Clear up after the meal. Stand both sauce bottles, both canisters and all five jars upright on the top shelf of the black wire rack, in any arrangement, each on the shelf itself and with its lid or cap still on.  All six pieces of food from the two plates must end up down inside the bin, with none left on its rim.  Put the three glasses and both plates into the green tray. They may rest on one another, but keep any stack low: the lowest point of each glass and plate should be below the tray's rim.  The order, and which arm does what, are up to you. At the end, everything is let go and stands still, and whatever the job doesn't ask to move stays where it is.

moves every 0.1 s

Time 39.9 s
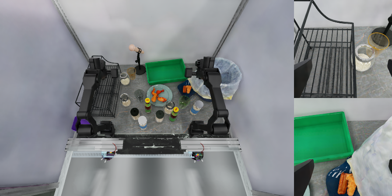C561 R573670393501565576600501498086 L421667393500562579600502499087

L507504495498504501500
L525516482495515504500
L548532462490529507500
L562545441487541509500
L565552423486549510500
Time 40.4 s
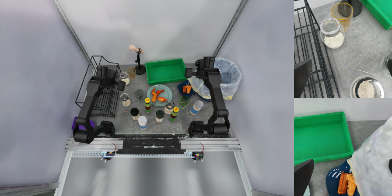C561 R573670393501565576600501498086 L440680375525573563589508456087

L557553412487553509500
L543549408488552507500
L529543415490547505500
L517533431493537503500
L508519458496523501500
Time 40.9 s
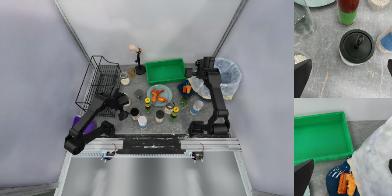C561 R573670393501565576600501498086 L456701336551584518531501405087

L502507484499509500500
L500501497
hold
hold
hold
L504505502
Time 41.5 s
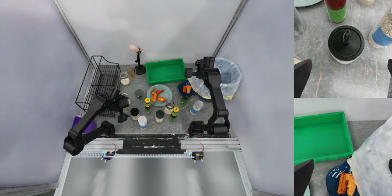C561 R573670393501565576600501498086 L457702333552584515527501404087

L507509503
L507509502
L507509502
L508511503
L506509503
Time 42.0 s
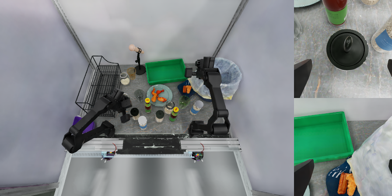C561 R573670393501565576600501498086 L460707334552584515527501404087

L506509502
L507510503
L507509502
L507509502
L507510502
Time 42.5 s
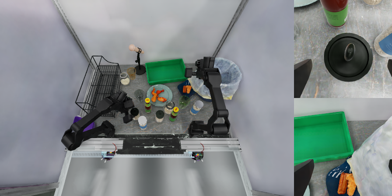C561 R573670393501565576600501498086 L464711335552584515527501404087

L504508502
L504507502
L505508502
L505508501
L504507501
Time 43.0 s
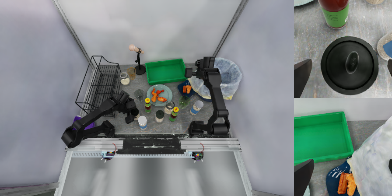C561 R573670393501565576600501498086 L466715336552584515527501404087

L504507501
L503505501
L501502501499499500460
L500500500499499500460
L500499500500500500460
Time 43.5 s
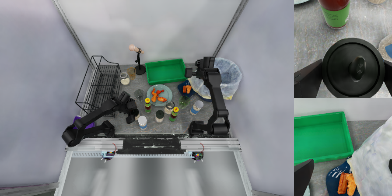C561 R573670393501565576600501498086 L467717336551585515527500404058

L500499500500500500460
L500500501500500499460
L500500500500500499460
L500494500
L500488500
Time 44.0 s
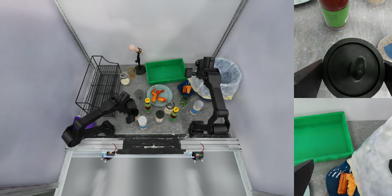C561 R573670393501565576600501498086 L467716336552584515528500404058

L501488500
L500488500
L500487500
L500488501
L500495500
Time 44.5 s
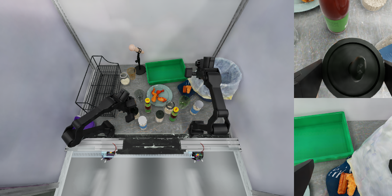C561 R573670393501565576600501498086 L467710336552584515528500404058

hold
hold
hold
L497495504500497500490
L489482516501488499490
L477464529502478498490
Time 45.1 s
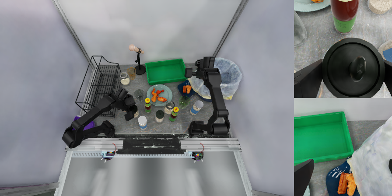C561 R573670393501565576600501498086 L464705341550584521538501407058

L464449535503468497490
L451441532503462496490
L443438524504460495490
L441441512505461495490
L447448501505465496490
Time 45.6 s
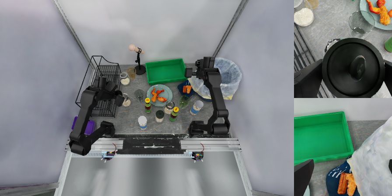C561 R573670393501565576600501498086 L439677352531578554586501449058

L459461494503472497490
L475476494502482498490
L490491497501493499490
L498498500
hold
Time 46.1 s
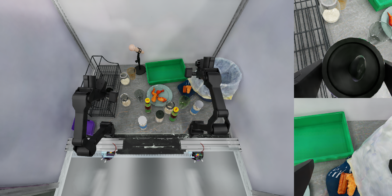C561 R573670393501565576600501498086 L430668350520576561595500469058

hold
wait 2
L489501501497491500490
L464503500491471500490
L445503496488456501490
L452502493490461501490
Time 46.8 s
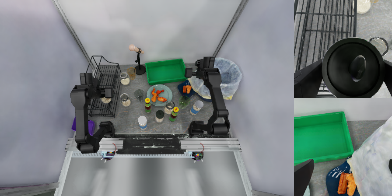C561 R573670393501565576600501498086 L416669350495583555600500508058

L477500495495481500490
L496500499499496500490
L501500500
hold
hold
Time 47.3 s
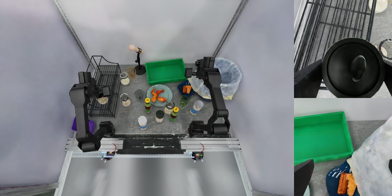C561 R573670393501565576600501498086 L413669349490585553598500518058

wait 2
L499505499
L499511497
L500511498
L500511498
L500513497
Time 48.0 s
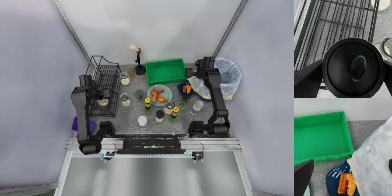C561 R573670393501565576600501498086 L413674348490585552598501518058

L500511498
L500510499
L500511498
L500510499
L500508500
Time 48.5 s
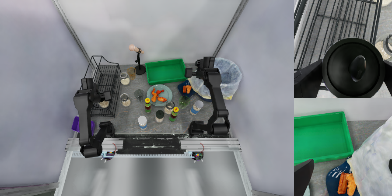C561 R573670393501565576600501498086 L413679347490585552598500518058

L500506500
L500507500
L500504500500500500515
L500502500500500500515
L500501500500500500515
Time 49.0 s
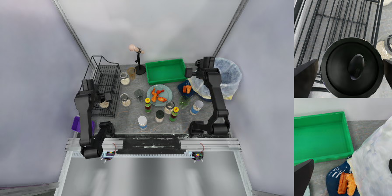C561 R573670393501565576600501498086 L413681347490584553598500518073

hold
hold
hold
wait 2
L500494499
L501488499
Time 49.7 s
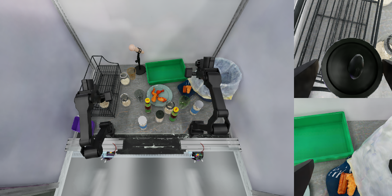C561 R573670393501565576600501498086 L413679347490584553598500518072

L501487499
L500488498
L500487498
L500490498
L500490498
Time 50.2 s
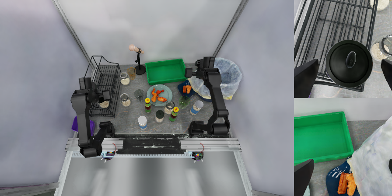C561 R573670393501565576600501498086 L413673345490583555598500518072

L500488498
L500490498
L500497500
hold
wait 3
L500498501500499499500
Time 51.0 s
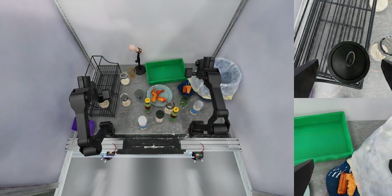C561 R573670393501565576600501498086 L413670345490583554598500518072

L503492505502497497500
L505484510504494495500
L509479514506491492500
L511476517507489491500
L513474518508488489500
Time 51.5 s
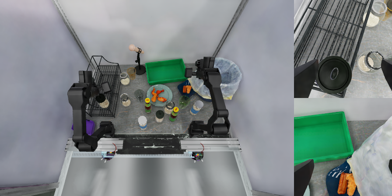C561 R573670393501565576600501498086 L417661351492580560594487531072

L514474517508489489500
L513477515507491489500
L511482512505493491500
L507488507504495494500
L504495503502498498500
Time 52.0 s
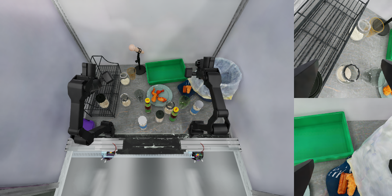C561 R573670393501565576600501498086 L422654357495576565587471541072

hold
hold
hold
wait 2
L501502502499499499500
L504509506497498498500
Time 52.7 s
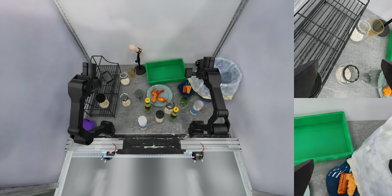C561 R573670393501565576600501498086 L423654358494576564586471542072

L509518511494496497500
L514526516491494496500
L518534517488492496500
L522540517487490497500
L524545515487488498500
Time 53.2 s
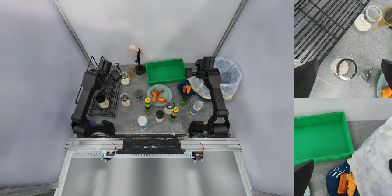C561 R573670393501565576600501498086 L431669366491587549578476557072

L526548511487488500500
L527550506488488502500
L525550502490487504500
L523547499492488505500
L520542495494489506500
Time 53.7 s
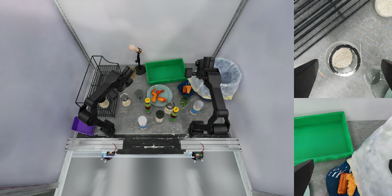C561 R573670393501565576600501498086 L443693367477593529565492575072

L516537493495491507500
L512531492497493506500
L508523494498494505500
L505514496499497503500
L502505498
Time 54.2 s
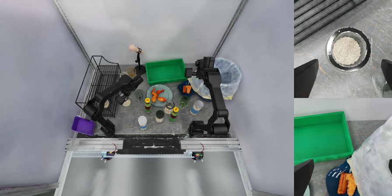C561 R573670393501565576600501498086 L448705365467592523558501582072

hold
hold
hold
hold
L499506502500500500515
L496511504501500500515
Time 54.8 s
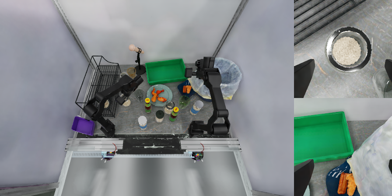C561 R573670393501565576600501498086 L448706365467592523558500582085

L495513504500500501506
L495513504
L496513504
L495513504
L497508502
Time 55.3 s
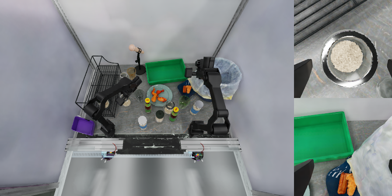C561 R573670393501565576600501498086 L446713367466591523558501582086

L497507502
L497508503
L496509502
L497508502
L497508502
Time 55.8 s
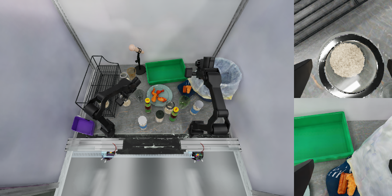C561 R573670393501565576600501498086 L444716368466591523558501582086

L498505501
L499502500501500500460
L500500500501500500460
L500500500500500500460
L500500500500500500460
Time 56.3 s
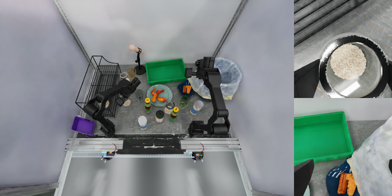C561 R573670393501565576600501498086 L444717368466591523558501582063

L500500500500500500460
L500500500500500500460
L500494500
L500488500
L501488501
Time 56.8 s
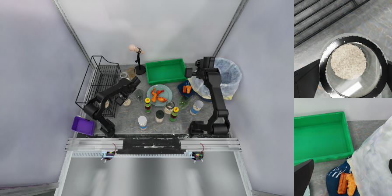C561 R573670393501565576600501498086 L444715368466591523558501582062

L500488500
L499486500
L500489500
L500495500
hold
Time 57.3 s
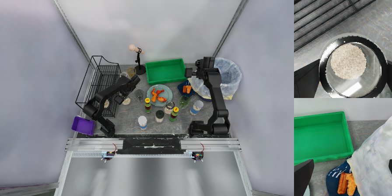C561 R573670393501565576600501498086 L444710368466591523558501582062

hold
hold
L500498501
L500495503499503499490
L500489505499506498490
L500483507498510499490
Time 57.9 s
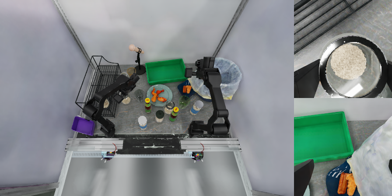C561 R573670393501565576600501498086 L444708369469592524562501578062

L499477508498512499490
L498473509499515498490
L496469510499517498490
L495466509499518498490
L494464508500519499490
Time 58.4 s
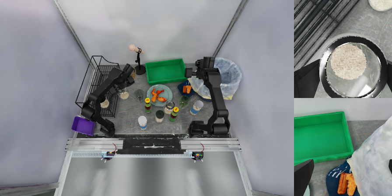C561 R573670393501565576600501498086 L442693374479594528581500558062

L492464506501520500490
L492464504502520501490
L491465502503519501490
L491466501504518501490
L491469499504517501490
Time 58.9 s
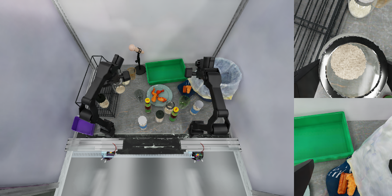C561 R573670393501565576600501498086 L438675376490592538596499529062

L492474498503515502490
L494478497503512502490
L495484498502509502490
L497490499502505501490
L499496499
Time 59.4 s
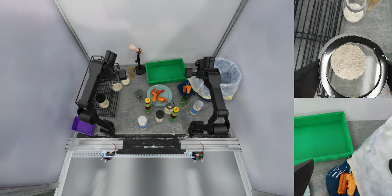C561 R573670393501565576600501498086 L435667375494590542599501513062

hold
hold
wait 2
L492501500500497500490
L472503498499489500490
L451505493499480500490
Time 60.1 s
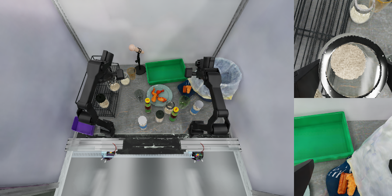C561 R573670393501565576600501498086 L428668374490591541597500522062

L442506487499475499490
L447506484498476499490
L465504488499484500490
L486502494500493500490
L497501498
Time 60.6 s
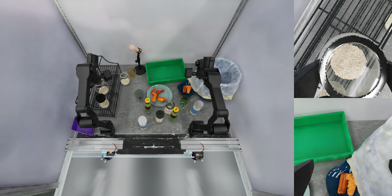C561 R573670393501565576600501498086 L410670369480591536587500549062

hold
hold
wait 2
L500505499
L500512498
L500511498
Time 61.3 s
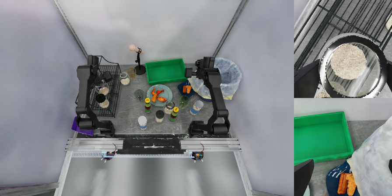C561 R573670393501565576600501498086 L410673368480591536587500549062

L500510498
L500512497
L500511497
L500510498
L500510498
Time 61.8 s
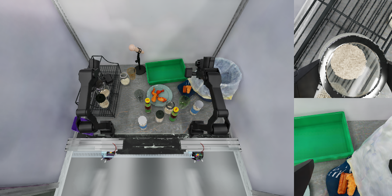C561 R573670393501565576600501498086 L410678367480591536587500549062

L500510499
L500507500
L500507500
L500507500
L501505500500500500514
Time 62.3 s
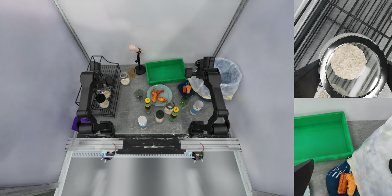C561 R573670393501565576600501498086 L410681367480591536587500549062

L500502500500500500513
L500501500499500500513
hold
hold
hold
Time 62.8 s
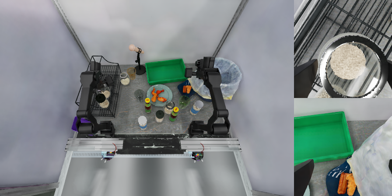C561 R573670393501565576600501498086 L410681367480591536587500549073

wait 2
L500494500
L501488499
L501487499
L500487499
L501487498
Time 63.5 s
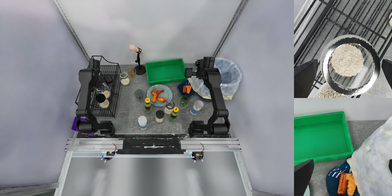C561 R573670393501565576600501498086 L410676367480591536587500549073

L501490498
L501490498
L501488499
L500490499
L500496499
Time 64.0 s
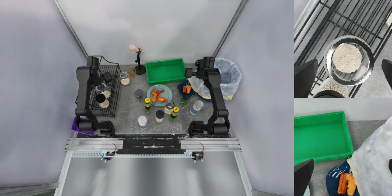C561 R573670393501565576600501498086 L411671366480591536587500549073

hold
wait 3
L504500498500505501500
L514501493498517504500
L525503487496531508500
L531505481495541511500
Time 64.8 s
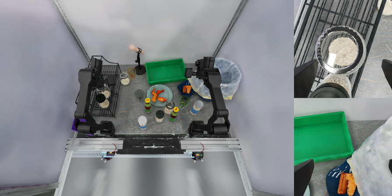C561 R573670393501565576600501498086 L417672362484591538597508521073

L530506478496543512500
L524506480497537511500
L515504487498524507500
L506502495499510503500
hold
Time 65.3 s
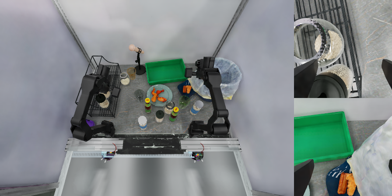C561 R573670393501565576600501498086 L425673356491591541595520477073

hold
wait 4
L502501499500501500500
L509503498502504499500
L518505496504509497500
L527508493505514495500
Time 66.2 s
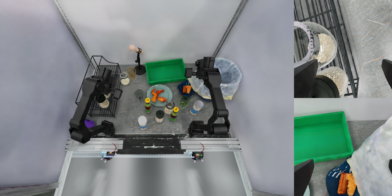C561 R573670393501565576600501498086 L430675354496590544593519470073

L534511490506518494500
L539513486507521492500
L543515481508523491500
L544516475508525489500
L544518469507527488500
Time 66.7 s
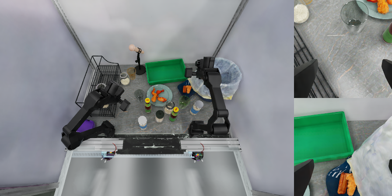C561 R573670393501565576600501498086 L450683345529581550577511437073

L541518465506528488500
L539519461505528488500
L533519460504526488500
L528518459503525488500
L523516461501523488500
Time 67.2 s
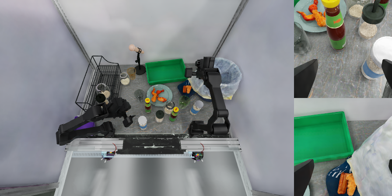C561 R573670393501565576600501498086 L467692326565568533542504409073

L518514464500520490500
L513511470500517492500
L508509478500512494500
L504505487500507496500
L502502494500503498500
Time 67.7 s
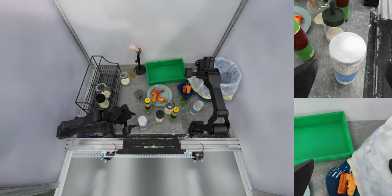C561 R573670393501565576600501498086 L472697314578560516521500402073

hold
hold
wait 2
L505503501500500500509
L510506502500500500509
L507505502
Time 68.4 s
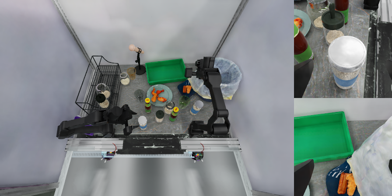C561 R573670393501565576600501498086 L474697314580558517521500402083

L507506502
L510507502
L508506502
L507506502
L509507502
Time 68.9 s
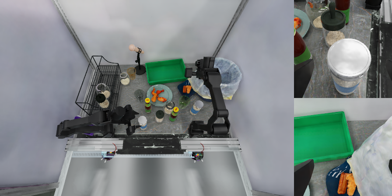C561 R573670393501565576600501498086 L478700316580558517521500402083

L507505502
L506505501
L507507502
L508506501
L507505501
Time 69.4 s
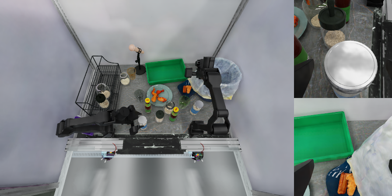C561 R573670393501565576600501498086 L482704316579559517521500402083

L506505501
L504504501
L502502501500500500460
L501501500500500500460
L500500500500500500460
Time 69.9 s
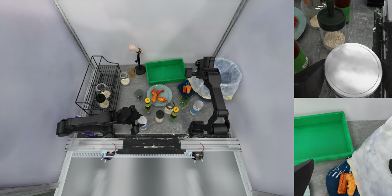C561 R573670393501565576600501498086 L483705317579559517521500402053

L500500500501500500460
L500500500501500500460
L499500500500500501460
L500494500
L500489500
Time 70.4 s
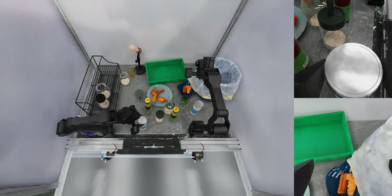C561 R573670393501565576600501498086 L483704317578560517521500402053

L501488500
L500487500
L500485500
L500487500
L501493500
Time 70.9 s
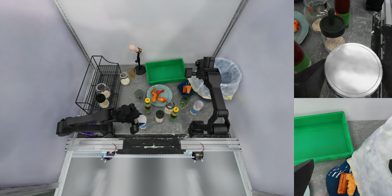C561 R573670393501565576600501498086 L483699317578560517521500402053

L501498500
hold
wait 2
L499494504500499499490
L496481512500496499490
L491464522501492498490
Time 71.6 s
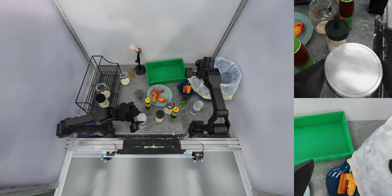C561 R573670393501565576600501498086 L482694320578560520525500403053

L484451529501490498490
L477445531501488498490
L472445527501488498490
L471451520501489498490
L475462513501491498490
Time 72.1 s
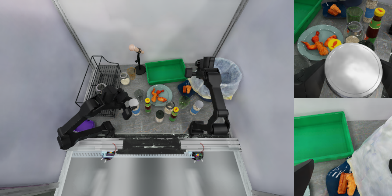C561 R573670393501565576600501498086 L470668333574556536544500410053

L484476506501494498490
L493490502
L499498500
hold
hold
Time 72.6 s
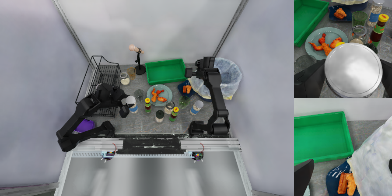C561 R573670393501565576600501498086 L467664334573555539547500412053

hold
hold
L499497503500499500490
L497492513500494501490
L494485526500488501490
L490480539499481501490
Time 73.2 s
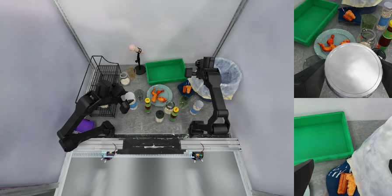C561 R573670393501565576600501498086 L466660341568556547557501418053

L484476551498476501490
L476472560498472500490
L466471567499468500490
L457472571499465501490
L445474572498463501490
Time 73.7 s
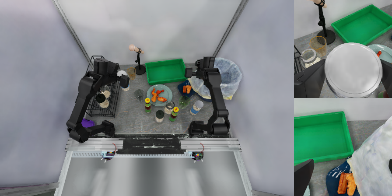C561 R573670393501565576600501498086 L450647373534559574591500458053

L434478569499463500490
L425481563499463500490
L419485555499464500490
L416489545500466500490
L418494534500470500490
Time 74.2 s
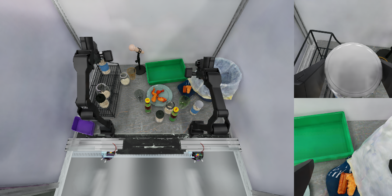C561 R573670393501565576600501498086 L412639401485560579598500519053

L424497524500473500490
L436499516500478500490
L451500509500484501490
L471501504500491501490
L489500501500496500490
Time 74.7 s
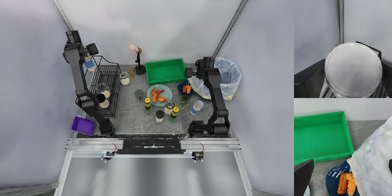C561 R573670393501565576600501498086 L387640407463560571589501546053

L498499500
hold
hold
hold
L500507500
L500512501
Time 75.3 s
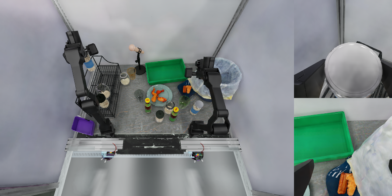C561 R573670393501565576600501498086 L387641407462560571588500547053

L500515501
L500514500
L500514499
L500515500
L500509500
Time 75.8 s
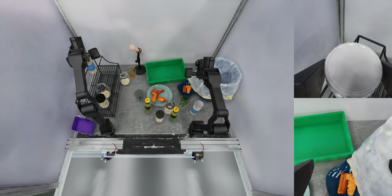C561 R573670393501565576600501498086 L387648408462560570588500547053

L500509500
L500511500
L500515500
L500509500
L500508500
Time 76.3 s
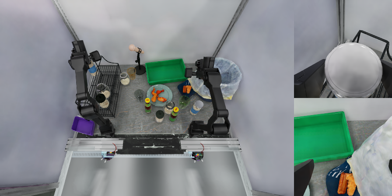C561 R573670393501565576600501498086 L387654408462560570588500547053

L500511500
L500515500
L500510500
L500509500
L500510499
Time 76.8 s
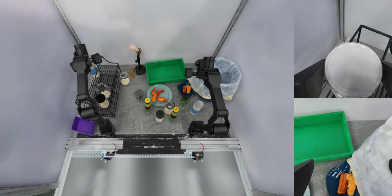C561 R573670393501565576600501498086 L387659408462560571588500547053

L500515500
L500510500
L500509500
L500512500
L500515501
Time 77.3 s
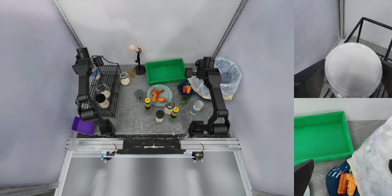C561 R573670393501565576600501498086 L387665408462560570588500547053

L500510500
L500505500
L500505500
L500506500
L500506500
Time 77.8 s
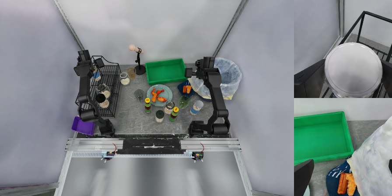C561 R573670393501565576600501498086 L387669408462560570588500547053

L500504500500500500518
L500502499500500500518
L501500499500500500517
hold
L500501500
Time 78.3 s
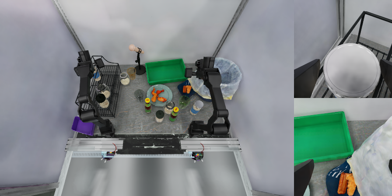C561 R573670393501565576600501498086 L387669408462560571588500547068

hold
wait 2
L501495499
L501489498
L501488498
L502488498
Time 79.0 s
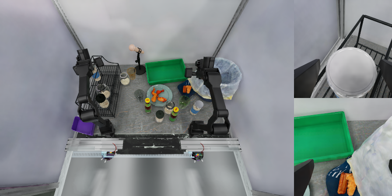C561 R573670393501565576600501498086 L387666407462560571588500547068

L502487497
L501490497
L501491497
L501489496
L501491498
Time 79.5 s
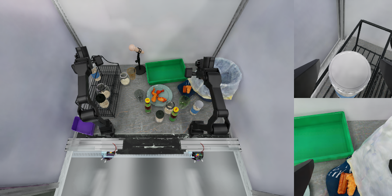C561 R573670393501565576600501498086 L388660406462560571588500547068

L500496499
hold
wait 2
L505500500501502500500
L518500499501506500500
L536501498502511501500
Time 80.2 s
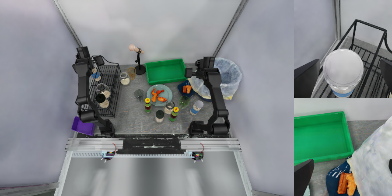C561 R573670393501565576600501498086 L392660405466559573590500543068

L552502494503516501500
L566506489504521501500
L576507481505524500500
L582511472505527500500
L583514463506530500500
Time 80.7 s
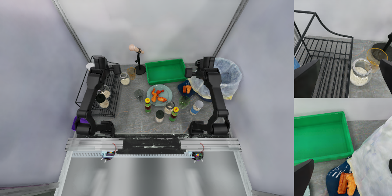C561 R573670393501565576600501498086 L428664396498553585600498504068

L580518455506532500500
L576521447507533499500
L569524441507533498500
L560527439506532498500
L550528438506531498500
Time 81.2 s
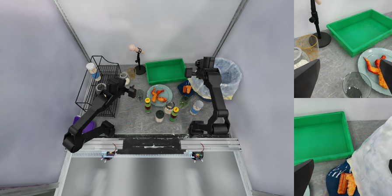C561 R573670393501565576600501498086 L463676368547543577586498449068

L541528440505529497500
L532527445505526497500
L525524452504523497500
L518520460504519498500
L512515471503514498500
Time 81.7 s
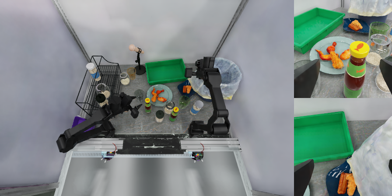C561 R573670393501565576600501498086 L476688343576535555559500419068

L507509483502508499500
L502503494
hold
hold
hold
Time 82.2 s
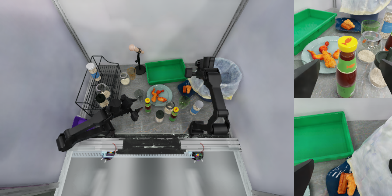C561 R573670393501565576600501498086 L477689341579534552555500416068

hold
L505501503500500500494
L510504506500500500494
L509504506
L509504506
L510506507
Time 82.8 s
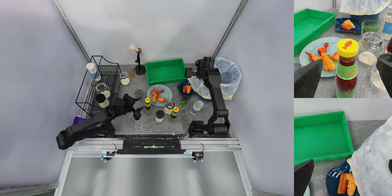C561 R573670393501565576600501498086 L481691343579534551555500416063

L509504506
L509505506
L510505507
L509505506
L509505506
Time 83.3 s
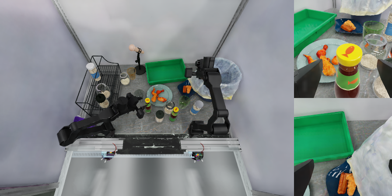C561 R573670393501565576600501498086 L486693346579534552555500416062

L510505506
L507503505
L506503504
L508503505
L508503505
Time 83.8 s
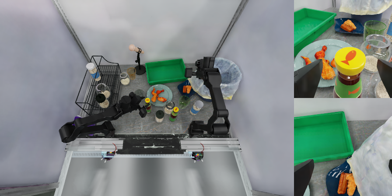C561 R573670393501565576600501498086 L490695349579534552555500416062

L507503505
L506503504
L504501503
L502501501500500500460
L501500500500500499460
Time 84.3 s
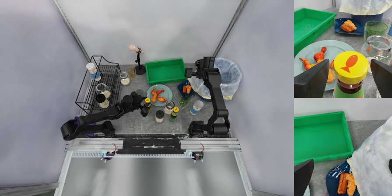C561 R573670393501565576600501498086 L492696350579534552555500416039

L500500500500500500460
L500501500500500500471
L500500500500500500472
L500501500499500500472
hold
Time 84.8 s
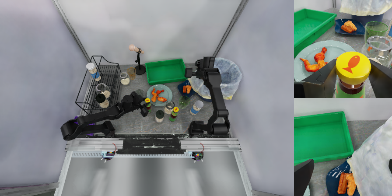C561 R573670393501565576600501498086 L492696350579533552555500416029

L500494500
L500488500
L500488500
L500486500
L500482500
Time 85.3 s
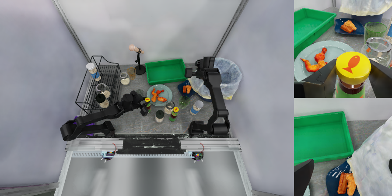C561 R573670393501565576600501498086 L492693350578535551555500416029

L500484500
L501490500
L501495501
L500496501
L500496500
L501496500
L500496501
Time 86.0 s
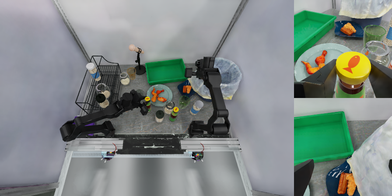C561 R573670393501565576600501498086 L492690350578535551555500416029

L500497500
hold
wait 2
L499496503501499500490
L496487510501497499490
L490474518501494499490
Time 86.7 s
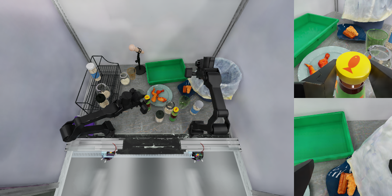C561 R573670393501565576600501498086 L491686353577533554557500418029

L483461525501491498490
L475450529501489498490
L466443530502488498490
L457438527502486498490
L450436521502485498490
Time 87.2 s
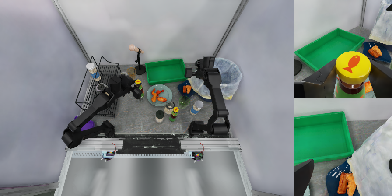C561 R573670393501565576600501498086 L475659367565529570574500432029

L446436512503485498490
L445438502503485498490
L447444493503486498490
L451452486502487499490
L459461482502488500490
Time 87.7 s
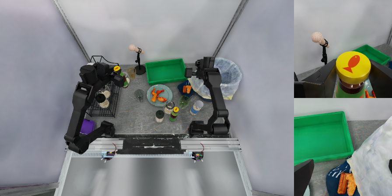C561 R573670393501565576600501498086 L449630366546523586588499453029

L468469481502490500490
L477479484502493500490
L487488490501495500490
L496496495
hold
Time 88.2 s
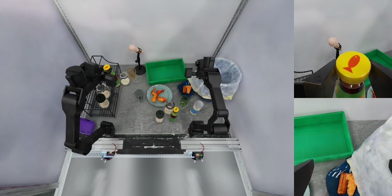C561 R573670393501565576600501498086 L440622360537521590592501462029

hold
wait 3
L491501511499495499490
L465503537496479499490
L430507562493460499490
L399512568492447499490
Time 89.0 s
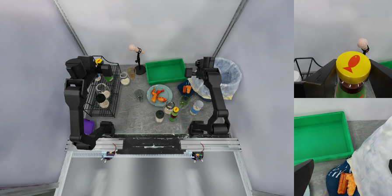C561 R573670393501565576600501498086 L422624376503526596600498497029

L383517555492444499490
L392517534493452499490
L426510514497468500490
L469504504499486500490
L494500501
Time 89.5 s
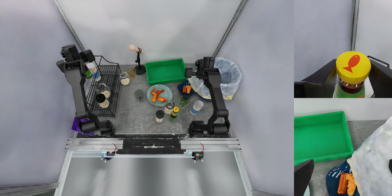C561 R573670393501565576600501498086 L385630389450535579585500553029

hold
hold
hold
L500506500
L500512500
L500515500
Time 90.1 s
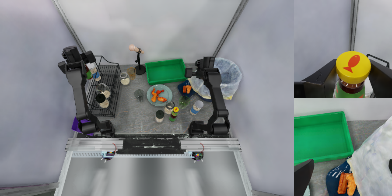C561 R573670393501565576600501498086 L386633389450535580585500553029

L500509500
L500509500
L499512499
L500515500
L500509500
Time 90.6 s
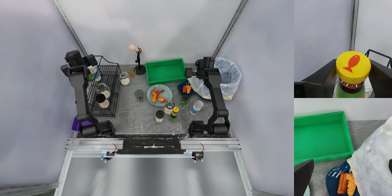C561 R573670393501565576600501498086 L385639389450535579585500553029

L500509500
L500511499
L500515500
L500510500
L500509500
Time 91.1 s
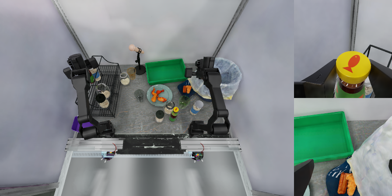C561 R573670393501565576600501498086 L385644389450535580585500553029

L500511500
L500515500
L500510500
L500509500
L500512499
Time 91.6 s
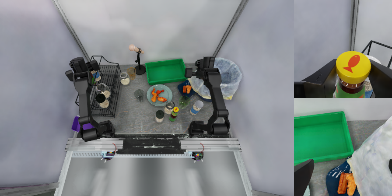C561 R573670393501565576600501498086 L385650389450534580585500553029

L500515500
L500509500
L500509500
L500512500
L500514500
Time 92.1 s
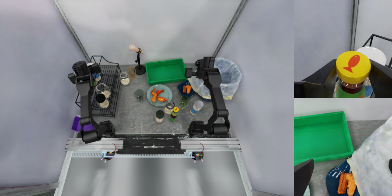C561 R573670393501565576600501498086 L385656389450535580585500553029

L500509500
L500505500
L500505500
L500507499
L500507500
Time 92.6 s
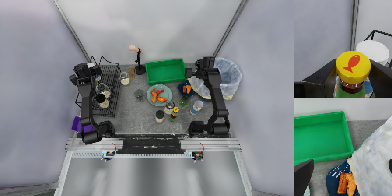C561 R573670393501565576600501498086 L386660389450535580585500553029

L501503500500501501520
L500501500500500501520
L500501499500500500519
L500502500
L500503500
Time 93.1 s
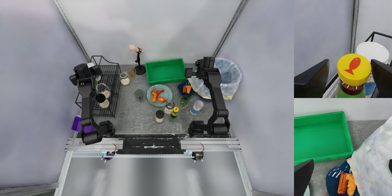C561 R573670393501565576600501498086 L385659389450533580585500553047

L501503500
L501503500
L500501500
L500495499
L501488498
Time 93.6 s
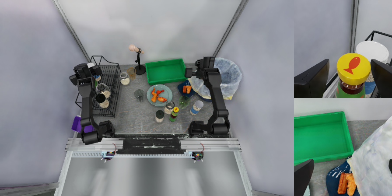C561 R573670393501565576600501498086 L386658389450534580585500553047

L501489498
L501490497
L503489496
L504487495
L503486495
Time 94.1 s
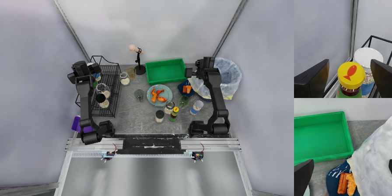C561 R573670393501565576600501498086 L387653387450534580585501553047

L502492497
L501497499
hold
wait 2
L510501501498504500500
L534504499494514500500
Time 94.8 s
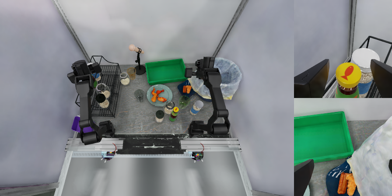C561 R573670393501565576600501498086 L390652387454535581587501549047

L562507494489527501500
L579510484486536501500
L580512474485537502500
L566510469488532502500
L541507476492521501500
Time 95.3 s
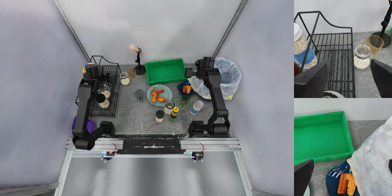C561 R573670393501565576600501498086 L424656376500553585600508495047

L516503489497509500500
L504500498
hold
hold
hold
L505502502500502500500
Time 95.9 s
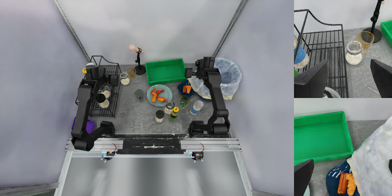C561 R573670393501565576600501498086 L427657375504554584599507490047

L518508506499508500500
L537518510499515500500
L557528510499523500500
L573536504499528499500
L584543493498533499500
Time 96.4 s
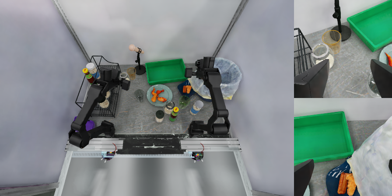C561 R573670393501565576600501498086 L452669378533556576590506457047

L590549479498536499500
L590551463498538499500
L583553447498537499500
L572552436498536499500
L558549430498535500500
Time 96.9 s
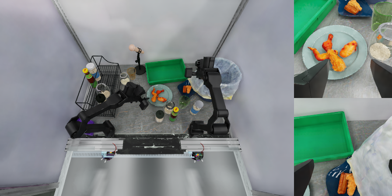C561 R573670393501565576600501498086 L492695354572557539546502411047

L543542431499531500500
L529534437499526499500
L517526451499519499500
L508515471499511500500
L502506488500505500500
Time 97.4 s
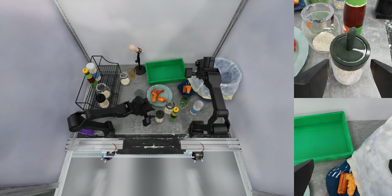C561 R573670393501565576600501498086 L503708330582557511513500401047

L500501497
hold
hold
hold
L505503501500500500539
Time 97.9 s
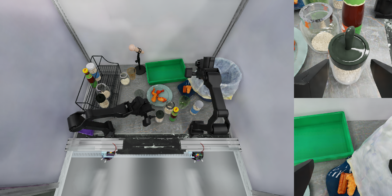C561 R573670393501565576600501498086 L503709330582557510512500401055

L509507502500500500539
L512508501500500500525
L512508501
L513508501
L512508501
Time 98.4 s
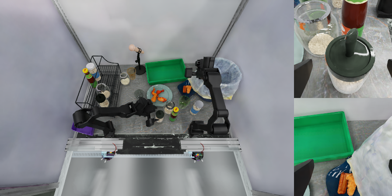C561 R573670393501565576600501498086 L509713331582557510512501401086

L508504501
L507504501
L508505502
L508505501
L507505501
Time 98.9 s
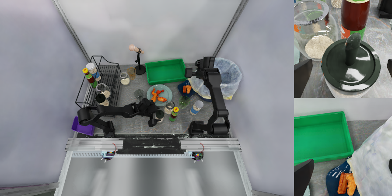C561 R573670393501565576600501498086 L513715331582557510512501401086

L507504501
L504503501
L502501500500500500460
L501500500500500500460
L500500500500499500460
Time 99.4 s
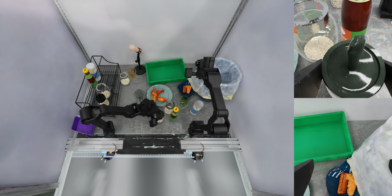C561 R573670393501565576600501498086 L514716331581557510512501401058

L500500500500500500460
L500501500500500500460
L500500500500500500460
L500494500
L500488500
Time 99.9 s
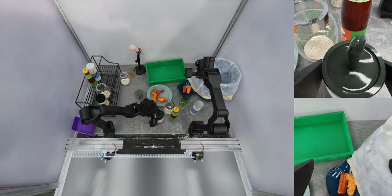C561 R573670393501565576600501498086 L514716331581558510512500401058

L500488500
L500487500
L500485500
L501486500
L501493501
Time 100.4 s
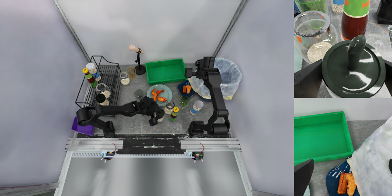C561 R573670393501565576600501498086 L514710331581558510512500401058

L501497500
hold
hold
L501498501
L501498501
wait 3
L499496508500497500490
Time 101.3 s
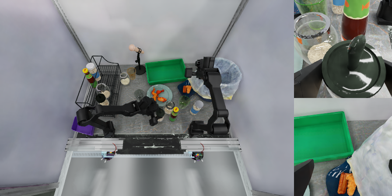C561 R573670393501565576600501498086 L514709332581557510512500401058

L496484531500489500490
L488467561500478499490
L474453582500469499490
L457443591500464499490
L440439589501462499490
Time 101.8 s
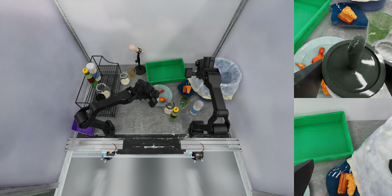C561 R573670393501565576600501498086 L502689366569557546555500417058

L429439578501462499490
L427446560501466499490
L437456540501473499490
L459474521500483499490
L483490508500493500490
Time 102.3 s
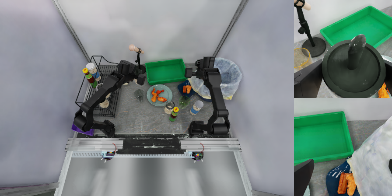C561 R573670393501565576600501498086 L474668389541555573587501451058

L497498501
hold
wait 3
L491499513499495500490
L466496544498480500490
L429496577498462499490
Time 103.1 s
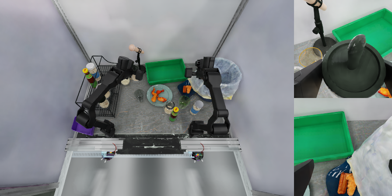C561 R573670393501565576600501498086 L465667400527556578594500467058

L396497591498450499490
L378501583499448499490
L383505561500455500490
L418506534500470500490
L466503512500488500490
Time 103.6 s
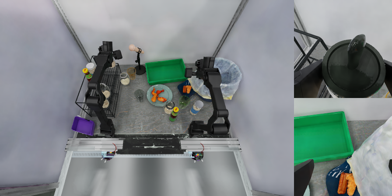C561 R573670393501565576600501498086 L416669431470557576593501536058

L495501502
hold
hold
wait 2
L500505501
L500511502
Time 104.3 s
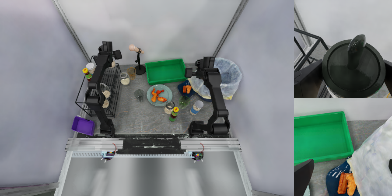C561 R573670393501565576600501498086 L416670432470557576593500536058

L500511502
L500512503
L500513503
L500511503
L500511502
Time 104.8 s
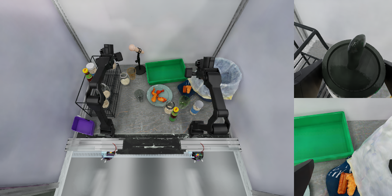C561 R573670393501565576600501498086 L416676433470557576593500536058

L500511502
L500510502
L499507501
L499508501
L499508501
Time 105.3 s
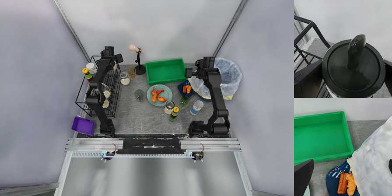C561 R573670393501565576600501498086 L416680434470557576593500537058

L501504500500500500516
L500501500500499500516
L500500500500500500515
hold
hold
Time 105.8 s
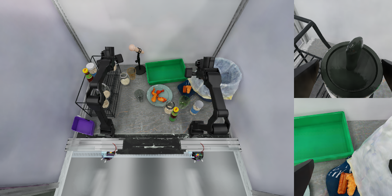C561 R573670393501565576600501498086 L416680434470557577593500537071

L501502500
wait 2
L500495499
L501489498
L501488498
L501488497
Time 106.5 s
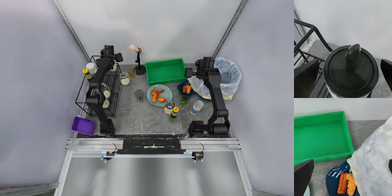C561 R573670393501565576600501498086 L416677433470557576593500537071

L501487496
L501491497
L501491497
L502488496
L500491497
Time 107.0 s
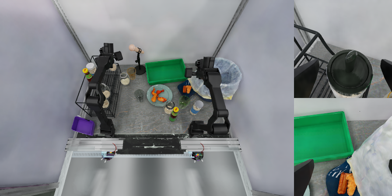C561 R573670393501565576600501498086 L417672431470557576593501536071

L500496499
hold
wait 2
L510495500501504503500
L526486498504511510500
L531484496505513512500
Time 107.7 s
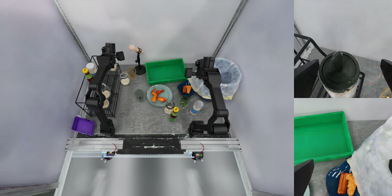C561 R573670393501565576600501498086 L423668431473552581596507528071

L517491497503508507500
L503499499
hold
hold
hold
L508501500501502500500
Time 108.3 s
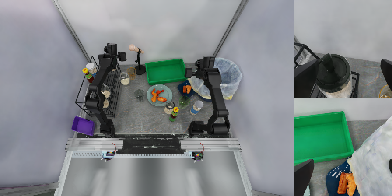C561 R573670393501565576600501498086 L426667430475550583597510523071

L528505498501508499500
L555510494501517498500
L581515486501526497500
L602519473501533497500
L613520457502539497500
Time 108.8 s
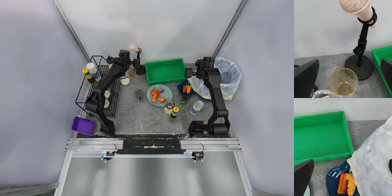C561 R573670393501565576600501498086 L462673422511548587599505484071

L619522438502543496500
L616522419502546495500
L606523402503546495500
L591522390503546495500
L572521384503545495500
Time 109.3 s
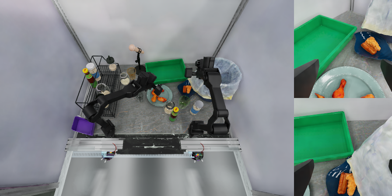C561 R573670393501565576600501498086 L514685376574542552558500418071

L552518386503541495500
L533515395503536495500
L519512411502530496500
L508509434501522497500
L503505460501513498500
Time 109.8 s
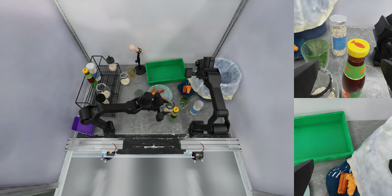C561 R573670393501565576600501498086 L527691332594534508508499400071

L501501484501506499500
L500500497
hold
hold
hold
L506502501500500499492
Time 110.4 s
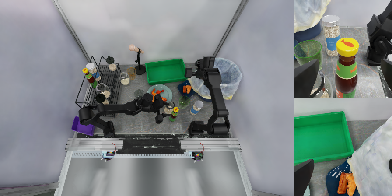C561 R573670393501565576600501498086 L527691330594534505505500400069

L511503501500500499492
L508503500
L509503501
L512505501
L508504500
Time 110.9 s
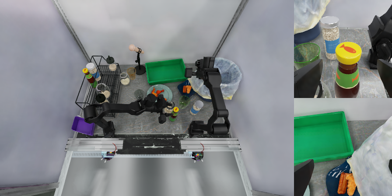C561 R573670393501565576600501498086 L532693330594533505505501400062

L508503500
L511504501
L509503500
L507503500
L509504501
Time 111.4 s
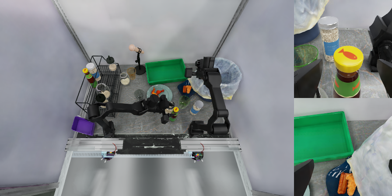C561 R573670393501565576600501498086 L536695330594533505505501400062

L509504501
L508503500
L508503501
L505503501
L502502500500500500460
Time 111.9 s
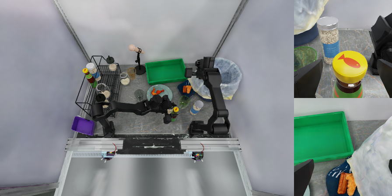C561 R573670393501565576600501498086 L540696331594533505505501400055

L500501500500500500460
L499501500500500500460
L500501500500500500471
L500502500499500501472
L500501500500500501472
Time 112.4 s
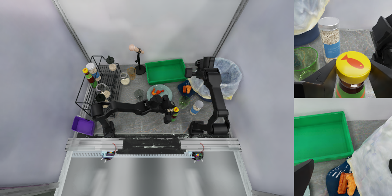C561 R573670393501565576600501498086 L540696331594533505506501400030

L500500500500500500472
L499495500
L500488500
L500487499
L500484499
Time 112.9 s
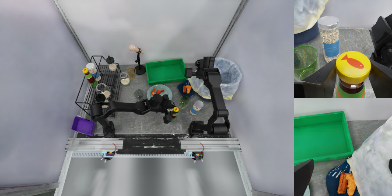C561 R573670393501565576600501498086 L539694331593535505505500400030

L501481500
L501484500
L501489500
L501494500
L500495500
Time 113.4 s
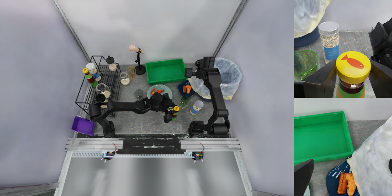C561 R573670393501565576600501498086 L539691331594535505505500400030

L500495500
L501494500
L501496500
L500498501
hold
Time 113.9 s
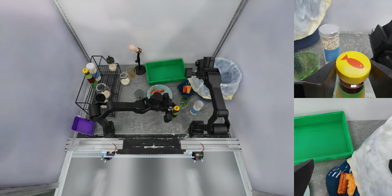C561 R573670393501565576600501498086 L540690331594534505505500400030

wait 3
L498497500
L494488500
L488476498
L481465498500499500490
L473459496
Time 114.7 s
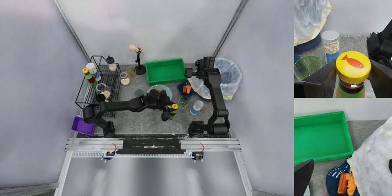C561 R573670393501565576600501498086 L534679330594534506506500400030

L465455493500499499490
L458453491
L452454488
L448458486500499500490
L446464485
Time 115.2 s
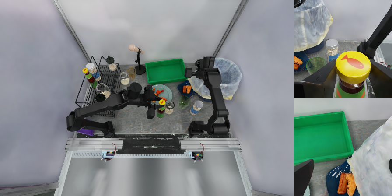C561 R573670393501565576600501498086 L511656325594533507508500400029

L446470484
L449476484500499499490
L456483485
L467489489
L481495494
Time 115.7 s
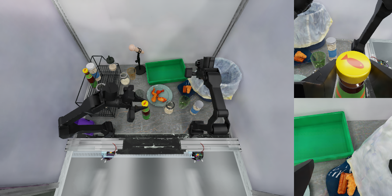C561 R573670393501565576600501498086 L489646318594532508509500400029

L493498497
hold
hold
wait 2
L501499504500498501490
L502496514500494501490
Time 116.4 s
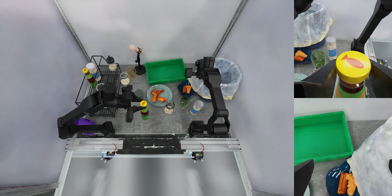C561 R573670393501565576600501498086 L489646318594532510510500401029

L502492529500488500490
L502488544500482500490
L499485558499478500490
L494483570499474500490
L486481580499470501490
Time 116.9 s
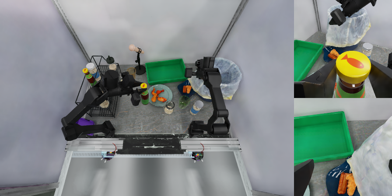C561 R573670393501565576600501498086 L488639346584533542545500411029

L476481588499466501490
L462482594500463500490
L449484596500462500490
L435486594499462500490
L421488588499462500490
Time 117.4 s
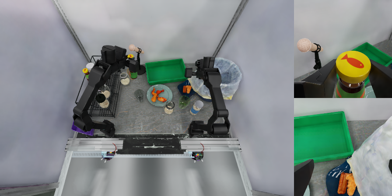C561 R573670393501565576600501498086 L464631393542535584590500456029

L410491579500462500490
L402493568500463500490
L399496555501465499490
L399498541501467499490
L406501529500471500490
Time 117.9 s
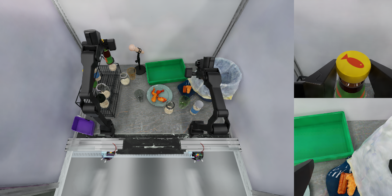C561 R573670393501565576600501498086 L415629422485534593599500516029

L415501519500475500490
L429501511501480500490
L447501505501485500490
L470500501500491500490
L489500500500497500490
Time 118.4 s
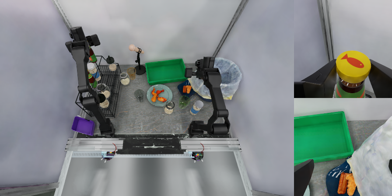C561 R573670393501565576600501498086 L387630427460534585591501542029

hold
hold
hold
hold
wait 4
L500506500
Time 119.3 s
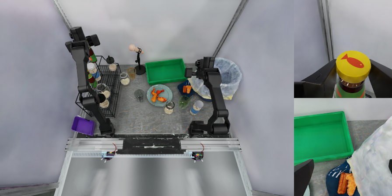C561 R573670393501565576600501498086 L387631426461534585591501541029

L500512500
L499515501
L500510501
L500508500
L500511500
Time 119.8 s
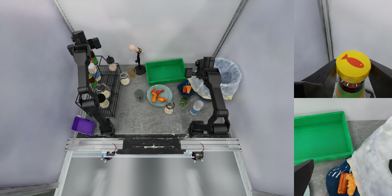C561 R573670393501565576600501498086 L387636427461534585591501541029

L500515500
L500510500
L500509500
L500511500
L500515501
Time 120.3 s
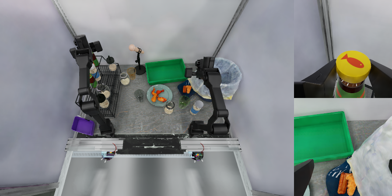C561 R573670393501565576600501498086 L387642427461534585591501541029

L500509501
L500509500
L499511500
L500515500
L500510500
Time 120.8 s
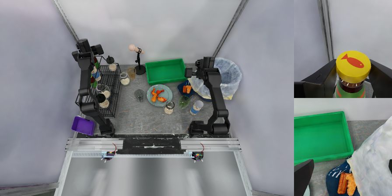C561 R573670393501565576600501498086 L387648427461534585591501541029

L500509500
L500511500
L500515501
L500510500
L499509500
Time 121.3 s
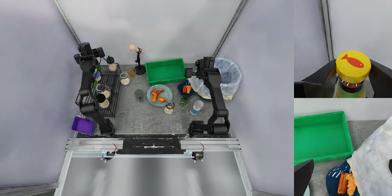C561 R573670393501565576600501498086 L387654427461534585591501541029

L500510500
L500515501
L500510501
L500506500
L500505500
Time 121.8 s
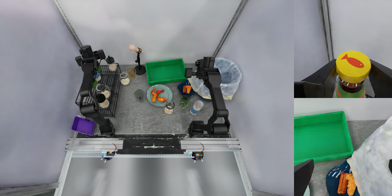C561 R573670393501565576600501498086 L387658427461534585591501541029

L500507500
L500507500
L499504500500499500520
L500501500500500500520
L500500500500500500519
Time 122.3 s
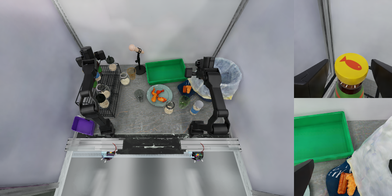C561 R573670393501565576600501498086 L387659426460533586591501542049

hold
L499504501
L500504501
L500504501
L500501500
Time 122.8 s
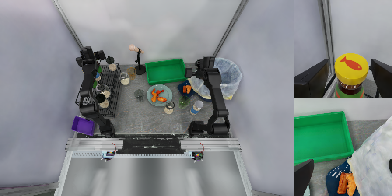C561 R573670393501565576600501498086 L387659427460533586591501542048

L501496499
L501490498
L501488498
L501488496
L502488495
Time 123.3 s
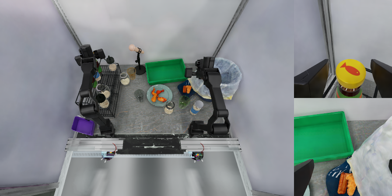C561 R573670393501565576600501498086 L388655425460534585591501542048

L503486495
L502486495
L501491497
L500496499
hold
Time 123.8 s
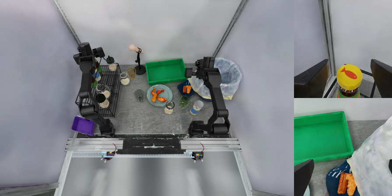C561 R573670393501565576600501498086 L388651424460533586591501542048

hold
L508501499498503501500
L528502496494511506500
L551504491489521513500
L566505484487528518500
L567507479488530519500
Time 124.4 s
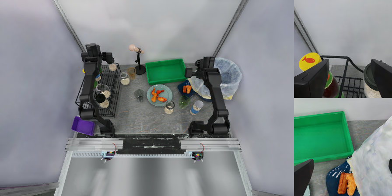C561 R573670393501565576600501498086 L409653419481541589597522511048

L556506478490526516500
L536503484494517511500
L515501492498507504500
L503500498
hold
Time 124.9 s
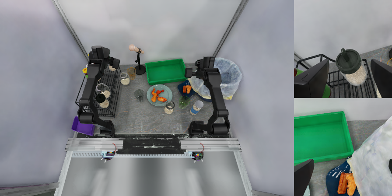C561 R573670393501565576600501498086 L422654414494546589594533489048

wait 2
L505502501499502500500
L522509502497507500500
L545518503494513500500
L568528501491520500500
L585536495489525500500
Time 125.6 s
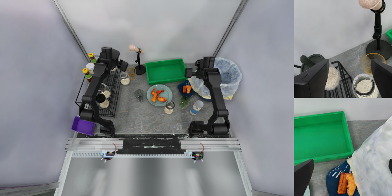C561 R573670393501565576600501498086 L442662414512554583589531467048

L599541484487530501500
L607545470486532502500
L610548454485534503500
L606549440485535504500
L598549427485535505500
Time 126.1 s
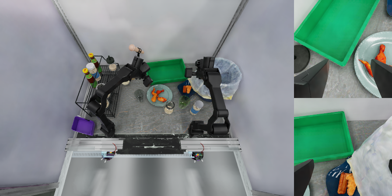C561 R573670393501565576600501498086 L495685392549573548554519418048

L585546419485533505500
L570541417486529506500
L554535422489526506500
L539529432492522505500
L525522447493516504500
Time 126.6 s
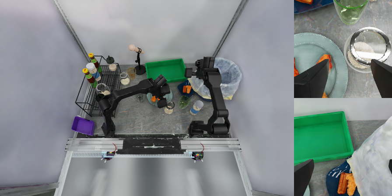C561 R573670393501565576600501498086 L523703355555583508510503401048

L513513468496509503500
L505505487498504501500
L502501498
hold
hold
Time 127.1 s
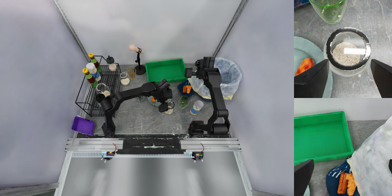C561 R573670393501565576600501498086 L526706349553585502504500400048

hold
hold
L503504500500500500539
L506510500500500500539
L508513500500500500525
L508513501
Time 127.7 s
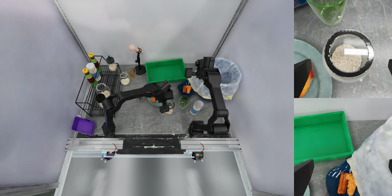C561 R573670393501565576600501498086 L528709349554584502504500400088

L507513500
L507512500
L504508500
L504507500
L505508501
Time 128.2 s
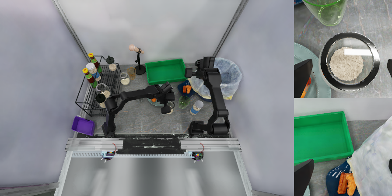C561 R573670393501565576600501498086 L531714349554584502504500400086

L505509500
L505507500
L504507500
L503505501
L501502500500500500460
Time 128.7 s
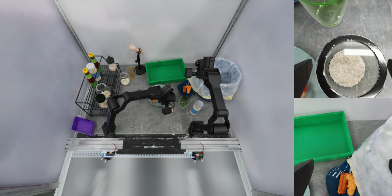C561 R573670393501565576600501498086 L533717349553584502504500400079

L500500500500500500460
L499500500500499500460
L500500500500500500460
L500500500500500500460
L500500500500500500460
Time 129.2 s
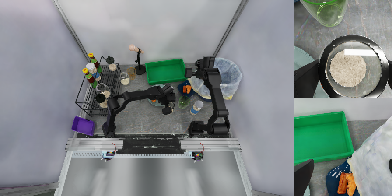C561 R573670393501565576600501498086 L533717349553584503504500400064

L500494499
L499488500
L500488500
L501486501
L500485501
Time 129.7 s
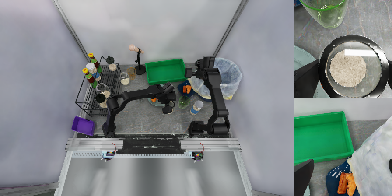C561 R573670393501565576600501498086 L532713349553585502504500400064

L500487500
L501493500
hold
hold
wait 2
L497495503
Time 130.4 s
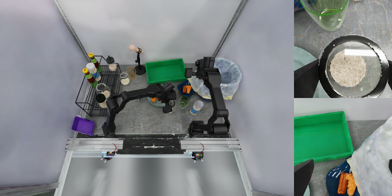C561 R573670393501565576600501498086 L532710349553585502504500400064

L488484510500498500490
L474470519500495500490
L461457525500493500490
L450450525500492500490
L441447521500492501490
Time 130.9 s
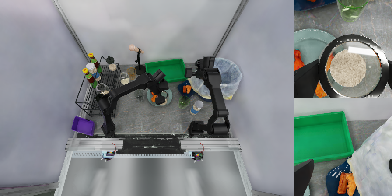C561 R573670393501565576600501498086 L515692360552585508515500401064

L435446514500491500490
L434449506500491500490
L439455499500492500490
L447464494500494500490
L459474492500495500490
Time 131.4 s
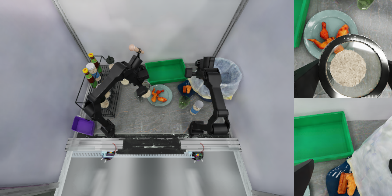C561 R573670393501565576600501498086 L486669361551585515528500404064

L475485494500497500490
L491494497
hold
hold
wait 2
L498500503499497501490
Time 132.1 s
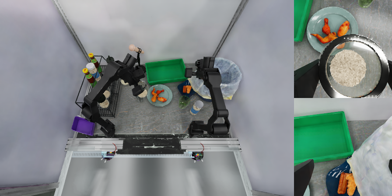C561 R573670393501565576600501498086 L482666360551585516530500405064

L492500513499491502490
L485502527498482502490
L476504539497472503490
L467504548496465503490
L458503553497459503490
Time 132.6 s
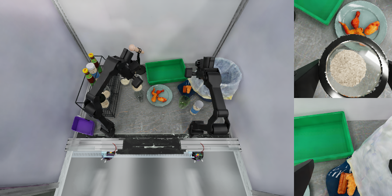C561 R573670393501565576600501498086 L470667377536588531567499426064

L448503556498455503490
L441503554499452501490
L433503551500450501490
L429502545501450501490
L428501537503453500490
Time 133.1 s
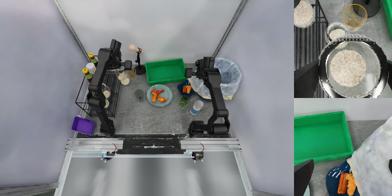C561 R573670393501565576600501498086 L439669402499589546600501501064

L430501529504457500490
L437501522505462500490
L446500515505468501490
L459500509504476501490
L476499506503486501490
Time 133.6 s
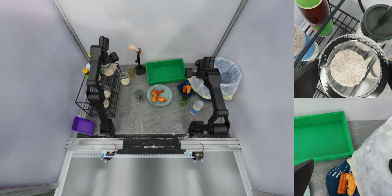C561 R573670393501565576600501498086 L413670411471585544584500554064

L490500502501494500490
hold
hold
hold
hold
L501506502
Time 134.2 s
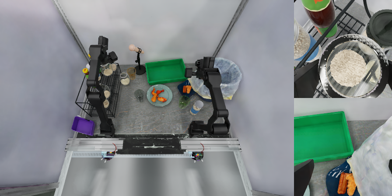C561 R573670393501565576600501498086 L412670411470585544583500556064

L501511503
L500510503
L499510502
L499511502
L500510502
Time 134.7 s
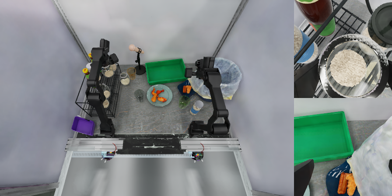C561 R573670393501565576600501498086 L412676413470585543583500556064

L500509502
L500510502
L500510502
L500507501
L500506500
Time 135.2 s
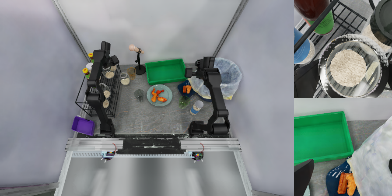C561 R573670393501565576600501498086 L412680413470585543583500556064

L500506500
L499504500500500500514
L500501500500500500511
L500500499500500501511
hold
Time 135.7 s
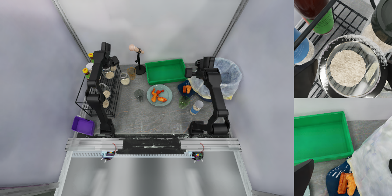C561 R573670393501565576600501498086 L412681413470585544583500556073

hold
hold
hold
L500495500
L500488499
L501488499
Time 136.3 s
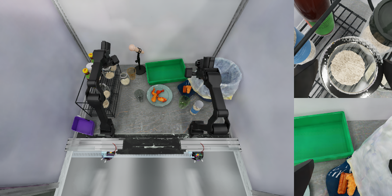C561 R573670393501565576600501498086 L412678413470585544583501556073

L501487498
L501487498
L502490498
L502491498
L501488498
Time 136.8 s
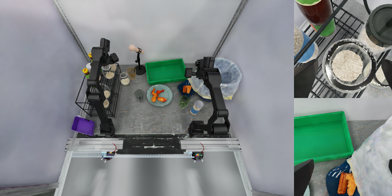C561 R573670393501565576600501498086 L412673412470585544583501556073

L501490499
L500495500
L500500500
hold
hold
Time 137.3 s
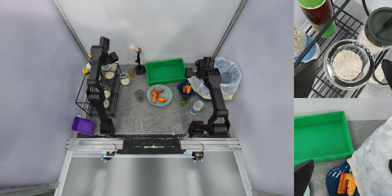C561 R573670393501565576600501498086 L413671412470585544583501556073

hold
hold
R498501500500499499500
R493506499499496497500
R487512498499491493500
R481518497499486489500
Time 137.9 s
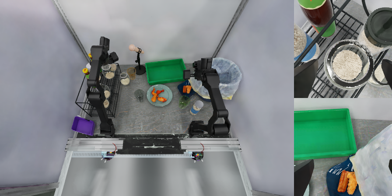C561 R569674393499566575600495506086 L413671412470585544583501556073

R475523496498482486500
R470527493498478483500
R466532489499475481500
R465534486500472479500
R463537482501470478500
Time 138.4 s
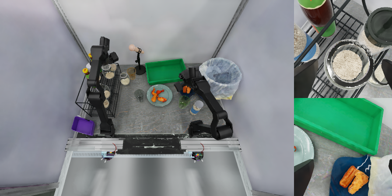C561 R553689387488569571581466547086 L413671412470585544583501556073

R464539478501469477500
R466540475502468477500
R468540473503467477500
R471540470504468478500
R474538469505468479500
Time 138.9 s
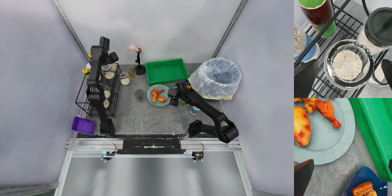C561 R537709373476573564525441576086 L413671412470585544583501556073

R480536469505470480500
R484533471505472481500
R487529473505475484500
R491524476505478487500
R494520480505482489500
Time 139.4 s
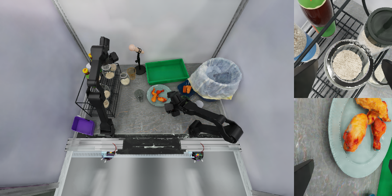C561 R531724360469575558473434571086 L413671412470585544583501556073

R496515486504487492500
R498509492502492495500
R500503497501497498500
hold
hold
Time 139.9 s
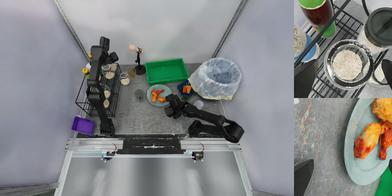C561 R530727357468575557462434565086 L413671412470585544583501556073

hold
hold
R498502502500500500460
R497505504500500500460
R497506505500500500460
R497507504500500500480
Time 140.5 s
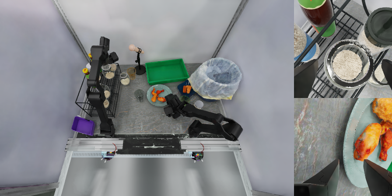C561 R530728358468575558463434565028 L413671412470585544583501556073

R497507504
R497508505
R496509506
R496511508
R495512508
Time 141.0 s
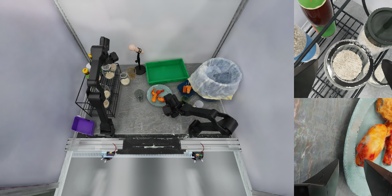C561 R528733361468575558463434565028 L413671412470585544583501556073

R496508506
R497505505
R497504506
R495503508
R495504509
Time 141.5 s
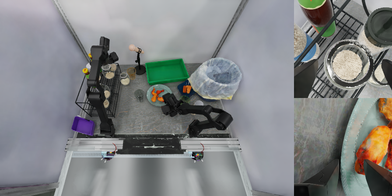C561 R526735365468575558463434566028 L413671412470585544583501556073

R497503505500499500472
R498500502500500500472
R499499500500500500486
R500500500500500500491
R500500500500500500491
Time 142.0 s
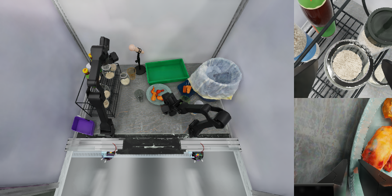C561 R525736366468575558462434565010 L413671412470585544583501556073

R500501499499500500491
R500498499503499502491
R500495499507499504491
R501494499508499504491
R501493499507500504492
R501492498508499505493
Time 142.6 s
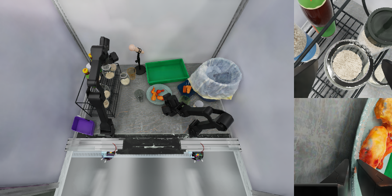C561 R525733365463566565467425557006 L413671412470585544583501556073

R501490498510499506494
R501489498511499506495
R501488499510500506500
R501487499507499504500
R501486499504499502500
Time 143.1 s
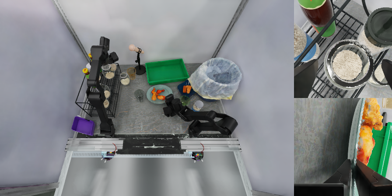C561 R526727365456552573473415545002 L413671412470585544583501556073

R500485498
R500488499
R499487500503500502498
R499485501506500504498
R499484501507500504498
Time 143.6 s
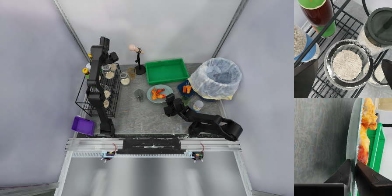C561 R526722364455548575475412541002 L413671412470585544583501556073

R499483501506500504498
R500482501506500503498
R500482501505500503498
R500482501505500503498
R499485501504500503498
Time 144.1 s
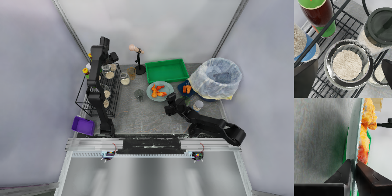C561 R526715364453540578479408534002 L413671412470585544583501556073

R499491501503500502498
R499496501
R500498500
R500498500
R500497501
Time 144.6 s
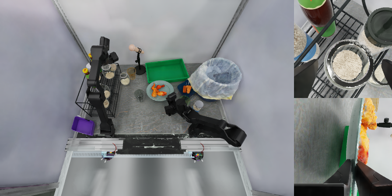C561 R526714364452539579480408533002 L413671412470585544583501556073

R499497501
R499498501
hold
hold
hold
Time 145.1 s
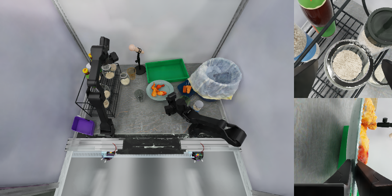C561 R526713365452538579480407532002 L413671412470585544583501556073

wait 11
R502495503
R507484511501503501498
R515467521502508502498
R524451527504511503498
R535438528505513503498
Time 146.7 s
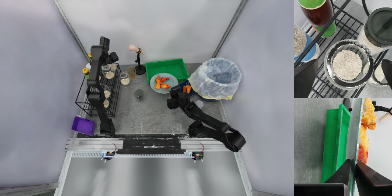C561 R533699374461534586487406531002 L413671412470585544583501556073

R545430523506514503498
R552426514507514502498
R554429502507514501498
R551435492507513501498
R543445485506512500498
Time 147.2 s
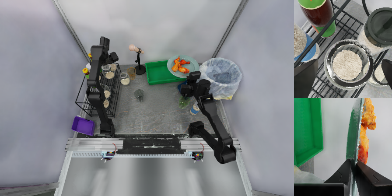C561 R558664377482522596496403522002 L413671412470585544583501556073

R531459483505509500498
R518476487503505499498
R508491495
R501498499
hold
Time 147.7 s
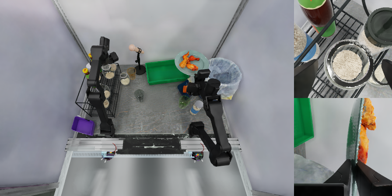C561 R565656374489519598497402519002 L413671412470585544583501556073

hold
hold
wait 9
R511501501496506503498
R534502500488520506498
R552502495483531509498
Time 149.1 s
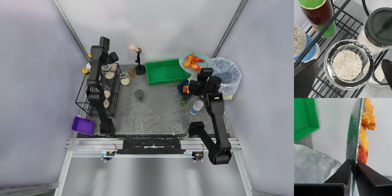C561 R573656373504529596506404528002 L413671412470585544583501556073

R546501492486527507498
R522500494494513504498
R503499498
hold
hold
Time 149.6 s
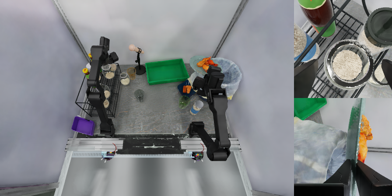C561 R581656371518538591516408535002 L413671412470585544583501556073

hold
hold
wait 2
R501497502501502505498
R500495504502504509498
R500493505503505512498
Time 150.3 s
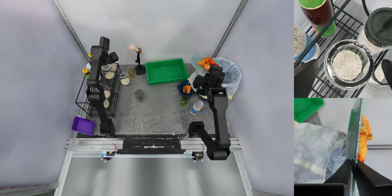C561 R581655372519537591525409532002 L413671412470585544583501556073

R499494505503504512498
R500493505503504512498
R499494505502504512498
R500493504502504511498
R501492503502504510498
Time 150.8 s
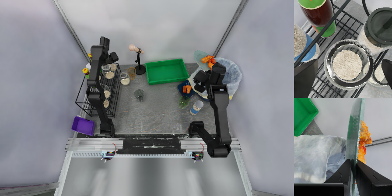C561 R581651375519537591545414526002 L413671412470585544583501556073

R502491503502504509498
R502492504501503509498
R502492504501503509498
R502492503502503509498
R501492503502503509498
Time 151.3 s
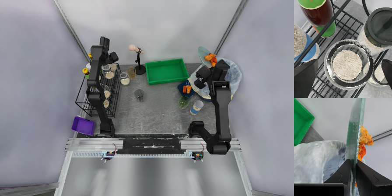C561 R582647376519537591559422519002 L413671412470585544583501556073

R502492503502503509498
R503492502502503510498
R504492502502503510498
R504492502501503509498
R504493503501503509498
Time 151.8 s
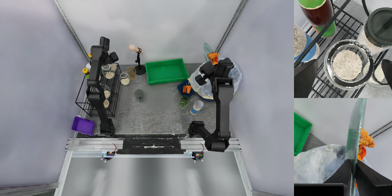C561 R584642377519537591572432513002 L413671412470585544583501556073

R505493503502503509498
R505493502502504509498
R504493502502504509498
R504493503501503509498
R503496502501502506498
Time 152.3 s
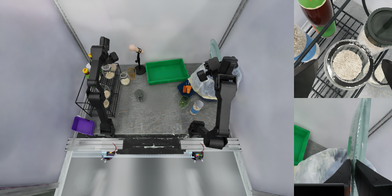C561 R586638378519537591582443506002 L413671412470585544583501556073

hold
R499502501
hold
hold
hold
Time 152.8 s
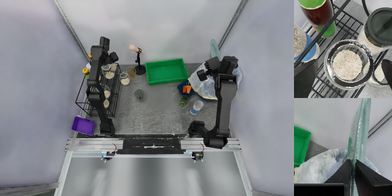C561 R586638379519537591583444505002 L413671412470585544583501556073

hold
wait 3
R498501504499498498498
R493504515498494494498
R483508530497488488498
R473512542497483482498
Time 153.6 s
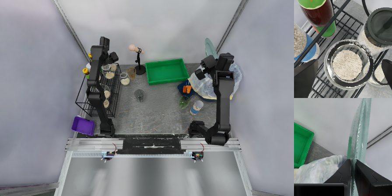C561 R581641387512538592575436516002 L413671412470585544583501556073

R464519549497479478498
R456522551498477476498
R448527550499476475498
R444529545500476476498
R443529537501477477498
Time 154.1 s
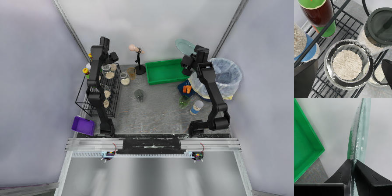C561 R557654410490540591530414541002 L413671412470585544583501556073

R448526527502480480498
R459521518503485485498
R475513510502491491498
R491505504501497497498
hold
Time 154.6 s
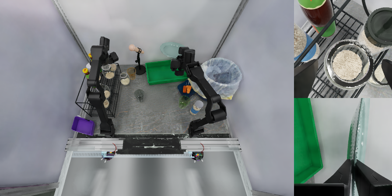C561 R542662417480540589506409542002 L413671412470585544583501556073

hold
hold
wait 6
R500525508496500497498
R502582521488500490498
R507629522481501484498
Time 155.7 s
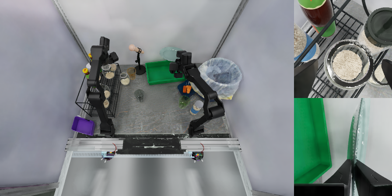C561 R543682421484550585499414551002 L413671412470585544583501556073

R508615511483500486498
R505554502492500493498
R501508501
R500497501
hold
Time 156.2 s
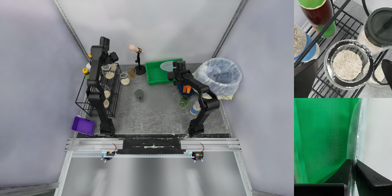C561 R545703422489561579491421560002 L413671412470585544583501556073

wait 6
R503503499
R507504500
R506509500
R502512500
R499515501
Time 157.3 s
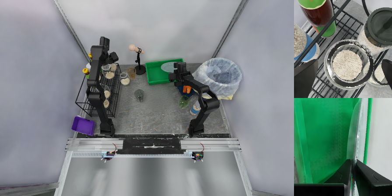C561 R547708422489561579491421560002 L413671412470585544583501556073

R499510501
R500509500
R500512500
R500515501
R500509501
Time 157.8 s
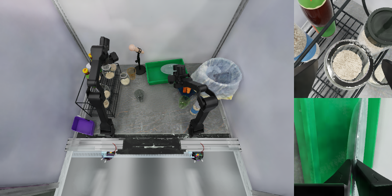C561 R547713422489561579491421560002 L413671412470585544583501556073

R500509500
R500512500
R500515500
R500510500
R501506501
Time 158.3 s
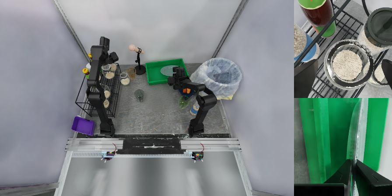C561 R547719422489561579491421560002 L413671412470585544583501556073

R500504500
R500506500
R500507500
R500503500501500500514
R500501500500500500510
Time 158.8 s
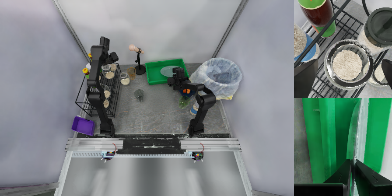C561 R547721422489560579491420560010 L413671412470585544583501556073

R501500500500500500509
hold
hold
hold
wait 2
R500497496
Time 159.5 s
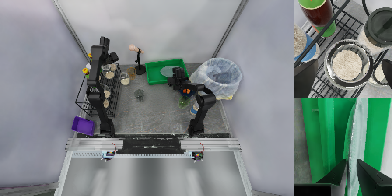C561 R547720422489560579491420559012 L413671412470585544583501556073

R501493491
R502491489
R502492489
R502491489
R501492489
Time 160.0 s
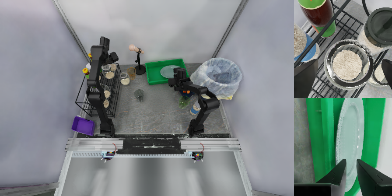C561 R548716417489560579491420559012 L413671412470585544583501556073

R501491491500500500518
R501488493500500500518
R501491496499500500508
R501491496
R501488495
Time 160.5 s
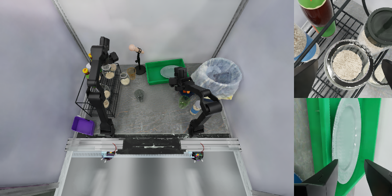C561 R548711414489560579491420559029 L413671412470585544583501556073

R500490496
R500496498
hold
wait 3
R498501500500500501500
R493501499500500504500
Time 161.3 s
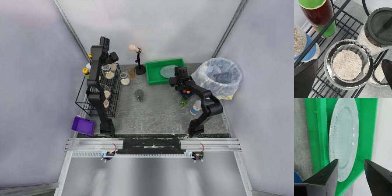C561 R548709413488560579492420559029 L413671412470585544583501556073

R485501498498500508500
R478502497496500512500
R470502495495499515500
R465503492493499517500
R461502491492499520500
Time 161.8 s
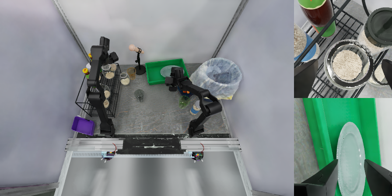C561 R534710411474562574510425566029 L413671412470585544583501556073

R457501488490499522500
R454502485487499522500
R453502482485499522500
R453502479484500521500
R455502477482500520500
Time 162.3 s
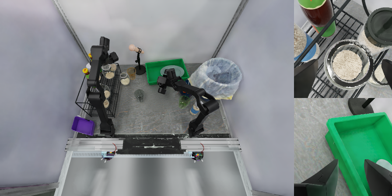C561 R511710402451564559534451580029 L413671412470585544583501556073

R456501475481499519500
R459500475481500518500
R462500474481500516500
R465500474481500514500
R470500476482500511500
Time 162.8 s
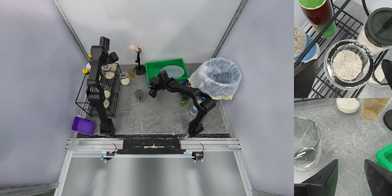C561 R492710389433563539544491590029 L413671412470585544583501556073

R475500479485500509500
R480500482487500507500
R486500486491499505500
R492500492494500503500
R497501497
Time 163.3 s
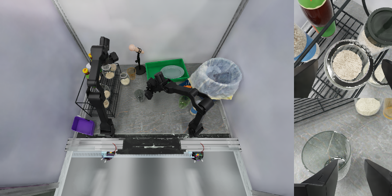C561 R484710382428563529544510589029 L413671412470585544583501556073

hold
hold
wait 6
R496504502500500500505
R492508504500500500505
R493506503
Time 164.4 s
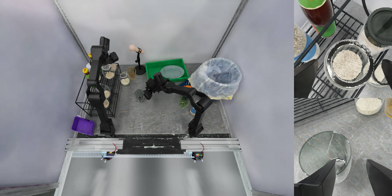C561 R482712382428563528544511589034 L413671412470585544583501556073

R493505504
R492507505
R494506504
R493506503
R491508505
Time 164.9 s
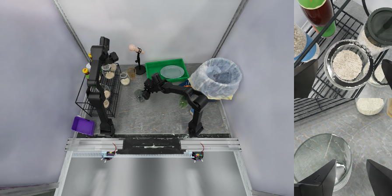C561 R479715384428563528544510589034 L413671412470585544583501556073

R494506504
R493506503
R491507504
R491508504
R492506502
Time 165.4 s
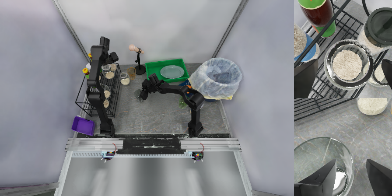C561 R475719386428563528544510589034 L413671412470585544583501556073

R496503502500500500466
R499500501500500500466
R500500500500500500481
R500501500500500500494
R501501500500500500494
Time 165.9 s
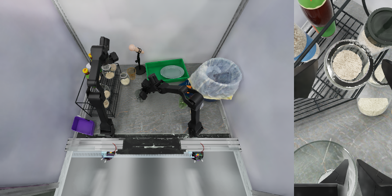C561 R474719386427563528544510589007 L413671412470585544583501556073

R501502499500500499494
R501495500
R500488500
R500488500
R499486500
R499484499
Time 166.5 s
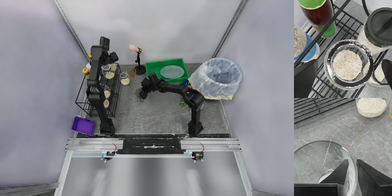C561 R474715386429564528544510589007 L413671412470585544583501556073

R499486500
R500486500
R500484500
R500484500
R499484500
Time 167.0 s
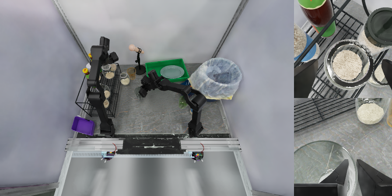C561 R474709386429564528544510589007 L413671412470585544583501556073

R500484500
R500484500
R500484500
R500483500
R500484500
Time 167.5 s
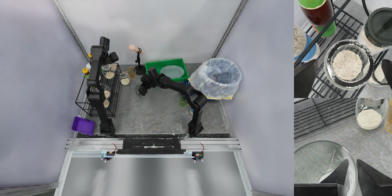C561 R474702386429564528544510589007 L413671412470585544583501556073

R499490500
R499496500
R499497500
R500497500
R500498500
R499498500
R500498500
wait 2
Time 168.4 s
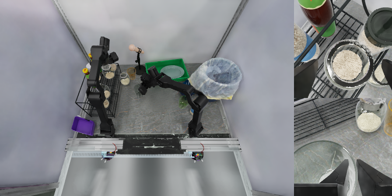C561 R474701386428564528544510589007 L413671412470585544583501556073

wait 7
R500499504500501501494
R503499518499505500494
R507497536499510500494
R513495552500516499494
R519495564500520499494
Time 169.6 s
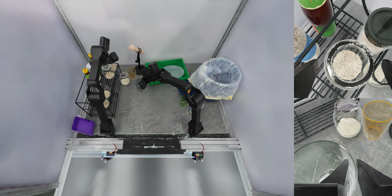C561 R477699402434564539558510581007 L413671412470585544583501556073

R527496573499523500494
R535497578499524500494
R543499579500526500494
R550500576500526500494
R554501569500525501494
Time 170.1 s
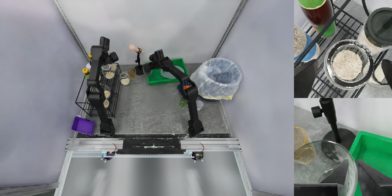C561 R497699440457564563586510549007 L413671412470585544583501556073

R556502561501524501494
R553503551501522501494
R546503540500518501494
R537503528500513501494
R522501516501508500494
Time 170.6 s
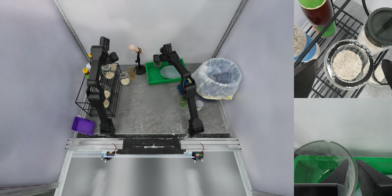C561 R520701462477563574597511521007 L413671412470585544583501556073

R509501506501503500494
R502500502
R500500500
hold
hold
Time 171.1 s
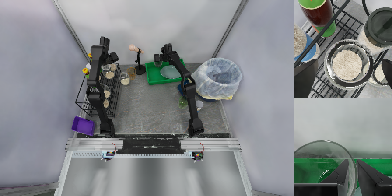C561 R521701462478563575598510519007 L413671412470585544583501556073

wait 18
R500502503503500500494
R499504506506500501494
R498511504504500501494
R500514502
R500515500
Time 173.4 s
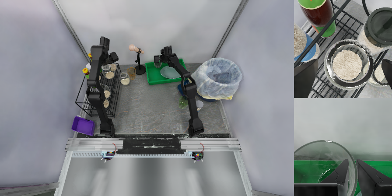C561 R521705464477559578597511520007 L413671412470585544583501556073

R500510500
R500511500
R499513500
R499516500
R499511500
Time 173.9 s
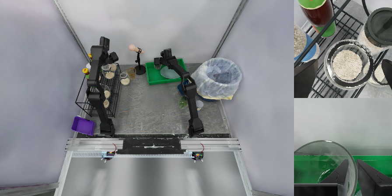C561 R521711464478559578597511520007 L413671412470585544583501556073

R500511500
R500513500
R500516500
R499510500
R500507500
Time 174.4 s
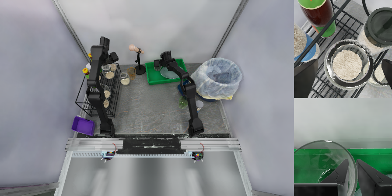C561 R521716464478559578597511520007 L413671412470585544583501556073

R499507500
R500508500
R500509500
R499506500500500500514
R499503500500500500514
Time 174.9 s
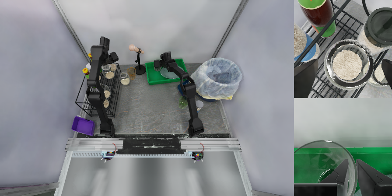C561 R521718464477558578597511520015 L413671412470585544583501556073

R500503500499500500513
R500504499
R500503500
R500503499
R501503500
R501498498
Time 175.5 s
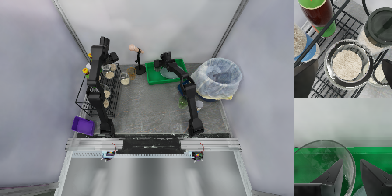C561 R521718464477558578597511520019 L413671412470585544583501556073

R501490497
R500489498
R500485498501500500511
R500484496501500500511
R501490497500500500505
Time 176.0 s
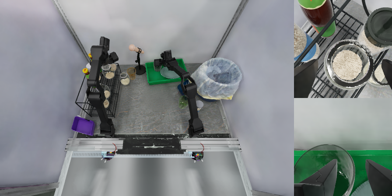C561 R521713463478559578597511520031 L413671412470585544583501556073

R501490497
R501487496
R500490497
R500494499
hold
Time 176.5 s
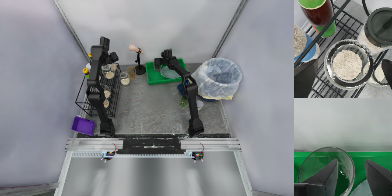C561 R521709461478559578597511520030 L413671412470585544583501556073

hold
R499498500
R499498500
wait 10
R503496499
R509489495
R518478489500502499500
R527468482500503498500
R534460474500503498500
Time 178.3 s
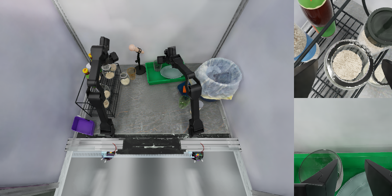C561 R530699456481559579598510517030 L413671412470585544583501556073

R539457467500503498500
R543455459499504498500
R544456451499504497500
R544459445499504497500
R542465440500504497500
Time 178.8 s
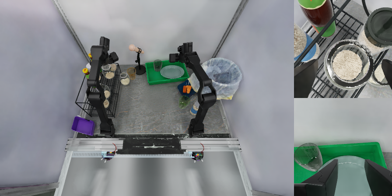C561 R552675434489559580599505510030 L413671412470585544583501556073

R539471437500504497500
R535477436499505497500
R530483439499504498500
R525490443499503498500
R520495450499503498500
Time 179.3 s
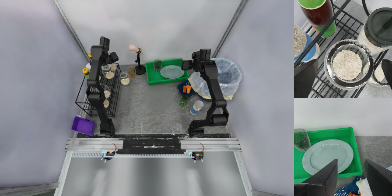C561 R568664404497560580600501503030 L413671412470585544583501556073

R515498459499503498500
R510501470
R506502482
R502501493
hold
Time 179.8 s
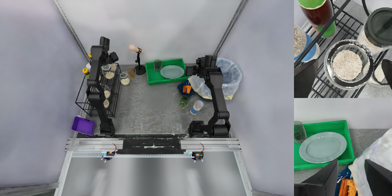C561 R572664393500560580600500500030 L413671412470585544583501556073

hold
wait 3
L503498503503502499500
L514491507509507498500
L524483512515512498500
L531477512518515499500
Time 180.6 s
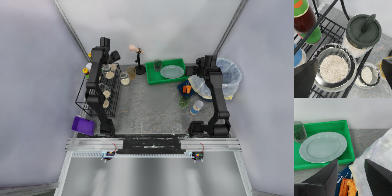C561 R572664393500560580600500501030 L419667415477578559588491546073

L529478509518513499500
L520485504512509499500
L508493502505504500500
hold
hold
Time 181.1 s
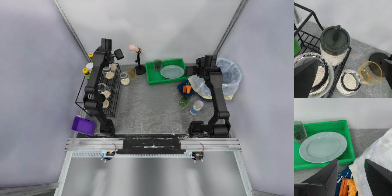C561 R572664393500561580600500501030 L426662417485569571593485535073

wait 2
L508510506499503501500
L529534522497509505500
L555567535494517510500
L573591536492523514500
L578598524492524515500
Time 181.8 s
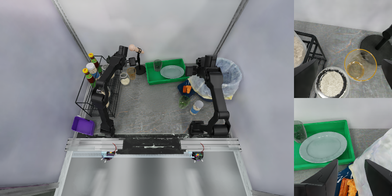C561 R572664393500561580600500501030 L448690429492573568599501511073

L568587510494521513500
L544558501497514509500
L517524499499506504500
L503504500
L499498501
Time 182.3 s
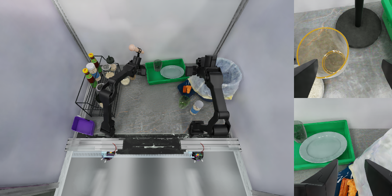C561 R572664393499561580600500501030 L463710429496576565599511493073

hold
hold
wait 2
L500505504500500500461
L500509508500500500461
L499511509500500500475
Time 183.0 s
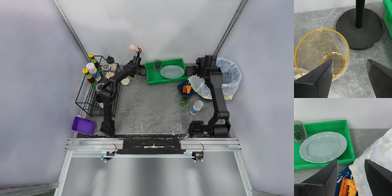C561 R572664393499561580600500501030 L463712431496576565599511493031

L498511509
L499511510500500500510
L499512510
L500507506
L499506505
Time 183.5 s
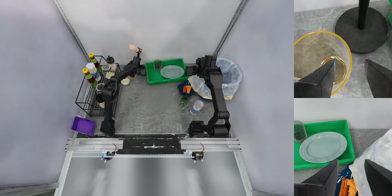C561 R572664393499561580600500501030 L463717435496576565599511494033

L499506506
L499507506
L499507506
L500507505
L500504503
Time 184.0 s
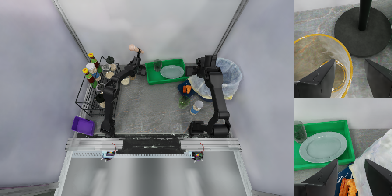C561 R572664393499561580600500501030 L463720438496576565599511493033

L499502501500500500467
L500500501500500500467
L500501500500500500482
L499501500500500500495
L499501500500500500495
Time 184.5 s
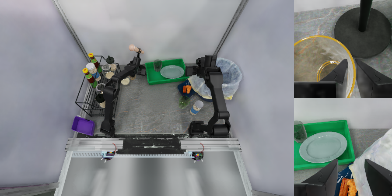C561 R572664393499561580600500501030 L463720438496575566599511493007

L499501500499500500495
L501495500
L502488501
L502488501
L502486502
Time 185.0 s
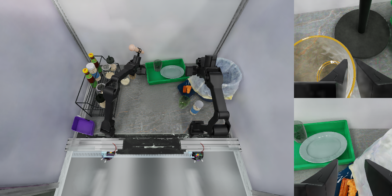C561 R572664393499561580600500501030 L463717438496576564599511493007

L502484502
L502487501
L502493501
L501497501
L500498501
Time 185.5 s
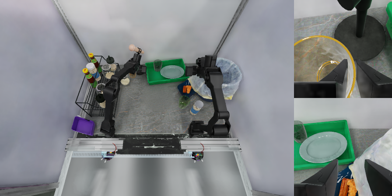C561 R572664393499561580600500501030 L464714439496576565599511493007

L500498500
L500498500
hold
L521489496500509500495
L566466483499530501495
L599448465499547501495
L585453462500542500495
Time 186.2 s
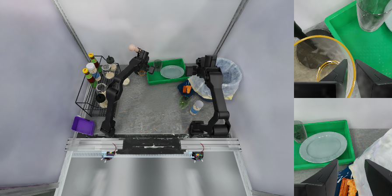C561 R572664393499561580600500501030 L490700430523577559587511452007

L538478479501520500495
L505496496500504500495
L498502501
hold
hold
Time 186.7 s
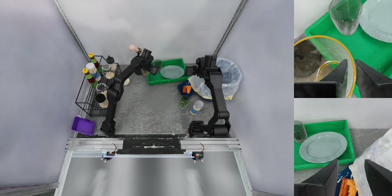C561 R572664393499561580600500501030 L495697427529577557582511444007

hold
L518503496500507500495
L556510486501523500495
L583514474502536500495
L571513474502532500495
L533506487501515500495
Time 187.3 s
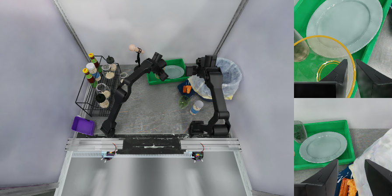C561 R572664393499561580600500501030 L522702418550576542553511416007

L506501499
L498499502
hold
hold
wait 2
L500505500
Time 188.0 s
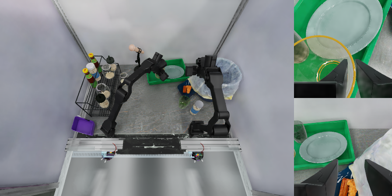C561 R572664393499561580600500501030 L522702419550576542553511416007

L500512500
L500516500
L500512500
L501511500
L501512500
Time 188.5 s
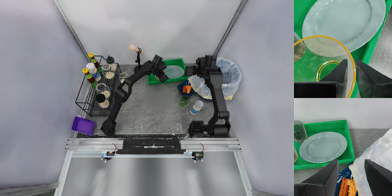C561 R572664393499561580600500501030 L522708419550576542553511416007

L500515500
L500511500
L500511500
L500513500
L500515501
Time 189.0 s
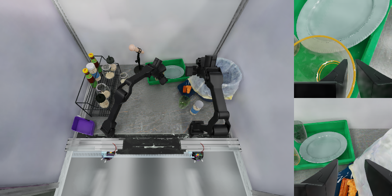C561 R572664393499561580600500501030 L522715419550576542553511416007

L500512500
L500509500
L500507500
L500507501
L500508500
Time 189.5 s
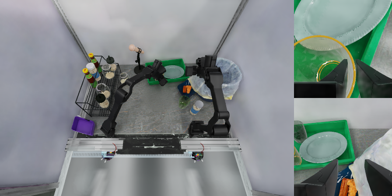C561 R572664393499561580600500501030 L522719419550576542553511416007

L499505501500500500515
L500502500500501500515
L500502500500501500513
L500502500
hold
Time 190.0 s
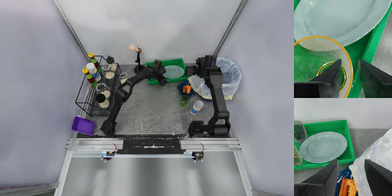C561 R572664393499561580600500501030 L522719419551575542553512416019

hold
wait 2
L499495499
L498489499
L499487498
L499487499500500500512
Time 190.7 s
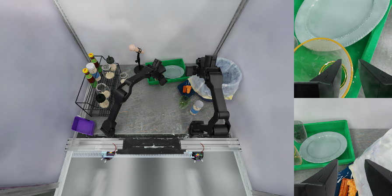C561 R572664393499561580600500501030 L521716419550576542553511416023

L498485498500500500512
L498490498
L498490499
L498488499
L499489498
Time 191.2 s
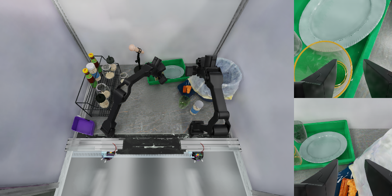C561 R572664393499561580600500501030 L520710418550576542553511416030

L499494499
hold
hold
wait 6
L506500495500499499500
L518501480499498498500
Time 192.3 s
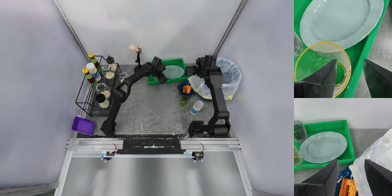C561 R572664393499561580600500501030 L522710416551575542553511416030

L535501458497496496500
L544501440496494494500
L546501427495493492500
L543502420495493491500
L536501419495494490500
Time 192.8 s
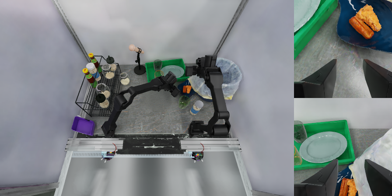C561 R572664393499561580600500501030 L543710383555572543562499422030

L526502426495495490500
L517501442496495492500
L508499465497496495500
L503500486
hold
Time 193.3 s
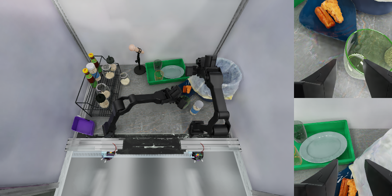C561 R572664393499561580600500501030 L549710362559569543566489426030

hold
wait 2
L503504503500500500505
L507508506500500500505
L508510507
L508510507
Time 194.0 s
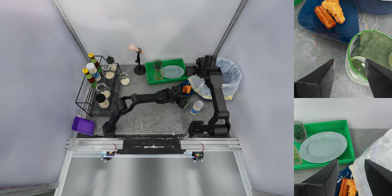C561 R572664393499561580600500501030 L551713365559569543567489426034

L509509507
L509508506
L506506504
L505505504
L506506505
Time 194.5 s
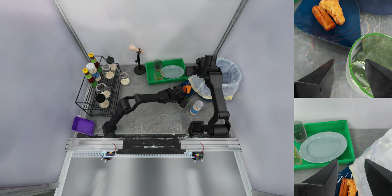C561 R572664393499561580600500501030 L554717367559569543567489426034

L505506505
L506506504
L506504503
L504503502
L501501500501500500466
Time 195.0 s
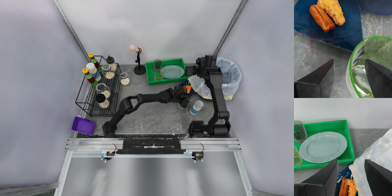C561 R572664393499561580600500501030 L556720368559569543567489426027

L500499500500500500466
L500501500500500500481
L500500500500501500494
L500501500500500500494
L500501500500500500494
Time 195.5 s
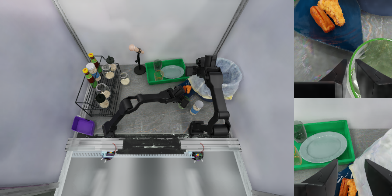C561 R572664393499561580600500501030 L557719369559568543566489426007

L499494501
L500488500
L500487500
L501484500
L500485500
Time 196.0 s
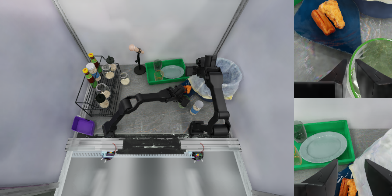C561 R572664393499561580600500501030 L556716368558569543567490426007

L501486500
L501492500
L501496500
L500498500
L500498500
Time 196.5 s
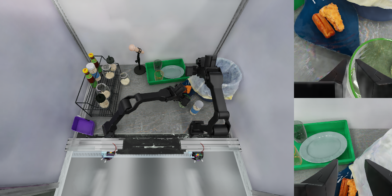C561 R572664393499561580600500501030 L556713368558569543567490426007

L501498500
L501497500
hold
hold
hold
L493494509500498500494
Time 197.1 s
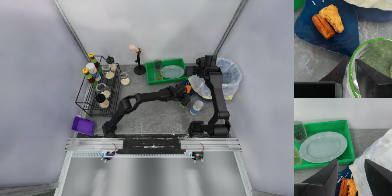C561 R572664393499561580600500501030 L556713369559569543567489426007

L472478532499490501494
L443457557499480501494
L413440573499472501494
L389432573499468500494
L373430560499466500494
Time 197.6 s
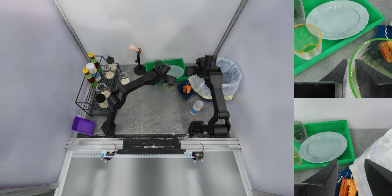C561 R572664393499561580600500501030 L518687398536570562591490459007

L369434541499466500494
L379444521499470500494
L404459505499476501494
L442476498499485501494
L477491498500494500494
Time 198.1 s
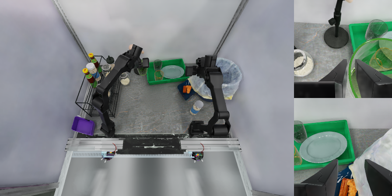C561 R572664393499561580600500501030 L472665406507571570600490499007

L496498499
hold
hold
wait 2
L503503505
L510510518
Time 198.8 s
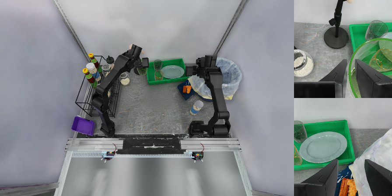C561 R572664393499561580600500501030 L473665408508571570599490499007

L519521535
L526533548
L530544555501500500494
L530551556502500500494
L526554553
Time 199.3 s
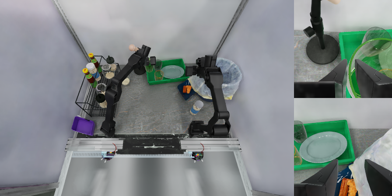C561 R572664393499561580600500501030 L486686432508570571599490499007

L521552544501499500494
L515544533
L510527520501500499494
L504510508
L500501502
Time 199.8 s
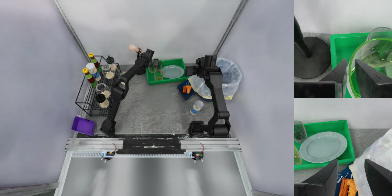C561 R572664393499561580600500501030 L491702444508569572599489500007

hold
hold
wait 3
L501507500
L501513500
L501515500
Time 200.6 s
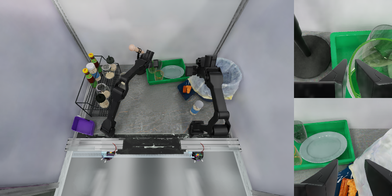C561 R572664393499561580600500501030 L491705444508569572599489500007

L500511500
L500510501
L500513501
L500515501
L499512501
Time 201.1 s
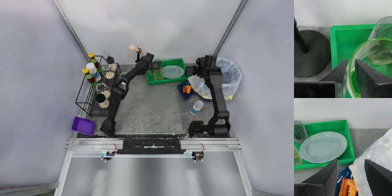C561 R572664393499561580600500501030 L491711444508569572599489500007

L499511500
L500512500
L500515500
L501511501
L501509501
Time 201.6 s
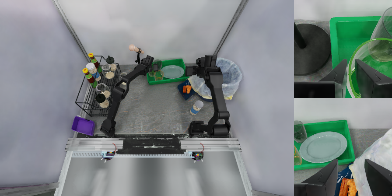C561 R572664393499561580600500501030 L491716444508569572599489500007

L500506500
L500507500
L500508500
L500504500500500500514
L500502500500500501514
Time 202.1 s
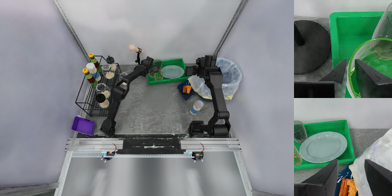C561 R572664393499561580600500501030 L491719444508569572599489500016

L500499500500500500513
hold
L499502500
L500502499
hold
L499496499
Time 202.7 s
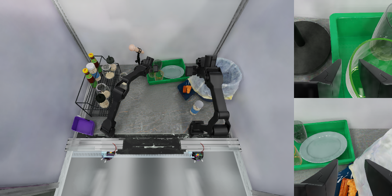C561 R572664393499561580600500501030 L491719444508569572599489500019

L499489498
L500487498
L501486498501500500511
L500486497500500500511
L500490497500500500505
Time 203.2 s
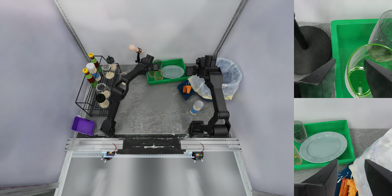C561 R572664393499561580600500501030 L491713443507569572599490500031

L500490497
L500488496
L500490497
L500495499
hold
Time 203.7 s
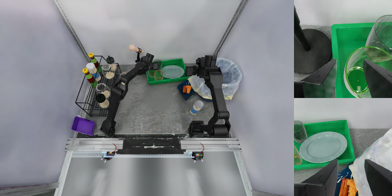C561 R572664393499561580600500501030 L491709442507569572599490500030

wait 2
L497497500
L487489500
L476478497501500501500
L462468495
L453461490502500501500
L444457484
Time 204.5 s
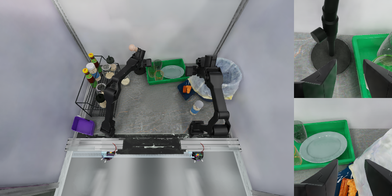C561 R572664393499561580600500501030 L474695439507568573600490500030

L438454476502500502500
L435454469502500503500
L436457462503500503500
L438462456503500503500
L443469451503500503500
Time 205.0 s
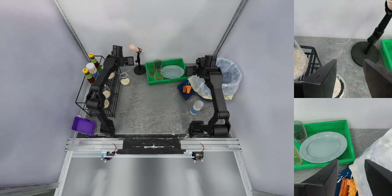C561 R572664393499561580600500501030 L442673422503564577600494501030

L449474449503500503500
L457481449503500503500
L465485452503500503500
L473491457502500503500
L479494464502500503500
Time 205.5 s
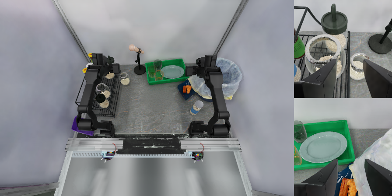C561 R572664393499561580600500501030 L423665398500561580600499501030

L485497474
L492499485
L497500494
hold
hold
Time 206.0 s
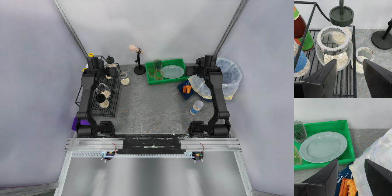C561 R572664393499561580600500501030 L420664393499560580600500501030

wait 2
R497500503
R489500513501497500500
R476501528502492501500
R462502541504488501500
R448505549505484501500
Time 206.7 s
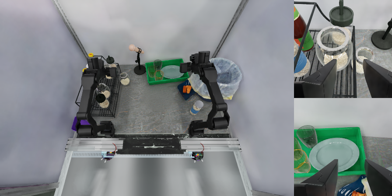C561 R560665405489558581599501513030 L420664393499560580600500501030

R433509553506481501500
R419515553506479502500
R405522548506478503500
R395529540507477503500
R388535529507476503500
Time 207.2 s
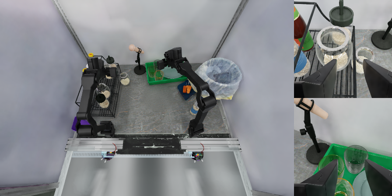C561 R515677428457548576587501549030 L420664393499560580600500501030

R386541516507476504500
R388545502506477504500
R393547489505478504500
R405545481505480504500
R419543475504483503500
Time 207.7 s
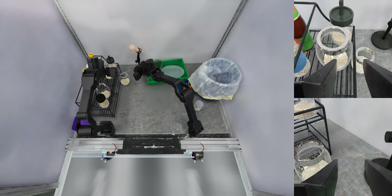C561 R462701424428538557562501578030 L420664393499560580600500501030

R436536475504486503500
R454527479503490502500
R473516487502494502500
R490506495
hold
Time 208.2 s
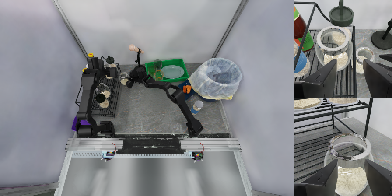C561 R446711417420534549552500585030 L420664393499560580600500501030

hold
hold
hold
R496501501500500500540
R494502505500500500540
R492504506500500500535
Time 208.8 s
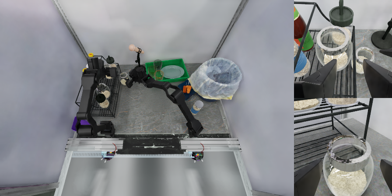C561 R444712418420534549552499586071 L420664393499560580600500501030

R492504505500500500513
R492503505
R491503505
R490504507
R489505507
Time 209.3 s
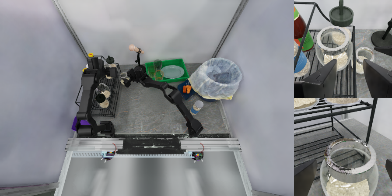C561 R440713420419534549551499586078 L420664393499560580600500501030

R493504504
R494503504
R492503506
R493503506
R493503504
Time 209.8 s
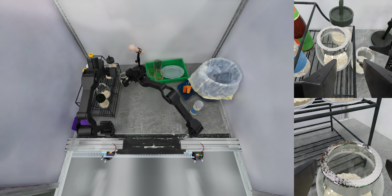C561 R436715423420534549551499586078 L420664393499560580600500501030

R493503504
R496503502
R499501501500500500460
R500501501499500500460
R500500501500500500460
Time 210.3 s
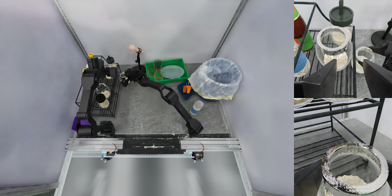C561 R435716423420534548551499586061 L420664393499560580600500501030

R500500500500500500460
R500501500500501500460
R500500500500500500460
R503495500
R505489500
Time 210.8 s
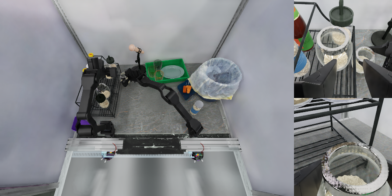C561 R435716423420535548552500586061 L420664393499560580600500501030

R505488500
R505485500
R506483500
R505486500
R502491500
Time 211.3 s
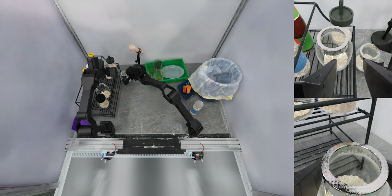C561 R438710423420535549552500586061 L420664393499560580600500501030

R500496500
R500496500
R500497500
R500497501
R500497501
R499497500
hold
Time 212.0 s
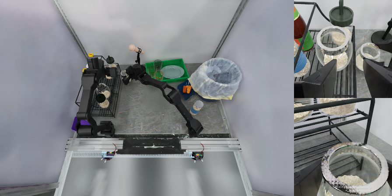C561 R438710424420535549552500586061 L420664393499560580600500501030

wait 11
R504499501500502500490
R514500503499507500490
R525502504499511500490
R535502505499515500490
R539503502499516500490
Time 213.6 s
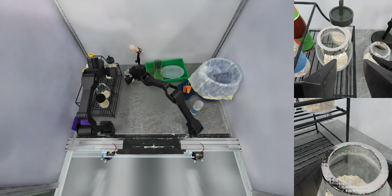C561 R448709425429535561565500576061 L420664393499560580600500501030

R536501500499514500490
R525502499500509500490
R510501499500503500490
R502501500
hold
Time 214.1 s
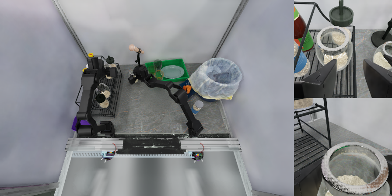C561 R457709425436535568572499569061 L420664393499560580600500501030

hold
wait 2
R500506499
R500512500
R500517500
R500513500
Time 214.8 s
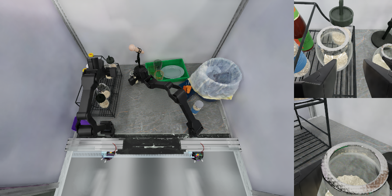C561 R457713425436535568572499569061 L420664393499560580600500501030

R500510500
R500508500
R500508500
R500509500
R500505500500500500514
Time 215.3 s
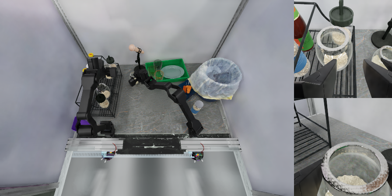C561 R457716425435535568572499569061 L420664393499560580600500501030

R500503500500500500513
R501503499499500499513
R501502499
R500503500
R500504500
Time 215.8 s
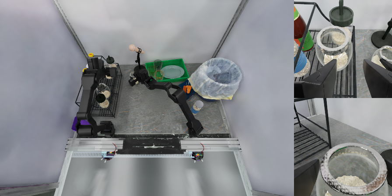C561 R457716425435534568572499569073 L420664393499560580600500501030

R500503500
hold
R501495499
R502489498
R502489498
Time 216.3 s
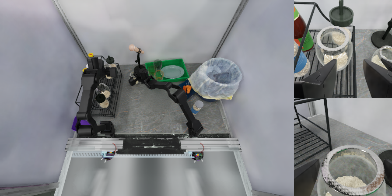C561 R457713425435535568572499569073 L420664393499560580600500501030

R503490497
R504491496
R504487496
R504487496
R502493498
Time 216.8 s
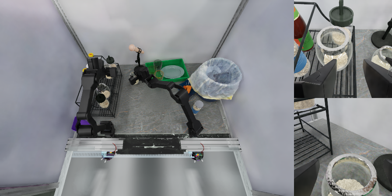C561 R459708423435535568572499569073 L420664393499560580600500501030

hold
hold
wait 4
R505496503500501500500
R519486510500504500500
R539472519500508500500
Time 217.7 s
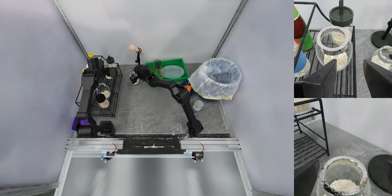C561 R463704426438535570574499567073 L420664393499560580600500501030

R560458527500512500500
R578448528500514500500
R596439524500517500500
R610435514500519500500
R618434501500521500500
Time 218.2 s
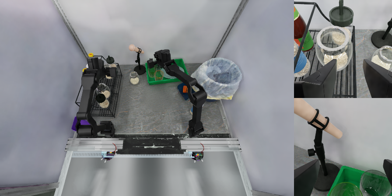C561 R508674437460535585590499543073 L420664393499560580600500501030

R622437485499522500500
R622439469500522500500
R615445453500522500500
R604453440499522500500
R590462430499521500500
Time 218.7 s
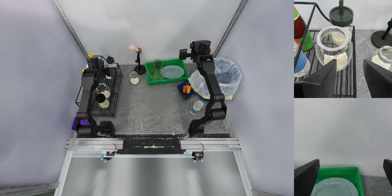C561 R566645418495535594600499505073 L420664393499560580600500501030

R574470426500520500500
R558477428500518500500
R543484434500516500500
R531491444499513500500
R519495458500509500500
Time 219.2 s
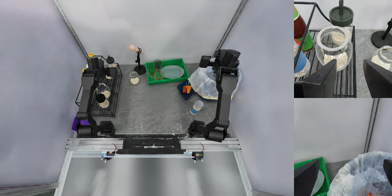C561 R591635386521535591598499478073 L420664393499560580600500501030

R511498475500506500500
R504499490
R501500498
hold
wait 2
L503502504
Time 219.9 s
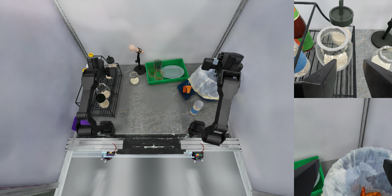C561 R592635381524535591597499475073 L420664393500560580600500501030

L512514516497500499500
L525528531494500498500
L538542540491499497500
L549552543490498498500
L558561539490498499500
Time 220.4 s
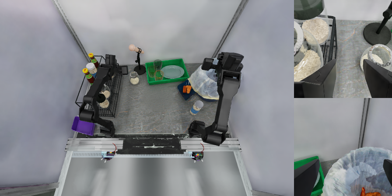C561 R592635381524535591597499475073 L437683409500570572600498502030

L561563530492498500500
L557560520493499501500
L547548511495499502500
L529530506497499501500
L512512502
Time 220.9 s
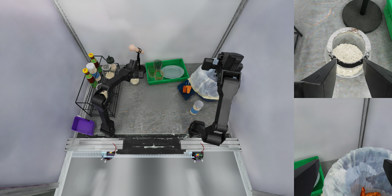C561 R593634381524534591597499474073 L460706416498576564600500503030

L501502501
hold
hold
hold
hold
L500503503500500500540
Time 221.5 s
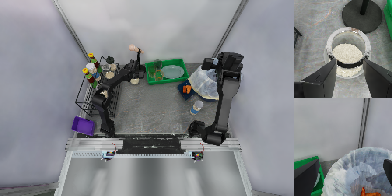C561 R593634381524534591597499474073 L460707416498576565600500503037

L500506506500500500540
L500507507500500500540
L500508507500500500520
L500507507500500500507
L500508508
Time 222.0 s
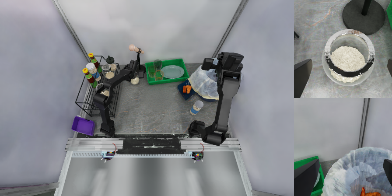C561 R593634381524535591597499474073 L459710420497576564600500504087

L501509509
L500510509
L500506506
L500505505
L500506506
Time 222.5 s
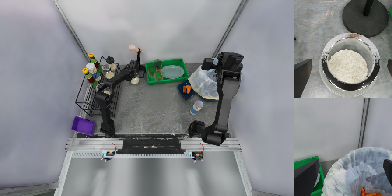C561 R593634381524535591597499474073 L459714423497576564600500504087

L500507507
L500506506
L501506505
L501504504
L501502502500500500460
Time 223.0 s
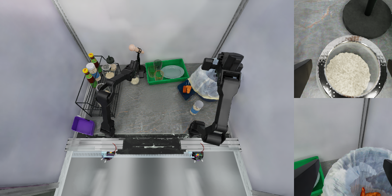C561 R592634381524534591597499474073 L459717425497577564600500504079

L501500501501500500460
L500499500501500500460
L500500499500500500460
L500501500500500500460
L501500500500500500460
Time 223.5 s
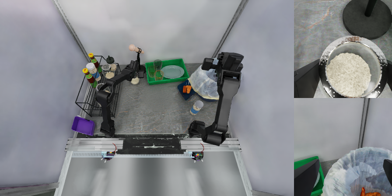C561 R592634381524534591597499474073 L459717425497576565600500504063

L500494500
L500488500
L500487501
L500486500
L500485500
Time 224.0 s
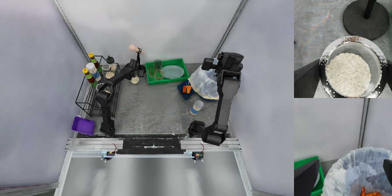C561 R592634381524534591597499474073 L459713425497577564600500504063

L500486501
L500491501
L500495501
L500498500
L500497501
L500498501
L500497501
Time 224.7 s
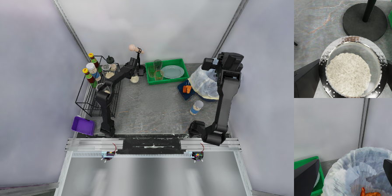C561 R592634381524534591597499474073 L459711425497577564600500504063

hold
hold
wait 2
L496492499
L486471494501499500490
L472443486503498500490
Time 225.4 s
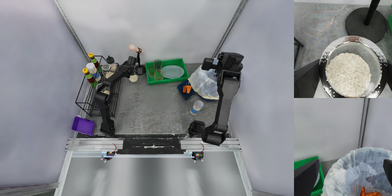C561 R592634381524534591597499474073 L456703424497576565600500505063

L461423474505497500490
L453413460506496500490
L451414446506496501490
L452422438505496501490
L459437437505497501490
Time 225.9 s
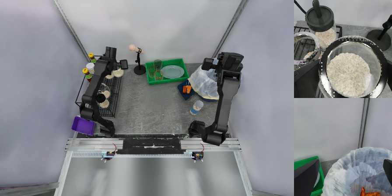C561 R592634381524534591597499474073 L433662400491569572599500512063

L469455445504497501490
L482475464
L493490485
L499499498
hold
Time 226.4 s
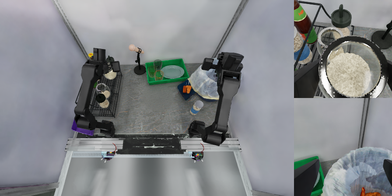C561 R592634381524534591597499474073 L426652388490567574599500514063

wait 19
L484518504496491499490
L454552510488473496490
L446562508486468495490
L469536503492482498490
L493508500499496500490
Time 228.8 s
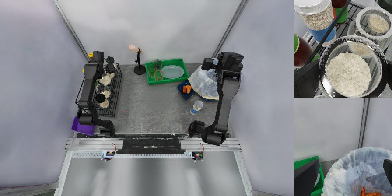C561 R592634381524534591597499474073 L411670391472577557590500544063

hold
hold
hold
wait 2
L500506501
L500512500
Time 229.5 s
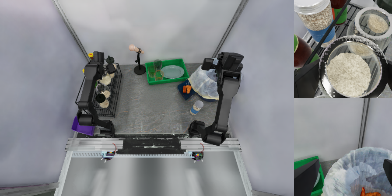C561 R592634381524534591597499474073 L411671391472576558590500544063

L500511500
L500510500
L500512500
L500511500
L500510500
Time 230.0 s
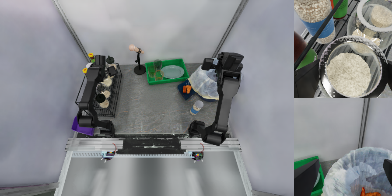C561 R592634381524534591597499474073 L411676391471576558590500544063

L500510500
L500510500
L500509500
L500507500
L500507500
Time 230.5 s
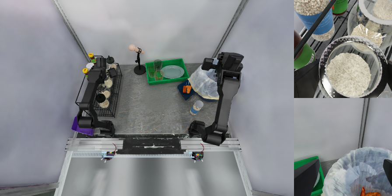C561 R592634381524534591597499474073 L411681391471576558590500544063

L500504500500500500514
L500502500500500500512
L500501500500500500512
hold
hold
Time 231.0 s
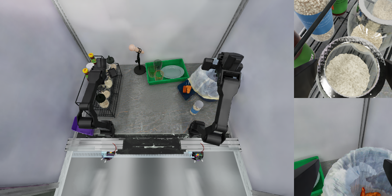C561 R592634381524534591597499474073 L411681391471576559590500544073

hold
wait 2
L500495499
L501488498
L501488498
L501489498
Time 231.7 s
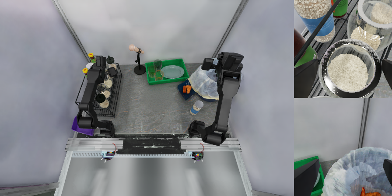C561 R592634381524534591597499474073 L411677390471576558590500544073

L501487498
L501490498
L502491498
L502488498
L501489498
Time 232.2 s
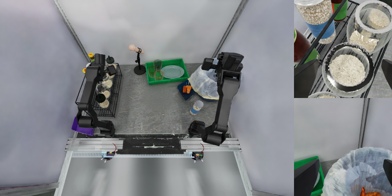C561 R592634381524534591597499474073 L411672389471576558590500544073

L500496499
hold
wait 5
L508500505499504501500
L530502516498515503500
L559504527498529505500
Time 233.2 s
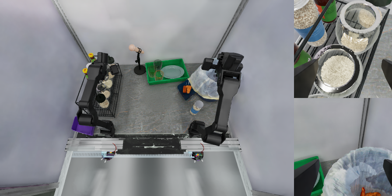C561 R592634381524534591597499474073 L419672393477576560595503531073

L587508530498540507500
L606510525499546509500
L614512514500547510500
L608513502501544509500
L589511494501536507500
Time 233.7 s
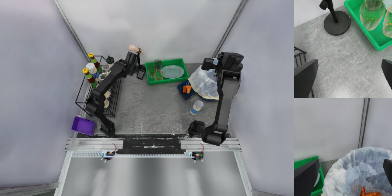C561 R592634381524535591597499474073 L470678400515577562589517457073

L556507492501522505500
L523503496501509502500
L505500500
hold
hold
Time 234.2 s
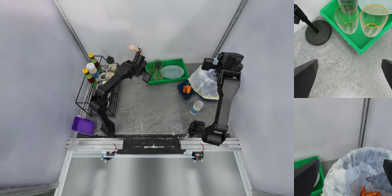C561 R592634381524535591597499474073 L480679399522577561582520446073

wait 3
L512502499500503499500
L545507497500513495500
L588514488500525489500
L623520471501536485500
L641523448501543483500
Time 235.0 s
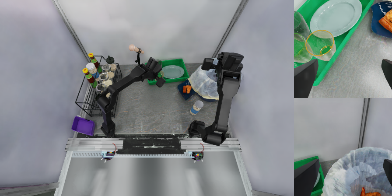C561 R592634381524535591597499474073 L518686391554570546558509419073

L641523425501546482500
L626524408500545482500
L602522403500541484500
L572519414500533487500
L540512444500520492500
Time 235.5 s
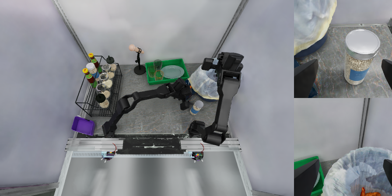C561 R592634381524535591597499474073 L570697348586551495494500400073

L515505478500508497500
L502500498
L499500502
hold
hold
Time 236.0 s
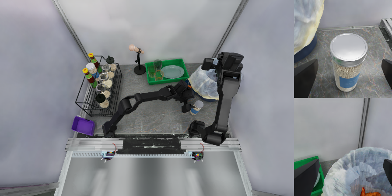C561 R592634381524535591597499474073 L572698346587550492491500400073

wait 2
L505502500500500500510
L510506500500500500510
L513507499
L513507498
L513507498
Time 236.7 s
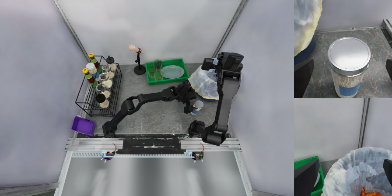C561 R592634381524535591597499474073 L577701345587549492490501400083

L512508498
L508506500
L507504500
L508505499
L508505499
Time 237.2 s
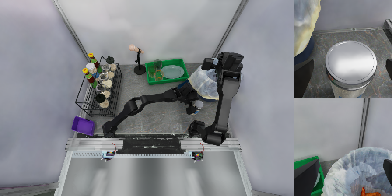C561 R592634381524535591597499474073 L581703345587549492490501400083

L508505499
L508503499
L505502500
L501501501500499500460
L500501501500499500460
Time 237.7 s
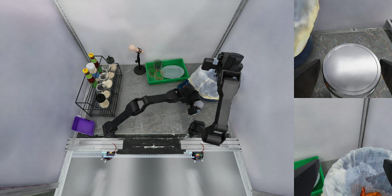C561 R592634381524535591597499474073 L583705345587550492491501400060

L500501500500500500460
L500501500499500500460
L500500500500500500460
L500500500500500500460
L500494499
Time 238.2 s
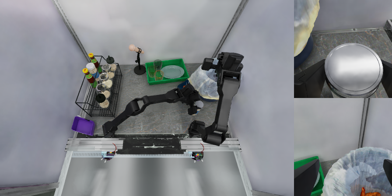C561 R592634381524535591597499474073 L583705345586550492491501400052

L499488500
L500489500
L500486500
L500484500
L500488500
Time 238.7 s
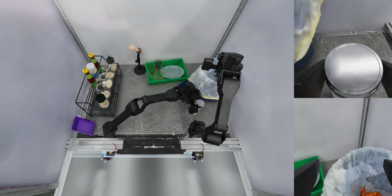C561 R592634381524535591597499474073 L583700345586550492491500400052

L500492500
L500497500
hold
hold
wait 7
L497497506500499500490
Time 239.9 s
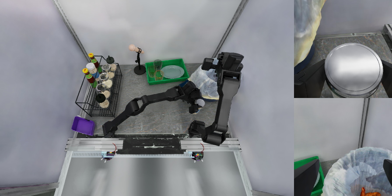C561 R592634381524535591597499474073 L583698345586550492491500400052

L489489522500495500490
L476476545500488500490
L460463566501482500490
L442454581501477499490
L424447588501473499490
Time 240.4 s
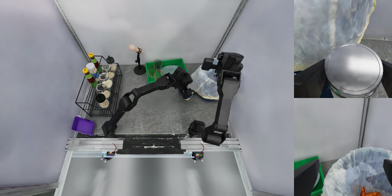C561 R592634381524535591597499474073 L565682373586549516518502402052

L404442589500469499490
L385439585501466499490
L368440573501464499490
L356442556501462499490
L348446536501461499490
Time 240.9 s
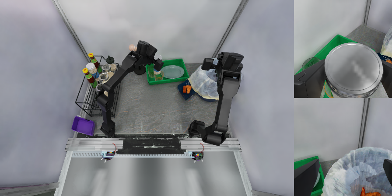C561 R592634381524535591597499474073 L502651410561546564572503430052

L347451513502460498490
L350458491502460498490
L360465471502461498490
L374472455502463499490
L391479443502465499490
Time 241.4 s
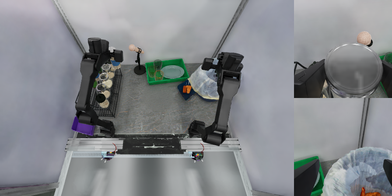C561 R592634381524535591597499474073 L432631399507542591600502491052

L409486437502468499490
L427491437503471499490
L445496442502475499490
L460498450502480499490
L473500463501485500490
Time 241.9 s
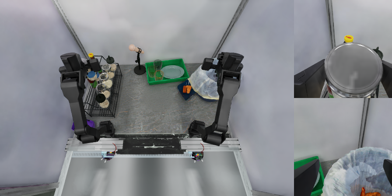C561 R592634381524535591597499474073 L401626370468538587594501534052

L485501478501491500490
L494501492500497500490
L498501499
hold
hold
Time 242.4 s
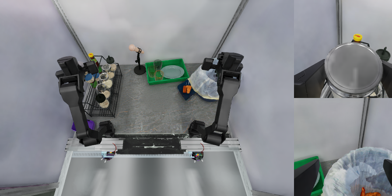C561 R592634381524534591597499474073 L399626367464537586592500539052

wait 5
L486513505496492498490
L459538511490478494490
L451545509489474493490
L471527504494485495490
L493508502498496499490
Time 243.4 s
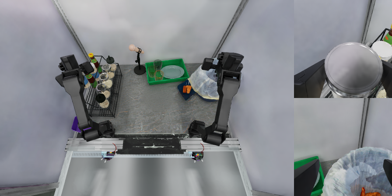C561 R592634381524535591597499474073 L385640370447550568579500561052

L501497499
hold
hold
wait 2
L500506500
L500512500
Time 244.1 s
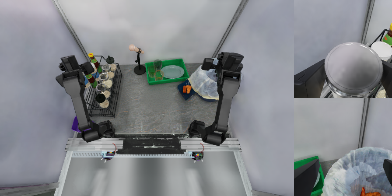C561 R592635381524535591597499474073 L385641370446549568579501561052

L500516500
L500510500
L500509500
L500512500
L500515501
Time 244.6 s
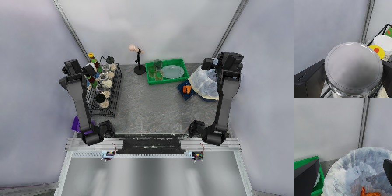C561 R592635381524535591597499474073 L385647370446549568579501561052

L500509500
L500509500
L500512499
L499516500
L499510500
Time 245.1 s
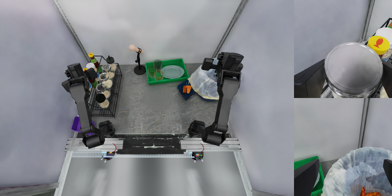C561 R592635381524535591597499474073 L385653370446550568579501561052

L500509500
L500512500
L500516500
L500509500
L500508500
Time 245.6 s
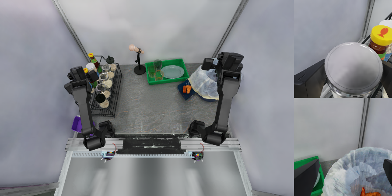C561 R592634381524534591597499474073 L385658370446549568579501561052

L500512500
L500516500
L499510500
L499509500
L500512500
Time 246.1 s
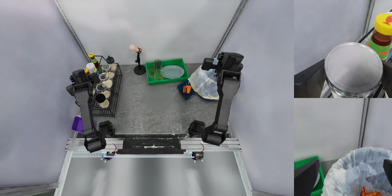C561 R592634381524534591597499474073 L385664370446549568579501561052

L500515500
L500509500
L500506500
L500505500
L499507500
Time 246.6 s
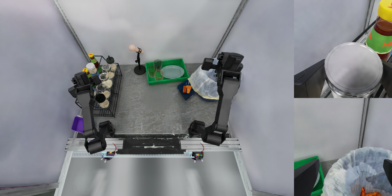C561 R592634381524535591597499474073 L385668370446549568579501561052

L500507500
L500505500500500500519
L500502500500500500519
L500500500500500500518
hold
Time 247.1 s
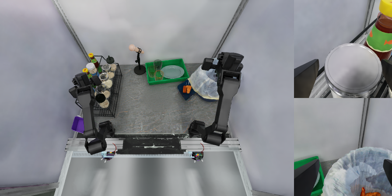C561 R592634381524535591597499474073 L385669370446549569579500561070

hold
hold
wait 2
L500494499
L501488498
L501488498
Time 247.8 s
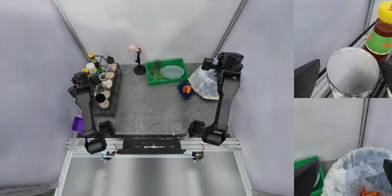C561 R592634381524535591597499474073 L385666369446549569579501561068

L502489497
L503488496
L503486496
L503486496
L502491498
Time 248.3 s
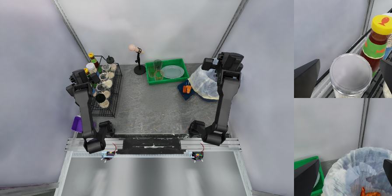C561 R592634381524535591597499474073 L386660368446549569579501561068

L501497500
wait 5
R499503501499499499500
R497508500497497496500
R493516500494495492500
R489522499492493487500
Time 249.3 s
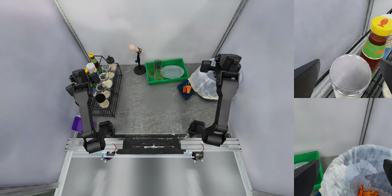C561 R590639381522538590598491480073 L387660368446549569579501561068

R487530498490490484500
R485535496489488480500
R483540495487485477500
R481543494487483475500
R482546492486482474500
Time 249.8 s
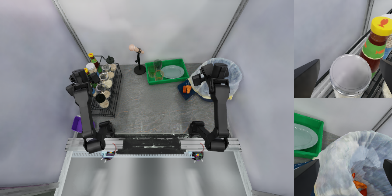C561 R582658378516549586588454510073 L387660368446549569579501561068

R481548490486481473500
R482548488487480473500
R484549487487479473500
R485546487488478474500
R487544486489479475500
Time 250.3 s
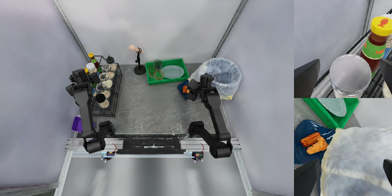C561 R574682372510561578548428550073 L387660368446549569579501561068

R489539486491481478500
R491534488493483481500
R493528490494486485500
R495520492495490488500
R498512495497494493500
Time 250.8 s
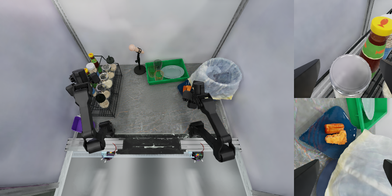C561 R570696366509567574513426566073 L387660368446549569579501561068

R500505498499498497500
hold
hold
hold
hold
R498509502499501501500
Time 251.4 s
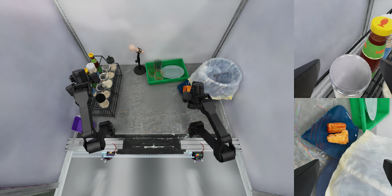C561 R570697366509567573511426566073 L387660368446549569579501561068

R494530505496503501500
R491555504492506501500
R491568498491507500500
R494563493493507499500
R497542492495505499500
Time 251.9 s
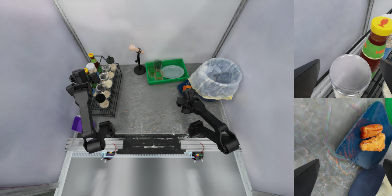C561 R567723365515575564518434573073 L387660368446549569579501561068

R499517496498502500500
R500504499
hold
hold
hold
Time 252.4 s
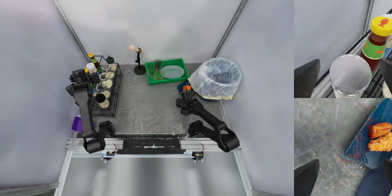C561 R567725365516576563519435573073 L387660368446549569579501561068

R501503502500500500460
R501505504500500500460
R501506505500500500470
R501507506500500500492
R502508505500500500509
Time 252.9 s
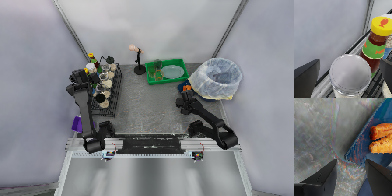C561 R567728367516575564519434573030 L387660368446549569579501561068

R502507506
R502509507
R502510509
R502511509
R502507506
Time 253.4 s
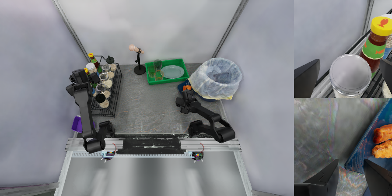C561 R568732370516575564519434573028 L387660368446549569579501561068

R502505506
R502504508
R503505509
R502504509
R501502506500500499472
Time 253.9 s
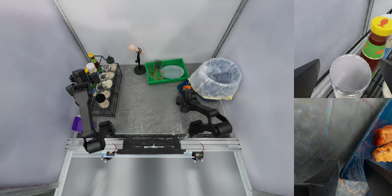C561 R569734374516576563519435573022 L387660368446549569579501561068

R500501502500500499472
R500500501500500500485
R501502499499500500487
R501502499499500500487
R500503498499500500487
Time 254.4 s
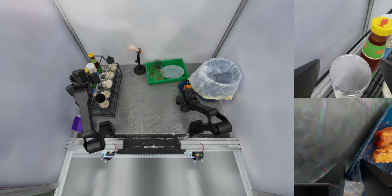C561 R569734375517574565519433572013 L387660368446549569579501561068

R497498495503495499490
R494496492505489499490
R492494491507486498490
R492493491508485499490
R492491491507486499490
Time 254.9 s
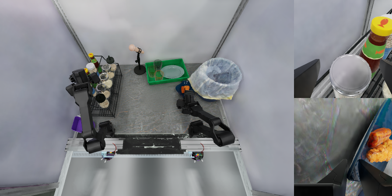C561 R567731371505568573504426568009 L387660368446549569579501561068

R492489492505486500491
R494492495503490500492
R495493494503490500493
R493491492504488500493
R495493494503491500494
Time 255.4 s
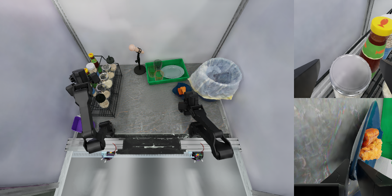C561 R564728368490564576492423563006 L387660368446549569579501561068

R495492495501492500495
R495489494501491500495
R497491496501493499495
R496490496501492499495
R495487495502491500495
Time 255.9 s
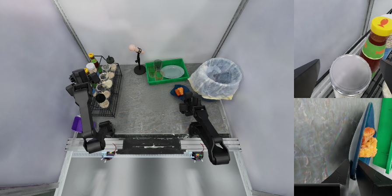C561 R562724365480564574484423562005 L387660368446549569579501561068

R496490497502493500495
R498489500503497500496
R500485501505500501496
R500482502507500502496
R500481502508500502496
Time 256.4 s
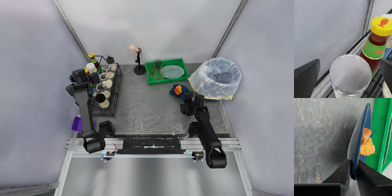C561 R561720364476560576482420557005 L387660368446549569579501561068

R500480502508500502496
R501479502508500502496
R500480502508500502496
R500483501507500501496
R500490501504500500496
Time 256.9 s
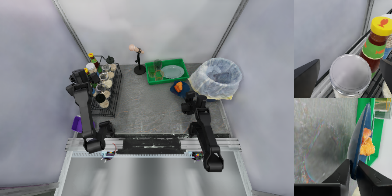C561 R561713364474552581484415550005 L387660368446549569579501561068

R501494502
R500495502
R500495502
R500495501
R500495501
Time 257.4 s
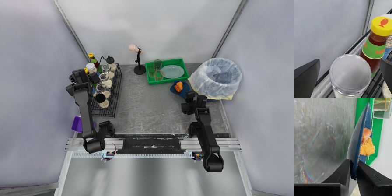C561 R561713364474551582484414549005 L387660368446549569579501561068

R500496501
hold
hold
hold
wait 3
R500493501501500500496
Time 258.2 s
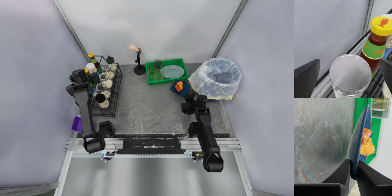C561 R561712364474551582485414548005 L387660368446549569579501561068

R499475504504501501496
R498452505508501501496
R498434504511501501496
R498423500512501502496
R497422496512501502496
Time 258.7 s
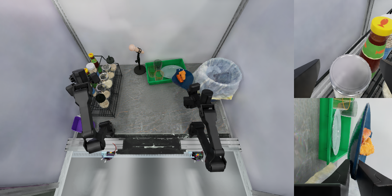C561 R560683366474536590487407534005 L387660368446549569579501561068

R498430492511501502496
R499444490509501502496
R500465492505501502496
R500486497
R501498500
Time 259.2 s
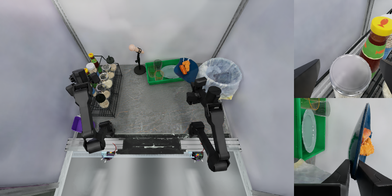C561 R559663363474525593490403523005 L387660368446549569579501561068

hold
hold
hold
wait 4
R505497502499503501496
R518490506495512503496
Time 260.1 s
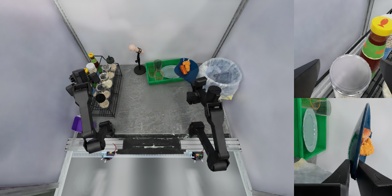C561 R561662363477527594491404525005 L387660368446549569579501561068

R535480510491522506496
R547475511488529508496
R550475509488531507496
R542479505491526506496
R529486502494518504496
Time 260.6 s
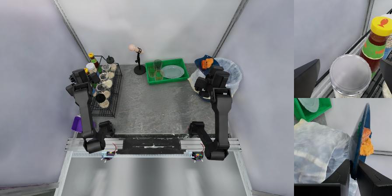C561 R582652368516543589517410541005 L387660368446549569579501561068

R512494501498508502496
R502499500
hold
hold
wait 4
R501496502501502506496
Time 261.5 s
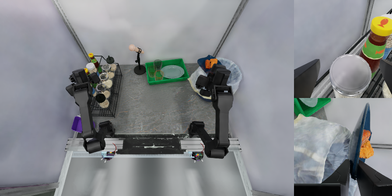C561 R583651368519544588520411541005 L387660368446549569579501561068

R500494505502505512496
R500492507503507515496
R499492507503507515496
R500492506503507515496
R500492507503507514496
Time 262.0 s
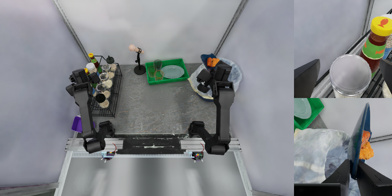C561 R583648371518545588546417533005 L387660368446549569579501561068

R502491506503506513496
R503490504503505512496
R504490503503506511496
R502490504502505511496
R503490504502505511496
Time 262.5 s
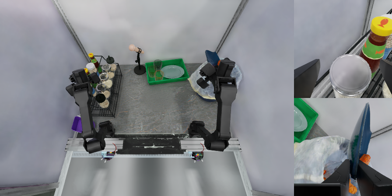C561 R584643373519545588565427523005 L387660368446549569579501561068

R504491505502505511496
R503491505502505511496
R503491504502505511496
R504491503503505511496
R506492503503505511496
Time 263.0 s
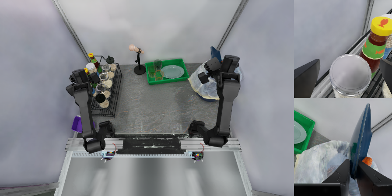C561 R586638375519544588579440514005 L387660368446549569579501561068

R506492503502505511496
R506492503502505511496
R506492503502505511496
R507492503503505511496
R507492503502505511496
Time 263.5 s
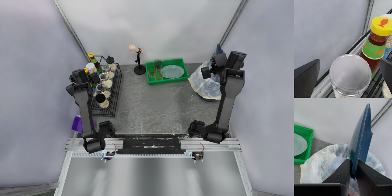C561 R590634377519545588590456503005 L387660368446549569579501561068

R506492503502505511496
R503495502501503507496
hold
hold
hold
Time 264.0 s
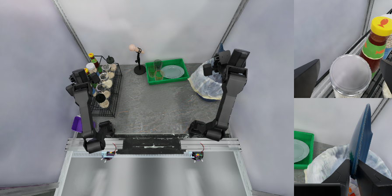C561 R591633377519545587593464499005 L387660368446549569579501561068

hold
R499498504501498497496
R495495514503493490496
R491492525505488482496
R487490531506485478496
R487491529505486479496
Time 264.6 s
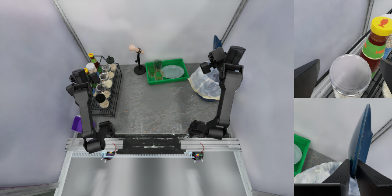C561 R587629387512535593581442511005 L387660368446549569579501561068

R490494519504491486496
R495498508502496494496
hold
hold
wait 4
R498504506499499499496
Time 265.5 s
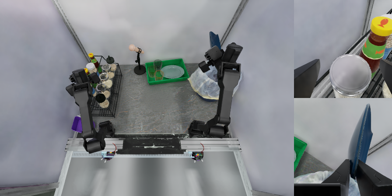C561 R585629391510532594575435514005 L387660368446549569579501561069

R494517520496496494496
R486536539493492488496
R476556553490488483496
R464572558489485479496
R453584554488482475496
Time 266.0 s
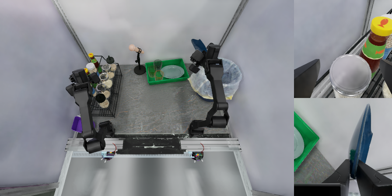C561 R573654412501544590550422537005 L387660368446549569579501561069

R445592544488480473496
R441594531489480473496
R444590518491480475496
R452578506493482478496
R464559499495486483496
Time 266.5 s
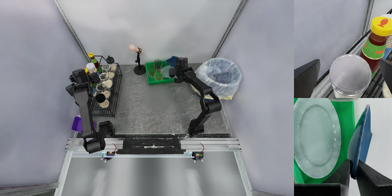C561 R546697422493559580498420559005 L387660368446549569579501561069

R478535498497492489496
R491514499499497496496
hold
hold
hold
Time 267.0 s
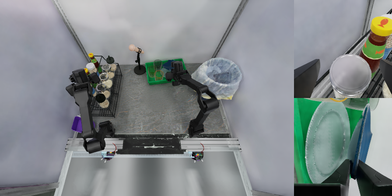C561 R543703421493561579490421560005 L387660368446549569579501561069

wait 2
R506503501502499498496
R511505503504498497496
R513506503504498497496
R508502502503499499496
R502506501
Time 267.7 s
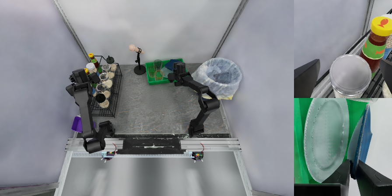C561 R548705422493557582487418556005 L387660368446549569579501561069

R499512500
R499516500
R499510500
R499509500
R499512501
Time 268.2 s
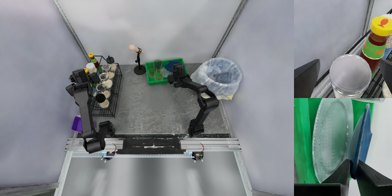C561 R547711422493557582487418556005 L387660368446549569579501561069

R500516500
R500510500
R499510500
R499512500
R499516500
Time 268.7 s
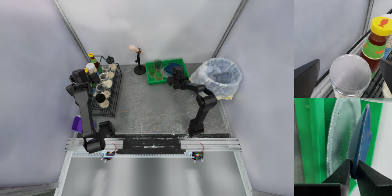C561 R547717422493557582487418556005 L387660368446549569579501561069

R499510500
R499506500
R500505500
R499506501
R499508500
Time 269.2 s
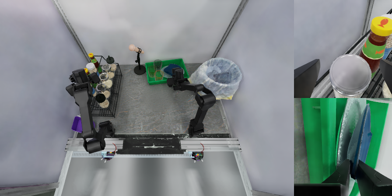C561 R547721422493557582487418556005 L387660368446549569579501561069

R500505500499500500514
R500502500499499500508
R499500500500499500507
R499502499500500500495
hold
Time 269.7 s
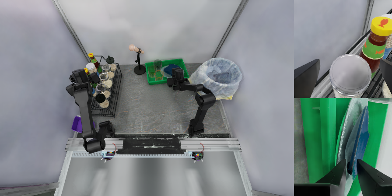C561 R547721423492556582487418555012 L387660368446549569579501561069

hold
R500500500
R500500500
hold
hold
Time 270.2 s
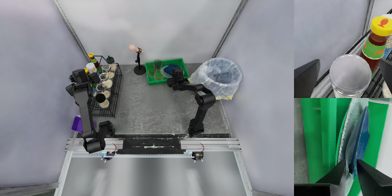C561 R547721423492557582487418556012 L387660368446549569579501561069

hold
R500497495
R501494490
R501492489
R501491489
R501490489
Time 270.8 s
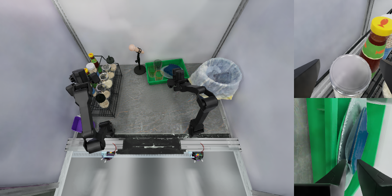C561 R547717418492557582486418556012 L387660368446549569579501561069

R501491489
R501490491500500500518
R501488493500500500518
R500490496500500500508
R500490496
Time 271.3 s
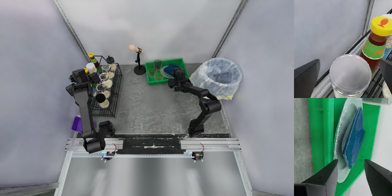C561 R548713414492557582486418556029 L387660368446549569579501561069

R500486495
R501489496
R499494499
hold
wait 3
R492493496500498500500
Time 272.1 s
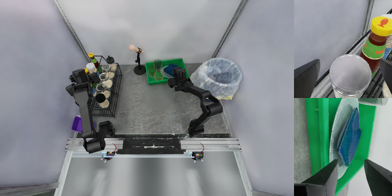C561 R547709413492557582486418556029 L387660368446549569579501561069

R471478484500492500500
R449461469501485500500
R442454455500481500500
R451458452500482500500
R470471464500488500500
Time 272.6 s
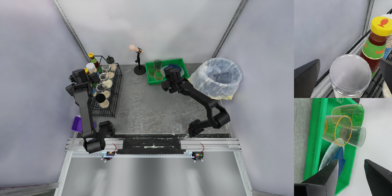C561 R525691396472556578473418550029 L387660368446549569579501561069

R488488485500495500500
R498498497
hold
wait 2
L506496497500502500500
L522486491500508500500
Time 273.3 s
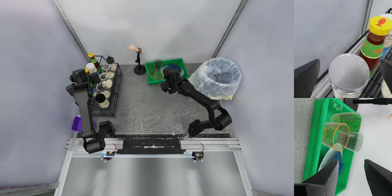C561 R524689394470557577472418549029 L389659367448549570581501559069

L539475480500515499500
L545471470500519500500
L539476467500517500500
L524485475499512500500
L509494488499505500500
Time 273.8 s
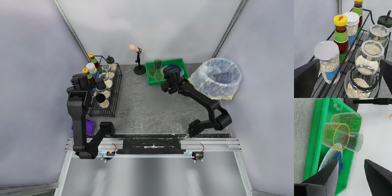C561 R524689394470557577472418550029 L405647354467549581593500538069

L501499497
hold
hold
hold
hold
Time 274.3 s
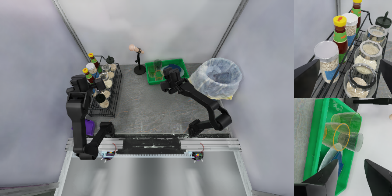C561 R524689394470557577472418549029 L405647353468548581593499537069

hold
hold
hold
hold
hold
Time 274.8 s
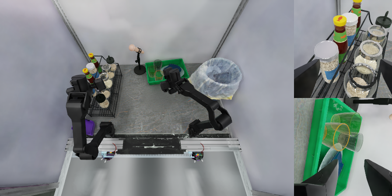C561 R524689394470557577472418549029 L405647353468548581593499537069

hold
hold
hold
hold
hold
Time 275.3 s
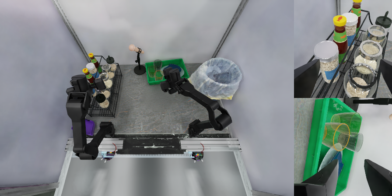C561 R524689394470557577472418549029 L405647353468548581593499537069

done
